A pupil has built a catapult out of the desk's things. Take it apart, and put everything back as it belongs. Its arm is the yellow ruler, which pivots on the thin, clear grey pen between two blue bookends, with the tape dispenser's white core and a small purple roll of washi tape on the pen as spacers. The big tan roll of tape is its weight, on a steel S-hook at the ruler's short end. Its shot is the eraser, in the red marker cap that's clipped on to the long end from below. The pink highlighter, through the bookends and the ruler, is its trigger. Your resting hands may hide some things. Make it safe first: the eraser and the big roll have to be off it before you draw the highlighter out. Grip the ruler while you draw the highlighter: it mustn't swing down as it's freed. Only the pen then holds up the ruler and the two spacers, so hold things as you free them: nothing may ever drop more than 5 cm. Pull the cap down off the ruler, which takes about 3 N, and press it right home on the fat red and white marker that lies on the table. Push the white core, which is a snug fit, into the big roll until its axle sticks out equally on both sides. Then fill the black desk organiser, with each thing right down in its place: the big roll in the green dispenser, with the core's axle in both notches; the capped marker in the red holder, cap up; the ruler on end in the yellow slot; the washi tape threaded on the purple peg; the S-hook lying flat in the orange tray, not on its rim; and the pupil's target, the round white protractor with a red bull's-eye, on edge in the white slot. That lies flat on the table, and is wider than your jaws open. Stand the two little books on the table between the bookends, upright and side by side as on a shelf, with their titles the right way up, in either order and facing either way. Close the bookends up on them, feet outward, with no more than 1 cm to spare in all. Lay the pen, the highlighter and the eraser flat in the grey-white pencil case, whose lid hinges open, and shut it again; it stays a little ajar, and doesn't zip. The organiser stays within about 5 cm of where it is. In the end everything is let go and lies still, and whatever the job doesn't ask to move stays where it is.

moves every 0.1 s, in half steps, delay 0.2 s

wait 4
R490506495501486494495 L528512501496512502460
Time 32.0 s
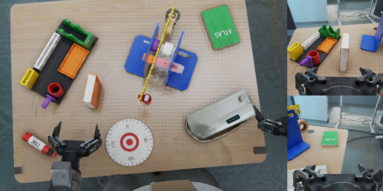C580 R594777297474557578595501531103e604701154 L454780281504560580600500495104e451703137

R481510490503474490495 L558522500494526503460
R487512489501478490500 L552518502496522502460e440508520
R485516486501478490500 L550522501494522503465e437510525
R477514487501472488500 L562526501491528505477
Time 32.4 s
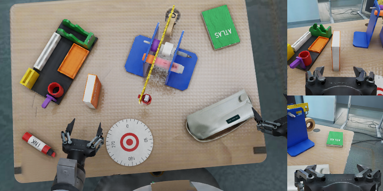C580 R590778296467557575590494544099e609699156 L463783281514563576598502481058e444704140

R485514488501478492500 L552518502494522501488
R485512490501478492500 L550520501494522501500
R481516488501472488500 L560526500494528503500
R485510492503478490500 L550520503496522504500
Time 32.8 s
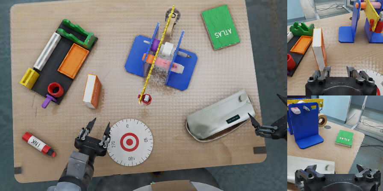C580 R587780294459559570581489557099e615697159 L473787281524567570594502466041e436707145

R485512490501478490500 L548522501494522503500
R479514488501472488500 L563526499492528503500
R485510494503478490500 L548520503496522504500
R483512490501478490500 L550520503494522501500
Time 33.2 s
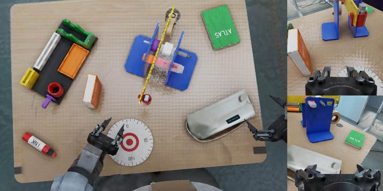C580 R582782292451561562567481572099e621695164 L486792282535571561585502448041e430713154

R479514486501470488500 L561526498492528503500
R485508492503476492500 L546518503496522504500
R487512493501478492500 L548522501494522503500
R481516488501472488500 L560528500492528503500
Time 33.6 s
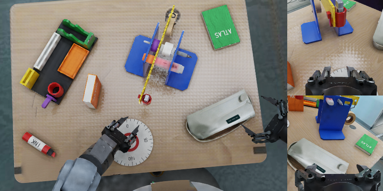C580 R579784291446564555553476581099e626694168 L496795282542574552577501436041e426718163

R485508494503478490500 L548518505496522504500
R481510492503476490500 L516510502498510502500
R475514487503468486500 L504504496
R473512489504464484500 Le509502493
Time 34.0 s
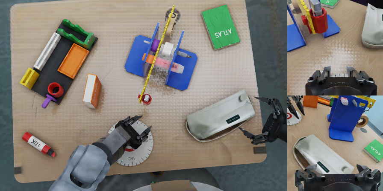C580 R574787288441568544533470590099e632693175 L504799282548577543567500426041e425722172

R471510489501462486500 Le513502493
R471508491503464486500
R473508493504464484500
R467508490503464486500
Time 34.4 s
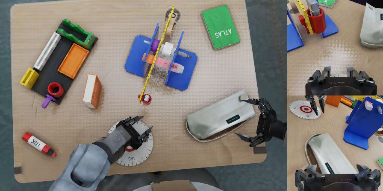C580 R568790285439574529505467594099e636693184 L505799282548577543567500425041e425723172

R466504494505462487500
R471504493503466486500
R474500497503472488500
R478500498503478492500
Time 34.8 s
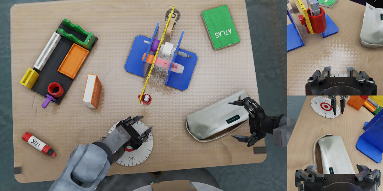C580 R563791283441579517480465592099e638694192 L504799282548577543567500425041e426723171

R486500499502488496500 Le515502492
R490500499500488496500 Le515504490
R488502497501484494500
R488502501503484492500
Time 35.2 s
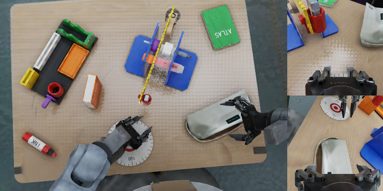C580 R559792282443582510466466588099e639696198 L505799282548577543567500425041e427723171

R486502497503484494500
R486500499502486496500
R492500499500494498500
R496498500 Le509502495
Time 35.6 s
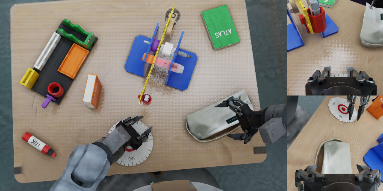C580 R557792282446584506457466584099e639698201 L504799282548577543567500425041e428723170

Le509502495
hold
hold
hold
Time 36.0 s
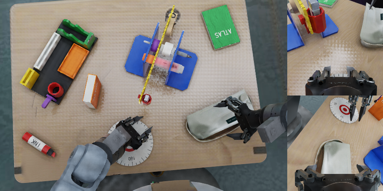C580 R557792282446584506457466584099e638699202 L504799282548577543567500425041e429723170

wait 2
R490516503 L500514500
R481528504 L500524500
R482532502 L498526500
R487524505 L502520502
R489520505 L502514502e517506496
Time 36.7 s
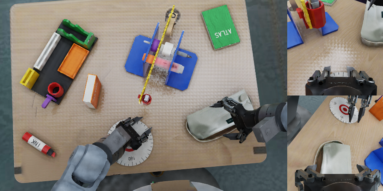C580 R554796282446584505456466583099e636702202 L504803281548577543567499425041e430724170

R492518503 L502510502e519504494
R494516501 L500510500
R494514501 L498510500
R494514503 L500510500
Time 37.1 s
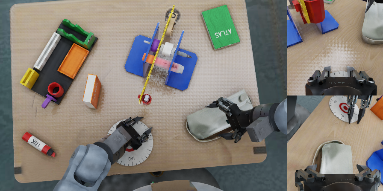C580 R551799282446584505457466584099e634705203 L505805282548577543567500425041e432725170

R494516503 L500508500
R496512502 L500506502
R500506500 L498504502
L498504500e511502495
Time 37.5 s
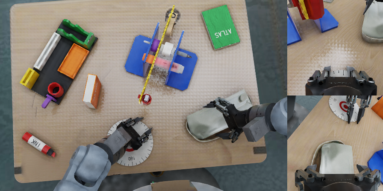C580 R550802283446584505457466584099e633707203 L505806282549576543566500425041e433725169

L498504500e511502495
L496504498
L496504498
L498504498
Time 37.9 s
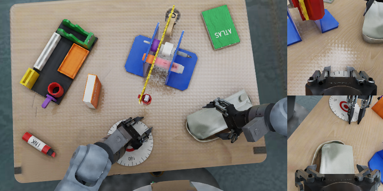C580 R550802283446584506457466584099e632707203 L505806282548576543567500425041e434725169

L498504498
L496504498
L498504498
L498504498
L498504498
L498504498
L496504498
L498504498
R500500500500500500460 L493504493
R500500500500500500460 L489502489
R500500500500500500460 L473502471
R500502498500500500460 L460502458
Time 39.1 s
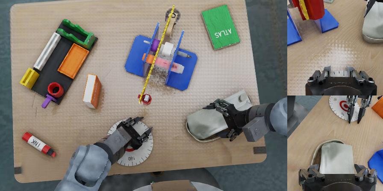C580 R550802283446584506457466583083e632707203 L504806281548576543567500425041e433724167

R500502496500500500460 L455504451e485464454
R500502496500500498460 L455502453e487464454
R500500496485500492490 L455502451
R500496496469500485490 L455502451
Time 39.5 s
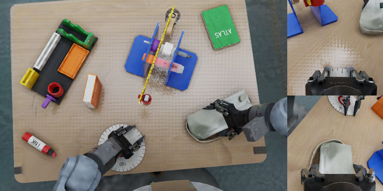C580 R550801283446584505456468584083e631709206 L495806272549576543567500425041e429717160

R500496500466500482490 L455502451
R500496500466500482490 L455504451
R500496500465500484490 L473502471
R502496500465500484490e486504591 L489502489
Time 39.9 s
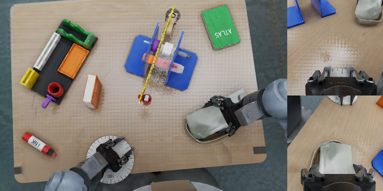C580 R550800283457589484454494589082e628712218 L487806263549576543566500425041e426710154

R502496500466500482490e487494599 L493474491506502505500
R506496501466500480490 L488446483511504507500
R504496504466500480490 L489450475523510509500
R502496504466500482490e500440633 L485474468533514512500
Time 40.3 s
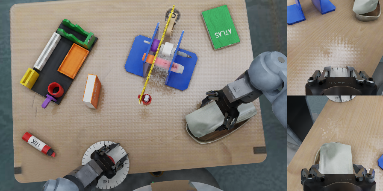C580 R549798283467586462455521587082e624711238 L485801260546575546565507424041e423703148

R509498507472500483490 L481492454531514513500
R513500511478500484490 L479494453529514515500
R507502507479500486490e479454582 L479494455531514515500
R507502507483500488490e478456574 L479494455531514513500
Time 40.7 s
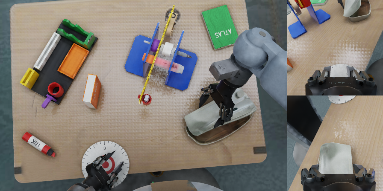C580 R548797283475580446457540581082e621704256 L481798253545569558555529422041e420693142

R507502507485500488490 L479498451529514513500
R508502505485500488490 L479498453529514515500
R506502505483500490490 L477498453529514515500
R506502505483500490490e459458564 L479496453529514513500
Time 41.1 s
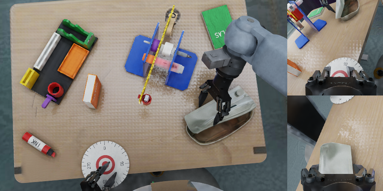C580 R548796284480575437460553575082e615697270 L477797244544558568543553427041e418685139

R507502507485500488490 L479498453529514513500
R507502507485500488490 L479498453529514513500
R507502507485500488490 L479500451529514513500
R507502509485500488490 L477500451529514513500
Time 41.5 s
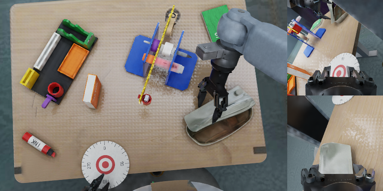C580 R548796284484567428464564568082e605690282 L472795236546546576528573438041e418682138

R507502509485500488490 L478504459529514513500
R509502509485498488490 L477508469531514515500
R513504507493498491490 L476518479531514515500
R519506512501498492490 L477526485529514515500
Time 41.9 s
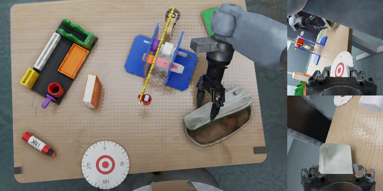C580 R547795285488558420468574559082e591683292 L467795227551531580512590457041e418686140

R510502505 L478532500527512513500
R506502501 L481532506523510511500
R504504500 L485528508519508510500
R502504500 L489522505515508508500
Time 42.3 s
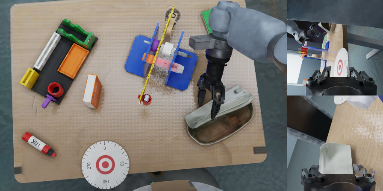C580 R548795286489558420469575559082e584680295 L464799227556522580501596473041e418694144

R502504500e487492505 L491518505512506505500
R502504498e487490507 L491516507510504503500
R502502498 L495512506510504503500
L495512506510504505500
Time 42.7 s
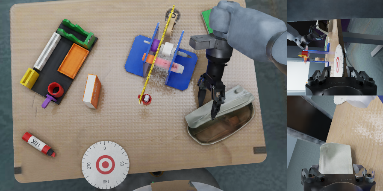C580 R548795286489558420469575559082e583680296 L462803227559516579495598483041e419702150

R502504498 L495512506510504503500
R502504498 L497508506508502501500
L498506504
hold
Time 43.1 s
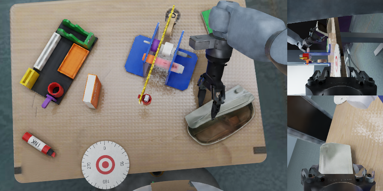C580 R548795286489559420469575559082e583679296 L461805228560513579493599489041e420706152

L504498502
L504496504
L504496504
L504496504
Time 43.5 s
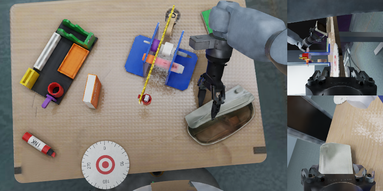C580 R548795286489559420469575559082e583679296 L461806228560513579492599489041e421707153

L504496504
L502498502
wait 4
R502502498500500500517 L507498511498490500500
R502502498500500500517 L514498520498478500500
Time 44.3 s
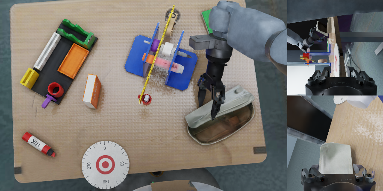C580 R548795286489559420469575559083e584678296 L461806229559513580493599489041e422707152

R504478519513500507514 L524496523500480500500
R504452539527500515505 L519498526500488500500
R503450532519498512500 L508496523502494500500
R493444505517498512500 L510500523
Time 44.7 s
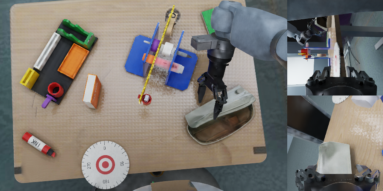C580 R550793291486567427467567567098e588672296 L465806233550514585494599488041e426707150

R490434499525498515500 L513504530
R498436502519500512500e556414488 L513502528
R491442475510504515500 L507500513
R491440457510510517500 L502500502
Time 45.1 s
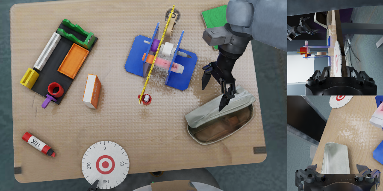C580 R550782294481576438462553576098e602655294 L467806237549513586494599488041e427708150

R494444459506512515500
R487446450504512519500
R486444446506516521500
R492446447506514519500
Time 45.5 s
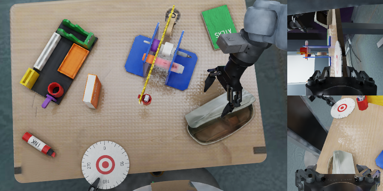C580 R548772288466577445464543583098e616645286 L467806238549513586494599488041e427708150

R486444446506514519500e585490419
R486442446506516521500e589496403
R485446450506514519500
R483444450506514519500
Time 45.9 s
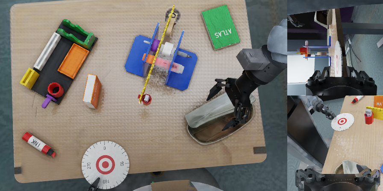C580 R547762278450574455470534589098e633641270 L467806238549513586494599488041e427708150

R486442446506516521500
R487446450506514519500
R481444452508516521500
R479440451509520525500e550548334
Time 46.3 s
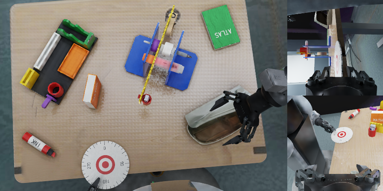C580 R546751268435568467477525594098e647644244 L467806238549513586494599488041e427708150

R482456462506514519500
R474468479508516521500
R467472490511522525500
R458490501509524527500
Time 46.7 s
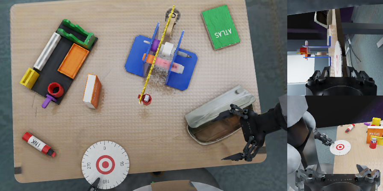C580 R542744264424561478485516598098e653649225 L467806238549513586494599488041e427708150

R449504521509522527500
R452520531508520523500
R458532536506518521500
R463532530504514517500
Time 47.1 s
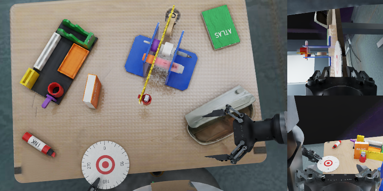C580 R533743269411545498501507600098e652650227 L467806238549513586494599488041e427708150

R465534530502514514500e471526597
R458532538504516517500e469548583
R460530536506514517500
R460532532506514517500
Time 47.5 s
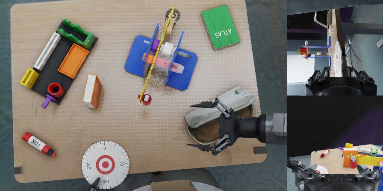C580 R524750278406531513515503599098e646654250 L467806238549513586494599488041e427708150

R460532538506514517500
R462530534506512517500e476578520
R480518522503508508500e495556489
R486516519501508506500
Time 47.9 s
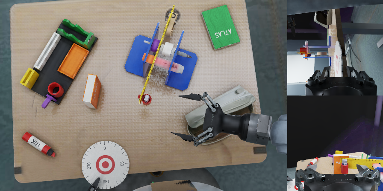C580 R517755285405520522523500597098e640664260 L467806238549513586494599488041e427708150

R479510524505508511500
R478512518505506509500e488548495
R484510516503506506500e498540484
R488506515501506506500
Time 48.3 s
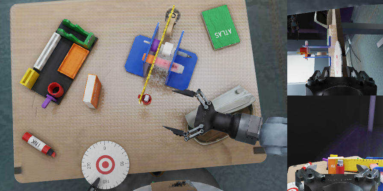C580 R513758289405514529529500596098e638675259 L467806238549513586494599488041e427708150

R489504513501504506500
R489504511
R489504511502504504500
R487502511504504504500e498530480
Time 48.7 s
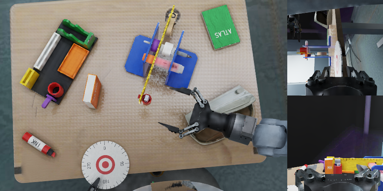C580 R511760291406511532532500595098e637681256 L467806238549513586494599488041e427708150

R491502507
R495500506
R498496504
R496496502
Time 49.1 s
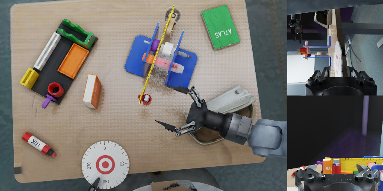C580 R510761292406509533533499594098e637684254 L467806238549513586494599488041e427708150

R498496502
R498496502
R498496502
R498496502
R498496502
R498496502
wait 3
R494500501500500502460 L500500500500500500460
R492502503500500502460 L500500500500500500460
R490504503500500500460 L500500500500500500472
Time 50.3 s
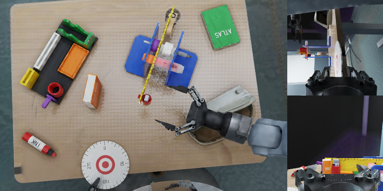C580 R510760292406509533533499594088e637685254 L467806238549513586494599488029e427708150

R491504505500502500467e502518478 L500500500500500500491
R487504505500502500479e503522474 L498506498
R489506505500500500489 L498506498
R485506506 L498504498
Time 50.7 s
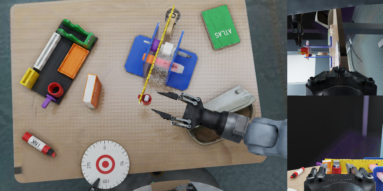C580 R507761293406508534534500594039e636687253 L467805238549512586495599489005e427708150

R481504510 L498504498
R483502508e498520484 L498506498
R487500509e501522476 L498506498
R489504505 L498504498
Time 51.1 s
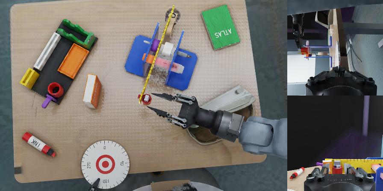C580 R503761295406508533533499594036e635690252 L467805238549512586495599489005e427708150

R487504505 L498504498
R485502504 L498506498
R491502505e500514484 L498506498
R498502504e502512482 L498506498
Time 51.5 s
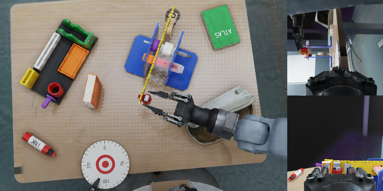C580 R501761295406508533533500594036e634693250 L467805238549512586495599489005e427708150

L498506498
L498506498
L498506498
L498506498
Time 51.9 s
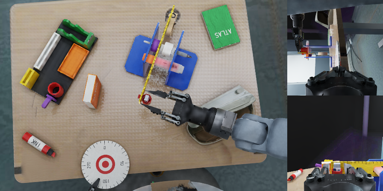C580 R500762296406508533533499594036e634695248 L467805238549512586495599489005e427708150

L498506498
L498506498
L498506498
R500500500500500500464 L498506498
R500500500500500500464 L498506498
R500500500500500500476 L498506498
R500500500500500500485 L498506498
R500500500500500500485 L498506498
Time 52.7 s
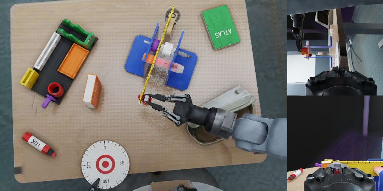C580 R501762296406508533533499594016e635694248 L467805238549512586495599489005e427707150

R500500500500500500485 L498506498
L498506498
L498506498
L498506498
L498506498
L498506498
L498506498
L498506498
L498506498
R500474500 L495464508496498500496
R500450500 L492420517
R500434500 L472408535491494491497
R502434498e525476473 L458416554486488482500
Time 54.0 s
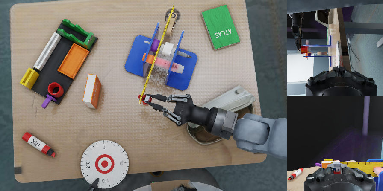C580 R501758296406509533533499594016e636692247 L465800239548516586494599485003e424702147

R519458490498502500490e528476461 L456428556486486482500
R534478484496504498490 L461440546486488482500
R536492480496502498490 L466450539488490485498
R534504480493506491490 L463452540487492487498
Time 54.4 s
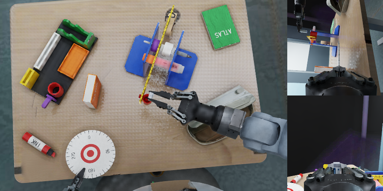C580 R506750294407511534535500594016e641686242 L456788248542522588508596472003e416689143

R535520474488510483490 L461450542486490484498
R529518471488510485490 L463450542487490487498
R529514471488508485490 L467452541487490487498
R533522471486510482490e518470468 L463450542488490485498
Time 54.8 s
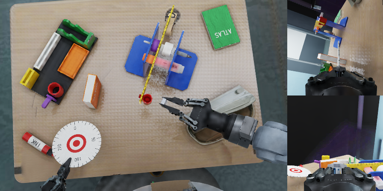C580 R514754290411524539541502591016e647678236 L446779256537530588521589460003e410680143

R531518475486510484490e515474471 L465452541490492485498
R529516473486510484490 L463454540487492487498
R533518475488512483490 L461452540485490486498
R529518473488510485490 L465452541487490487498
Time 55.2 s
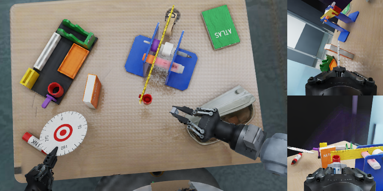C580 R522760286419540543549504587016e649672232 L437772264533537587534581452003e404671145

R529520473486510484490 L466454539487490487498
R533522473486512482490 L461452542485490486498
R529520473488510483490 L463454540487490487498
R531520471486510482490 L465454543487490487498
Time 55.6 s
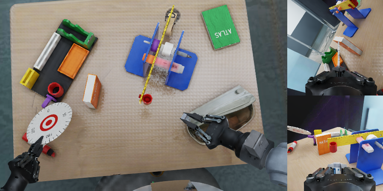C580 R529765282428553545556505583016e651668229 L429765270530544585545572447003e399664147

R535522472486512482490 L461458542483490486498
R529518475488510485490 L467458543487492489498
R531522471486510482490 L473466549485490486498
R539526470484512480490 L473472560482488484498
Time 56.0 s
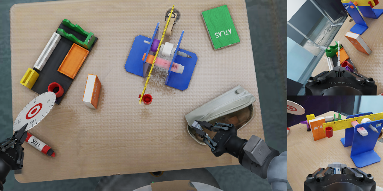C580 R538771276442568544563504577016e652664227 L421757279528552581558558443003e394658152

R527518475488510485490 L483474550489492489498
R524518478488510485490 L488482555489492489498
R529526475486512482490 L489494565483488486498
R520520478488508485490 L489488565491490491498
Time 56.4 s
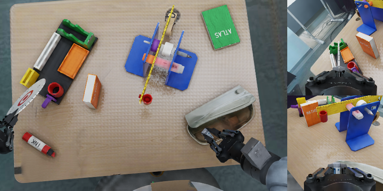C580 R546776272454578542569502572016e652664227 L418755287528558576567545441003e390658158

R505524488487508487490 L495498562489490491498
R500530502488510485490 L499508568483490486498
R497528508490510485490 L501502568487492489498
R492534515490510483490e474574521 L497508566487490489498
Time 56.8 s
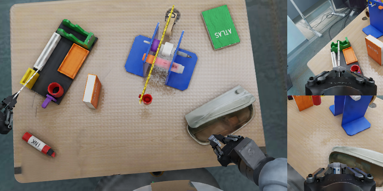C580 R550782269468587536574500567016e650671230 L417755301529564571575531442003e383659171

R484542522488510481490e463590530 L498512570485488486498
R480540522490510485490 L494508570487488491498
R488520517495506493490 L493510568485488490498
R497504508 L495510566485490488498
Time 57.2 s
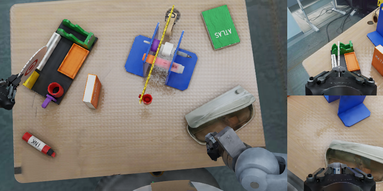C580 R548791272483594530579495561016e645684235 L418758315530569565583515446003e377654194

L491508561489490493498
Re498492522 L488508539492492497498
Re497490526 L493516525494496497498
L496520522496496498498
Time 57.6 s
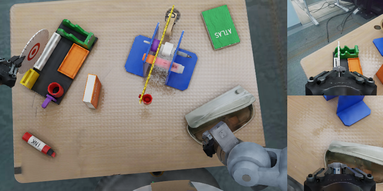C580 R548791273483594530579495561016e643687237 L418759326531573561586505450003e375647212

L498520520496498498498
L496516518
L496510518500498500498
Re496494518 L496508516
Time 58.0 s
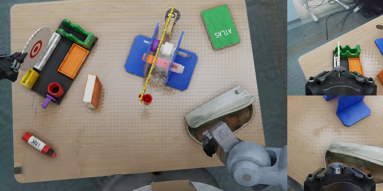C580 R548791273483594530579495561016e643685240 L419763328532574559587502451003e376645220

Re496492522 L498506516498498500498
L498506516
L498506516500498498498
L497504510
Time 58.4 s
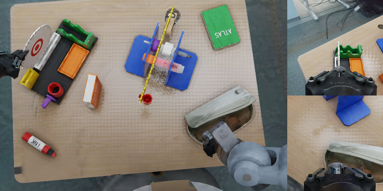C580 R548791273484594530579495560016e643684241 L419765331532575558587501451003e377645225

L495500506
L499496506
L499496506
L498498504
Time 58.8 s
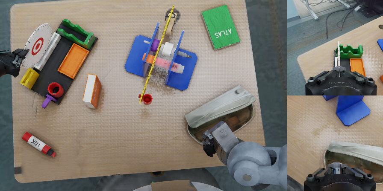C580 R548791273483594530579495561016e643684242 L419766331532574558588500452003e377645226

L498498504
L500498504
hold
L500498504
L500498504
L500498504
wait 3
L500504502
L502510504
L504512504
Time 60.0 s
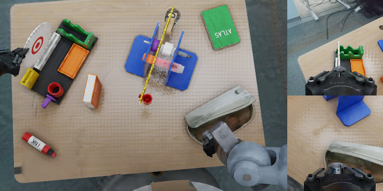C580 R548791273483594530579495561016e643684242 L419766332532574559588500452003e378645227

L504514504
L501514506
L501514506
L500510504
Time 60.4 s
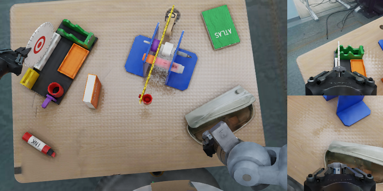C580 R548791273483594530579495561016e643684242 L420769333532574559588500452003e378646231

L502512504
L502514504
L502512502
L500512502
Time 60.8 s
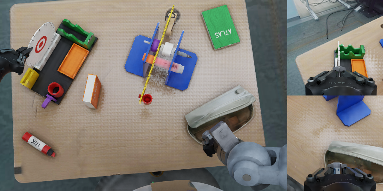C580 R548791273483594530579495561016e643684242 L420771334532574559588500452003e379646234

L500512502
L500512502
L500512502
L500514502
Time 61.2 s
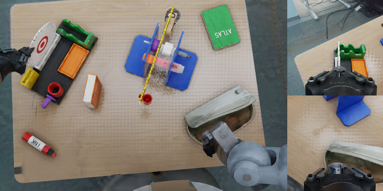C580 R548791273483594530579495561016e643684242 L420774334532574559588500452003e380647236

L500512502
L498508500
hold
hold
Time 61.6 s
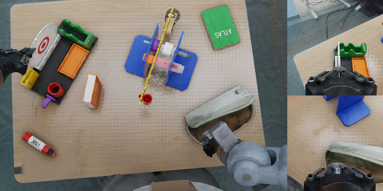C580 R548791273483594530579495561016e642685242 L420776335532574559588500452003e380648237

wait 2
R495526508 L500500500500500500540
R492554515 L500500500500500500540
R498556516 L490480479500502502533
R505544511 L480458460500504504514
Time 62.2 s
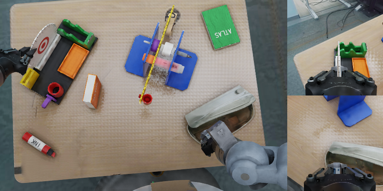C580 R546795274482594530579496561016e641687243 L420776335532574559588500452030e380648235

R501534508 L481456456
R502520504 L487474452497514508500
R504508500 L484490444496526516500
R504504500e496494516 L478496441496528518500
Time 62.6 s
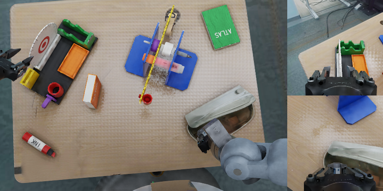C580 R546802276483594530579495560016e639690245 L416769326532576556585504447043e377646224

R504502500e496492518 L478500441496528520500
R504502502 L478500443496528520500
L480498444496528520500
L480500444498528520500
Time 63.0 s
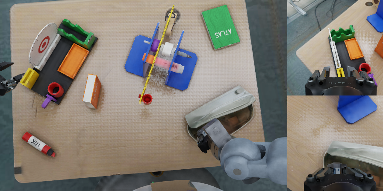C580 R546802276483594530579495561016e638690246 L410769314531582547570514430043e375647212

L486500444498530518500
L492506445496530518500
Re497494514 L497508449496528520500
Re496494516 L505510450498528520500
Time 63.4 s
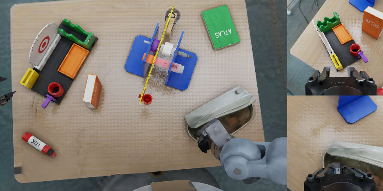C580 R546802276483594530580495560016e638689247 L405770301526589537547522415043e375653199

L511512453498530520500
L517518452496530520500
L521522452496530518500
L528528449496530518500
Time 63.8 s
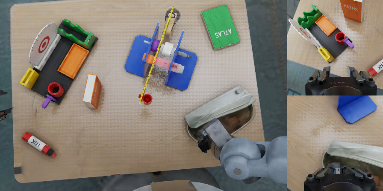C580 R546802276483594530579495561016e638689248 L406773292520593531527526407043e376657193

L532530449496530520500
L536534448496530520500
L538534450496532520500
Re497496514 L538534448494530519500
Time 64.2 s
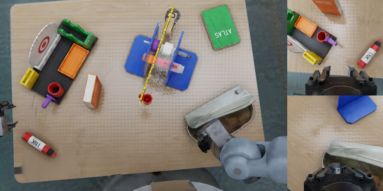C580 R546802276483594530579495561016e638688249 L410779283512596526502526403043e376655195

Re497494514 L538534448494530519500
L536534446494532519500
L534536445494532519500
L524522464497518512500
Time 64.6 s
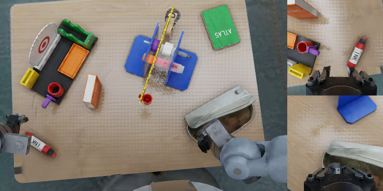C580 R546802276483594530579495561016e637688250 L416786274502598522477521405043e375650206

L522518464495516510500
L518520468497520514500
L522522464497520512500
L515514477497510506500e503510525
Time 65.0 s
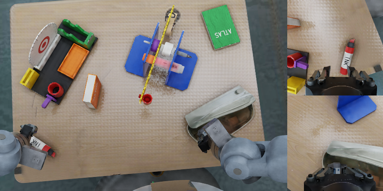C580 R546802276483594530579495561016e637688250 L420790267495598520462516409043e376646220

L512510483497508506500e502512516
L510508485499510506500
Re497496512 L514510479497510506500
Re497496512 L510510483497508506500
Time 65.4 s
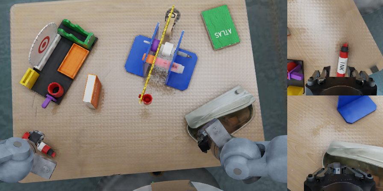C580 R546802276483594530579495561016e637688250 L422793264491598519454513412043e377648228

L511508487500508504500
L509506489500508504500
L509506487500508504500
L507506491500506504500e500514500
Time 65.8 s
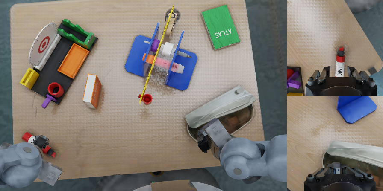C580 R546802276483594530579495561016e637687251 L423795261488598519449510415043e379649233

L505504492e497512490
L502500496
hold
hold
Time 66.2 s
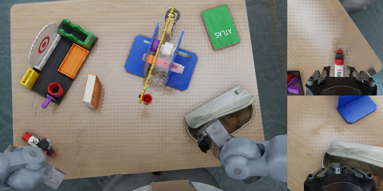C580 R546802276483594530579495561016e637687251 L424796260487597519446509416043e379651234

R500500500500500500514 L498522500500502500500
R500500500500500500512 L494544503500504500500
R503470492500500500509 L488544503
R508442485 L489532505
R506428479 L493528505
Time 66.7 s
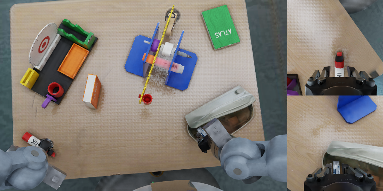C580 R547801276484594530580494560027e638686251 L424802260488597519445509417043e380654237

R501454488 L496518504
R495454508 L496506500
R495442524502498500500
R493434531
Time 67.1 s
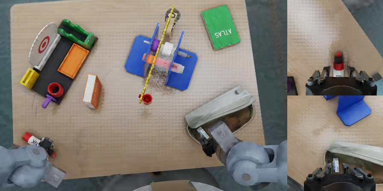C580 R548790273484594529579495561027e641680249 L423805261488597519445509417043e381657240

R489450543504492504500
R488460559505486507500
R496476552506490503500
R498494556510484505500
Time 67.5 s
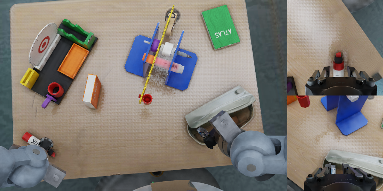C580 R545780281479593530576496565027e643675249 L423805261488597519445509417043e381657240

R491504565511474509500
R506508553508484505500e503472508
R506510553508484505500e501476512
R497510564509476509500
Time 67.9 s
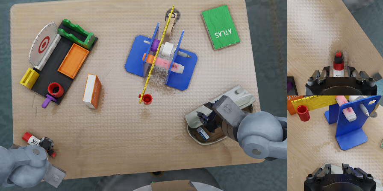C580 R543779292470590532567496574027e644671249 L423805261488597519445509417043e381657240

R506508557508484505500
R508508557508486505500
R495508562509480511500
R501510563507486509500
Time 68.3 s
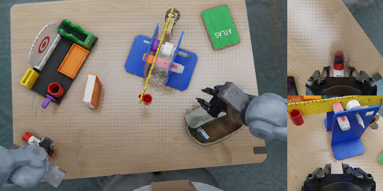C580 R541780302459586531555496584027e644668252 L423805261488597519445509417043e382657240

R504512561505488509500 Le503496510
R495510568507486511500 Le505496511
R502512573507488509500
R500510572507490511500
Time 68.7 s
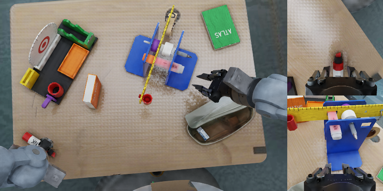C580 R539782316447580529544496590027e642669256 L423805261488597519445509417043e382656241

R500510578507490513500
R500512578507490513500
R501512581507494513500e476534522
R499512580505496513500e474538521
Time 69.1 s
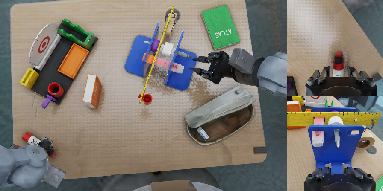C580 R536783329438573528537497593027e638672261 L423805261488597519445509417043e382656241

R500514578505496513500
R505510549503498506500
R507510547501500506500
R496508558502500514500
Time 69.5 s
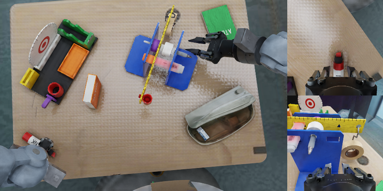C580 R535784343430566527534497594027e631679267 L423805261488597519445509417043e382656241

R496510572504500515500
R507514547501500506500
R508510541502502504500
R500506538501502506500e477530508
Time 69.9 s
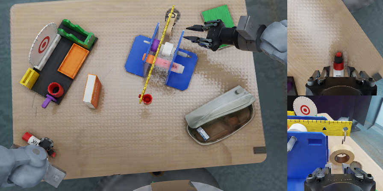C580 R533786353425560528533498594027e626683270 L423805261488597519445509417043e382656241

R498508534501500506500e475530507
R501506528499500506500
R503506525
R504504521502502502500
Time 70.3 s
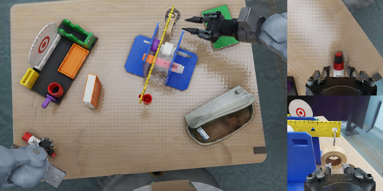C580 R532786359422556527533499594027e621687272 L423805261488597519445509417043e382656241

R502502516502502504500
R500504514
R500504514500500502500
R499502514502500504500
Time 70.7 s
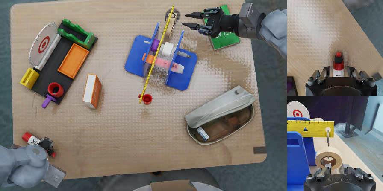C580 R533787363421554529534500594027e618689274 L423805261488597519445509417043e382656241

R503502510
R504504502
hold
hold
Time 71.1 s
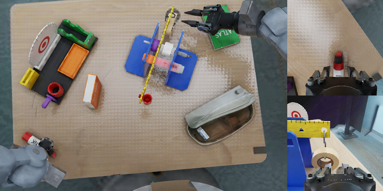C580 R533787365420553529534499594027e616691275 L423805261488597519445509417043e382656241

hold
R486508502498500500508 L500500500500500500460
R473514507498500500508 L500500500500500500460
R471514507500500500506 L500500500500500500468
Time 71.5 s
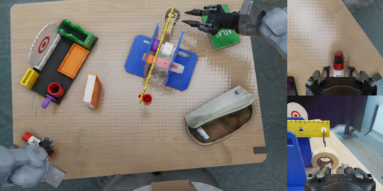C580 R532788365420553529534500594029e615691275 L423805261488597519445509417032e382656241

R485510504 L500500500500500500474
R493510505 L500500500500500500474
R489510505 L500500500500500500474
R487510505
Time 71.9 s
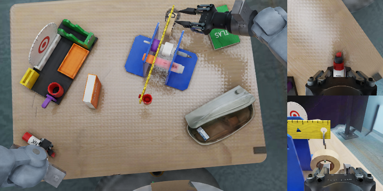C580 R527790366420553529534500594034e611693277 L423805261488597519445509417027e382656241

R489508505
R491508505
R489510505
R494506501
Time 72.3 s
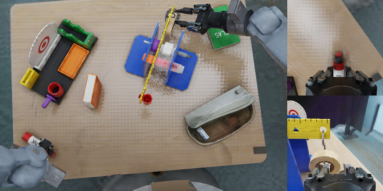C580 R525791367420553529534500594034e609694277 L423805261488597519445509417027e382656241

hold
hold
hold
hold
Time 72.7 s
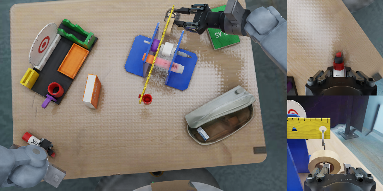C580 R524792367420553529534500594034e608695278 L423805261488597519445509417027e382656241

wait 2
R502502500500500500465 L500484500
R502502500500500500465 L500472500
R502500500500500500477 L504470500
R498498502500500500480 L504476498
R498498502500500500480 L502480498
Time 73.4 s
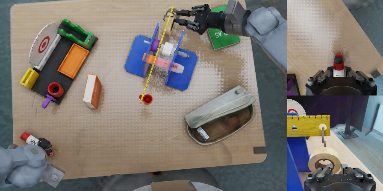C580 R524792367420553529534500594021e608695278 L423801261487597519445509417027e381653238

R498498502500498500480 L502482498e489494469
L502484498e488498466
R498496504 L504484500
R498496502 L504484500
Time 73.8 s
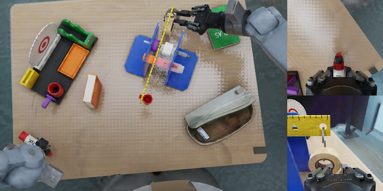C580 R524792367420553528533500594021e608695278 L422797261487597519445509417027e379651234

R498498502 L504488500
R498498502 L502496498
Le495504487
R496498502 Le495504487
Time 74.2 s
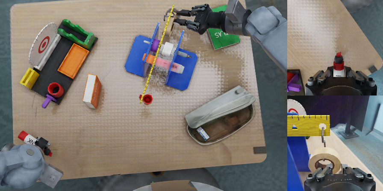C580 R524792367420553528533500594021e607695278 L423795261488597519445509417027e378651231

R496498502
hold
hold
hold
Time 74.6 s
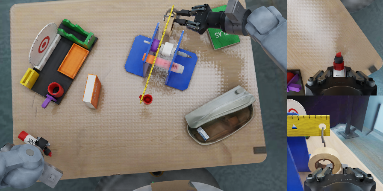C580 R524792367420553528533500594021e608695278 L423795261488597519445509417027e378651230

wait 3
R502486498
R502474498
R504468498
R502468496
R500480496
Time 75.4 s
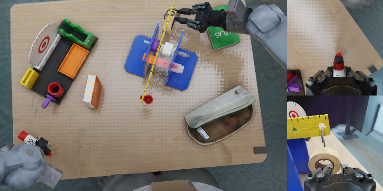C580 R524788367420553528533500594021e610693278 L423795261488597519445509417027e378651230

R500494498
R521502492
R543502489
R558500486
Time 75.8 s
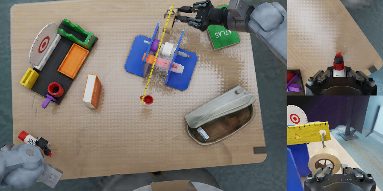C580 R525785367420552528533500594021e613691277 L423795261488597519445509417027e378651230

R552498485
R527454489
R509410495
R496378502e558454470
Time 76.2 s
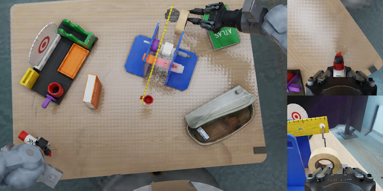C580 R536780364421554528534500594021e621686273 L423795261488597519445509417027e378651230

R490376497e552462467
R485390486
R480404478
R468428460
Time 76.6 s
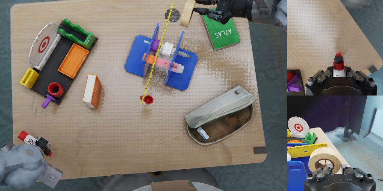C580 R535760364421553529534500594021e630679268 L423795261488597519445509417027e378651230

R461448448502500502490
R467472454
R465488450
R464496444
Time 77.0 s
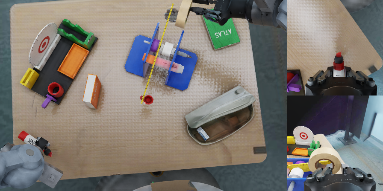C580 R529749356420553529534499594021e636674263 L423795261488597519445509417027e378651230

R457500431e515512471
R471500455e508512481
R472500457
R469500450
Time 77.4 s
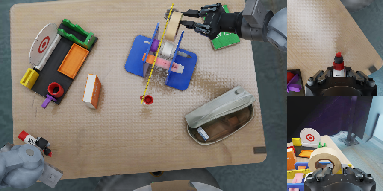C580 R522749346420552529534499594021e638675259 L423795261488597519445509417027e378651230

R457502431
R469502448
R471502451
R470504446
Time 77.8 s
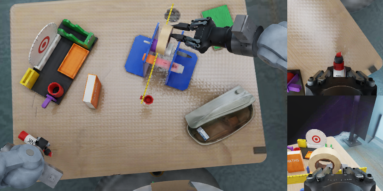C580 R516749337420552529533500594021e639675257 L423795261488597519445509417027e378651230

R457506429
R471504451e501516486
R473502453e502518484
R465500448500502502490
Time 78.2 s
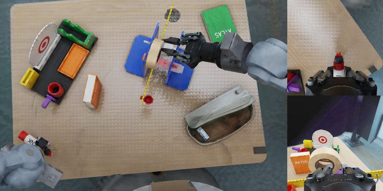C580 R510750327420553529534499594021e639677255 L423795261488597519445509417027e378651230

R455500431
R467500448
R469500450
R466502446
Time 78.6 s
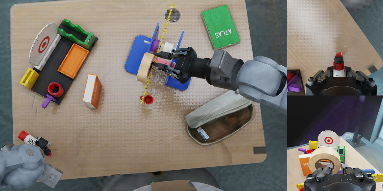C580 R503750318420552530534500594021e639680254 L423795261488597519445509417027e378651230

R454504427
R467500448
R469500450
R466502446
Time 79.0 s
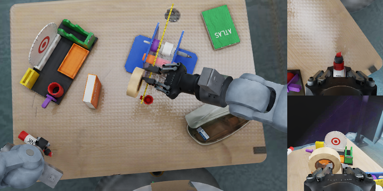C580 R497750308420552529534500594021e638683254 L423795261488597519445509417027e378651230

R456502427e485538492
R469500450e491528491
R471502455
R465506448
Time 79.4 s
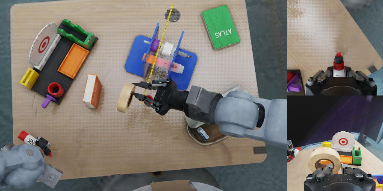C580 R490751297420552529534500594021e635688253 L423795261488597519445509417027e378651230

R457508431
R462524440
R469540448
R482538462e484536484
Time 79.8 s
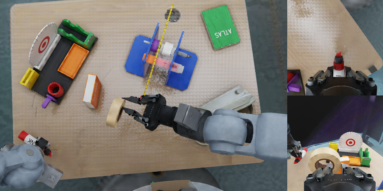C580 R482754287420552530535499594021e631696252 L423795261488597519445509417027e378651230

R490548479e486532480
R493564489
R497570490
R501572492
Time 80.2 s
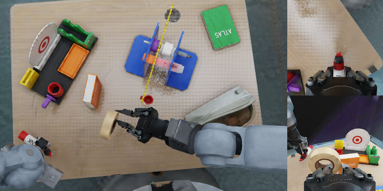C580 R480765283420551530534500594021e627702251 L423795261488597519445509417027e378651230

R502574498
R504580498
R504556498e488522483
R502556496e488524481
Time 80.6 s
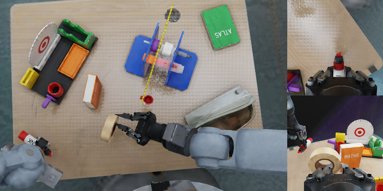C580 R479778282420552529534500594021e624707249 L423795261488597519445509417027e378651230

R500558500
R504562498
R504544498
R502536496
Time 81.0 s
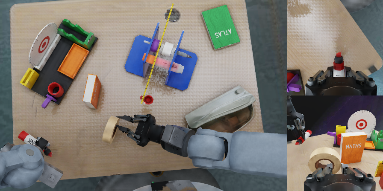C580 R480788282420552530535500594021e621710247 L423795261488597519445509417027e378651230

R500532498
R502530496
R502524496
R500518496
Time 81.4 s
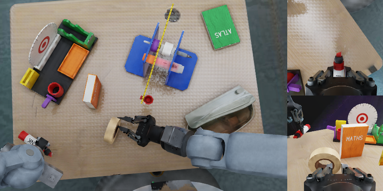C580 R480794283420552530535500594021e620712247 L423795261488597519445509417027e378651230

R500516496
R500516496e495510487
R501516494e495510487
R500516498
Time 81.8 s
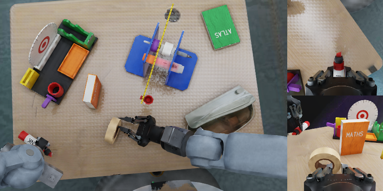C580 R480797282420552529534500594021e618714246 L423795261488597519445509417027e378651230

R500508500
R500504500
hold
hold
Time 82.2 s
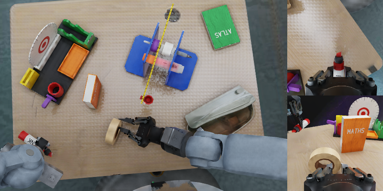C580 R480799282420552530534500594021e618714245 L423795261488597519445509417027e378651230

hold
R500500498500502500514
R500500498500502500514
R500500498500500500511
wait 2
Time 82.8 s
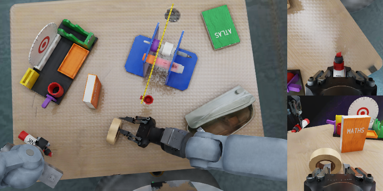C580 R480799282420552530535500594033e618714245 L423795261488597519445509417027e378651230

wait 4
R532478487
R565458477502500502500
R583452479506498505500
R581450481510496505500
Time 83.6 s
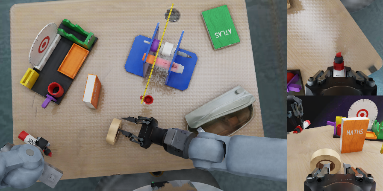C580 R486795281420551531535499594033e623710243 L423795261488597519445509417027e378651230

R576446500510496505500
R571444514510496505500e555438472
R567440529512496505500e549438473
R569440534510496505500
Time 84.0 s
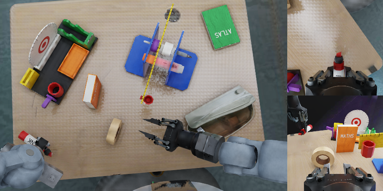C580 R502783280416545531532493595033e636697239 L423795261488597519445509417027e378651230

R543458535508498503500
R516476534506500503500
R502484522
R506492523502500500500
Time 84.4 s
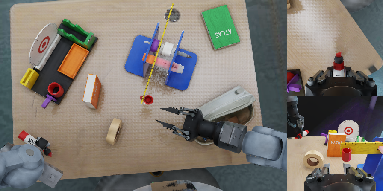C580 R510774287414540532530489595033e642688237 L423795261488597519445509417027e378651230

R508494521
R508496517502500500500
R506496517
R506498517502500500500
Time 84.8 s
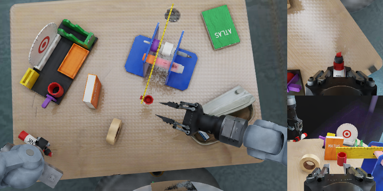C580 R510772290414539532529488595033e642688237 L423795261488597519445509417027e378651230

R506496517
R507498511
R505500507
R504502502
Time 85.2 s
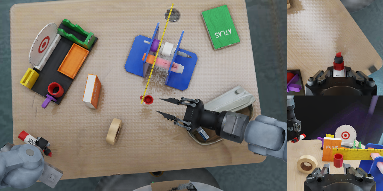C580 R511771292413539532529487595033e642687238 L423795261488597519445509417027e378651230

R504502502
R504502502
R504502502
R504502502
R504502502
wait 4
R487506507500498498512
R479512512500498498512
R475508511500498500508
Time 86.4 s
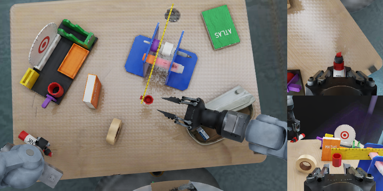C580 R511772293414540532529487595036e642688238 L423795261488597519445509417027e378651230

R481508508
R483506506
R483506504
R483506504
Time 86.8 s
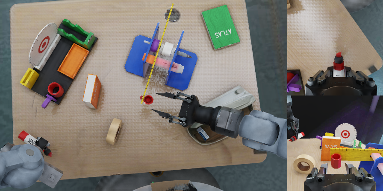C580 R507773295414540531528487595044e640691240 L423795261488597519445509417027e378651230

R485506504
R485506504
R489504505
R492502501
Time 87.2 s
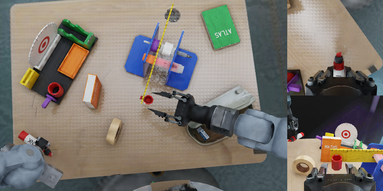C580 R504775296414540531528487595044e638693241 L423795261488597519445509417027e378651230

hold
hold
hold
R498500500500500500460
R498500500500500500460
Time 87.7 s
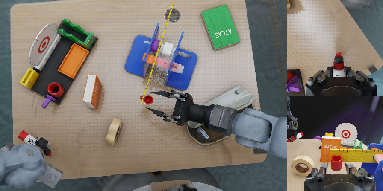C580 R504775296414540531528487595044e638694242 L423795261488597519445509417027e378651230

R498500498500500500467
R498500498500500500475
R498500498500500500475
R498498498500500500475
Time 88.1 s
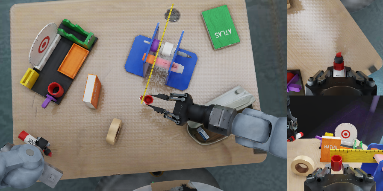C580 R503775296414540531528487595026e637694242 L423795261488597519445509417027e378651230

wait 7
R502518502 L519484508493490489490
R502536504 L538470518488478481490
R501548506 L546460537490474479490
R502548504 L547460533488476479490
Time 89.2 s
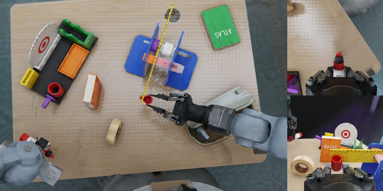C580 R503777297414540531528487595026e637695242 L427793262493599513453508412027e377650228

R529536495 L543462531486476478490
R554526484 L543462535488474479490
R557490496502502504490 L537466532490476481490
R544458507503502508490 L533468528490480481490
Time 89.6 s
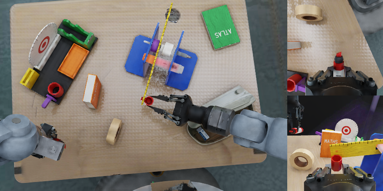C580 R507783296413539531528487595026e636696241 L437785267508600502471505404027e377648226

R533454514503504508490e523476476 L524476521491484487490
R517444526505504513490e516484480 L520480520493486489490
R512434536506506515490 L526478517491486487490
R514430540506506515490 L526476521491484487490
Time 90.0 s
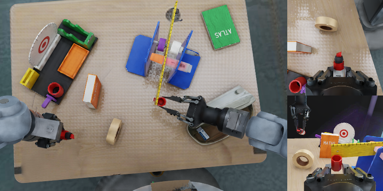C580 R513775296411532532529487595026e640691238 L444779270520598497484500401027e377648226

R511454529505504509490 L514484518497490492490
R511452531505504509490 L516486516495490491490
R510436535507504513490 L525480515491486487490
R510424537508504515490 L526476521491484487490
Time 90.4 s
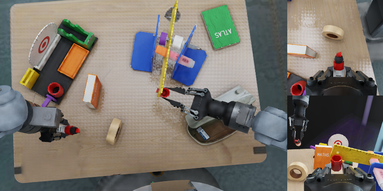C580 R515764301410525535533487594026e642688236 L448775273529596494493495400027e377648226

R505446527507504511490e505498487 L515486512495490491490
R500470514541494490490e500508482 L524480517493486489490
R498490504575486472490 L540470520486478480490
R497490506586486467490 L541464529486476478490
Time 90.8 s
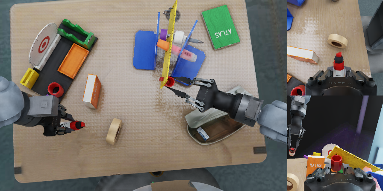C580 R517755305409518537532473591026e644687234 L454771275538592492503489401027e377648227

R497490506586484467490 L539466526486474480490
R495484506586484467490 L542466525486474478490
R493484507588484467490 L543466527486476478490
R494488503586484469490e498514486 L541466527486476478490
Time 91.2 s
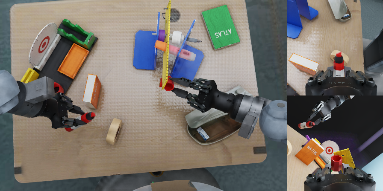C580 R517755305409519538506417555026e644688232 L464763281555583491519477405027e378649229

R496490504586484467490e498514486 L543466527486474478490
R499492506586486467490 L542466525484474478490
R497492506586484467490 L542466525484476478490
R498492504586484465490 L541466527486476480490
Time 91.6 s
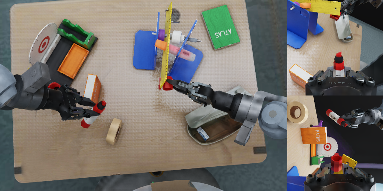C580 R516755304409518538477403492026e643689231 L473755286569572494532462413027e378650230

R499492506586486465490 L543466527486474480490
R479468510552494487490 L540468522488478481490
R458446516515500508490 L536474516490482483490
R450440517507500513490 L531478513492484485490
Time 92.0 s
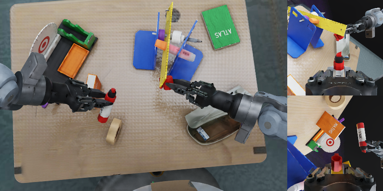C580 R516754304410517539461428442026e643690231 L482748291580560501540448424027e378652230

R451436521507502513490e486526502 L533476512490484485490
R451436523507504513490e482530502 L535474516490482485490
R454438517507502513490 L533476514491484487490
R454440517507502513490 L533474512490486485490
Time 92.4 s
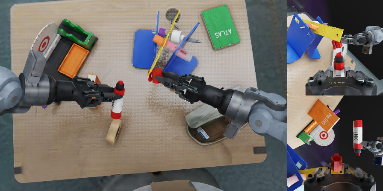C580 R506744307409509541466428440026e640694233 L488743295585551508543439434027e378653230

R455440521507502513490 L533474514490484483490
R458440520507502513490 L531478513491486487490
R476462516503502508490 L520486504495492493490e503492512
R481476510502502504490 L510492501e503488512
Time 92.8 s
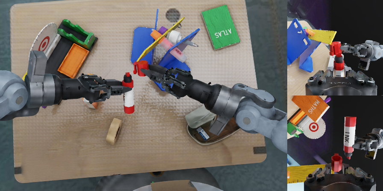C580 R497733310409500542471428437026e637698234 L493738298589543514543430444027e378654231

R479476512502502504490
R477470508503500506490
R483478508
R487484509502502504490
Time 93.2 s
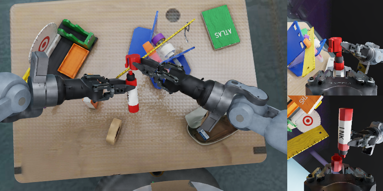C580 R493728312410496543473427437026e635701236 L494737298589542515543429444027e379653232

R489484507
R489486505
R491486505502500502490
R489484505
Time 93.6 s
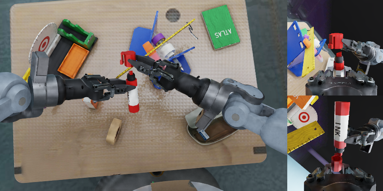C580 R491726313410495544474427437026e633702237 L495737298589542515543429444027e379653232

R491490505
R495494506
R498496502
hold
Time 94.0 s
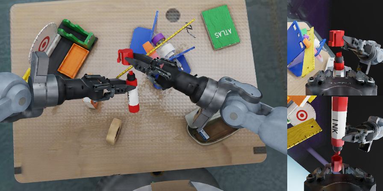C580 R490724313410493543475427436026e633703237 L495737298589542515543429444027e379653232

Re497508494
Re496508496
hold
hold
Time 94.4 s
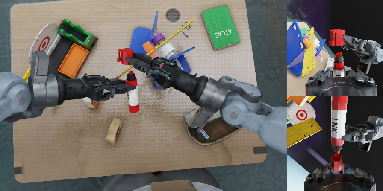C580 R490724313410493543475428436026e633703237 L495737298589542515543429444027e379653232

hold
hold
hold
hold
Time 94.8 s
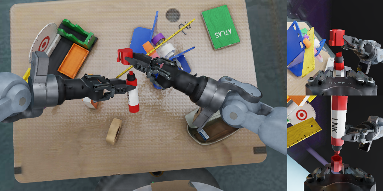C580 R490724313410493543475427436026e633704236 L495737298589542515543429444027e379653232

hold
hold
hold
hold
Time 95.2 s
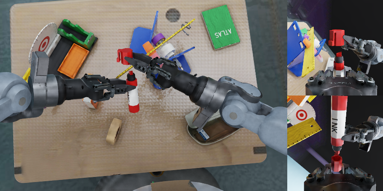C580 R490724313410493543475427436026e632704236 L495737298589542515543429444027e379653232

hold
hold
hold
hold
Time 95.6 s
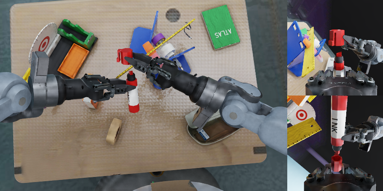C580 R490724313410493543475427436026e632704237 L495737298589542515543429444027e379653232

hold
hold
hold
hold
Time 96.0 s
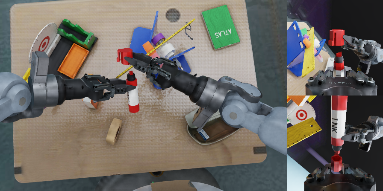C580 R490724313410493543475427436026e632704237 L495737298589542515543429444027e379653232

hold
hold
hold
hold
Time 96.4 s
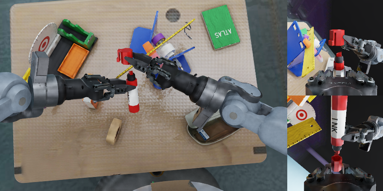C580 R490724313410493543475427436026e632704237 L495737298589542515543429444027e379653232

hold
hold
hold
hold
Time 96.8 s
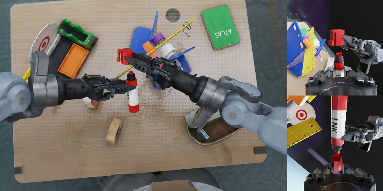C580 R490724313410493543475427436026e632704237 L495737298589542515543429444027e379653232

hold
hold
hold
hold
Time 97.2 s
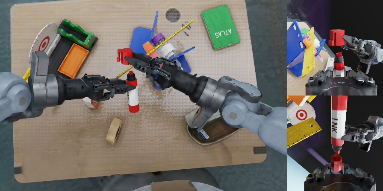C580 R490724313410493543475427436026e632704237 L495737298589542515543429444027e379653232

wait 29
R502504496
R505508492
R505510488
R507514487498498498490
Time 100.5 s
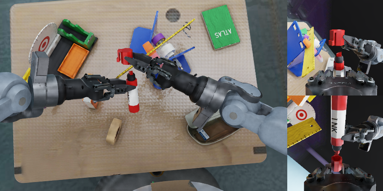C580 R490724313410493543475427436026e633704236 L495737298589542515543429444027e379653232

R508514485
R507512487498498498490
R504512484
R503512486
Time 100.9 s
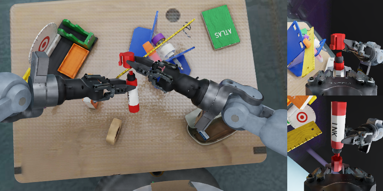C580 R491726311410494543475427436026e634703235 L495737298589542515543429444027e379653232

R501512486
R503512488
R503512486
R503512488
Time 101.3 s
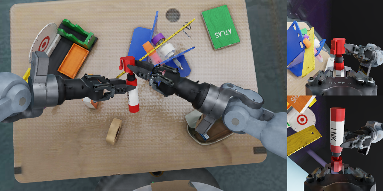C580 R491727309410494542475427437026e634703234 L495737298589542515543429444027e379653232

R501512488
R501512488
R501512488
R501514486
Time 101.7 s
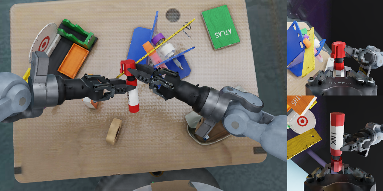C580 R491728307410494543475427436026e634703233 L495737298589542515543429444027e379653232

R502518484
R502516482
R500516482
R500516482
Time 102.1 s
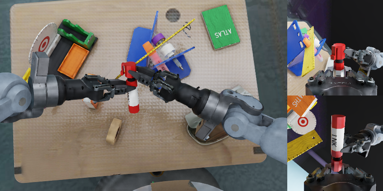C580 R492730306410494543475427436026e634703233 L495737298589543515543429445027e379653232

R500518480
R498520478
R499522476 L500498504
R500516482
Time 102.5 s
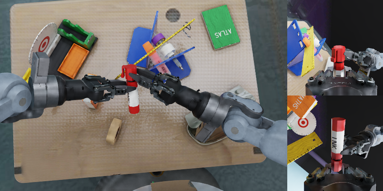C580 R492731304410494543475427436026e634703232 L495738298589543515543429445027e379653232

R500516482
R498516484 L500498504
R498516484 L498498504
R498516484 L498498504
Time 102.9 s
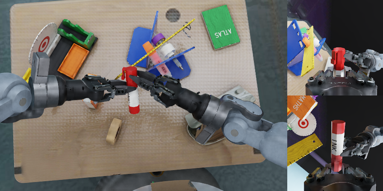C580 R492731304410493544475427436026e634703232 L495738298589543514543429445027e379653232

R498516484 L498498504
R498516484 L500498504
R498516484 L500498504
R498516484 L497498506
R500500500498496498517 L497498506
R502484516498496498517 L500498504
R502486514500498498514 L500498504
R503492508
L498502498
L498502498
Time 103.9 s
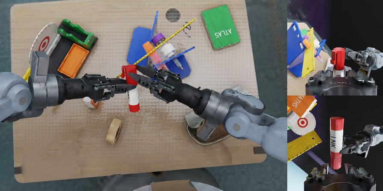C580 R492729306409494542475427436042e635702232 L495737299589542515543429444027e379653232

L498502496
L498504496
L500504496
L500504496
L500504496
L500504496
L500504496
L498504496
L498502496
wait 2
R527502489498500500500
R555504478496502500500
R565506477
R543504491486506497500 L472494497504500500490
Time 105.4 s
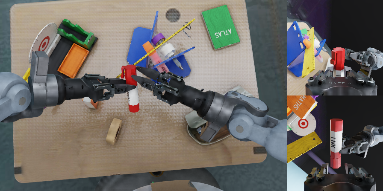C580 R498730303410496543474427437042e638698231 L495737299589542515543429444027e378653231

R529508507477510493500 L442488496508498501490
R515500506480506496500 L442488500508496503490
R515504508480508496500 L441492502512494505490
R519506514476510495500 L436494501516494504490
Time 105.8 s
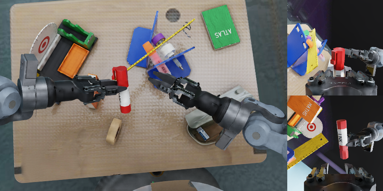C580 R506733303412506548468420450042e644690227 L485735298588543519545433441027e376652222

R515502510478508496500 L439496502514494503490
R515502512479508494500 L437498503515492506490
R515504514477510493500 L431496505518492504490
R513500513480510496500 L439496502514494503490
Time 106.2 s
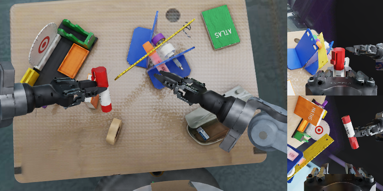C580 R509735305416517551461414466042e646686227 L473735298586544527550441437027e375652211

R513500511478508496500 L437498505515494506490
R517504514477510493500 L431496505517492506490
R514500516481508494500 L435498505516492504490
R515502514476510495500 L467496505508496501490
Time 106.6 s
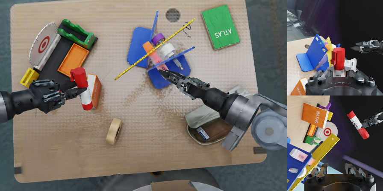C580 R513737309422531554455412484042e647682227 L460735297583543535555450433027e375652201

R522506518469514493500e502494500 L490498503
R522506518467514492500
R522504520469512493500
R522504520469512493500
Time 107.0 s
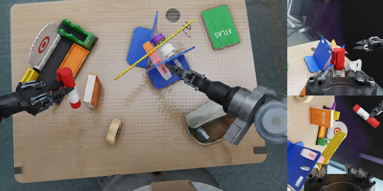C580 R518740311429547552450414509042e647681228 L456734298582542538556452432027e375652197

R522502524469514493500
R518504522469514493500
R519506526469514491500
R521508530469516491500
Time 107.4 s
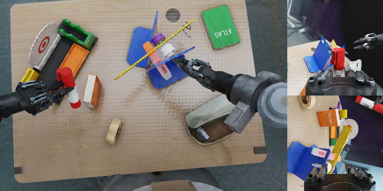C580 R523744314437564544446423535042e646682232 L456734298582542538556452432027e375652197

R519508532469516493500
R515512530469514493500
R515512532469516493500
R514514534467516492500e458540552
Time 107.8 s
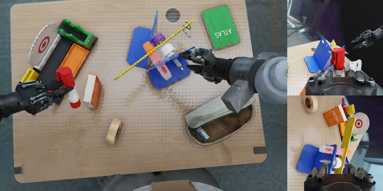C580 R527748318447578532446439558042e641688240 L456734298582542538556452432027e375652197

R512516534467516492500e454536555
R510514533471516493500
R509512529475512493500
R506510523478510496500
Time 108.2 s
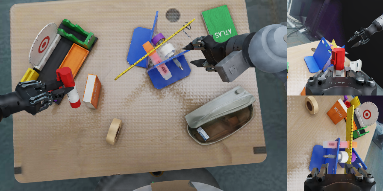C580 R530752323455588517450459576042e634694250 L456734298582542538556452432027e375652197

R502506514488506499500
R501506510490504499500
R501508508488506497500e493482529
R500506514486506497500e492476535
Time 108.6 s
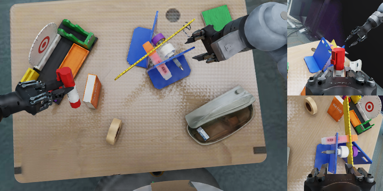C580 R532754326458591509453470583042e629694257 L456734298582542538556452432027e375652197

R508506517486506497500
R504506517486506497500
R499504508492504499500
R497500506e501488508
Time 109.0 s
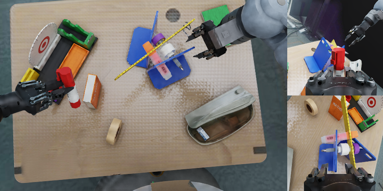C580 R533756328462592501455480587042e628692261 L456734298582542538556452432027e375652197

Re506486505
R502498504
hold
hold
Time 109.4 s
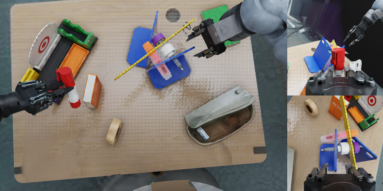C580 R532756328461592501456481588042e627691263 L456734298582542538556452432027e375652197

hold
L494502501502500502490e500500498
L475506507504496504490e501502490
L448510513507492507490e502506478
L426518514509490509490e505510468
L410522514511486511490e506518462
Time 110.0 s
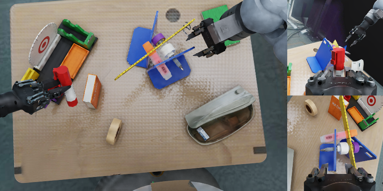C580 R532755328461592501456481588042e627691263 L449735300579543543560457432027e376653193

L400526515513484511490e509526457
L398534509513484511490e513538455
L407542508511484509490e514552459
L421548508512486505490e518564466
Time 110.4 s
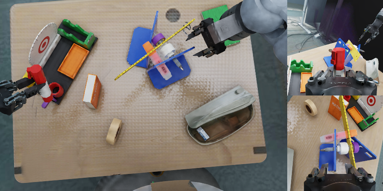C580 R532755328461592501456481588042e627691263 L431740302572545553569467435027e378659186

L441554508512490503490e518572478
L465560510512494503490e521578488
L490562515510498501490e522582500
L512562521510502499490e523582515
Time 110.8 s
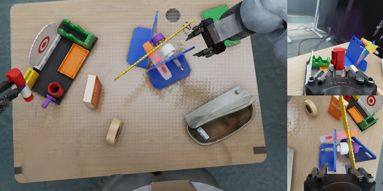C580 R532755328461592501456481588042e627691263 L419751303566543562574475438027e382672181

L529558527510504497490e521578526
L541552529508506497490e521568532
L547544529506510499490e518558536
L545534527506510499490e516546536
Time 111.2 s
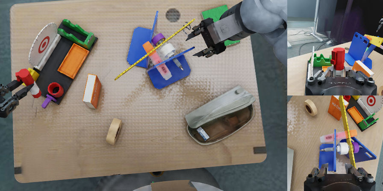C580 R532755328461592501456481588042e627691263 L425763307569537562572478434027e386688185

L536522522506508501490e511532529
L521516510e506518517
L508506505e503506506
L502504500
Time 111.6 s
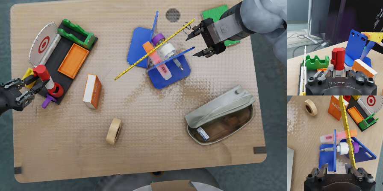C580 R532755328461592501456481588042e627691263 L432768312572535560568481429027e388695190

hold
hold
hold
hold
hold
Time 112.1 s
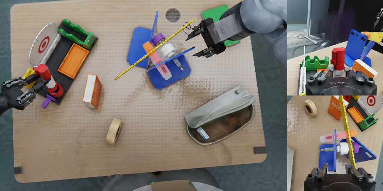C580 R532755328461592501456481588042e627691263 L433768312572535560568481429027e389696190

hold
L500506500
L500512498
L500510498
L498510498
L498510500
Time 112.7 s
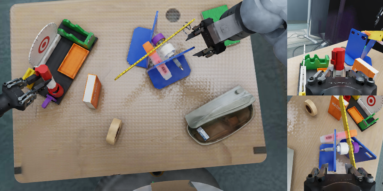C580 R532755328461592501456481588042e627691263 L433770312572535560568481429027e389697191

L500510498
L500510498
L498512498
L498510498
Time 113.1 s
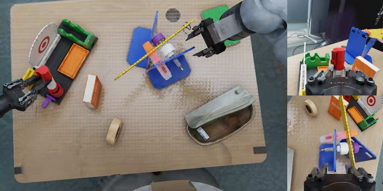C580 R532755328461592501456481588042e627691263 L432772312572535560568481429027e390698191

L500508498
L500508498
L500510498
L500510500
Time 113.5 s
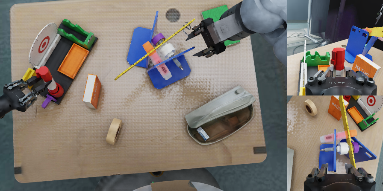C580 R532755328461592501456481588042e627691263 L432774311572535560568481429027e391700192

L502508502504500498490
L502506502508500499490
L500510496512500501490
L499508492516500502490
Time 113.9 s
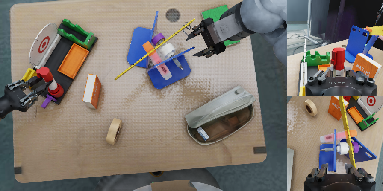C580 R532755328461592501456481588042e627691263 L432776312572533561568484428027e392702192

L499506492512500499490
L497508490510500501490
L497508490514500501490
L499508490512500501490
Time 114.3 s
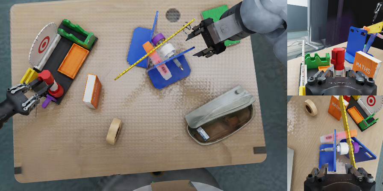C580 R532755328461592501456481588042e627691263 L433777310572528563568491427026e394704191

L499510490510498501490
L497508490512498501490
L499510490508500499490
L496512496e518520498
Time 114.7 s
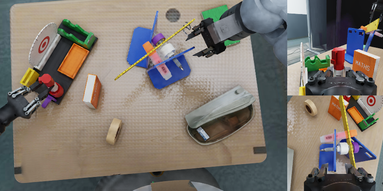C580 R532755328461592501456481588042e627691263 L433778308572522566568499427026e397707190

L498514498e520522500
L498514500
L498514500
L498516500
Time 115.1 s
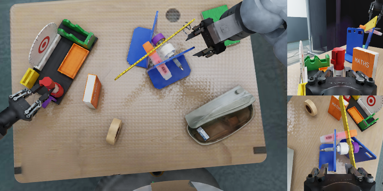C580 R532755328461592501456481588042e627691263 L433781308572521566568499427026e400711190

L500516498
L500514498
L500514498e520520500
L500514498e522522500
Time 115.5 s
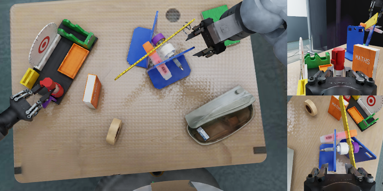C580 R532755328461592501456481588042e627691263 L433784308572521566568499427026e402713192

L498508500
hold
hold
hold
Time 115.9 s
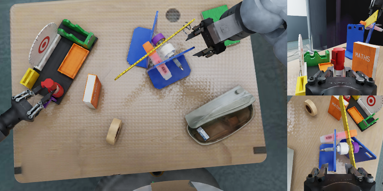C580 R532755328461592501456481588042e627691263 L433785308572521566568499427026e404715192

L498500500500500500519
L498500500500500500519
L498500500500500500516
L500500500500500500505
hold
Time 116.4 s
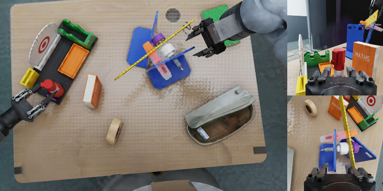C580 R532755328461592501456481588042e627691263 L433786308572521566568499427043e404715192

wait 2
L480484482
L462470464
L458472463
L482440480
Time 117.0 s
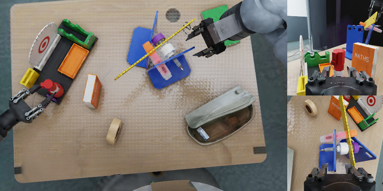C580 R532755328461592501456481588042e627691263 L427782304572521567568499427043e402711188

L497404494e474452447
L513390505500502504500e471442449
L525396509499502506500
L550412519495504513500
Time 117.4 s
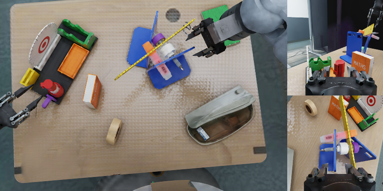C580 R532755328461592501456481588042e627691263 L425768303571523567569499428043e397703182

L569426534490502519500
L579438535490504519500
L573452530490504519500
L565460529490504519500
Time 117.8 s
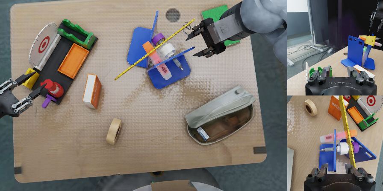C580 R532755328461592501456481588042e627691263 L436752310566538565569503428043e390691178

L542472517497504510500
L545472513497504510500
L553476516488500517500
L564458521492502517500
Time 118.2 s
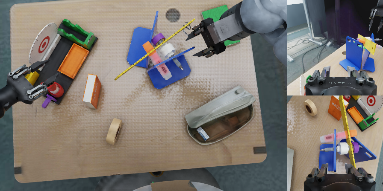C580 R532755328461592501456481588042e627691263 L443749314563547562568505427043e386687182

L574454508492504519500
L581456499485504525500
L585450491487504523500
L580452484492504519500e486486559
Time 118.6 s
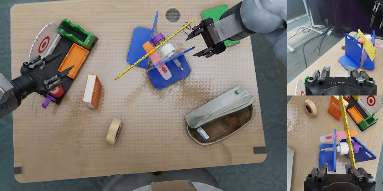C580 R532755328461592501456481588042e627691263 L456741317554563557568509427043e383684190

L562466483495504513500e482472554
L556468484492504515500
L560470480488502519500
L544472483492500521500e473342616
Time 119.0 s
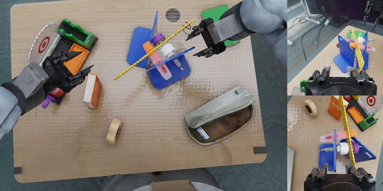C580 R532755328461592501456481588042e627691263 L469734314548571552565511425043e379678202

L541480472487498525500e490330628
L542486460485494531500e510298650
L537504452484492535500e522312651
L524522446486492539500e534324651
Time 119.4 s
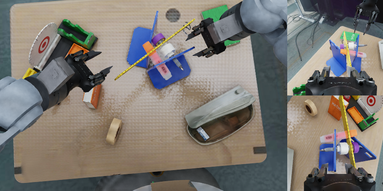C580 R532755328461592501456481588042e627691263 L482730312548574548562510422043e377663220

L500544460488492539500e542346635
L484556478492492533500e545378609
L482546496498496522500e536424572
L495530506499500508500
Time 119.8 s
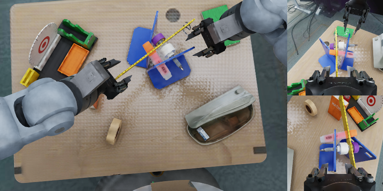C580 R532755328461592501456481588042e627691263 L489736307535583544563514423043e381648239

L501522510
L503522508e517478526
L503520506e521468528
L499514508
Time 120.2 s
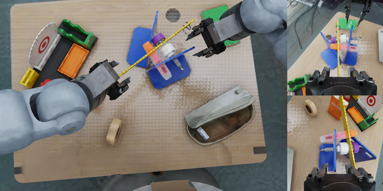C580 R532755328461592501456481588042e627691263 L490741308533584544562516423043e387639249

L497514506
L499516506
L502516504e520476522
L500510502e516474518
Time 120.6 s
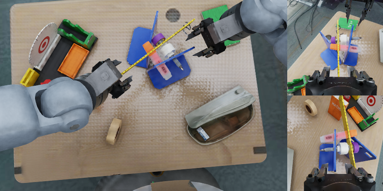C580 R532755328461592501456481588042e627691263 L490743310532584544562516423043e389636252

L494504501
L496504500
L496502500
hold
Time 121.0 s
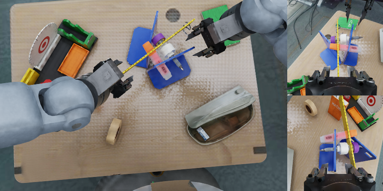C580 R532755328461592501456481588042e627691263 L491744310532584544562516423043e391634255

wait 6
R494514497500500500477 L509516511500500500481
R488526495500500502477 L518530520500500500481
R493522493500500502484 L512522515500500500486
R494522495e501490506 L509520513e523496529
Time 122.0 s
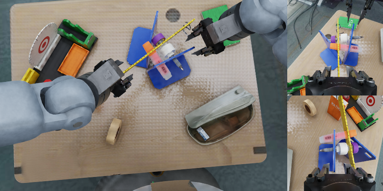C580 R531757328460592501457480588023e627691263 L492747312532584544562516423028e393635257

R492524499e499488510 L512524515e527496531
R496526498 L509526513
R498514500 L503516508
R496514500 L504514504
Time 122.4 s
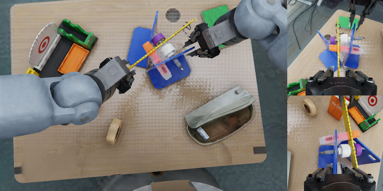C580 R529762328460591501457480588019e627691264 L494751315532584544562516423025e397636263

R496516500 L505514507
R494516497 L507514507
R496514500e497492510 L507512509
R496514500e499492510 L507512507
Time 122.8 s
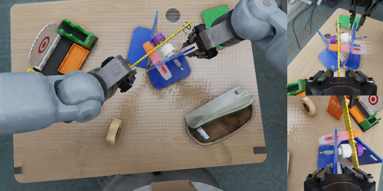C580 R528764328460591501457480588019e626692264 L494754316532584544562516423025e399637265

R500514500 L507512509
R500510500 L505508507
R500506500 L504502504
L504500500
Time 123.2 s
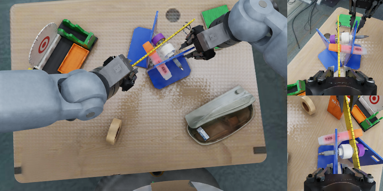C580 R527766328460591501457480588019e626691265 L495756317532584544562516423025e400638267

L506498501
L506498501
L504498500
hold
hold
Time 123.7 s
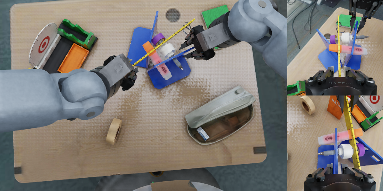C580 R527767328460592501457480588019e625691265 L495756317532584544562516423025e400638267

hold
R500500500500500500481 L502500500500500500476
R500500500500500500481 L502500500500500500476
R500500500500500500490 L502500500500500500486
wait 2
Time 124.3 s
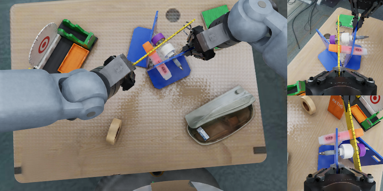C580 R527767328460592501457480588005e625691265 L495756317532584544562516423004e400638267

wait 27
R502498498500496500496 L505500494502498498497
R506498497500494500496 L509502489502496496497
R511498495500492500496 L512502483503494494497
R513496495498492498496 L512500481505494494497
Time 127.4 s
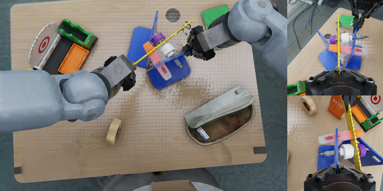C580 R527767327459591500454479586005e626691265 L496757316532583546564517425004e400640267

R515496496498494498496 L514500481505494494497
R515494496500494500496 L512502479503496494497
R513494495500492500496 L512504479502496496497
R511496495500492500496e508482505 L512506479502494496497
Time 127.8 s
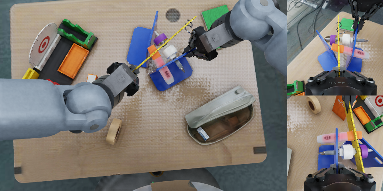C580 R529767326460592498450480584005e626690265 L498756314533580550568517428004e400643268

R506496497e507482507 L510504485
R508496497 L508504485500498498497
R510496497498496500496 L509504487502496496497
R509496495 L510506483
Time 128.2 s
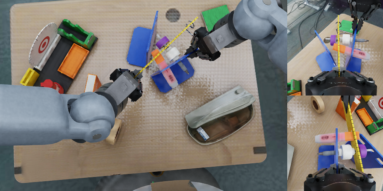C580 R530767326460591497447479582005e627688265 L500757312532578553571517431004e401646269

R509496495498496500496 L508506485500498498497
R509496495500494500496 L509504487502496496497
R509496495 L510504485
R506496497e504486504 L505504488
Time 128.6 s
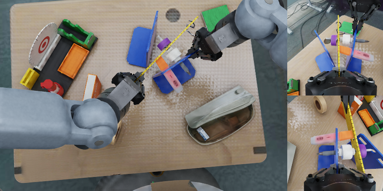C580 R531767325460591495444479580005e628687265 L502757310533577555573517434004e401648269

R506496499e503486506 L503500494
R504496498 L500500496
R504496498 Le496508496
R504496498 Le496508496
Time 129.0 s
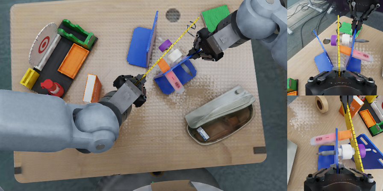C580 R532767325460591495444480580005e628686266 L502757309533577555573516434004e401650269

R504496498 L500502496
R502496498 L500502496
R502496498 L500502496
R500496498 L500502496
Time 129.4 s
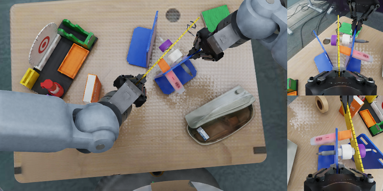C580 R532767325460592495444480580005e628686266 L502758309533577555573516434004e401650269

R500496498 L500502496
R500496498
R500496500
R498496502
R498496502
R498496502
R498496502
R498496502
R498496502
R498496502
R498498502
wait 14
R500498502498492498496 L502502500502496496497
R502496504496486496496 L504502498501494494497
R505500509495484493496 L505508494499494492497
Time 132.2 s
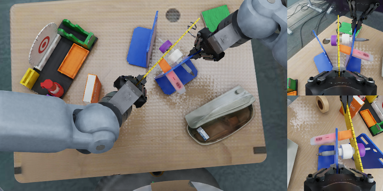C580 R532766325461592492440481578005e627685267 L503758309533576556574516435004e401652269

R507506511495484491496 L508508497501492490497
R507506513495482491496e471480541 L508512499501490490497
R509506513493480491496e471472543 L510512499499490490497
R511506513493482491496 L512510499501490490497
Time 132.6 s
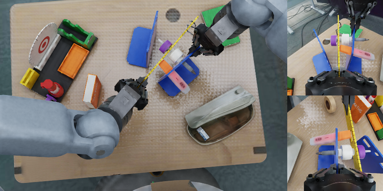C580 R532766326466593485431486571005e622684273 L504760308535574558578511439004e401655269

R509508513495482491496 L512512499501490490497
R509508509493482491496 L512514499501492490497
R507506511493482491496e465466541 L512512501503492490497
R505504507497490494496e483458530 L506506501501494494497
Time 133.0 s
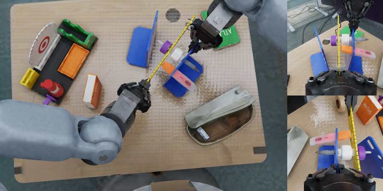C580 R533767328474594476421493560005e616681280 L506762307536571561583506444004e402661269

R511504509499492494496 L508506501501494494497
R509506507497488494496 L512506501503494492497
R508508505497492494496e479472524 L506508501500496496497
R506506505496494496496e484464522 L504506502500496498497
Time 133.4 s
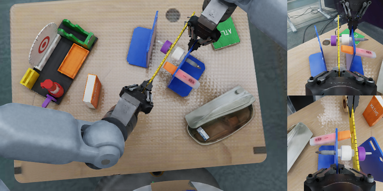C580 R534768329479594472415497553005e611676286 L508764307537568563586502448004e403665269

R509504507498492496496 L508506503502496496497
R510508505498494496496 L506508501
R508510501e491476511 L504506500
R506506499e497476510 L502502502
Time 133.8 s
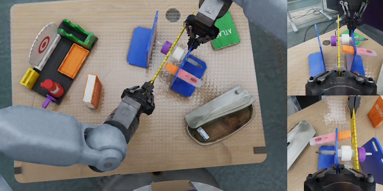C580 R534769329482594469413499549005e608672289 L508765307536567565587501450004e404668270

R508504501
R506504499
R506504499
R508504499
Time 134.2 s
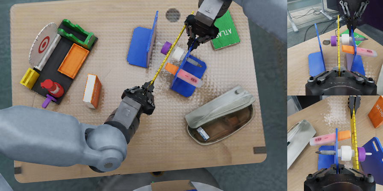C580 R533769329482593469413499549005e607669290 L508766307536567565587501450004e404668270

R508504499
R506504499
R506504499
R508504499
R508504499
R506504499
R506504499
R508504499
R508504499
R506504499
R506504499
R508504499
R508504499
R506504499
R506504499
R508506499
R508508499
R508510499
R510512499e497476508
R510512499e497476508
R510512497
R508512497
R508512497
R508512497
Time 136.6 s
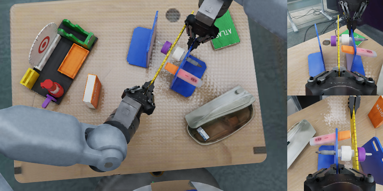C580 R533769330482593469413499549005e606666291 L508766307536567565587501450004e404668270

R508510497
R508510497
R508512497
R508512497500500496520
R508512497500500496520 L498500502
R511510495500500496516
R515510496498500496505e497480506 L494500503
R519484506e499464508 L494500503
R524456519 L496500504
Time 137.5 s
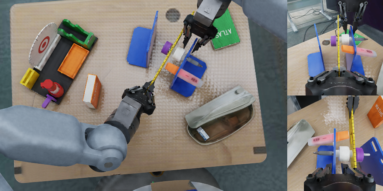C580 R532769329481593469413499549024e606665292 L508766307537567564587501450004e404668270

R522446522500504498500 L496500502
R522450516 L496500502
R523466494497516506500 L496500502
R517476474495526512500e558472468 L496500502
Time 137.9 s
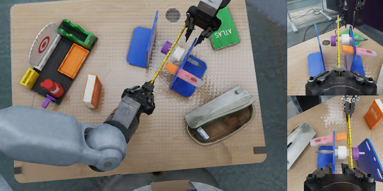C580 R534757333479593469414497552024e610658290 L508766307537567564587501450004e404668269

R525490458493530513500e569478459 L496500502
R521492454493528513500 L496500502
R521494450490530515500
R517496450490530517500
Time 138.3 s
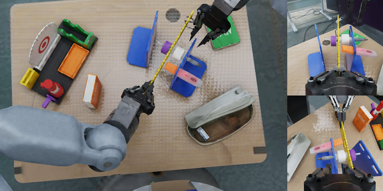C580 R535752328463589472426491567024e619655284 L508766307536567565587501450004e404668269

R517500452490530515500
R519504450490530515500
R517508450490530517500
R520512448490530517500
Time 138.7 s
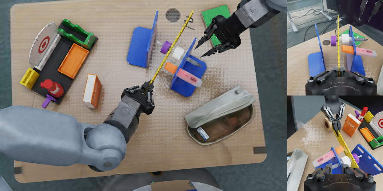C580 R537750320443579479448485584024e634656269 L508766307536567565587501450004e404668269

R520516448490530515500
R520520448488530515500
R520524446488530517500
R522530444488530517500
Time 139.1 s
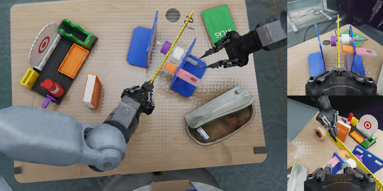C580 R539750314430571489468484593024e643657257 L508766307536567565587501450004e404668269

R522532446488530515500
R520530448488528515500
R517534454490528517500
R518538460490530517500
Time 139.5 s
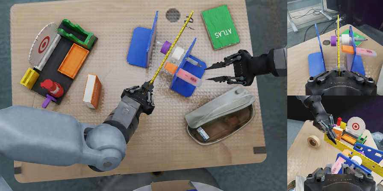C580 R542753307420560502492486599024e648658245 L508766307536567565587501450004e404668269

R518544468488530517500
R515546477488530517500
R516552486489528513500
R513550489489522511500e498526496
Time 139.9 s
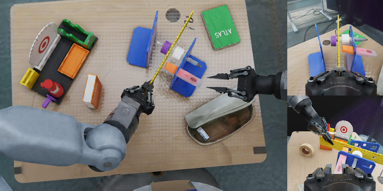C580 R544757305414548519517492598024e650659239 L508766307536567565587501450004e404668269

R509542491491516509500e498526498
R509528491494510503500
R509524489496508502500
R507524493496508504500
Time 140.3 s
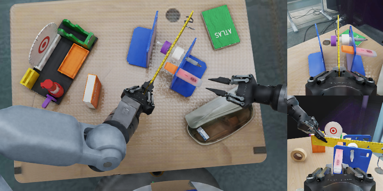C580 R545763305414542528530498595024e650663239 L508766307536567565587501450004e404668269

R505530488493508505500
R507528491496508504500
R509530489494508503500
R507528489494508503500
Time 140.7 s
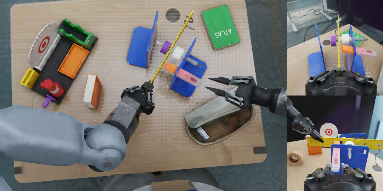C580 R546765306414539534537501593024e649665240 L508766307536567565587501450004e404668269

R507522487496504502500
R506516485
R505514487
R504514484
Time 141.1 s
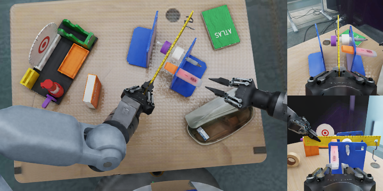C580 R546767307415536537541503591024e649667240 L508766307536567565587501450004e404668269

R504514484
R503508490
R503508492
R503508492
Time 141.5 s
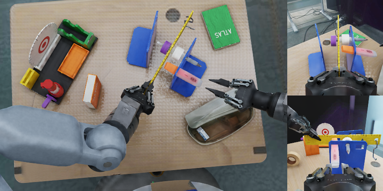C580 R546768306415537537541504591024e648667240 L508766307536567565587501450004e404668269

R503506492
R501506490
R503506490
R503506492
R501506490
R503506490
R503506492
R503506492
R503506490
R503506492
R503506492
R503506492
R503506492
R503506492
R503506492
R503504494
R502504496
R502502496
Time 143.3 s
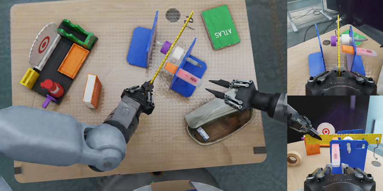C580 R546769306415537536540504591024e648667241 L508766307536567565587501450004e404668269

R502502496
R487510505500500498518
R475514509502500500518
R475510505502500502513
R485510506
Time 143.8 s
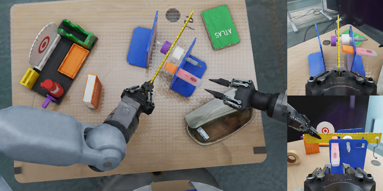C580 R544770307415537537541503591038e648668241 L508766307536567565587501450004e404668269

R485508506
R483508506
R485508506e496518496
R487508507e497518494
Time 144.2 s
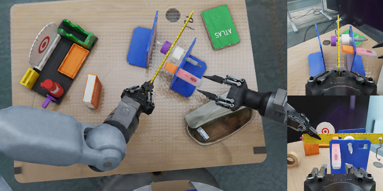C580 R541771308415537537541503591042e646671244 L508766307536567565587501450004e404668269

R487506505
R488506503
R492504503
R496504502
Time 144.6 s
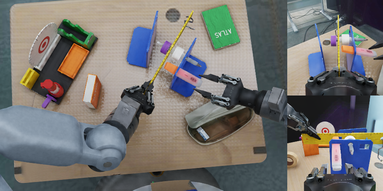C580 R538772309415537537541503591042e646674244 L508766307536567565587501450004e404668269

hold
hold
hold
R500500500500500500460
R500500500500500500460
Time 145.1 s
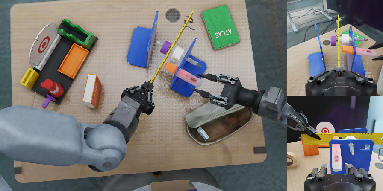C580 R538773309415537537541503591042e645674244 L508766307536567565587501450004e404668269

R500500500500500500470
R500500500500500500476
R500500500500500500476
R500500500500500500476
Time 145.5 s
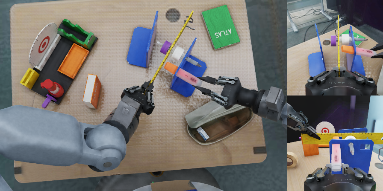C580 R538773309415537537541503591024e646673244 L508766307536567565587501450004e404668269

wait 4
R504496498495500489490
R508490497492498479490
R519488492492498479490
R524492486494500485490
R536498480497500494490
R545504475
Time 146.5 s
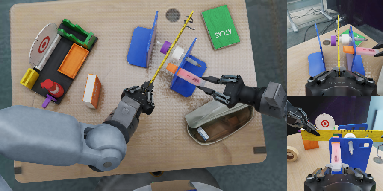C580 R541772308421550534541503591025e648668241 L508766307536567565587501450004e404668269

R553510474498498498490
R551508473
R534488467500484498490
R517472456500472496490
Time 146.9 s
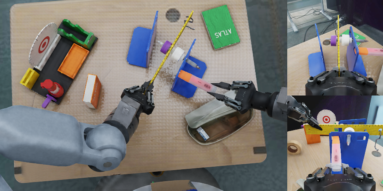C580 R550773303421551533540503592025e650663236 L508766307536567565587501450004e404668269

R512456461503468494490
R507448454503466494490
R528478465505468494490
R549510473505468494490
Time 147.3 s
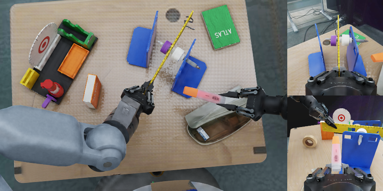C580 R553766292417555513517502599025e652659233 L508766307536567565587501450004e404668269

R548522487503480494490
R547524493503484494490
R554528484503480494490
R562534485503482494490
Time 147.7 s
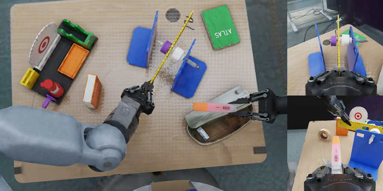C580 R561769287418557499498500600025e652658232 L508766307536567565587501450004e404668269

R562536485503486494490e498518500
R562538481503486492490e498518496
R562538481503488494490
R537522490502492496490
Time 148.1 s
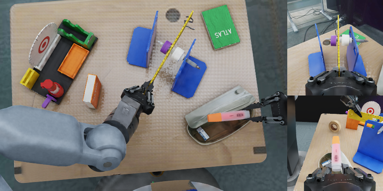C580 R575776282421561489485497599025e651661234 L508766307536567565587501450004e404668269

R536532498503494494490
R540540500503492494490
R542540501501492494490
R523534513500496496490
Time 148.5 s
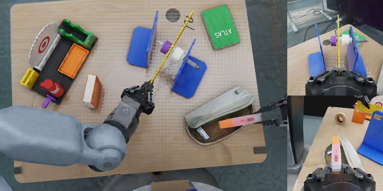C580 R583783282424564486479496598025e650664236 L508766307536567565587501450004e404668269

R506530523502498498490
R498526522
R502522518502498496490e493526505
R502516514e494522499
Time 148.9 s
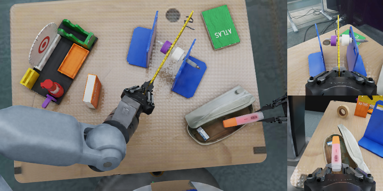C580 R584788285425565486477495597025e649668239 L508766307536567565587501450004e404668269

R499512512
R499512510
R499510510
R499510512
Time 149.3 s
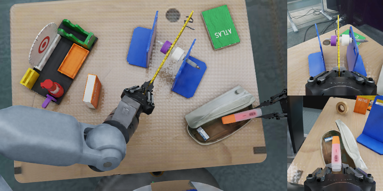C580 R584791288427566485476495597025e647672240 L508766307536567565587501450004e404668269

R499508512500500498490
R499504508
R500500504
hold
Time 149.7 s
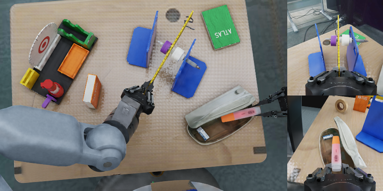C580 R584793289427567485476495597025e646674241 L508766307536567565587501450004e404668269

hold
R491518505
R485532506
R482534502
R492528499
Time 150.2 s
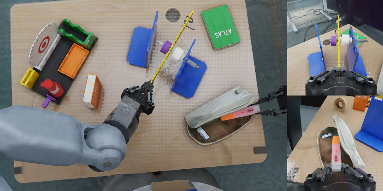C580 R582797291427567486476495597025e645676243 L508766307536567565587501450004e404668269

R494522499
R494520499e492524495
R494516499e493524493
R496514500
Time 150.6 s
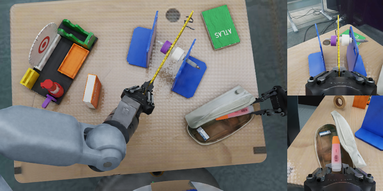C580 R581801291427567485476495597025e643680245 L508766307536567565587501450004e404668269

R496514500
R496514502
R496512502
R498506500
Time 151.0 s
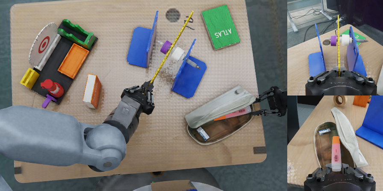C580 R579803292427567485476495597025e642683244 L508766307536567565587501450004e404668269

hold
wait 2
R500500498500498502514
R500500498500498502509
R500502500500500500507
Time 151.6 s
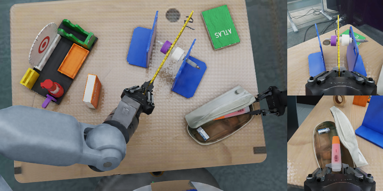C580 R579804292427567485475495597025e642684245 L508766307536567565587501450004e404668269

hold
hold
hold
R519458490
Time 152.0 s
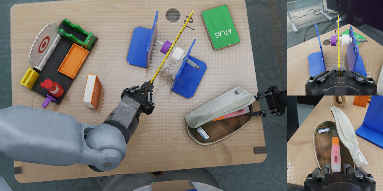C580 R579803291427567485475495597032e643681243 L508766307536567565587501450004e404668269

R538418482
R559420508502506504500
R559440532501510508500
R559466549501512508500
R560480559501514506500e492526499
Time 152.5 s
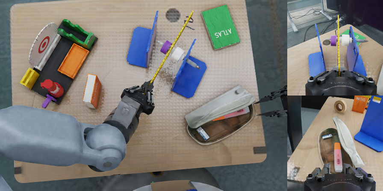C580 R588790292424564487478495597033e646676240 L508766307536567565587501450004e404668269

R547490553499514506500e488538499
R516488558499516508500
R495484566499518510500
R489486547501512508500
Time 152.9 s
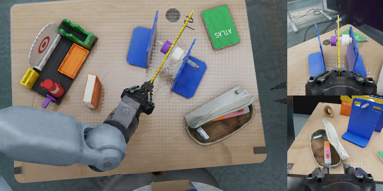C580 R597786303420560494488494599033e645680241 L508766307536567565587501450004e404668269

R478490538502508504500
R459486542499510506500
R438480550501510510500e490524499
R461488530501506506500e493522493
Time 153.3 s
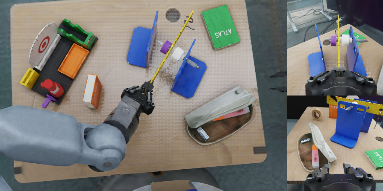C580 R590783314417555502498494600033e643683243 L508766307536567565587501450004e404668269

R465490526501508506500
R456488537499510508500
R439482546499510510500
R459486530501506506500
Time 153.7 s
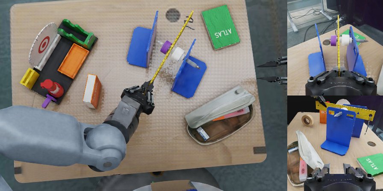C580 R582781321415552507505495600033e641686243 L508766307536567565587501450004e404668269

R465484528501506506500
R455484541499510508500
R439480548501512510500e484528502
R459486530501506506500e488524495
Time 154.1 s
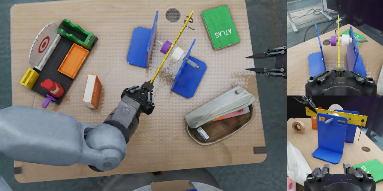C580 R575779327413548511510495599033e640688244 L508766307536567565587501450004e404668269

R463488526499506506500
R456486539499510506500
R441480546501512510500
R461484528501506508500
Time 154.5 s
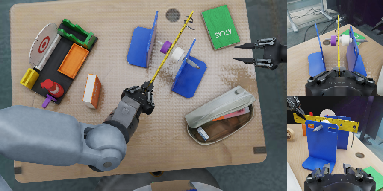C580 R566777334412545517517496598033e637692245 L508766307536567565587501450004e404668269

R463486528499506506500
R455484541499510506500
R443480544501510508500
R461486528501506506500
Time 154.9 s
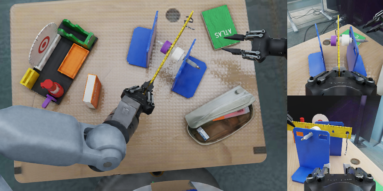C580 R557774341412541523524497597033e635695247 L508766307536567565587501450004e404668269

R471486523499506506500
R473488527499506506500
R469486525501504506500e483518504
R478490522500504504500e488516501
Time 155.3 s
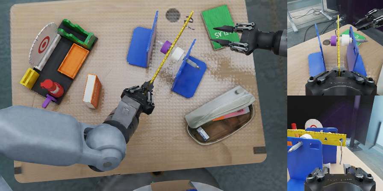C580 R549772347411537527528498596033e632698249 L508766307536567565587501450004e404668269

R486496515500504502500
R489496511500504502500
R489496509
R487494511500502502500
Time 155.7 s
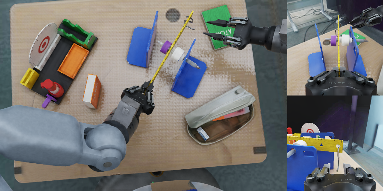C580 R546771350411536529531499595033e630700250 L508766307536567565587501450004e404668269

R485494512
R487494513502504502500
R493494507
R496498500
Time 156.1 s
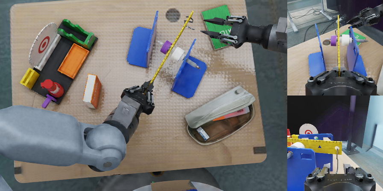C580 R544770352412535531533499594033e629700250 L508766307536567565587501450004e404668269

hold
hold
hold
R487502507496502496484
R477504512495506489484
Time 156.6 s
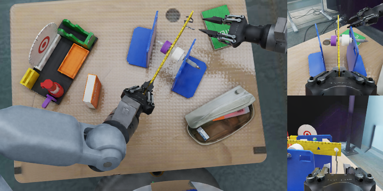C580 R543770352411535531533499594033e629700250 L508766307536567565587501450004e404668269

R471498509497504490489
R478498502
R485502504
R485506504
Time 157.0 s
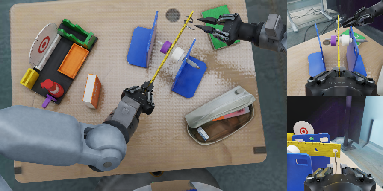C580 R539771354415541533536500593017e629700251 L508766307536567565587501450004e404668269

R485508504
R487508505
R487508505
R491506505
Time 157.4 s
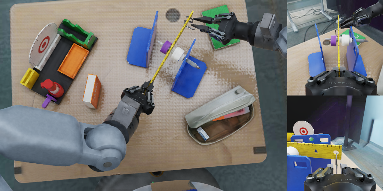C580 R537772355415541533536500593017e627701252 L508766307536567565587501450004e404668269

R498504502
hold
hold
hold
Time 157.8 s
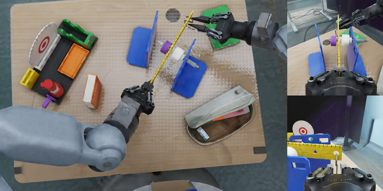C580 R535773355415541533536500593017e626702253 L508766307536567565587501450004e404668269

R500500500500500500483
R500500500500500500483
R500500500500500500491
hold
hold
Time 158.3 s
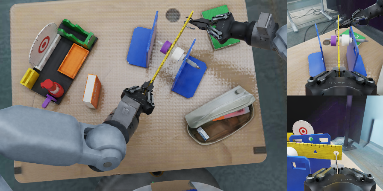C580 R535773355415541533536500593003e626702253 L508766307536567565587501450004e404668269

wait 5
R498496500503500508498
R496492500506500515498
R500500500506500517498
R502500502506500519498
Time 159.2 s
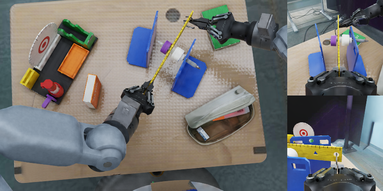C580 R535772355413535534536499593003e625703253 L508766307536567565587501450004e404668269

R508500503504502519498
R510498499504502517498
R510498499506502515498
R508500501505502513498
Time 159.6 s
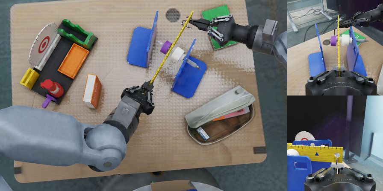C580 R535771355409522534535500594003e622707252 L508766307536567565587501450004e404668269

R519500496501502508498
R529498493
R541496488
R548492485e517500474
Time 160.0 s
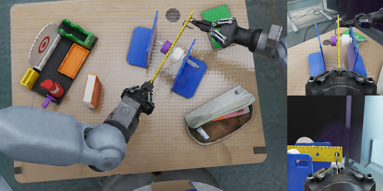C580 R538770354408516535536500593003e621709251 L508766307536567565587501450004e404668269

R559464476511494493498e538482466
R565436471520488486498
R573416474524486482498
R566414467524484480498
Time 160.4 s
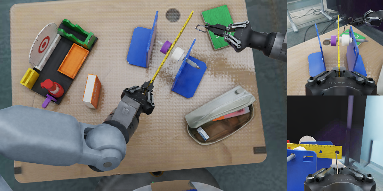C580 R552762349407519532531489595003e630702245 L508766307536567565587501450004e404668269

R562416462524484480498
R564414465524484480498e547446459
R547432457524484482498e537456456
R533444451524484482498
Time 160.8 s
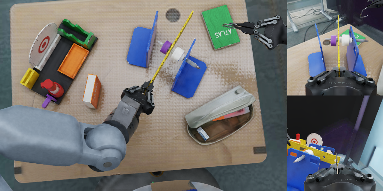C580 R566745341408528526517469594003e641689237 L508766307536567565587501450004e404668269

R507472434522484482498
R489484430522486482498
R482496444513488489498e514478463
R475500449511490491498e508490467
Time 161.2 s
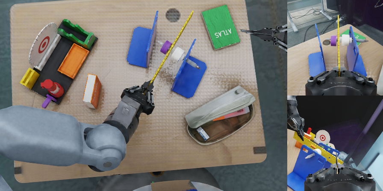C580 R568740329409536522503454589003e647680229 L508766307536567565587501450004e404668269

R468512442513490489498
R461514429515488490498
R473506455509492495498
R473508455507492493498
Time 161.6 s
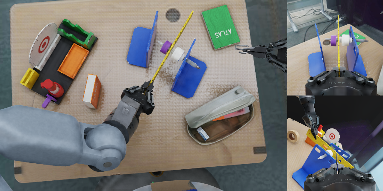C580 R564743320411540521495446584003e650675224 L508766307536567565587501450004e404668269

R472512447513492489498
R463514432515488488498e509468475
R473508453509490493498e504488480
R470508457509492495498
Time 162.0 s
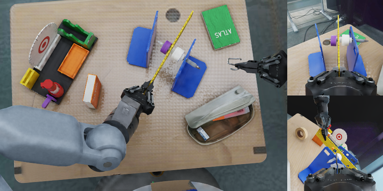C580 R558746310413546519486440579003e652669221 L508766307536567565587501450004e404668269

R469516448513492489498
R461518431513490487498
R473506455509492493498
R468512460509492493498
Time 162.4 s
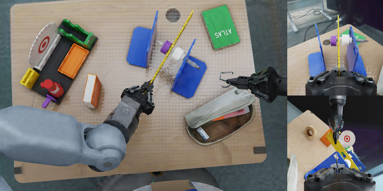C580 R552749299416550518477434572003e653664218 L508766307536567565587501450004e404668269

R462526462513490489498
R451526448513488489498
R448530456515490490498
R446536462513490489498
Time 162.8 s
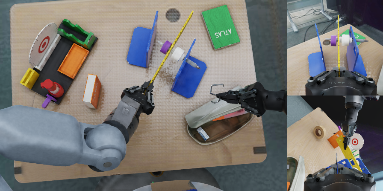C580 R546754292419555518467431564003e653664217 L508766307536567565587501450004e404668269

R443538466513490491498
R442538474515490490498
R442540476515490490498
R442538478515490492498
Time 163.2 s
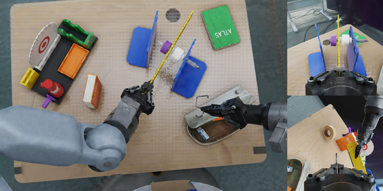C580 R536763285423561518456428554003e651674214 L508766307536567565587501450004e404668269

R463524486509494495498
R463524488509494493498
R455538487513492489498
R440540475513490491498
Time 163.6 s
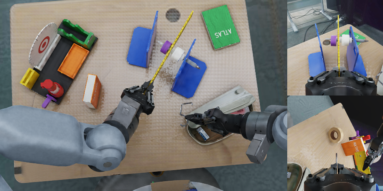C580 R528771282426565520448427544003e646686211 L508766307536567565587501450004e404668269

R463526486509494495498
R465526488509494495498e473544485
R457540487513492489498e464556484
R444546476513492489498
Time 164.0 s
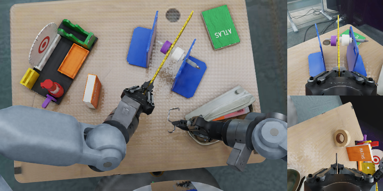C580 R519778278429567521441427534003e640697209 L508766307536567565587501450004e404668269

R465528484509496493498
R467530486509494493498
R461542488513492489498
R454542481511492491498
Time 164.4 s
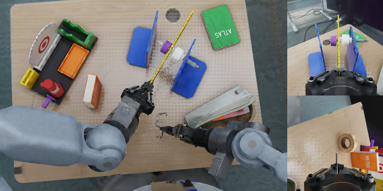C580 R510787274433571524433429523003e633707207 L508766307536567565587501450004e404668269

R475526489505496494498
R487526495502498496498
R488530499504498496498
R487530495504498496498
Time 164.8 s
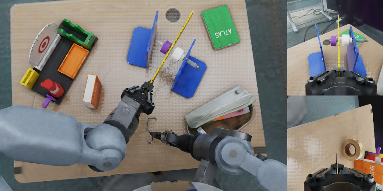C580 R505792272435572525430431518003e628712207 L508766307536567565587501450004e404668269

R490524497
R494520497
R500518502
R502518504
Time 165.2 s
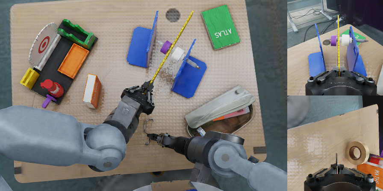C580 R502797271436573525429432516003e626714207 L508766307536567565587501450004e404668269

R500516502
R500516500
R500516502
R500510502
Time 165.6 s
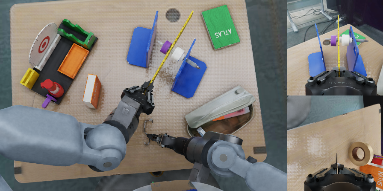C580 R503800271436573525429432516003e625715207 L508766307536567565587501450004e404668269

R500504502
hold
hold
hold
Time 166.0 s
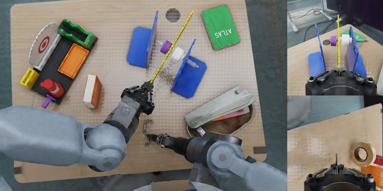C580 R503802271436573525429432516003e624716207 L508766307536567565587501450004e404668269

hold
R500500502500500500524
R500500502500500500524
R500500500500500500518
R500500500500500500505
hold
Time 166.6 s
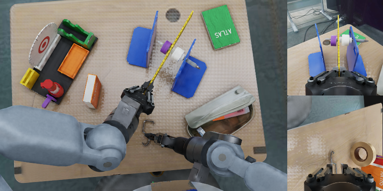C580 R503802271436573525429432516025e624716207 L508766307536567565587501450004e404668269

hold
hold
R527468491498502500500
R554436482498504502500
R552434500491514505500
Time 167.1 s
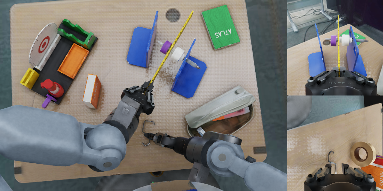C580 R504800270436573525429432517025e626713207 L508766307536567565587501450004e404668269

R531444515483522510500
R523452529481526512500
R527458531481528512500
R525458531479528512500
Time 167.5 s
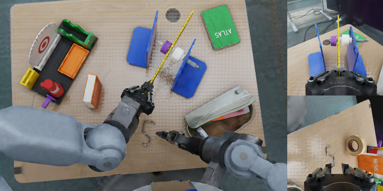C580 R513788273435572526437431534025e633706204 L508766307536567565587501450004e404668269

R527460531479528510500
R525458533481528510500
R525458529481528512500
R525458531479528512500
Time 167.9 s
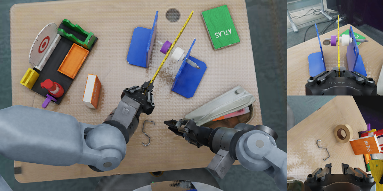C580 R518779280435570529455434560025e636702202 L508766307536567565587501450004e404668269

R525460531479528510500
R525458531481528512500
R525458529479528512500
R527460529479528510500
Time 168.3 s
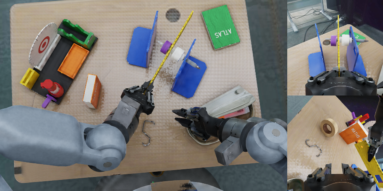C580 R523772286435569531473440575025e637700201 L508766307536567565587501450004e404668269

R523458531481528512500
R523460529479528512500e492506485
R523462531479528512500
R520464534481528512500
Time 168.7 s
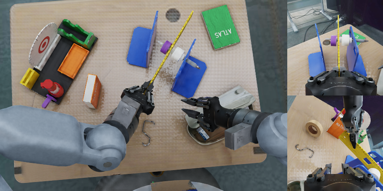C580 R529763293437570534497454589025e636700199 L508766307536567565587501450004e404668269

R520472536481528512500
R518478542479528512500
R517484546479528512500
R517492550481528512500
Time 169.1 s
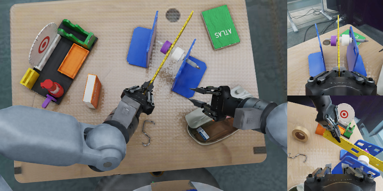C580 R533759300438570535517468593025e633704198 L508766307536567565587501450004e404668269

R515498550479528512500
R513504548481526510500
R511504543485522508500
R508506535487518509500
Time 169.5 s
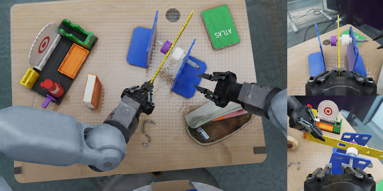C580 R536758310439570538538484591025e628711202 L508766307536567565587501450004e404668269

R506502521491510505500
R504502515494508503500
R504500517494510503500
R504502519493510505500
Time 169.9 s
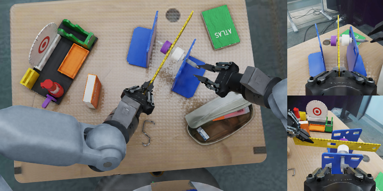C580 R537759314440570538547492588025e624715204 L508766307536567565587501450004e404668269

R504502517493508505500
R504502515494508503500
R502500514494508503500
R503502512494506503500
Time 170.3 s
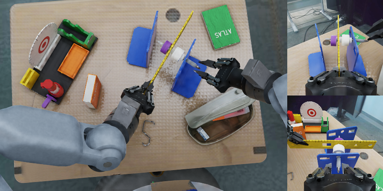C580 R538759318440570539553498585025e625715208 L508766307536567565587501450004e404668269

R508506505
R504504500e519482512
hold
hold
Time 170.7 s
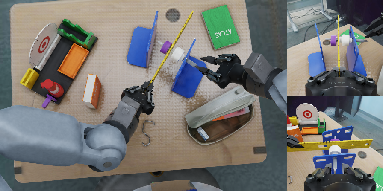C580 R538760320441571539555500584025e630711211 L508766307536567565587501450004e404668269

hold
hold
R492512503504502504500
R485520506507502509500
R484528502503500508500
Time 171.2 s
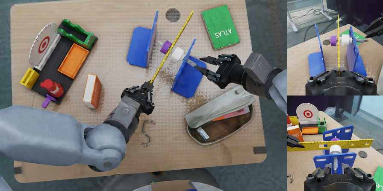C580 R537761321439568541555499583025e630711211 L508766307536567565587501450004e404668269

R492520503502500504500e504496500
R494514503e507492509
R493512505
R489510505
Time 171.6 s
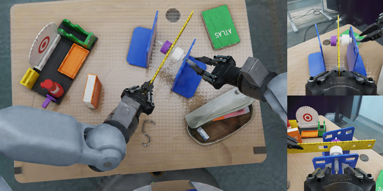C580 R535764321437566542555500583025e629712210 L508766307536567565587501450004e404668269

R489510507
R491510507e505496513
R493508505e508492515
R498504502
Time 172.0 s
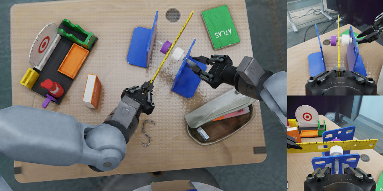C580 R533766323437566542555500583025e629712213 L508766307536567565587501450004e404668269

hold
hold
hold
R500500500500500500475
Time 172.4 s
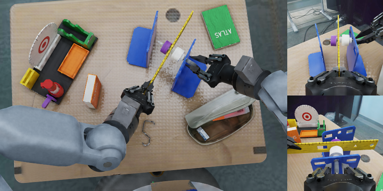C580 R533766323437566542555500583025e629711214 L508766307536567565587501450004e404668269

R500500500500500500475
R500500500500500500485
R500500500500500500490
R500500500500500500490
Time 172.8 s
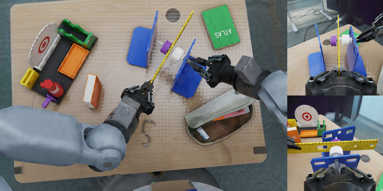C580 R533766323437566542555500583011e629711214 L508766307536567565587501450004e404669269

R500500500500500500490
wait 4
R500500500500496500490 L502508498506498497497
R500500500500492500490 L502516496513496493497
R500504496500494500490 L501514494507496495497
R500504498500494500490 L500514496504498496497
R500502500500492500490e516482520 L502512498509496495497
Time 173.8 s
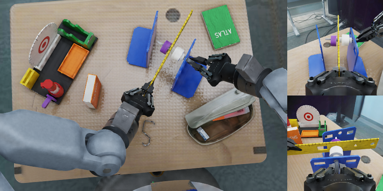C580 R533766323436565540552500585011e631710216 L508767307537562569588501452004e405673269

R500502500500494500490e518478522 L500516496509496495497
R500502498498494500490 L500516496509498495497
R500502498498492500490 L500516496511498495497
R500500500500492500490 L500516496511496495497
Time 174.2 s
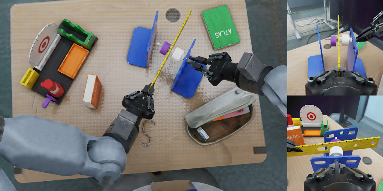C580 R533766323433565536548500588011e633707219 L509769306538555574589500454004e406678268

R500502498 L500512498
L498508498
hold
hold
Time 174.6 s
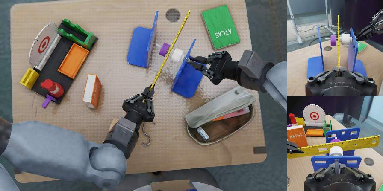C580 R533766323433565534545500589011e633707220 L509771306538552577589500455004e407682267

L500506500502500500508
L500508500506500497500
L500512500508500497500
L500514502508500497500
L500510502
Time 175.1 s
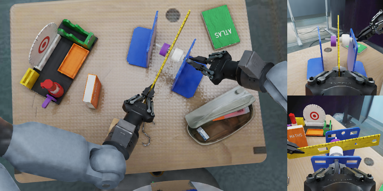C580 R533767323433565534545500589011e633707220 L509772306539548579590500455004e408684267

L498506500e493508489
Le493504491
hold
hold
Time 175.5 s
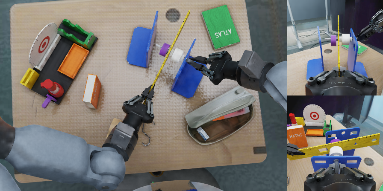C580 R533767323433565534545500589011e633707220 L509773306540546580589500455004e408686266

hold
L502516504
L505532509498500502500
L507538513
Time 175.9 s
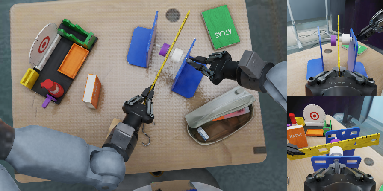C580 R533766323433565534545500589011e633707220 L509775307540546579589500455004e408688265

L508534517498500502500e505522490
L508534519e503524488
L508532521498500500500
L510532523498500502500
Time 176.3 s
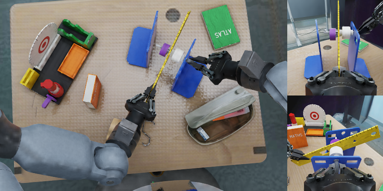C580 R533766323433565534545500589011e633707220 L511781309539548579589500455004e411691265

L509530525
L511526525498500502500
L510520523e509514495
L508514519e505514492
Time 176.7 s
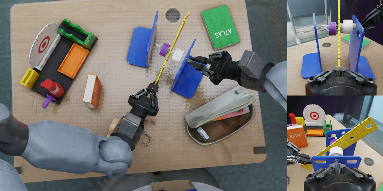C580 R533766323433565534545500589011e633707220 L513787314539549578589500455004e413694265

L503508510
L503506510
L505508511
L507508513498498500500
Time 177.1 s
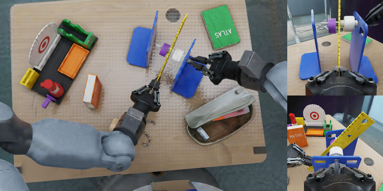C580 R533766323433565534545500589011e633707220 L514789316539550578589500455004e414695265

L507508513
L507508513
L505506509
L502502504
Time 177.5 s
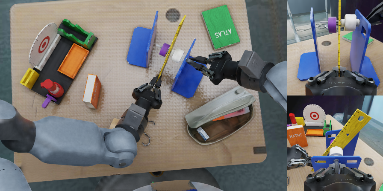C580 R533766323433565534545500589011e633707220 L515791319539550577590500455004e416696266

hold
hold
hold
L502500500500500502518
L502500500500500502518
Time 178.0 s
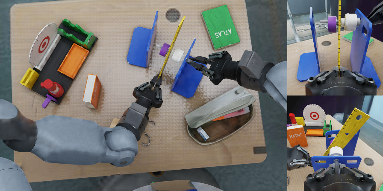C580 R533766323433565534545500589011e633707220 L515791319538550577590500456004e416696266

L502498502500500500513
hold
hold
hold
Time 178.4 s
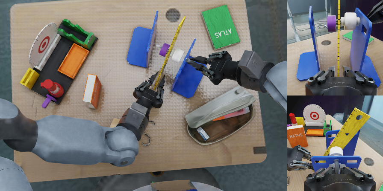C580 R533766323433565534545500589011e633707220 L516792319538551577590500455021e415695266

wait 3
L482478478500498500500
L465456454498496500500
L455442467494486501500
L456432495490476501500
L472424533490472499500
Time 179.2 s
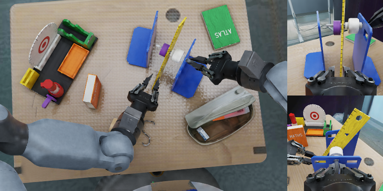C580 R533766323433565534545500589011e633707220 L508785315533553578592501461021e411693265

L484428553492472501500e494486503
L498454536498486500500e498498500
L505484507
L499504494
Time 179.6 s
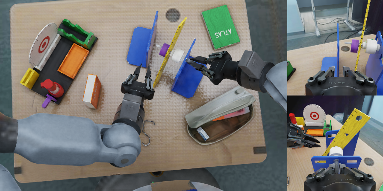C580 R533766323433565534545500589011e633707220 L503772323518557580597500478021e408689264

L500502496
L500502496
L500502496
L500502496
L500502496
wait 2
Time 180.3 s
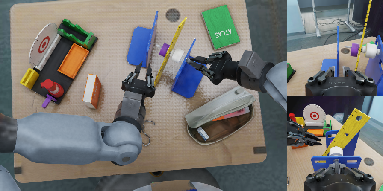C580 R533766323433565534545500589011e633707220 L503772322519557580597500477021e408689265

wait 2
L502512516
L505522529
L502522534
L501516528
L501512524
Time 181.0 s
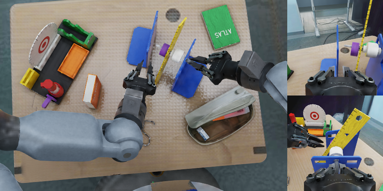C580 R533766323433565534545500589011e633707220 L504775326519557580597500477021e410689265

L502510520
L502508518
L502508516
L502508516
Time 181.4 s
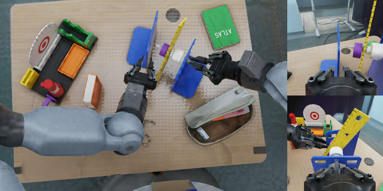C580 R533766323433565534545500589011e633707220 L505778329519557580597500477021e411690266

L502508516
L500508514
L501504508
L500500504
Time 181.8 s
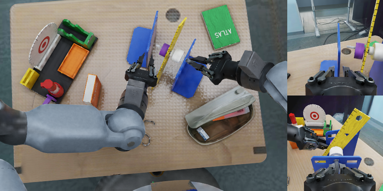C580 R533766323433565534545500589011e633707220 L505780332519557580597500477021e412691267

hold
hold
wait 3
L500500502500500500479
L500500502500500500479
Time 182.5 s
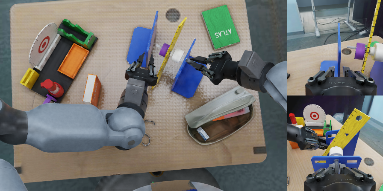C580 R533766323433565534545500589011e633707220 L505780332519557580597500477021e413691267

L500500502500500500488
hold
hold
hold
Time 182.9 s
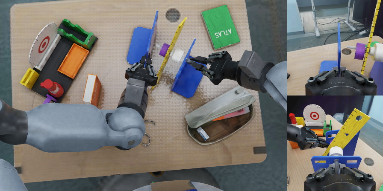C580 R533766323433565534545500589011e633707220 L505780332519557580597500477005e412691267

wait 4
L489500507
L476500514
L466500516
L466500514
L475500511
L481500506500508502496
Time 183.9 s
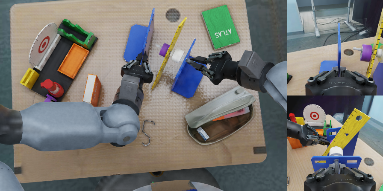C580 R533766323433565534545500589011e633707220 L501779335519557580597499477005e409689265

L481500504500516502496
L481500504500516500496
L488500501500508500496
L490500499500514500496
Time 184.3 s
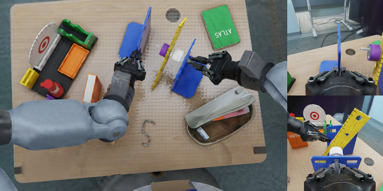C580 R533766323433565534545500589011e633707220 L498779336526558578595499469005e405685264

L488500499502526500496
L484500500502524502496
L488502501500512502496
L494502501e493502489
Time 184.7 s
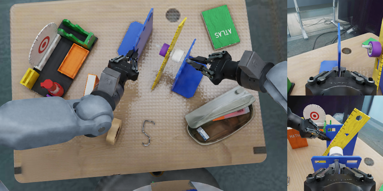C580 R533766323433565534545500589011e633707220 L496779336537557573590499456005e401681261

Le495508491
hold
hold
hold
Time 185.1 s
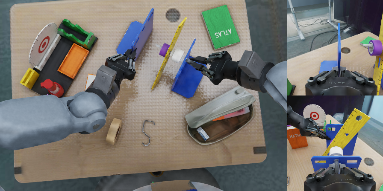C580 R533766323433565534545500589011e633707220 L496779336538557573589499454005e399680260

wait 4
L498500498500498500540
L498500500500498500540
L502498498500500500540
L504496498500502498522
L504496500500502498510
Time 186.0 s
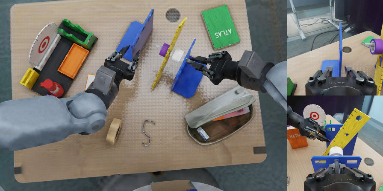C580 R533766323433565534545500589011e633707220 L495780336537558573589500455044e399680260

L504496500
L506496501
L506496501
L504496500
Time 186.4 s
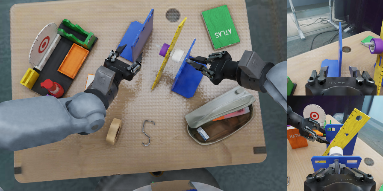C580 R533766323433565534545500589011e633707220 L495780336537558573589499455054e397678258

L487474470502502500500
L470450438502506502500
L468458428504520504500
L474470439506532505500
L465482448505534509500
L463482452507534509500
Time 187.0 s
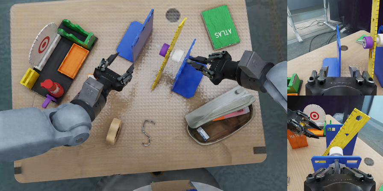C580 R533766323433565534545500589011e633707220 L487773324545557569582504443054e389671249

L473482455507536509500e466466442
L476482461507536509500e472470447
L489474475507536509500
L496472483507534509500
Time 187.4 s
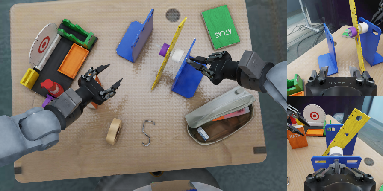C580 R533766323433565534545500589011e633707220 L481770313558558558564512424054e382663239

L511470491507536509500
L521470496507536509500
L535464510509536509500
L545462515509536509500
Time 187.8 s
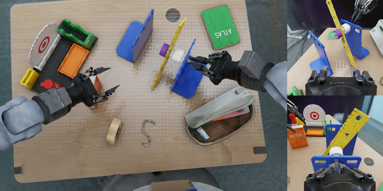C580 R533766323433565534545500589011e633707220 L483764310568560542538520410054e381658238

L550464523509536509500
L547470527509536509500e523496551
L547478533509538509500e530500560
L544486537509536509500
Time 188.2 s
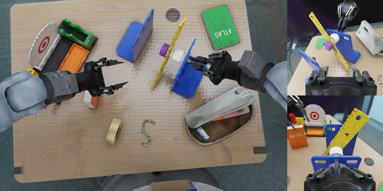C580 R533766323433565534545500589011e633707220 L492758313573562528514526404054e384655246

L541496545509536511500
L539502548509536511500
L535504550509532509500
L527508545507526507500
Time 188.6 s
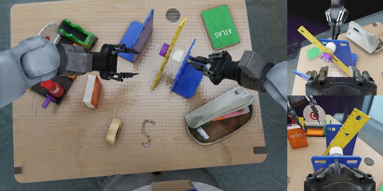C580 R533766323433565534545500589011e633707220 L501757320574567511486531406054e393655259

L520508536505522507500
L512504523504512504500
L510502517504510502500e518510516
L513504513502512502500e522512518
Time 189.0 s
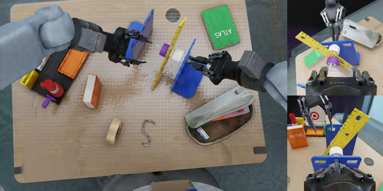C580 R533766323433565534545500589011e633707220 L506759327572570502470533411054e402656270

L516502516502512502500
L513502513502510502500
L511502511504510502500
L511504511504510502500
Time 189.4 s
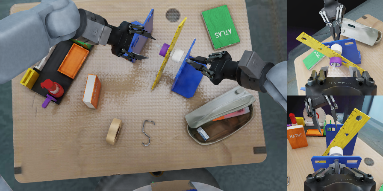C580 R533766323433565534545500589011e633707220 L508759329571571497463534414054e407657274

L511502511502510502500
L509502509502508502500
L506500505
hold
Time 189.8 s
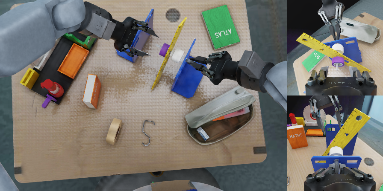C580 R533766323433565534545500589011e633707220 L509760331569572495458534416054e410657276

L502500496
L502500496
L504500496
L504500498
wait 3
L513510495
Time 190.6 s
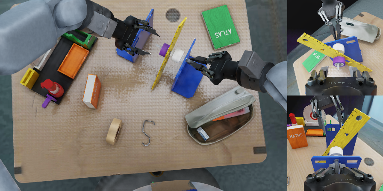C580 R533767323433565534545500589010e633707220 L510760331569572494457535417054e411658277

L523518492
L525522491
L517516494
L512514497
L510512499
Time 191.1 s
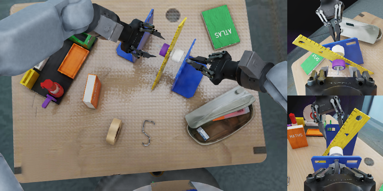C580 R533767323433565534545500589010e633707220 L514764330569572494457535417054e413659278

L510514499
L508514501
L508512501
L508510501
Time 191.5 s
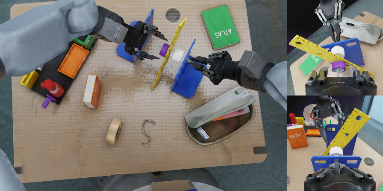C580 R533767323433565534545500589010e633707220 L516766330569572494457535417054e414661279

L504508500
L500504500
hold
hold
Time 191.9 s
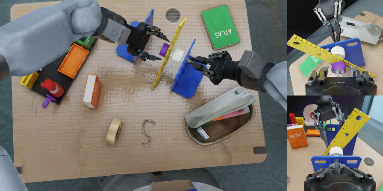C580 R533767323433565534545500589010e633707220 L517767329569572494457535417054e415662280

L500502500500498500460
L500502500500498500460
L498502498498500500460
L498502498498500500464
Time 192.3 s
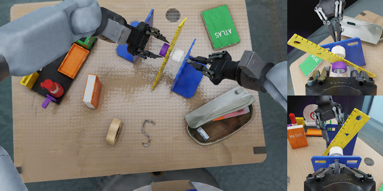C580 R533767323433565534545500589010e633707220 L517767330569572495457535416037e415662280

L500500500500500500464
L500500500500500500464
hold
hold
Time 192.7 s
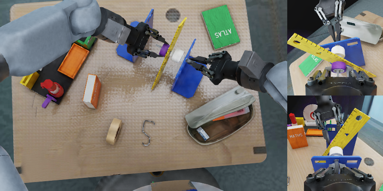C580 R533767323433565534545500589010e633707220 L517767330569572494457534416037e415662279

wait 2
L489496505
L479492510
L464490520
L457488526
L455470523
L460452520
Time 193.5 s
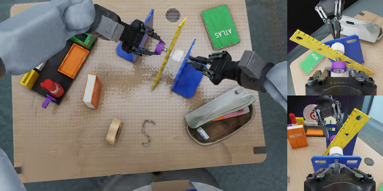C580 R533767323433565534545500589010e633707220 L511766332569572493457534416037e413660278

L469446493500494500490
L478448465498488500490
L485472438494484499490e436488445
L490496424494482499490e440502441
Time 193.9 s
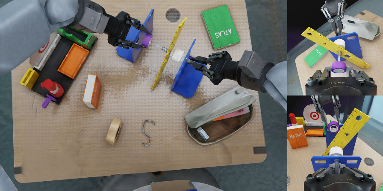C580 R533767323433565534545500589010e633707220 L503756332569572497462533414037e405656273

L493508417492482499490
L498504441494490499490
L496504445496490500490
L488504440496482500490
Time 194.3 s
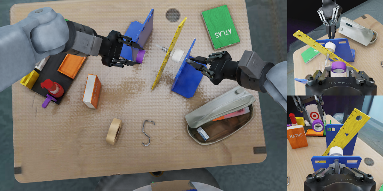C580 R533767323433565534545500589010e633707220 L500757319568573503473529408037e394654261

L482510422492480499490
L496504443496490500490
L496504445496490500490e473512455
L488506440494482499490e466514438
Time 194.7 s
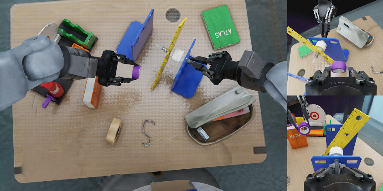C580 R533767323433565534545500589010e633707220 L497759308567573509484526405037e387655252

L482510424492480499490
L496502447496490500490
L489506453496488500490
L473512449496480500490
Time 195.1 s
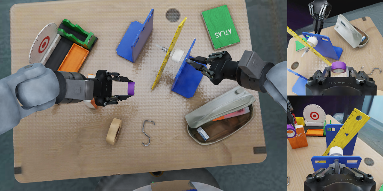C580 R533767323433565534545500589010e633707220 L493760297565574515497523403037e381656239

L467518432492478501490
L464518440492480499490
L459518449494480499490
L451522450492478501490
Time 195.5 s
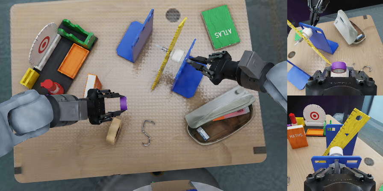C580 R533767323433565534545500589010e633707220 L486763288563575522510519402037e378656228

L453522455492478499490
L448524460494478499490
L444526462494480501490
L467516474496488502490
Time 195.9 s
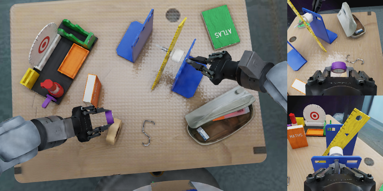C580 R533767323433565534545500589010e633707220 L475768279558576528526515405037e375655215

L466514478496486500490
L453518473496482500490
L440528461492478501490
L462518476496486502490
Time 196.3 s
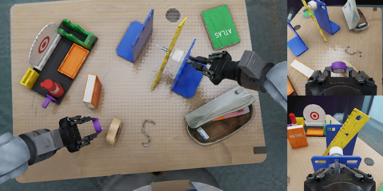C580 R533767323433565534545500589010e633707220 L466772274555577532537512408037e375653206

L462518478496486502490
L451520473496482502490
L438528463492476501490
L460518478494486499490
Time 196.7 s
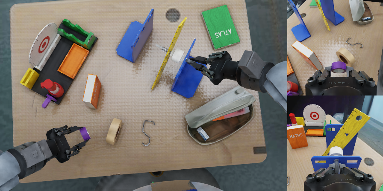C580 R533767323433565534545500589010e633707220 L455777268549579536550509414037e375651197

L457520489496484502490
L442524494494476501490
L443526488494478501490
L446522512494478501490e499496510
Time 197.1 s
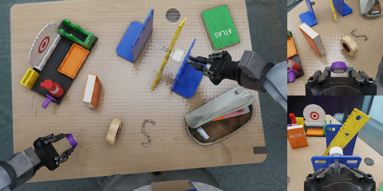C580 R533767323433565534545500589010e633707220 L447780265544581539560506420037e376650194

L445522528492474501490e498500522
L452518531496480504490
L456518535496482504490
L458516552494480501490
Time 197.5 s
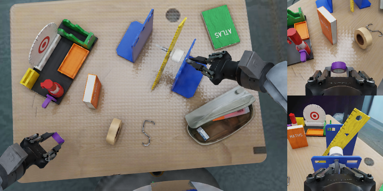C580 R533767323433565534545500589010e633707220 L437785269537583542572503431037e376650195

L457512562496480502490
L469506543500488502490
L474506533500490502490
L476506534498488502490
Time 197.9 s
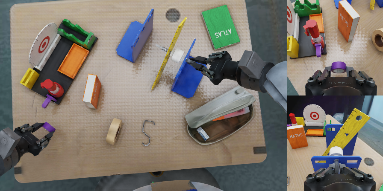C580 R533767323433565534545500589010e633707220 L430788278531585543580501440037e375652200

L478504536498490502490
L483504528498492500490
L483502524500494500490
L488502519500496502490
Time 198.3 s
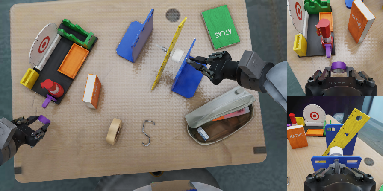C580 R533767323433565534545500589010e633707220 L426789283528586543584500446037e375653203

L490502517500496502490
L492500517500496500490
L488500517500494500490
L490500517
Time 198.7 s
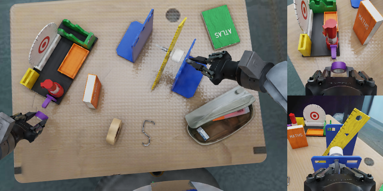C580 R533767323433565534545500589010e633707220 L424790286526586543586500449037e375654205

L493500513
L495498508
L500498504
L502496504
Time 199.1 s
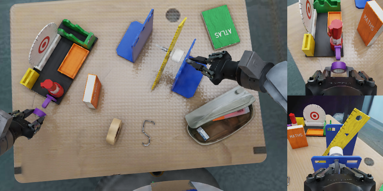C580 R533767323433565534545500589010e633707220 L422790288525586544587500450037e375654206

L502496504
L502496504
L502498504
L502498504
L502498504
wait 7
L502500502498498502490
L503502506
L507500511498500502490
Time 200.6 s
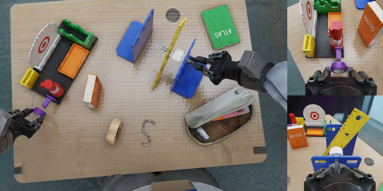C580 R533767323433565534545500589010e633707220 L422790289524587543587500451037e375655207

L503502510496500502490
L506502517
L508504521
L508506521
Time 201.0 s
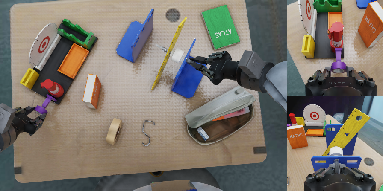C580 R533767323433565534545500589010e633707220 L424791291524588541587499451037e375656209

L506504521
L506504519
L504504517
L502504514
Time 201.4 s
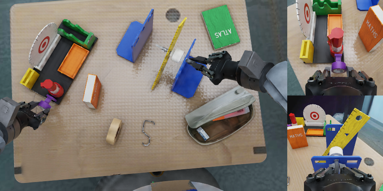C580 R533767323433565534545500589010e633707220 L426791295524588541587499451037e375657213

L503504512
L502504514
L502504514
L501502510
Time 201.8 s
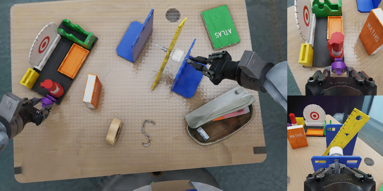C580 R533767323433565534545500589010e633707220 L428792297524588541587499451037e375658216

L500500504
hold
L500500504
hold
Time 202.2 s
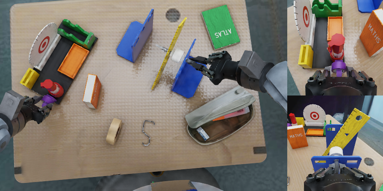C580 R533767323433565534545500589010e633707220 L428793298524588541587499451037e376659217

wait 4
L500498504500500500520
L500498504500500500520
L500500504502500500517
L498502498500500500506
L496504496
L497504494
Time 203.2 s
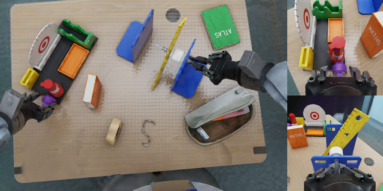C580 R533767323433565534545500589010e633707220 L428792299524588542587500451055e375658215

L498504496
L501460486
L505418476
L548408485
L589420492
L597438494502506496500
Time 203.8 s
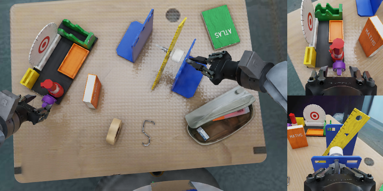C580 R533767323433565534545500589010e633707220 L429781296522588541588501452056e375655209

L579454498502504496500
L569464497
L546476499
L548484501502504498500
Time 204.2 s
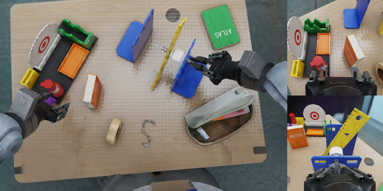C580 R533767323433565534545500589010e633707220 L445770296524588542587499451056e375654209

L558486504
L576482504502504496500
L548488501
L546496503
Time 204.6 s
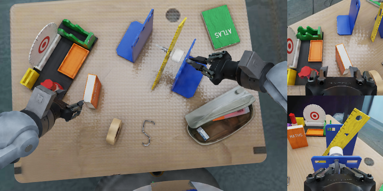C580 R533767323433565534545500589010e633707220 L457766298526586543586499450056e375656216

L559498508502502498500
L578494508502506496500e512528556
L546500501
L548504505500502498500
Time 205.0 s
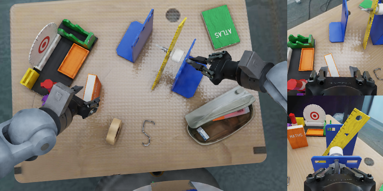C580 R533767323433565534545500589010e633707220 L468765300528586544585499448056e377660225

L559508508500500498500
L573508512502502496500
L542506506
L540512506
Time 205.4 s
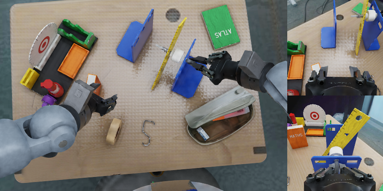C580 R533767323433565534545500589010e633707220 L481766302530584545585498447056e381665235

L553516514500500500500
L571518514502504498500
L541516510
L539518510
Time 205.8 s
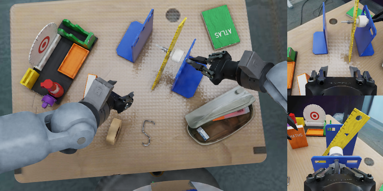C580 R533767323433565534545500589010e633707220 L493768304531584545584498446056e387671247

L550522517500500498500
L562520519
L535518514
L524518517
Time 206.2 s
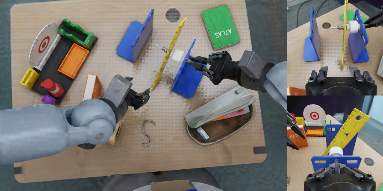C580 R533767323433565534545500589010e633707220 L503771307533583545583497445056e394676255

L518524520
L518522520
L512518515
L511516511
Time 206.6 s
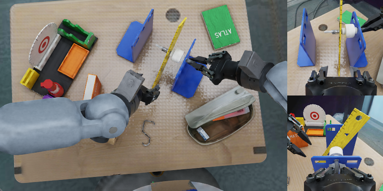C580 R533767323433565534545500589010e633707220 L507774311533583545583497445056e399679260

L509514509
L507512509
L507512507
L507512507
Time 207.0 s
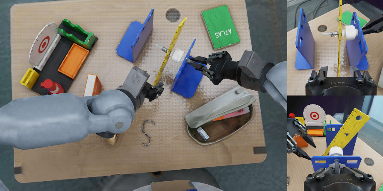C580 R533767323433565534545500589010e633707220 L510776313532583545584497445056e402681262

L509512507
L504508504
L500506500
L498504498
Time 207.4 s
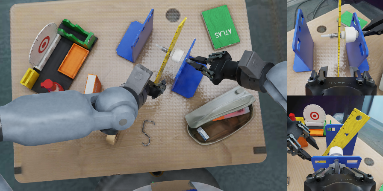C580 R533767323433565534545500589010e633707220 L511778315532583545584497445056e403682264

L498504498
L498504498
L498502498
L498502498
hold
L502506500500500500466
L504512504500500500466
L507516507500500500476
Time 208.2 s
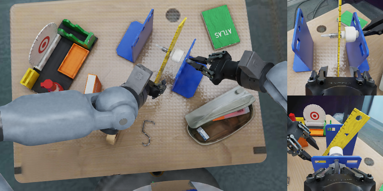C580 R533767323433565534545500589010e633707220 L511778315532583545584497445047e404683264

L505520509500500502493
L505522509
L505520509
L503518506
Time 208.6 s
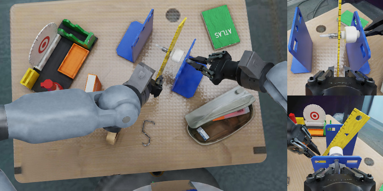C580 R533767323433565534545500589010e633707220 L513781317532583545584497445023e406684265

L504516504
L502516504
L504516504
L504514504
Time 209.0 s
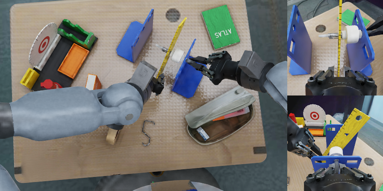C580 R533767323433565534545500589010e633707220 L514784318532583545584497445023e408685266

L500510500
L498506498
L498504496
L498504498
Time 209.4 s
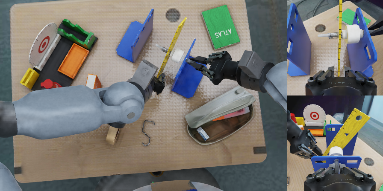C580 R533767323433565534545500589010e633707220 L514785319532583545584497445023e409686266

L498502498
hold
L498502498
L498502498
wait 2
L500502498500500500477
L500500498500500500477
L500500498500500500487
hold
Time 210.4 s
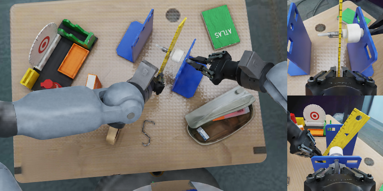C580 R533767323433565534545500589010e633707220 L514786319532583545584498445004e409686266

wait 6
L498498498496500502497
L498496496492500503497
L490496501494500503497
L481496508496500504497
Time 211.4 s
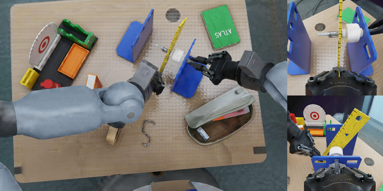C580 R533767323433565534545500589010e633707220 L514785318531585543584497445004e408685266

L466496516
L455498525
L448500531
L451498529
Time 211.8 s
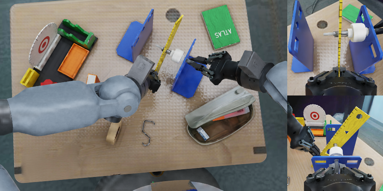C580 R533767323433565534545500589010e633707220 L508785320530586541584497445004e406683265

L461486504513496495497
L472476479523492490497
L481474448524492486497
L481464450528492485497
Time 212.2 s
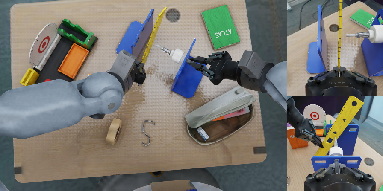C580 R533767323433565534545500589010e633707220 L499781322532579553586500449004e397680257

L454452477528494483497
L432444499526498483497
L421454520521498488497
L434472517513500491497
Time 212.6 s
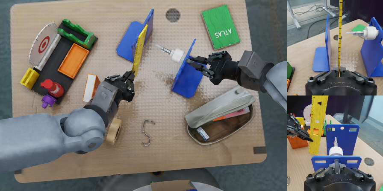C580 R533767323433565534545500589010e633707220 L488771319538562569588500452004e388677243

L437476521511498493497
L456486517508498497497
L456492515506500499497
L442490516506500497497
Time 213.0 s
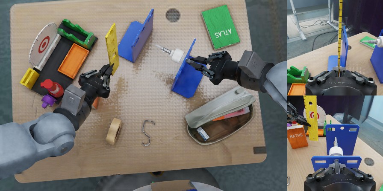C580 R533767323433565534545500589010e633707220 L478767322539556573588499453004e382671234

L419490521508498497497
L450496515506500499497
L449500507504500498497
L440496500504500496497e489488457
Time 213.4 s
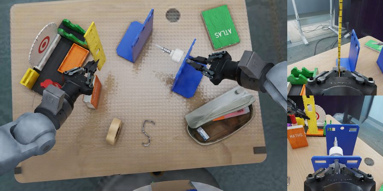C580 R533767323433565534545500589010e633707220 L466765324542551575588499452004e378667226

L416500499504498498497e487484448
L450500501
L450500499502498498497
L443496492
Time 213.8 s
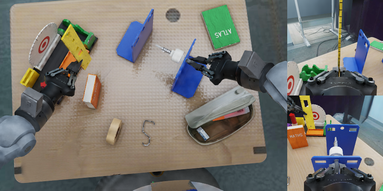C580 R533767323433565534545500589010e633707220 L454765323543548576588498452004e377664219

L419502489502498498497
L448502494
L445506492500498498497
L439500489
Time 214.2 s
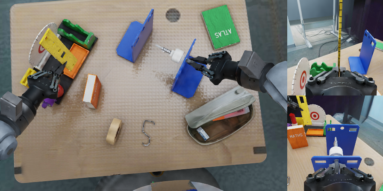C580 R533767323433565534545500589010e633707220 L443764321544546577588497452004e376661214

L417504487502498498497
L446502494
L445506492500500498497
L439502487502500496497
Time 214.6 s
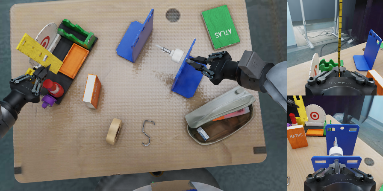C580 R533767323433565534545500589010e633707220 L432764319544545578588496452004e375659210

L419506487502498498497
L453506491
L458504494502498498497
L461502490
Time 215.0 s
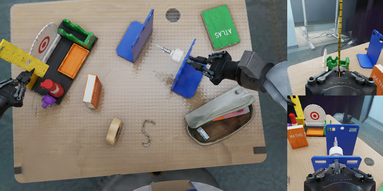C580 R533767323433565534545500589010e633707220 L421764316546542578587494452004e375658209

L455510489502500498497
L462504494
L474506495502500498497
L480504500
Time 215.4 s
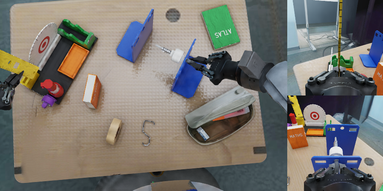C580 R533767323433565534545500589010e633707220 L414765314547540579587493451004e375658208

L482508500e500510496
L482506502e501510494
L484506502
L483506504
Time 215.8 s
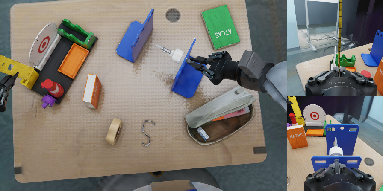C580 R533767323433565534545500589010e633707220 L411766314547539579587493451004e375660208

L485502506
L487500505
L494500503
L500498504
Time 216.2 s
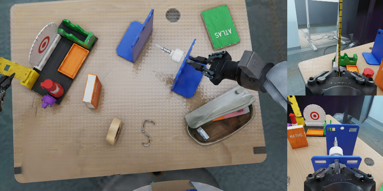C580 R533767323433565534545500589010e633707220 L408767314547539579587493451004e375661209

L500498504
L500498504
L500498504
L500498504
L500498504
L500498504
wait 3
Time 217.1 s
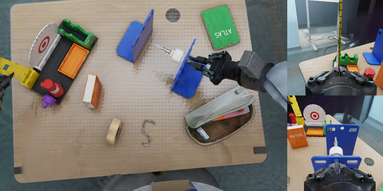C580 R533767323433565534545500589011e633707220 L408767314547538579587493451004e375661209

hold
L500506498
L500512496
L500512496
L498512496
L498512496
L499514494
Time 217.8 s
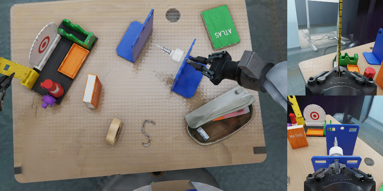C580 R533767323433565534545500589011e633707220 L408768315547538579587493451004e375662210

L498512496
L502514496497498506497
L506516497495498512497
L505514494495498510497
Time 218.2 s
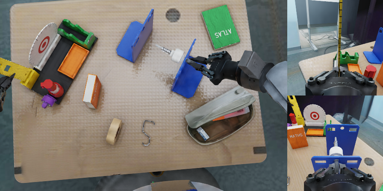C580 R533767323433565534545500589011e633707220 L408770315547539579587494452004e376663210

L504514498493498507497
L500500500500500500497
L500500500500500500497
L498504498
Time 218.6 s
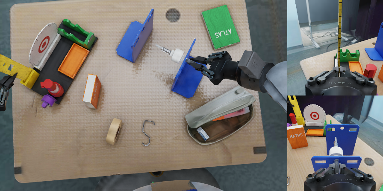C580 R533767323433565534545500589011e633707220 L409770315544542579588497452004e375662210

hold
L500490498
L498476498
L494466495501500494497
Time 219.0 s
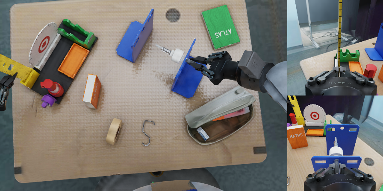C580 R533767323433565534545500589011e633707220 L409770315544542579588497452004e375661209

L495464493503502486497
L495486493503500490497
L492508497
L500516498
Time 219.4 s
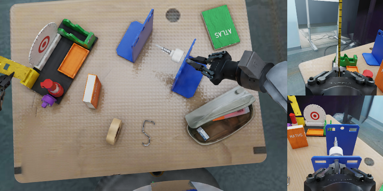C580 R533767323433565534545500589011e633707220 L408765314547539580588493452004e375659208

L498514498
L496508498
L498504498
hold
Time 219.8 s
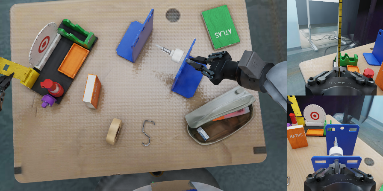C580 R533767323433565534545500589011e633707220 L408767314547539580588493452004e375660208

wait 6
L498506500
L498512500
L498512500
L498508500
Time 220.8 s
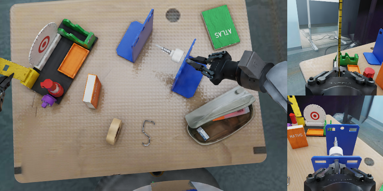C580 R533767323433565534545500589011e633707220 L408768314546539580588493452004e375661209

L498508500
L500508498
L500510498
L500506500
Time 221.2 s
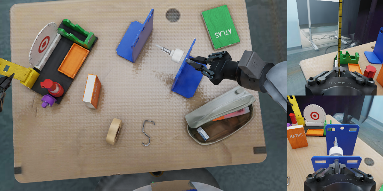C580 R533767323433565534545500589011e633707220 L408770314546539580588493452004e376662210

hold
hold
hold
L504504500497500506497
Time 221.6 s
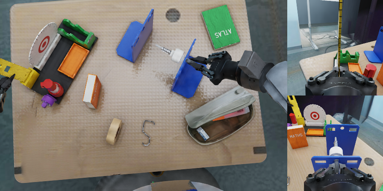C580 R533767323433565534545500589011e633707220 L408770314546539580588493452004e376663210

L508510501495500510497
L508506503497500508497
L508506503495500508497
L508506505493500509497
L508506505493500509497
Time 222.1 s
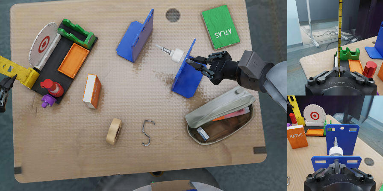C580 R533767323433565534545500589011e633707220 L409773315543545578588497453004e375662210

L506508505495500508497
L506508505495500506497
L504508504
L504510504
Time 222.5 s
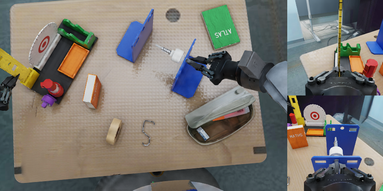C580 R533767323433565534545500589011e633707220 L410775315541550576588500453004e375661210

L502512502498500502497
L500512500
L502512502
L500514502
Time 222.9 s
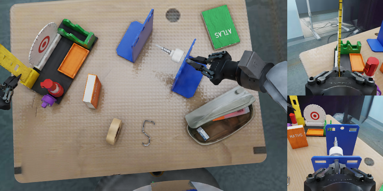C580 R533767323433565534545500589011e633707220 L410777316540552575588500453004e376662211

L500512500
L498512500
L498514500
L500514500
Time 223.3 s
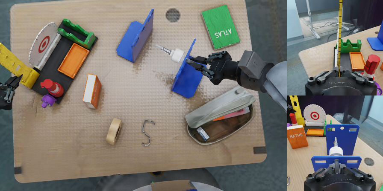C580 R533767323433565534545500589011e633707220 L411780316541552575588500453004e376664212

L500514500
L498514500e502516496
L498512500e503516494
L500506500
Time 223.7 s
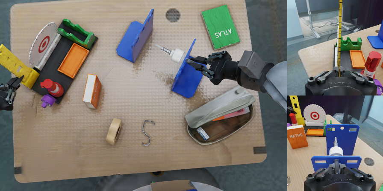C580 R533767323433565534545500589011e633707220 L411783316540552575588500453004e376666213

hold
hold
hold
L500498502500502500540
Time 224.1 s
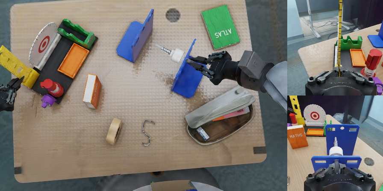C580 R533767323433565534545500589011e633707220 L411783315541552575588500453008e376667213

L500498502500500500540
L498500502500500500533
L500498502500500500513
hold
hold
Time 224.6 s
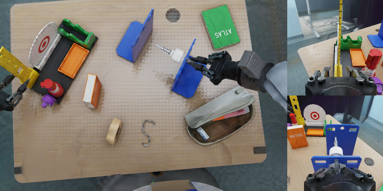C580 R533767323433565534545500589011e633707220 L410784315541552575588499453043e376667212

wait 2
L491498473487502509500
L484502442474504515500
L492494461485502510500
L518500462483504510500
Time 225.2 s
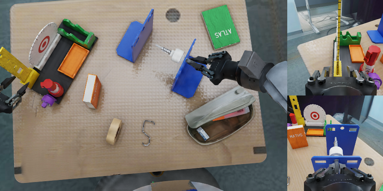C580 R533767323433565534545500589011e633707220 L407784310538562569588501452043e376663210

L530508447470506515500
L536498444470506517500
L546494449472506515500
L558498450475502511500
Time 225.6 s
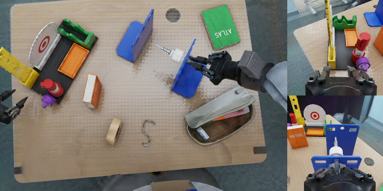C580 R533767323433565534545500589011e633707220 L410786300531577555586501449043e375657204

L567496459481500510500
L558496468485500506500
L559494474489498505500
L563496475489494505500
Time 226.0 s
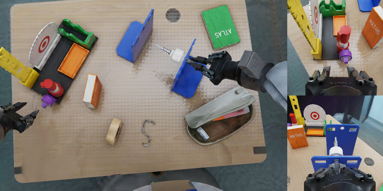C580 R533767323433565534545500589011e633707220 L420786290524587542586500449043e375655203

L582496469490496503500
L554496480494498501500
L553496478494498499500
L555498472494494503500
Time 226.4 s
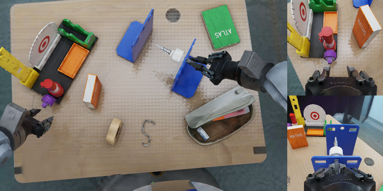C580 R533767323433565534545500589011e633707220 L432785286520591537588500452043e375656205

L578494466494496501500
L557496472
L553494472496496500500
L558492468496492500500
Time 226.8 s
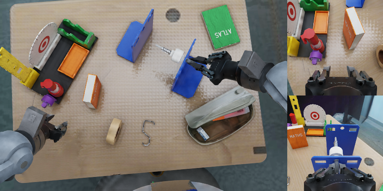C580 R533767323433565534545500589011e633707220 L443784281515592535590502457043e375660208

L579488460496496498500
L551494473
L555494474498498498500
L558492470500494498500
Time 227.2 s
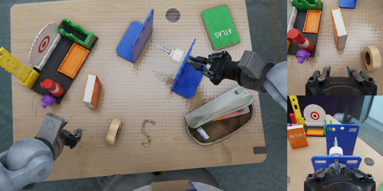C580 R533767323433565534545500589011e633707220 L453782276514593534591501460043e376664212

L572490464500494496500
L549496471
L545502479498498498500
L538506484500496498500
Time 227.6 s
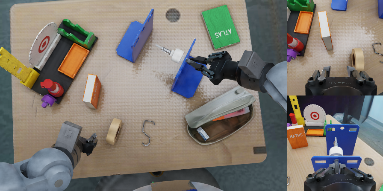C580 R533767323433565534545500589011e633707220 L463780272513592536593501464043e377670216

L540506484e511540509
L530506485e510534505
L525504493502498498500
L521504494
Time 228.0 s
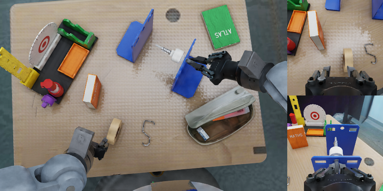C580 R533767323433565534545500589011e633707220 L470781270513592536594501465043e379676219

L517504490
L517504490
L517504490
L517504492500498500500
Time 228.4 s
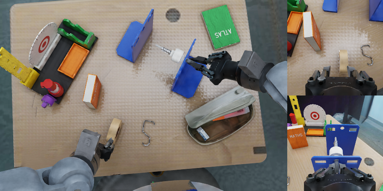C580 R533767323433565534545500589011e633707220 L474782269513592538594501466043e381681221

L511504493
L507504491
L501502494
L503502494
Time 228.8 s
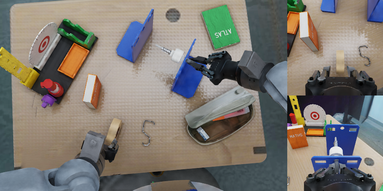C580 R533767323433565534545500589011e633707220 L475782269512591539594501467043e382683222

L503502494
L503502494
L503502494
L502502496
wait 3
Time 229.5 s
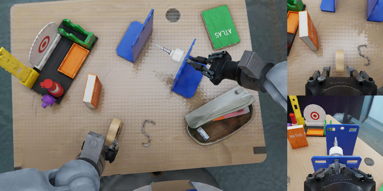C580 R533767323433565534545500589011e633707220 L476782269513592538594501467043e382684222

L504516502
L507526507500498498500
L505530509
L503524506
L501518506
L501516506
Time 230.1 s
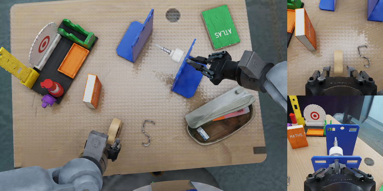C580 R533767323433565534545500589011e633707220 L477787270513591539595500468043e384686223

L501516506
L501516506
L499516506
L500514504
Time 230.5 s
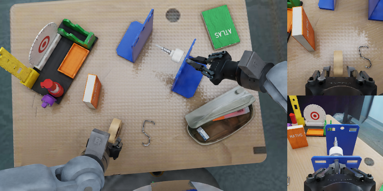C580 R533767323433565534545500589011e633707220 L478789271513591538595500468043e385688224

L500508502
hold
hold
hold
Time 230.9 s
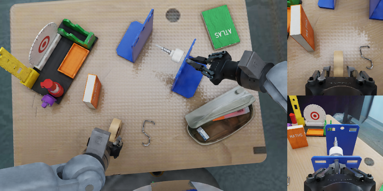C580 R533767323433565534545500589011e633707220 L478791272513591538595500468043e385689225

L498502500500498500460
L500502500500498500460
L500500500500500500469
L498500500500500500477
L498500500500500500477
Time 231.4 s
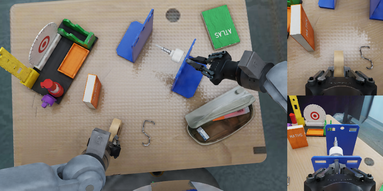C580 R533767323433565534545500589011e633707220 L478791272513591539595500469024e385689225

L498500500500500502477
hold
hold
hold
hold
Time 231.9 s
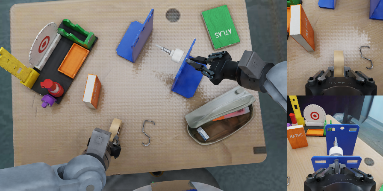C580 R533767323433565534545500589011e633707220 L478791272512591539595501469024e385688225

L503464512500500498490
L509428525502502498490
L522426555508504497490
L529450564509506495490
L527464569509506495490
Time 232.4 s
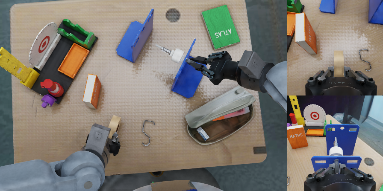C580 R533767323433565534545500589011e633707220 L479782276513591539594500467024e385687227

L525466571508506497490
L525466571508506497490
L525464569508504497490
L523464569508504497490
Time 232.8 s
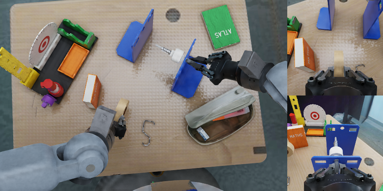C580 R533767323433565534545500589011e633707220 L485775288518589542593499463024e386687232

L523464569510506497490
L523466571510506497490
L525466569509506495490e512484541
L523464571509504495490e511478545
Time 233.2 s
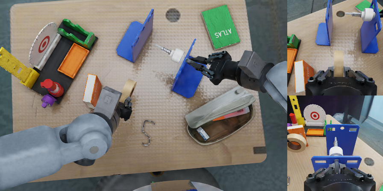C580 R533767323433565534545500589011e633707220 L490769301521586546591500459024e389686238

L521466569508504497490
L525472567506504499490
L527476571506504499490
L527476571506504497490e523478551
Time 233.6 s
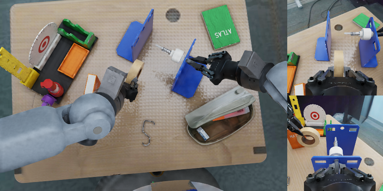C580 R533767323433565534545500589011e633707220 L495763313525584549589499455024e392684247

L527486571e526476557
L526492573
L522498555
L516498536
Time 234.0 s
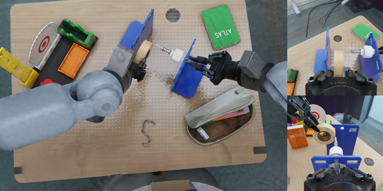C580 R533767323433565534545500589011e633707220 L502761328527582550588499453024e397681257

L519496526e522476539
L525494509500498498490e520472536
L523494494500496500490
L528500479497488494490
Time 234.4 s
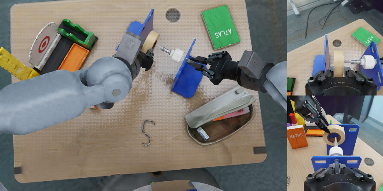C580 R533767323433565534545500589011e633707220 L505760332527582550589499454024e401681262

L534500480495484487490
L530500481495486489490
L517496492499492494490e509502507
L515496494499494494490
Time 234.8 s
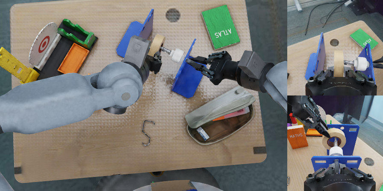C580 R533767323433565534545500589011e633707220 L510761328526583550593493464024e404682264

L513498493499492494490
L517498492499492494490
L517498492499492494490
L517496494499492494490
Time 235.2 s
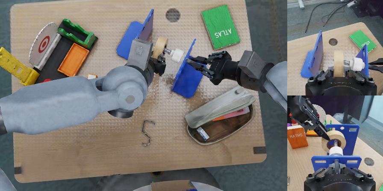C580 R533767323433565534545500589011e633707220 L512762326526582550594489469024e406684265

L515498492499492494490
L513496495499494494490
L508496497
L504496500
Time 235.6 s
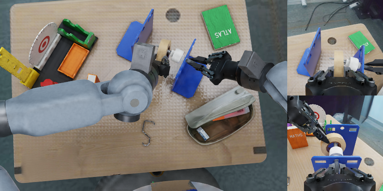C580 R533767323433565534545500589011e633707220 L515762324526582550596485474024e407686265

L504496500
L504496502
L504496502
L504496500
L504496502
L504496502
L504496502
L502496502
L502496502
L502496500
L502496500
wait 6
L506500499
L512498497
L519498494
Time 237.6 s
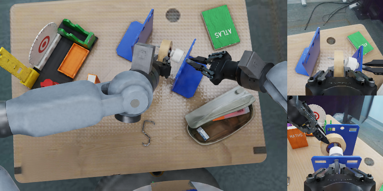C580 R533767323433565534545500589011e633707220 L516761324527582551595484475024e408686266

L517498494
L512498497
L508496503
L505496509
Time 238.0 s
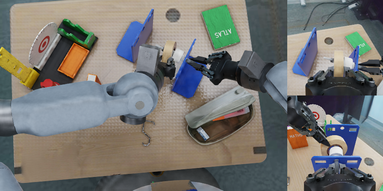C580 R533767323433565534545500589011e633707220 L519761324527582551595484475024e410687267

L505494509
L503496508502502502490
L502496504
L502498504503510506490
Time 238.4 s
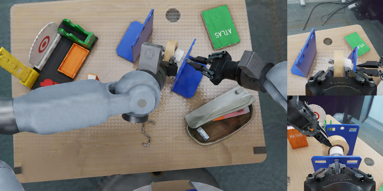C580 R533767323433565534545500589011e633707220 L520760324527582550595485474024e411687268

L504498504507516511490
L504498502507518513490
L504498502507518513490
L504498502507518513490
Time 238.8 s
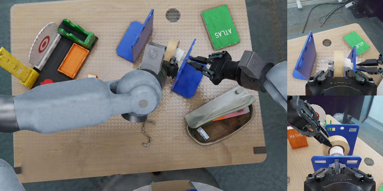C580 R533767323433565534545500589011e633707220 L520760324527582551593493463024e411685269

L504498502505518511490
L508500499503512506490
L511500495
L513500493
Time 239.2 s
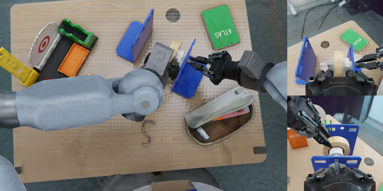C580 R533767323433565534545500589011e633707220 L521760324526582551589499454024e412683271

L517500492
L519500488e515494514
L519500488e515492514
L509500493
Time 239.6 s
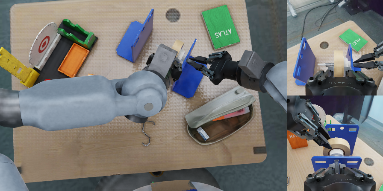C580 R533766323433565534545500589011e633707220 L523760323526582551589500454024e414683272

L504500496
hold
hold
hold
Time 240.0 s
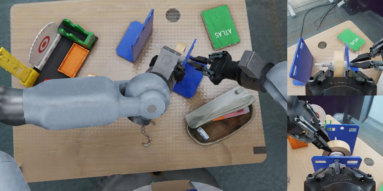C580 R533766323433565534545500589011e633707220 L524760323526582551589500454024e415682274

hold
L504500496
L509500495
L509500495
L504500498
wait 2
R502500500 L500502500
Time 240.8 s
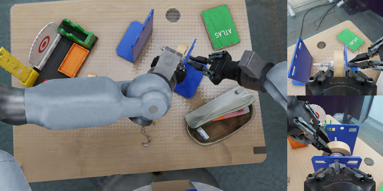C580 R533766323433565534545500589011e634706220 L525760322526582551589500454024e416682274

R504500498 L498502500
R517500492
R532500483
R547500477
R555500472e539446474
R560500470e539440472
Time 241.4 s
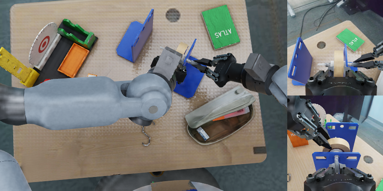C580 R538767320432565534545500589010e637702217 L525760322527582551589500454024e416682274

R555500474
R545498477
R525498489
R521498492
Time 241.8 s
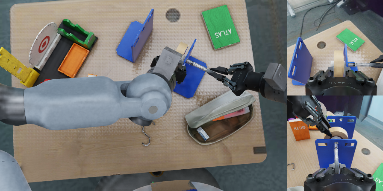C580 R550767314433566534545500589010e643692212 L525760322527582551589500454024e415682274

R521496490 Le501490506
R525496491 Le501490506
R519496494
R514494498
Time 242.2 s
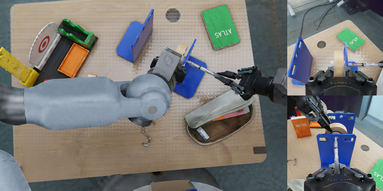C580 R554767311433566534545501589011e646687210 L524760322526582551589500454024e415681274

R514494498
R514494498
R514496498
R512496499
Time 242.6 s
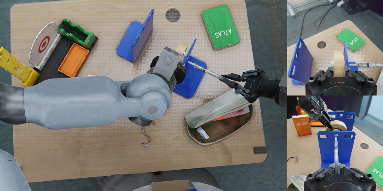C580 R557767310433566534545501589011e647684208 L525760322526582551589500454024e416681274

R508496503
R504496504
R502496504
R501496506
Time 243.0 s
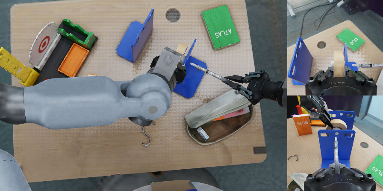C580 R558767309432566534545501589011e647683208 L525760322526582551589500454024e415681274

R501494506
R501494506
R502496504
R502496504
R501496506
R501494506
R501494506
R502496504
R502496504
R502496504
R501494506
R501494506
R502496504
R502496504
R500496504
R500498504
R500498504
R500498504
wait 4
R516506480502492498490 L470500497498498500490
R533510457506484499490 L440498496498496500490
R544516450504482498490 L426498496500494500490
R538520450504478498490 L436494479498492500490
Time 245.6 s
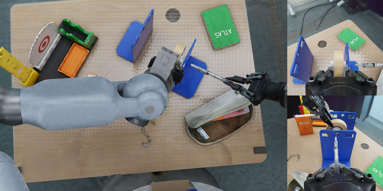C580 R561767305430564531538497592010e649679208 L517760322526582551590499456024e410679271

R534520449506476497490 L439494465496488500490
R534522449506476497490 L442492460496488498490
R524514468502486498490 L465496472498494500490
R526514467504486498490 L461496474498492500490
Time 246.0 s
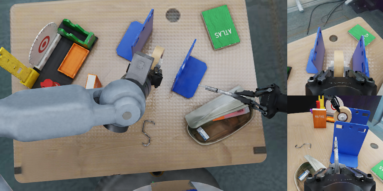C580 R567771295426564522523493597010e651672207 L505758317522583551593498463024e400677263

R527514451508476499490 L445494472496486498490e463502452
R534520447504476496490 L437496471496484500490e459500447
R535524452506474497490 L443496486494480499490
R538530448508470497490e497514492 L438494497492476497490
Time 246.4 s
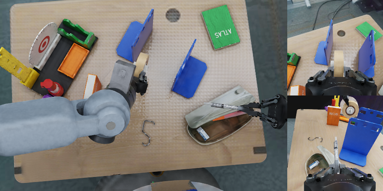C580 R571774285424564513507488599010e651670207 L494757312518584551596496472024e394676255

R528524463504480498490 L451494505496482498490
R524536486506478499490 L452498517496478500490
R525554495510468499490 L445500528492470497490
R518540504508482499490 L455498529496478500490
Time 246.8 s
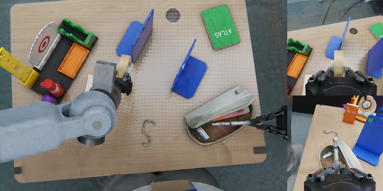C580 R577781277423564500486483598010e650676207 L484757313512587548599493489024e390674250

R516540520506484499490 L463498530498480500490
R514554522508474499490 L463502530494474499490
R513554528508480499490e461584528 L460502534496476500490
R510526517504492498490e477544512 L463504542496474500490
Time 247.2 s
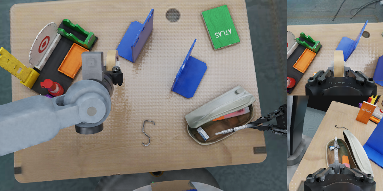C580 R579790278424565491471479593010e646687209 L477757317505588546600492504024e390674250

R505506509 L457508546492466497490
R504498504 L456508556492462497490
L454510557492462499490
L456510556492462499490
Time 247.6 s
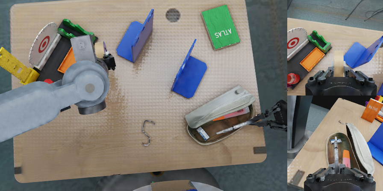C580 R580793280425565490468478592010e642695212 L469759325497591542596491526024e392675253

L454510555492462499490
L456510556492462497490
L454510555492462497490e522488535
L452508555492462499490e524482537
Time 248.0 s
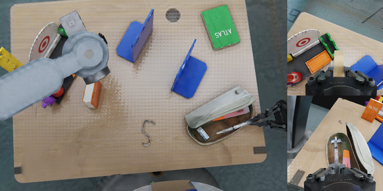C580 R580793281425565490468478592010e642695212 L462761335489593534586492550024e397676259

L452508555492462499490
L452512551490462499490
L452512553490462499490
Re494508495 L454512551492466499490
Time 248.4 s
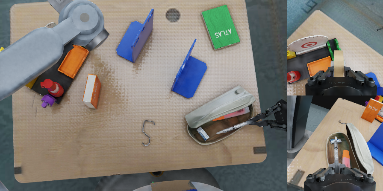C580 R580793281425565490468477592010e642695212 L454764345483596524570495572024e403675266

Re494508495 L457514542494472499490
L463516530494476499490
R500504496 L476510520496484500490
R500502498 L483514510498490500490
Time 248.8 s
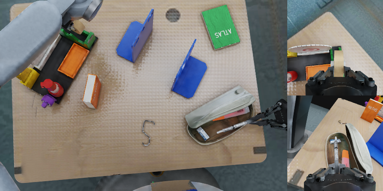C580 R580793281425565490468477592010e641696211 L447766354480597515554498584024e408677271

R500502498 L489518505
L492522503
L494518503498496500490
L492518503
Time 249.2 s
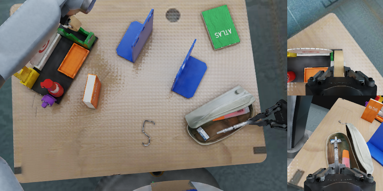C580 R580793281425565490468477592010e641696211 L446769356480597514551498586024e410678272

L492518501
L492518501500498500490
L494514501
L496508500
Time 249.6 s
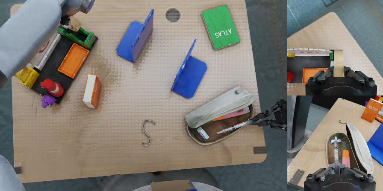C580 R580793281425565490468477592010e641696211 L445772357480597513549498587024e411679272

L496504498
L496504498
L496504498
L496504498
L496502498
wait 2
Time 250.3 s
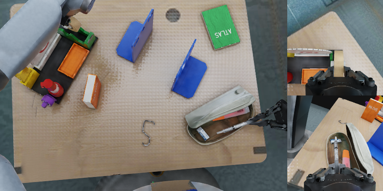C580 R580793281425565490468477592010e640697211 L444773356480597513549498587024e412679272

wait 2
R488526503500504500490 L496504500
R475552505500506500490 L496508498
R469554507 L494514497
R478546514 L494518497
R491524513 L496526500
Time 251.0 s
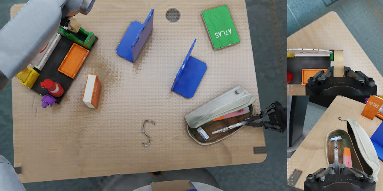C580 R576802281425565492470478593010e637702211 L444774356480597513549498587024e412680272

R497508506 L498536498
R502500504 L496546496
R502498502 L493554489
R500500500 L500500500500500500490
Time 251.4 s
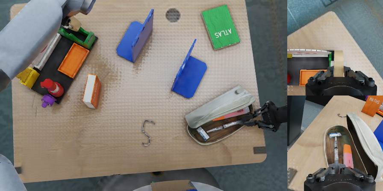C580 R575805282425565492470478593010e635705212 L444774357480597514549497587024e412680272

L500500500
L500510498
hold
hold
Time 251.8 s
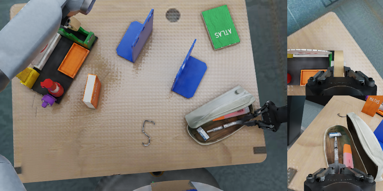C580 R575805282425565492470477593010e635705212 L444774357480597514549497587024e412680272

hold
L500500498
L498498496
L497498494
L495498491
L497500494
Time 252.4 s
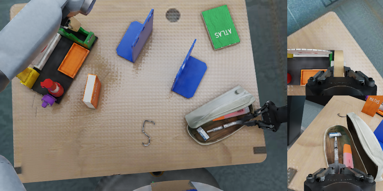C580 R575805282425565492470477593010e635705212 L444774357480597514549497587024e411680272

L500504496
L500510498
L500514498
L500512498
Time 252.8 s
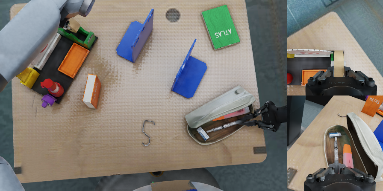C580 R575805282425565492470477593010e635705212 L444775356480597514549497587024e411680271

L500516498
L500500500
L500500500
hold
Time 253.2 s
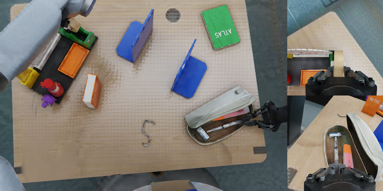C580 R575805282425565492470477593010e635705212 L444775357480597515549497587024e411680272

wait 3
L498496496
L498490496
L498492496
L500494498
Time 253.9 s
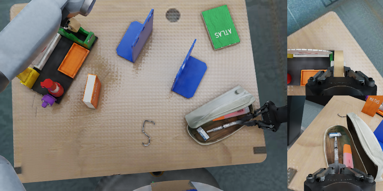C580 R575805282425565492470477593010e635705212 L443775356480597514549498587024e411680272

L500498496
L500500496
hold
hold
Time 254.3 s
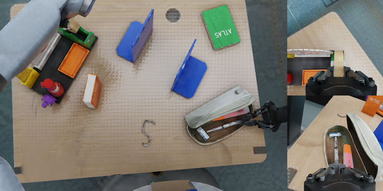C580 R575805282425565492470477593010e635705212 L443774356480597514549497587024e411680271

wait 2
L500502498
L500504500
L500506500
L500506502
L500512502
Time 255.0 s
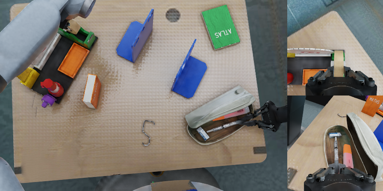C580 R575805282425565492470477593010e635705212 L444775355480597514549497587024e410680271

L500514502
L500512500
L500512502
L500514502
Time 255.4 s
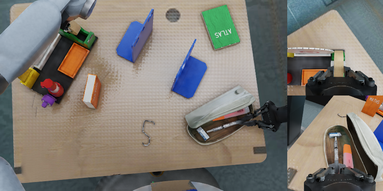C580 R575805282425565492470477593010e635705212 L443777355480597514549497587024e411681271

L498514500
L498512502
L500514502e505516494
L500512502e505516494
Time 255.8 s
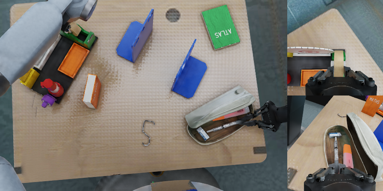C580 R575805282425565492470477593010e635705212 L443780355480597514549497587024e412683271

L502512498
L502512500
L502514500
L500514500
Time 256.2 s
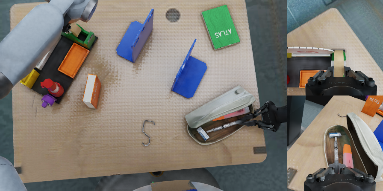C580 R575805282425565492470477593010e635705212 L443783355480597514549497587024e413685270

L500514502
L500512502
L500512502
L498514502
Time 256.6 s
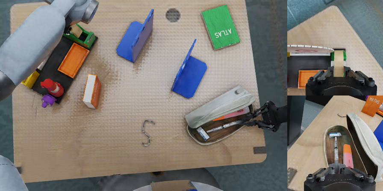C580 R575805282425565492470477593010e635705212 L443785355480597514549497587024e413686270

L500512500
L500506500
hold
hold
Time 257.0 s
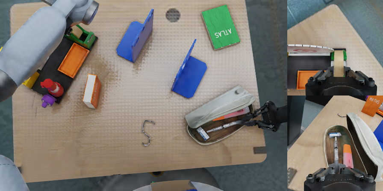C580 R575805282425565492470477593010e635705212 L443787355480597514549497587024e414687270

hold
R500498500500500500514 L500504500502500500517
R500498500500500500506 L500506500502500500517
L500504498500500500514
L500502498500500500505
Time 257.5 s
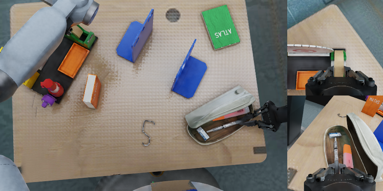C580 R575804282425565492470477593017e635704212 L443787356480597515549497587037e413687270

R517460490 L507462487502504500500
R536420482 L515422473504506502500
R530424483498508500500 L518422462512516505500
R502444484496514502500 L524448448515526506500
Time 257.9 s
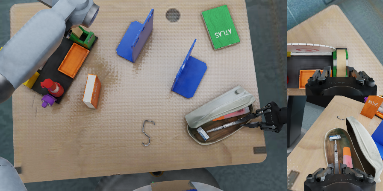C580 R579796281425565493471477593016e638699210 L443781352478596516550497587040e410685268

R490464481496512502500 L518474442512522505500
R487468489498516502500 L520472444512522505500
R479468492496524504500e507470454 L519466440515524506500
R479474488494520501500e503480456 L516474445512522505500
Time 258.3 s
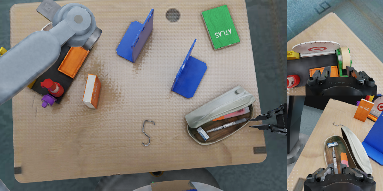C580 R579787280424564501483479596016e645688204 L445772343477593529562491578040e399680260

R475474489496522504500 L520476442512522505500e465470468
R473468493496526504500 L517472437515524508500e462466462
R477476487494520503500 L516476443512522505500
R477476493496520504500 L520480442512522503500
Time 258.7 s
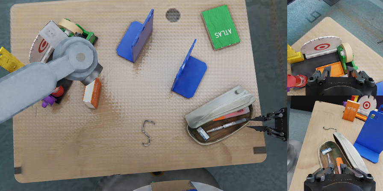C580 R575781278424563513503483599016e645682194 L447766331478587544576487564040e391675251

R476476499496528502500 L515478437517524508500
R476480495496522504500 L517490437510520505500
R474482499496520504500 L521496434510520503500
R477484510496526504500 L515492435515524508500
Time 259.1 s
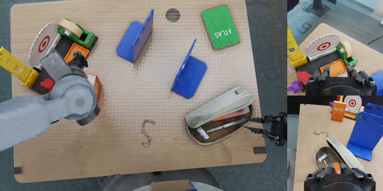C580 R571777278426563522517486598016e645678188 L450763321481582554584485552040e386672244

R475484505496522504500 L518504429508520505500
R477490510496522504500 L519502436510518505500
R474492517496526504500 L517500433515522508500
R476494514496522504500 L515510431508520505500
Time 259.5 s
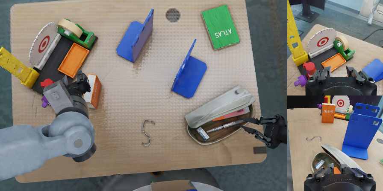C580 R568775281430563533534489593016e642679181 L452760311485574566592485537040e382672236

R474496515496522504500 L513508431508518505500
R473500523496526504500 L513502431515522508500
R472498519495522506500 L512510429508518505500
R471500527495524506500 L511518437509520507500
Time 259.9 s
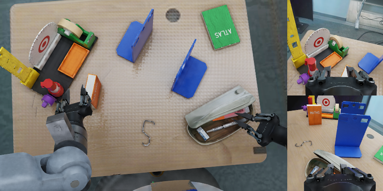C580 R563775285436563544553494585016e637684176 L455761296494565575597488519040e380672228

R468504535494532503500 L516520441517526510500e495514457
R460502536493534505500 L507554451515528512500e500524466
R462498534495530506500 L498562478513524509500
R473498523498520504500 L493550493511516507500
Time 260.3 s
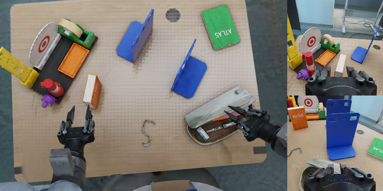C580 R559776291445565553569498573016e632691173 L459765287504556582600491501040e379674223

R485498510500508502500 L496538500507512507500
R494500503 L498534504506510505500
L497530506506508505500
L496526504506506505500e503516488
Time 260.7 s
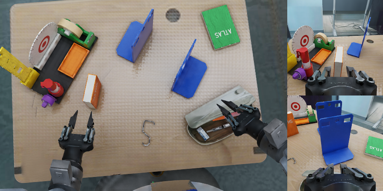C580 R556776294449564557575500566016e627696171 L459773287511551585599496490040e380678222

L500520502504506502500e502514484
L496518504504504502500
L495514506504504502500
L497514506504504502500
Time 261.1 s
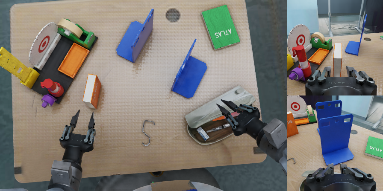C580 R556776294449564557575500566016e627696171 L459777287514549586599498485040e381681222

L499514506504504502500
L500510502e500508486
L498504500e498502484
L496500500
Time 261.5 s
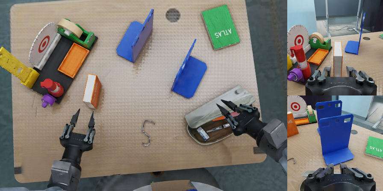C580 R556776294449564557575500566016e627697171 L460780288516547587598500482040e382682222

hold
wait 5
R496514504 L501512524500498500508
R491528507 L503524547500496500508
R493534505 L508522557502498500506
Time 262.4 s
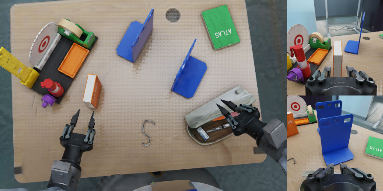C580 R555777295449564557575500566016e626697172 L459781289515548587599500483042e382684221

R498534504 L507522549
R509524487504500504500 L503514528e505514494
R519512472507500507500 L499504512e500506484
R524516460507500507500 L496504498
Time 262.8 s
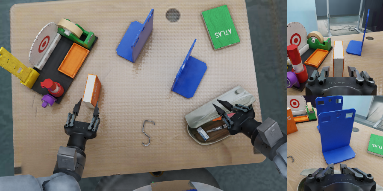C580 R555782294448561559575500567016e625699171 L461785299514547587599500484047e385687224

R524518460507500509500
R526524461505500507500
R526526463505502507500
R522528466507500507500
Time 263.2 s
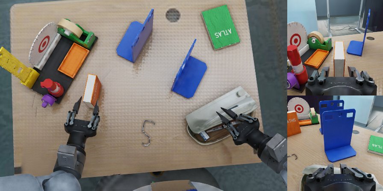C580 R559785287444554562574500567016e624696167 L460785298514547587599500484047e385688223

R522534468507500507500 Le498502486
R519540470507500507500 Le498502484
R517542470505500507500
R516542478505502507500
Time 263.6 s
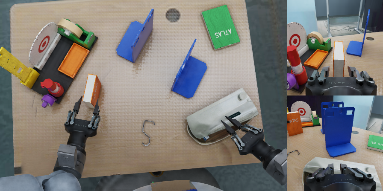C580 R562789282441547565574500567016e622696165 L461785299514547587599500484047e384689222

R516540482507502507500
R509526489
R507514495
R502490498
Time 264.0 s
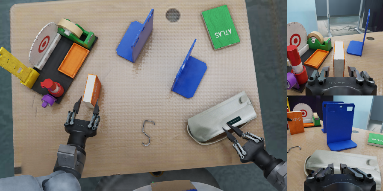C580 R564796279439541568575500567016e619698164 L461785298514547587599500484047e384689221

R502478496
R502472500
R502480502 Le498502486
R502484502 Le498502484
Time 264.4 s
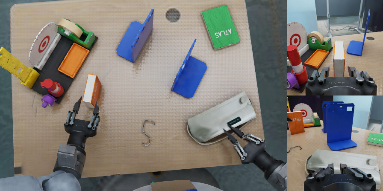C580 R564793278440542568575500567016e620697163 L461785298514547587599500484047e384689220

R504484500
R504482502
R502484500
R502482500
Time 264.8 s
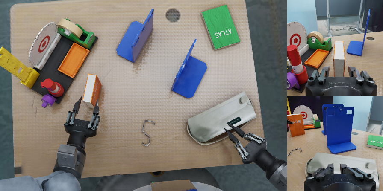C580 R564790278440542568575500567016e621695163 L461785298514547587599500484047e384689219

R502484500
R502490502
R502496502
R504498502
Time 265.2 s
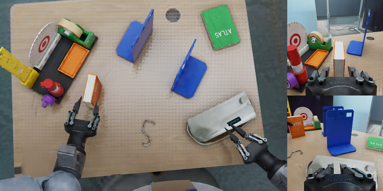C580 R564788278440542568575500567016e621694162 L461785298514547587599500484047e384689219

R504498502
hold
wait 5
L500500500500500500460
L500500500500500500460
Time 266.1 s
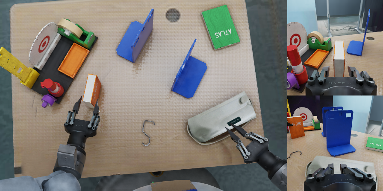C580 R564788279440542568575500567016e622693162 L461785298514547587599500484047e384689219

L500500500500500500464
L500500500500500500475
L500500500500500500475
L500500500500500500475
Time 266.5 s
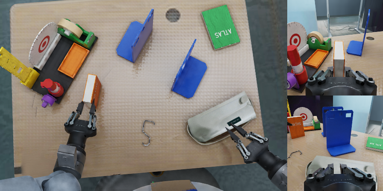C580 R564788279440542568575500567016e622693162 L461785298514547587599500484026e384689219

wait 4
R511496527498504500540 L517482496500504500490
R522492555498510500540 L535464490500508500490
R525486567500510498540 L543452489500508498490
R523490563498510498540 L557462494500512498490
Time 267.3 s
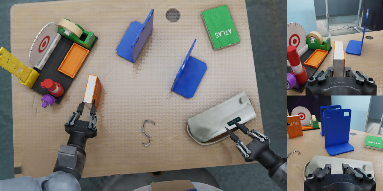C580 R567787284442543569577501564045e622695164 L463783297516547587598501481026e384688219

R525488565498510498540 L570474500502516498490
R525488567500510498533 L580476503502516496490
R516490542502506500518 L550484501500510498490
R516496542500508500507 L550490501500510498490e508516501
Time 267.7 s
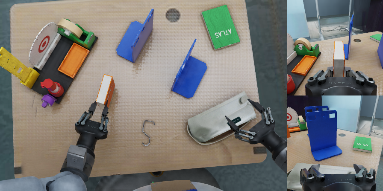C580 R572786296448545572581501558096e622698168 L475778296524547585596501472026e384689220

R520502552496510498500 L564498501500514498490e514526503
R519496564498512498500 L576496500502516496490
R513502564500512500500 L568506507502514498490
R509508565500512500500 L569516511500514500490
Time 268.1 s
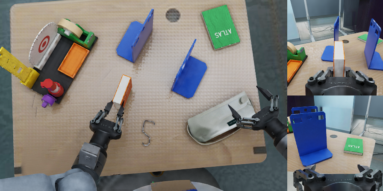C580 R576785306453547575585500553102e622703172 L487777296532547582593500463026e387693222

R506514559498510500500 L563516515500512500490
R500518560498510498500 L555508530502506500490
R496526560496512498500 L553504548
R490526559498512500500 L552498558
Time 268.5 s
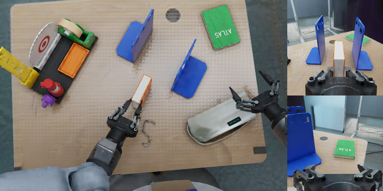C580 R577787319459548578589500546102e619710179 L500781298539548579590500456026e393700227

R487530561498512500500 L546500557e534532522
R485536563496512500500 L542502555e534530520
R486534559498510500500 L539502548
R488528551498508498500 L530502539
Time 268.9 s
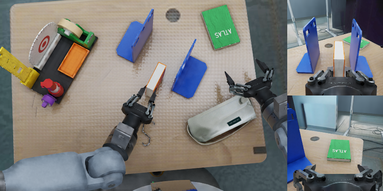C580 R575793333467550580593501537102e612720188 L511782310539547579590500456026e401707234

R492528541498508498500 L522500535
R490520535500506500500 L515502526
R491520525498504500500 L514500522
R496516522498504498500 L512498519
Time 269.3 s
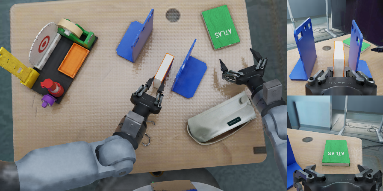C580 R573797340471550582594500533102e608725194 L515783315539547579590500456026e405710237

R494512517 L512496515
R493510513498502500500 L511496513
R495508510 L507496511
R495504506e486508502 L505500509
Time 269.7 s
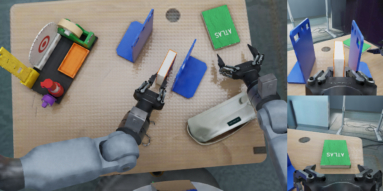C580 R573799344473551582595500531102e605727198 L517784317539547579590500456026e407711238

R498506500e488506499 L505506507
L506508505
L506506501
L504502498
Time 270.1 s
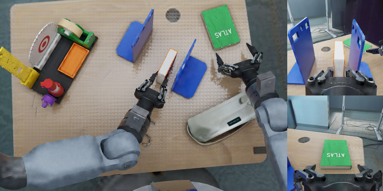C580 R572800344473551582595500531102e604728198 L517785319539547580590501456026e408712239

L502502498
hold
hold
hold
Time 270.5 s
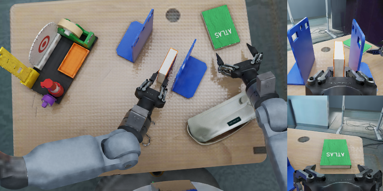C580 R572801345474552581595500531102e603729201 L517785319539546580590500456026e408712239

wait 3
R492512521 L502502498498502500514
R485526543 L500502498498502500513
R483528546 L498500500500500500511
R488528539 L496496502
R494518521 L484486476498500500500
R495506508 L473476451496498502500
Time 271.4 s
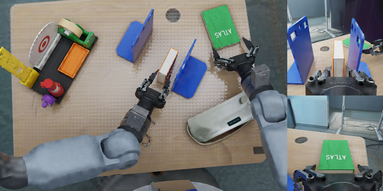C580 R570805353474551582595500531102e600731206 L517785319539547579590500456037e407711238

L478474445
L491490451483496504500
L485510454471492509500
L488508461471492509500
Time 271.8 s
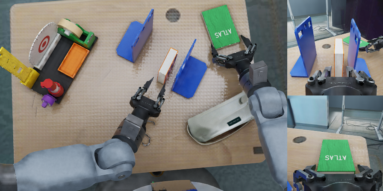C580 R570806354474552582595500531102e599731208 L512785307535557575591499458037e403709235

L486510462471490509500
L486510464469490509500
L490510463469492511500
L488510466471490511500e514516498
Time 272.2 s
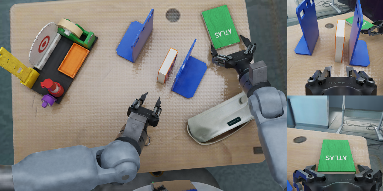C580 R569806354474552581595500531102e599731208 L509789299526574562593497465037e403709235

L490510465471490509500e519520496
L486516460469490511500
L484516462469490511500
L492506485483494506500
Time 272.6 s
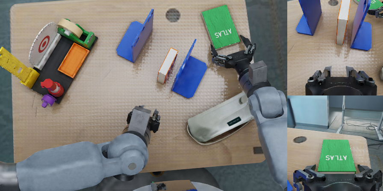C580 R569806354474552581595500531102e599731208 L505794289515589544596497472037e406712235

L489506491487494507500
L486510480481494508500
L488508483481494506500e509492531
L490502497492496503500e501484532
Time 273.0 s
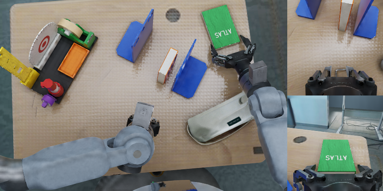C580 R569806354474552581595500531102e599731208 L504797283509595529597498477037e409714238

L490502499493498505500
L491506489489498505500
L493504493491498505500
L490504497493496505500e505484531
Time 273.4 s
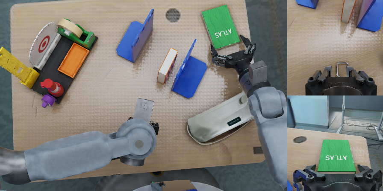C580 R569806354474552581595500531102e599731208 L502798280506598520598499479037e410712243

L494504495494496503500e502480536
L492504497493498505500
L494502495494498503500
L496500502
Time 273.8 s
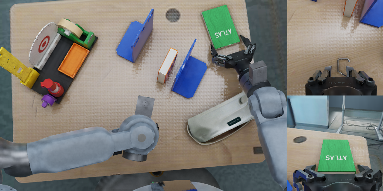C580 R569806354474552581595500531102e599731208 L501799278503599515598500482037e411711246

L495498506e497488514
L495496506e497488514
L495498506
L498498502
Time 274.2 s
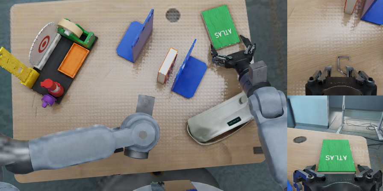C580 R569806354474552581595500531102e599731208 L501800278502599514598500482037e412710248

L498498502
L496498502
L496498502
L498498502
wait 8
L500506502500502500477
L500512504500502500477
L500512504500502500483
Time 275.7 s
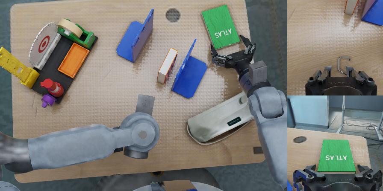C580 R569806354474552581595500531102e599731208 L501800278502599514598500482031e412709249

L500512504500502500495e504486523
L502514504e503484526
L499512508500502502500
L500514502
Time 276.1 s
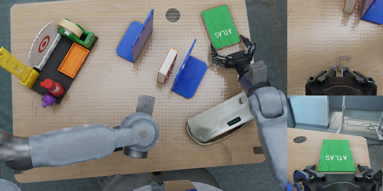C580 R569806354474552581595500531102e599731208 L501802279503599514598500481015e412708250

L500514500
L498510500
L500512498e501492510
L500516498e503492512
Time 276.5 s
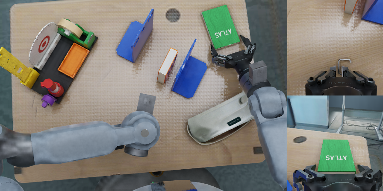C580 R569806354474552581595500531102e599731208 L501804279502599514598501480015e413707252

L498514502
L498510502
L500508502
L500510500
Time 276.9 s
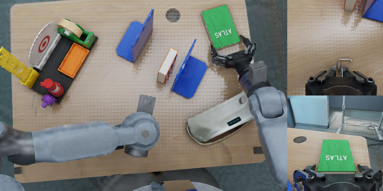C580 R569806354474552581595500531102e599731208 L501806279502599514598501480015e413707253

L500510500
L500500500
L500500500
hold
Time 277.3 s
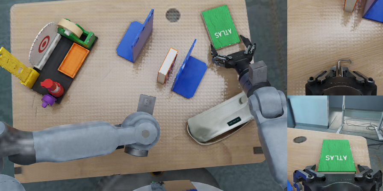C580 R569806354474552581595500531102e599731208 L501807280502599514598501480014e414707253

hold
hold
hold
R500500500500500500460 L500502500
R500500500500500500460 L500504500
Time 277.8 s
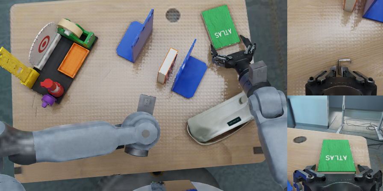C580 R569806354474552581595500531102e599731208 L501807279502599514598501480014e414707253

R500500500500500500460
R500500500500500500460
R500500500500500500460
R500500500500500500460
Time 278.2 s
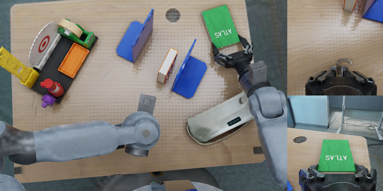C580 R569806354474552581595500531088e599731208 L502807280502599514598501480014e414707254

hold
hold
R500500500
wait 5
L498504500500500500486
L498504500500500500486
L498504500500500500493
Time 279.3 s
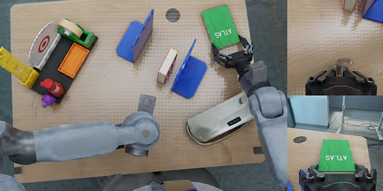C580 R569806354474552581595500531088e599731208 L502807280502599514598501480008e414707254

hold
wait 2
R489468505498492498490 L498484498
R479436512497484494490 L498466498
R465424524497474490490 L499454506
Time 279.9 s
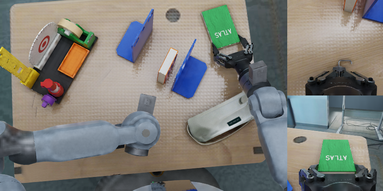C580 R568803353471554579594500534088e602730211 L501806279502599513598501480003e413706254

R454432531497466488490 L497454514
R454444531495466487490 L474472531502506500498
R461452530495470487490 L459486548502508500498e470452517
R471464523497478492490 L463494544e476454520
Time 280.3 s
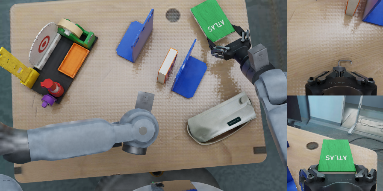C580 R560793358461559570585495552088e608727217 L499799281502599513597501478003e410703255

R474464521497478492490 L461496544502506500498
R468464521495474489490 L457498544500510500498
R475464523497480492490 L453498545
R476466522497480490490 L459496546502504500498
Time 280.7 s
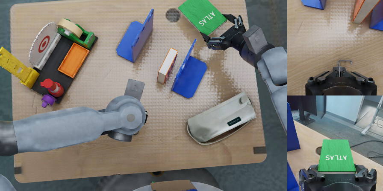C580 R552786361453565560573492567088e613723229 L490799290503599513596501473003e405695257

R470468519495474487490 L456496552500508500498e482450518
R475464523497478492490 L456496550e487448525
R479466526497478492490 L455496547502504502498
R472470521493474489490 L451498545500508500498
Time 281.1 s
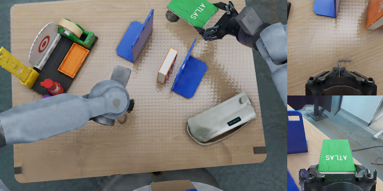C580 R545779365448569550561489578088e615718242 L482798300503599514595501469003e402688258

R475468523495480489490 L455498545e492456515
R494482515518466480490 L457498546502504502498e497452524
R502498504537444470490 L454496549502508502498
R508506499533452473490 L457496546502506502498
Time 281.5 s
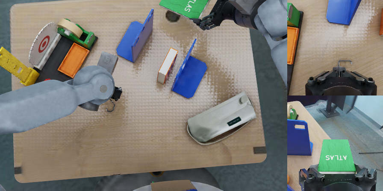C580 R540773369446574541542481589088e616712253 L474799307504599513594500465003e400680260

R506500503535452474490 L455498545500504502498e500460518
R504500500542444468490 L452498549500506500498e503452525
R506500501533456473490 L454494549504506502498
R504498500533454473490 L453496545502506502498
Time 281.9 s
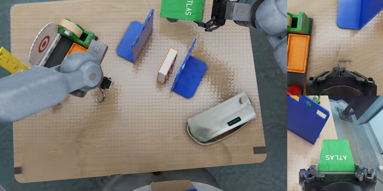C580 R540774368446574540497451587088e620706256 L466798317505599513592501460003e399674263

R500496500542442468490 L453500545500508500498
R502496502533452473490 L453496547e513460526
R502498500533454473490 L455498545500504502498e519454530
R504498502542442468490 L452496553502508502498
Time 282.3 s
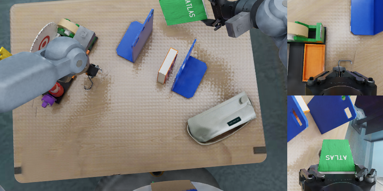C580 R539774368447575540453435559088e623701258 L456798326506599513589501455003e400668266

R504498498533454475490 L453496547502504502498
R504496502533454475490 L453498541500504502498e520472522
R504500500540442468490 L454496549502508502498e529466531
R504498500531454475490 L452492551504506504498
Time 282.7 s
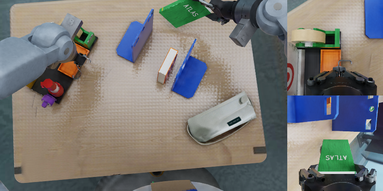C580 R539774367447575541424437515088e625697261 L448798334506599512587501451003e403662270

R506498501537448472490 L473496527
R506500503550432461490e515448526 L495500508
R504500498553426457490e515440530 Le522472520
R504496500553424457490 Le527464525
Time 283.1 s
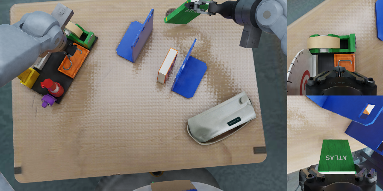C580 R539775367447575541415457469088e626692264 L443798339505599514586503450003e407659274

R485496494529446471490 L496496504
R467498488508468483490
R455496489502474484490 Le519480514
R459498490502476484490 Le524474519
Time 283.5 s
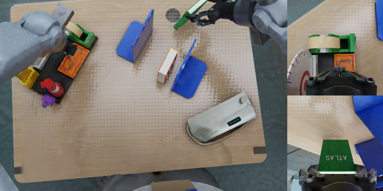C580 R537775365448577537431487429088e626684269 L443798339505599513586503449003e410655277

R476496497503486492490 L500496502
R480498498501488492490e485476527
R481502494501484488490e480470532
R472494495503484490490 Le523480515
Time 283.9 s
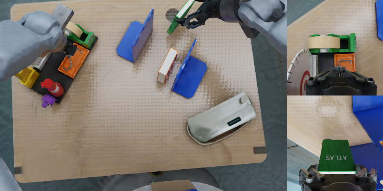C580 R530776362451582530442494419088e621681276 L443798339505599513586503450003e413652279

R488498501501492494490 Le528476519
R490500499500494496490
R490498499500492496490
R488498497501492494490e486476521
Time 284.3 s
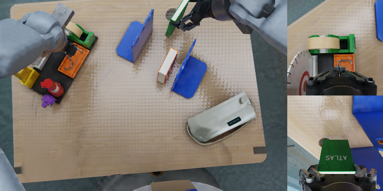C580 R527775361452583527447497415088e619677280 L443798339505599514586503450003e416650281

R488498501501492494490e485474523 Le519486510
R486498500501492494490 Le523484513
R488498501503492494490
R496500500
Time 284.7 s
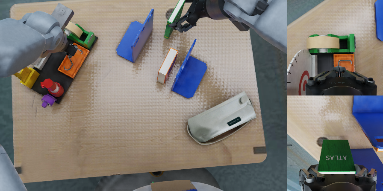C580 R524775360454585524452499412088e616674283 L444798339505599514586503449003e418648282

hold
hold
hold
hold
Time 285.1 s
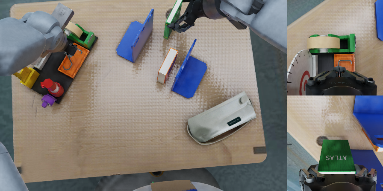C580 R523775360455586524454501411088e616674283 L443798339505599513586503449003e419648282

R487498474 L500502500
R474498447 L498506500
R467500436 L498506498
R467500436 L496508498
R469498436e510488497 L496508498e517498510
R470498438e506482501 L496510498e519496510
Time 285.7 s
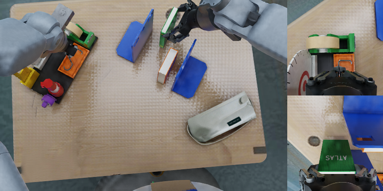C580 R518775350455586525454501411088e618675281 L443798339505599514586502449003e419648283

R470498440 L496506502
R474498443 L496506504
R474502443 L498506502
R482500462e497484508 L498506500
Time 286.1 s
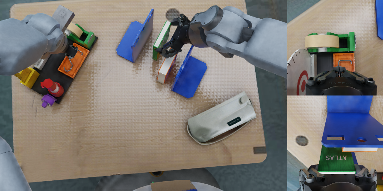C580 R512775338455586524454501411088e619673281 L443800339505599514586503449003e421648284

R489506473e495478512 L498506500
R494510477 L498506500e513500507
R493514475 L498506500e515498508
R492512479 L496504504
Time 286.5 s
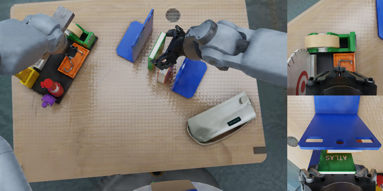C580 R510777331455586524454501411088e619672281 L443801338505599513586502449003e422648284

R494510481e493484511 L496502504
R495506487e490478515
R498506496 L498506500
R500510502 L498512500
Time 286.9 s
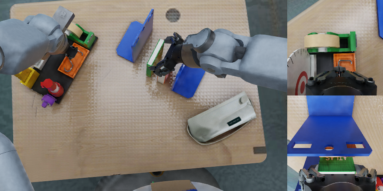C580 R509778328455586524454501411088e618672282 L443801339505599514586503449003e423649285

R502514500 L498514500
R504516500e491492509 L500512500
R502512500e491490509 L500506502e510502505
R502504502 Le510500505
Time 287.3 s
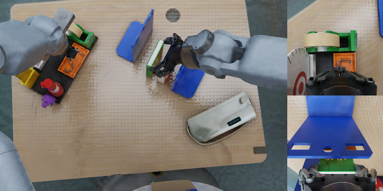C580 R509780328454586524454500411088e618671283 L443803338505599513586503449003e424650285

L496500502
L496500504
hold
hold
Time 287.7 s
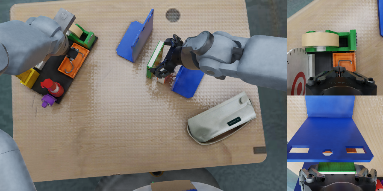C580 R509781328455586524454501411088e617670284 L443804339505599513586503449003e425650286

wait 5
R500502500 L500500500500500500514
R500504500 L500500500500500500509
L512472497504500496506
L527446495509500493500
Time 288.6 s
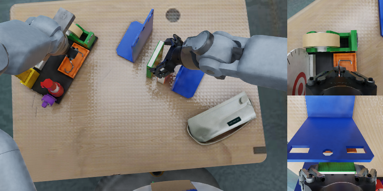C580 R509781328455586524454501411088e616669284 L443803339505599514586503449011e424648285

Re493488507 L523456494507500495500
Re493484509 L542478484513500489500
L561484476524498484500
L547490471515500490500
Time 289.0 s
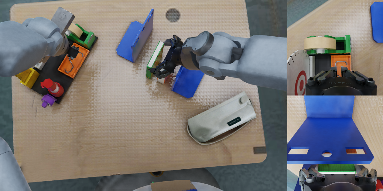C580 R509781328455586524454500411088e616669285 L447796339509597522587503450011e421643283

L556490470515500488500
L562482483526498485500
L547492471513500489500e472514483
Re493488507 L552494469513502489500e474520483
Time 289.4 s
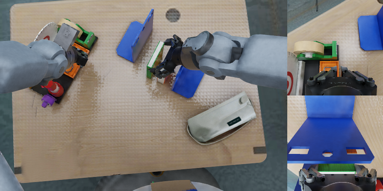C580 R509781328455586524454501411088e615667285 L459793334518590539587503452011e414644279

Re493486507 L562482481526498485500
L552494469513500487500
L551496471513500487500
L562484489526498485500
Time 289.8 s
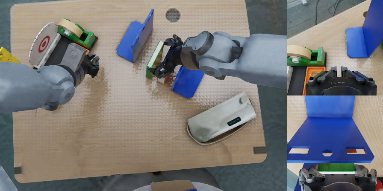C580 R509781328455586524454501411088e615666286 L467792330525584548588502452011e411648277

L547496473513500489500
L545498479511500489500
L549488497519500488500e496544496
L552498483515500490500e495552493
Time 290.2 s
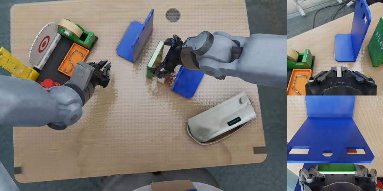C580 R509781328455586524454501411088e615666286 L478788329532572562588501453011e410655277

Re493490505 L527498491509498493500
Re493490505 L523498494507500495500
L524494499509498495500
L526496497509500495500e490536485
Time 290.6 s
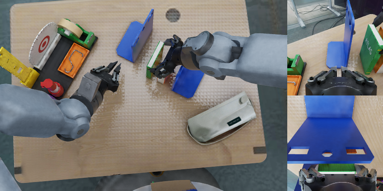C580 R509781328455586524454501411088e614665287 L483788327535566567588501453011e410662276

L523496496509500495500e480536478
L512500499507498495500
L516498500504498496500
L514496501506498497500
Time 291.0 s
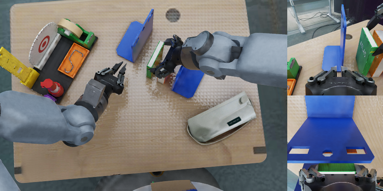C580 R509781328455586524454501411088e614665287 L488788326537561570588500453011e409667274

L520494500507500495500e484532478
L510500499e477530471
hold
L502496504
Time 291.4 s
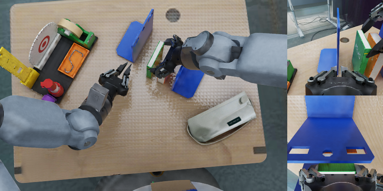C580 R509781328455586524454501411088e614665287 L490787326538558572589499454011e408671272

L502498504
hold
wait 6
R500502500500500500516 L502500502500500500511
R500502500500500500516 L502502504500500500511
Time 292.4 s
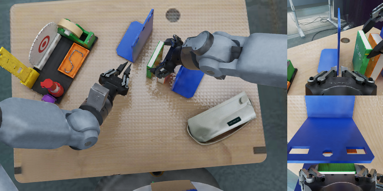C580 R509781328455586524454501411088e614665287 L491787326538557573589500454011e407672271

R500502500500500500514 L501504506500500500508
R500502500500500500505 L503506506e491516487
L503506506e488518483
L501504506
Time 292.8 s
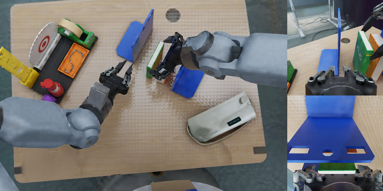C580 R509781328454586524454501411103e614665287 L492788328538557573589500454022e407673271

R511480495 L503506508
R519458490 L507508511
R523444488 L507512513
R522442484 L506512515e503518494
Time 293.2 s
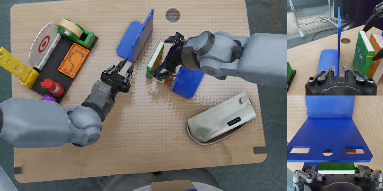C580 R511778327455586524454501411103e617662285 L492789329538557573589500454022e406676269

R532442479 L506510515e499520492
R541444474e544454467 L503510512
R545448473e544452463 L503508510
R545448471 L505508509
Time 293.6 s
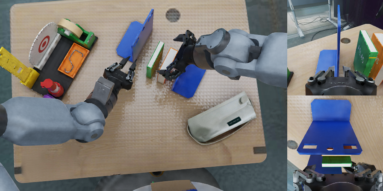C580 R518767324455586524454501411103e625655279 L493791332538557573589500454022e407678269

R547450471 L505508511
R545452473 L505508511
R531466477 L503506506
R526470481 L502504502
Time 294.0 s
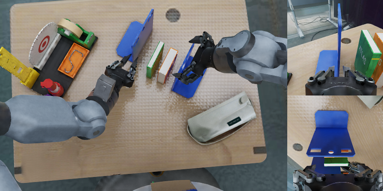C580 R528757319455586524454501411103e634648271 L494793334538557573589500454022e409680270

R526472481e519470472
R524474486e515470475 Le495508491
R517478488 Le493508491
R515484490
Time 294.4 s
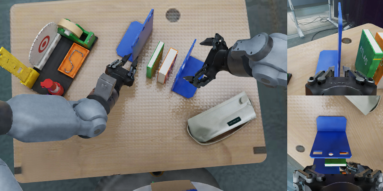C580 R533751316454586524454501411103e639644264 L495793335538557573589500454022e409680270

R513488491
R511490491
R511490491e503480490
R511490491e501476492
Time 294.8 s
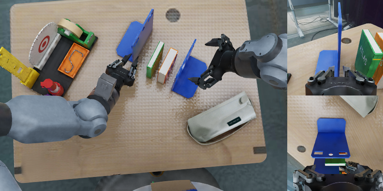C580 R535749315454586524454501411103e641641260 L495793334538557573589500454022e408681269

R509488493
R505490494
R504496496
R502500496
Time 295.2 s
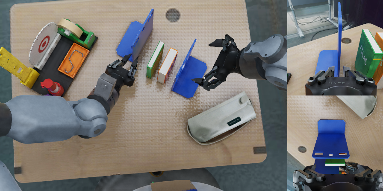C580 R537747314454586524454501411103e641639258 L495793334538557573589500454022e408681269

hold
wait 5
L500500500502500500478
L500500500502500500478
L498500500500500500488
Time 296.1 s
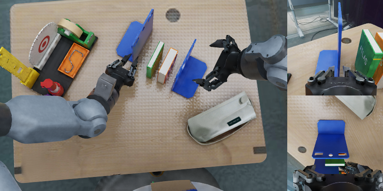C580 R537747314454586524454501411103e642639258 L495793334538557573589500454009e408681269

hold
hold
hold
hold
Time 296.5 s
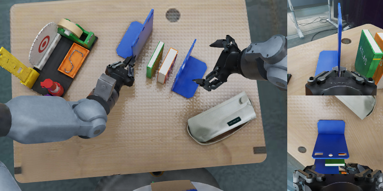C580 R537747314454586524454501411103e642639258 L495793334538557573589500454005e408681269

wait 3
L509500477
L515500453
L525500438
L527500435500500498496
L526500448e498526484
L529500459e498524484
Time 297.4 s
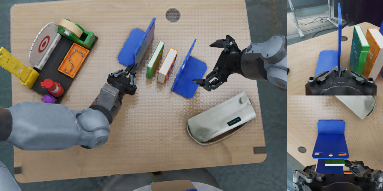C580 R537747314454586524454501411103e642639258 L497793325537557574589501455005e408683268

L525500475
L524500482
L528500485
L528500483
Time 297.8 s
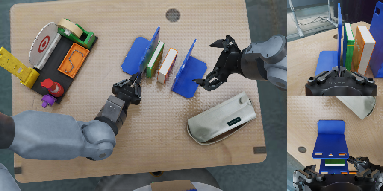C580 R537747314454586524454501411103e642639258 L500793320536556574589501455005e409686266

L528500483
L526500483
L528500483
L530500483e507518495
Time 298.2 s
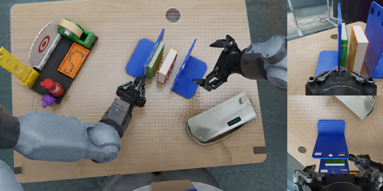C580 R537747314454586524454501411103e642639258 L503793319536556574590501455005e410688267

L530500483e507518495
L526500483
L526500483
L530500481
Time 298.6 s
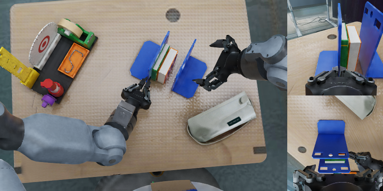C580 R537747314454586524454501411103e642639258 L507793317536556574590501455005e412690267

L528500483
L528500483
L524500484
L524500484
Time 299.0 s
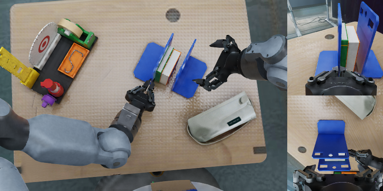C580 R537747314454586524454501411103e642639258 L510793315536556574590501455005e414692267

L524500484
L524500484
L520500486
L513500489
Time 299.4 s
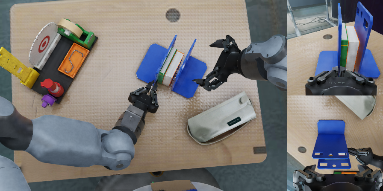C580 R537747314454586524454501411103e642639258 L512793314536556574589501455005e415693268

L511500491
L511500491
L509500493
L507500495
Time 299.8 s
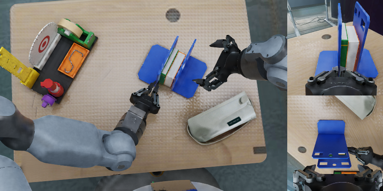C580 R537747314454586524454501411103e642639258 L513793313537556574589501455005e416693268

L504500496
L504500496
L502500498500500500526
L500500502500500500526
L498500504500500500520
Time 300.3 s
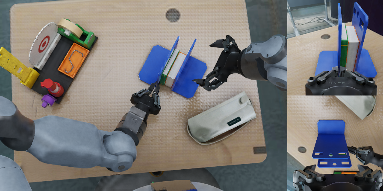C580 R537747314454586524454501411103e642639258 L514793313537556574589500455009e416693268

L489500509500498500506
L479488494
L472474479
L467460466
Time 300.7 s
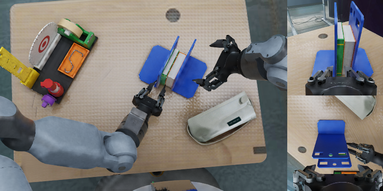C580 R537747314454586524454501411103e642639258 L514791310538557573589499454029e414692267

L464450464
L456436461
L452426459
L450420456e429454450
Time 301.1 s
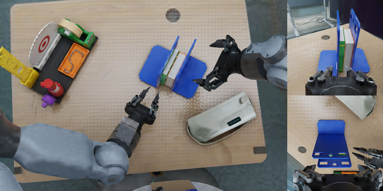C580 R537747314454586524454501411103e642639258 L508782303538557573589499454030e406687263

L450420456e428454440
L470452477
L490482497
L491498507
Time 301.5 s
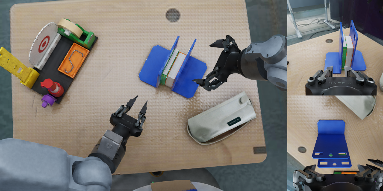C580 R537747314454586524454501411103e642639258 L500769294539557573589499454030e396680256

L489500509
L489500509
L489500509
L489500507
L491500507
L493500505
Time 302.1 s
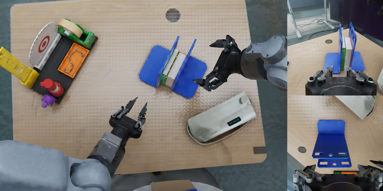C580 R537747314454586524454501411103e642639258 L500768294538557573589499454030e395679255

L493500505
L493500505
L493500505
L493500505
L493502505
L496502504
L496502502
hold
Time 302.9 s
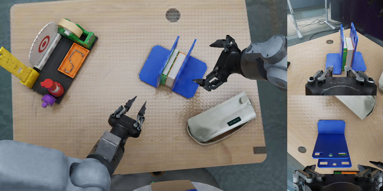C580 R537747314454586524454501411103e642639258 L500768295538557573589499454030e395679255

hold
hold
hold
hold
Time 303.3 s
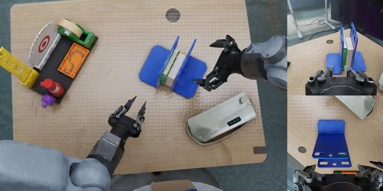C580 R537747314454586524454501411103e642639258 L499768295538557573589499454030e395679255

hold
hold
hold
hold
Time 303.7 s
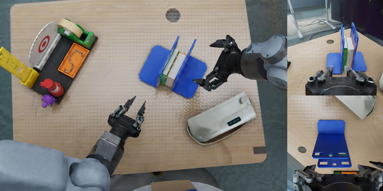C580 R537747314454586524454501411103e642639258 L499768295538557573589499455030e395679255

hold
hold
hold
hold
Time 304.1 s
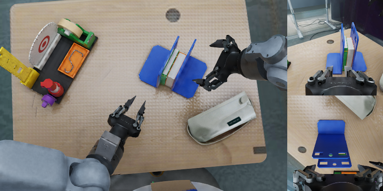C580 R537747314454586524454501411103e642639258 L499768295538557573589500455030e395679255

done
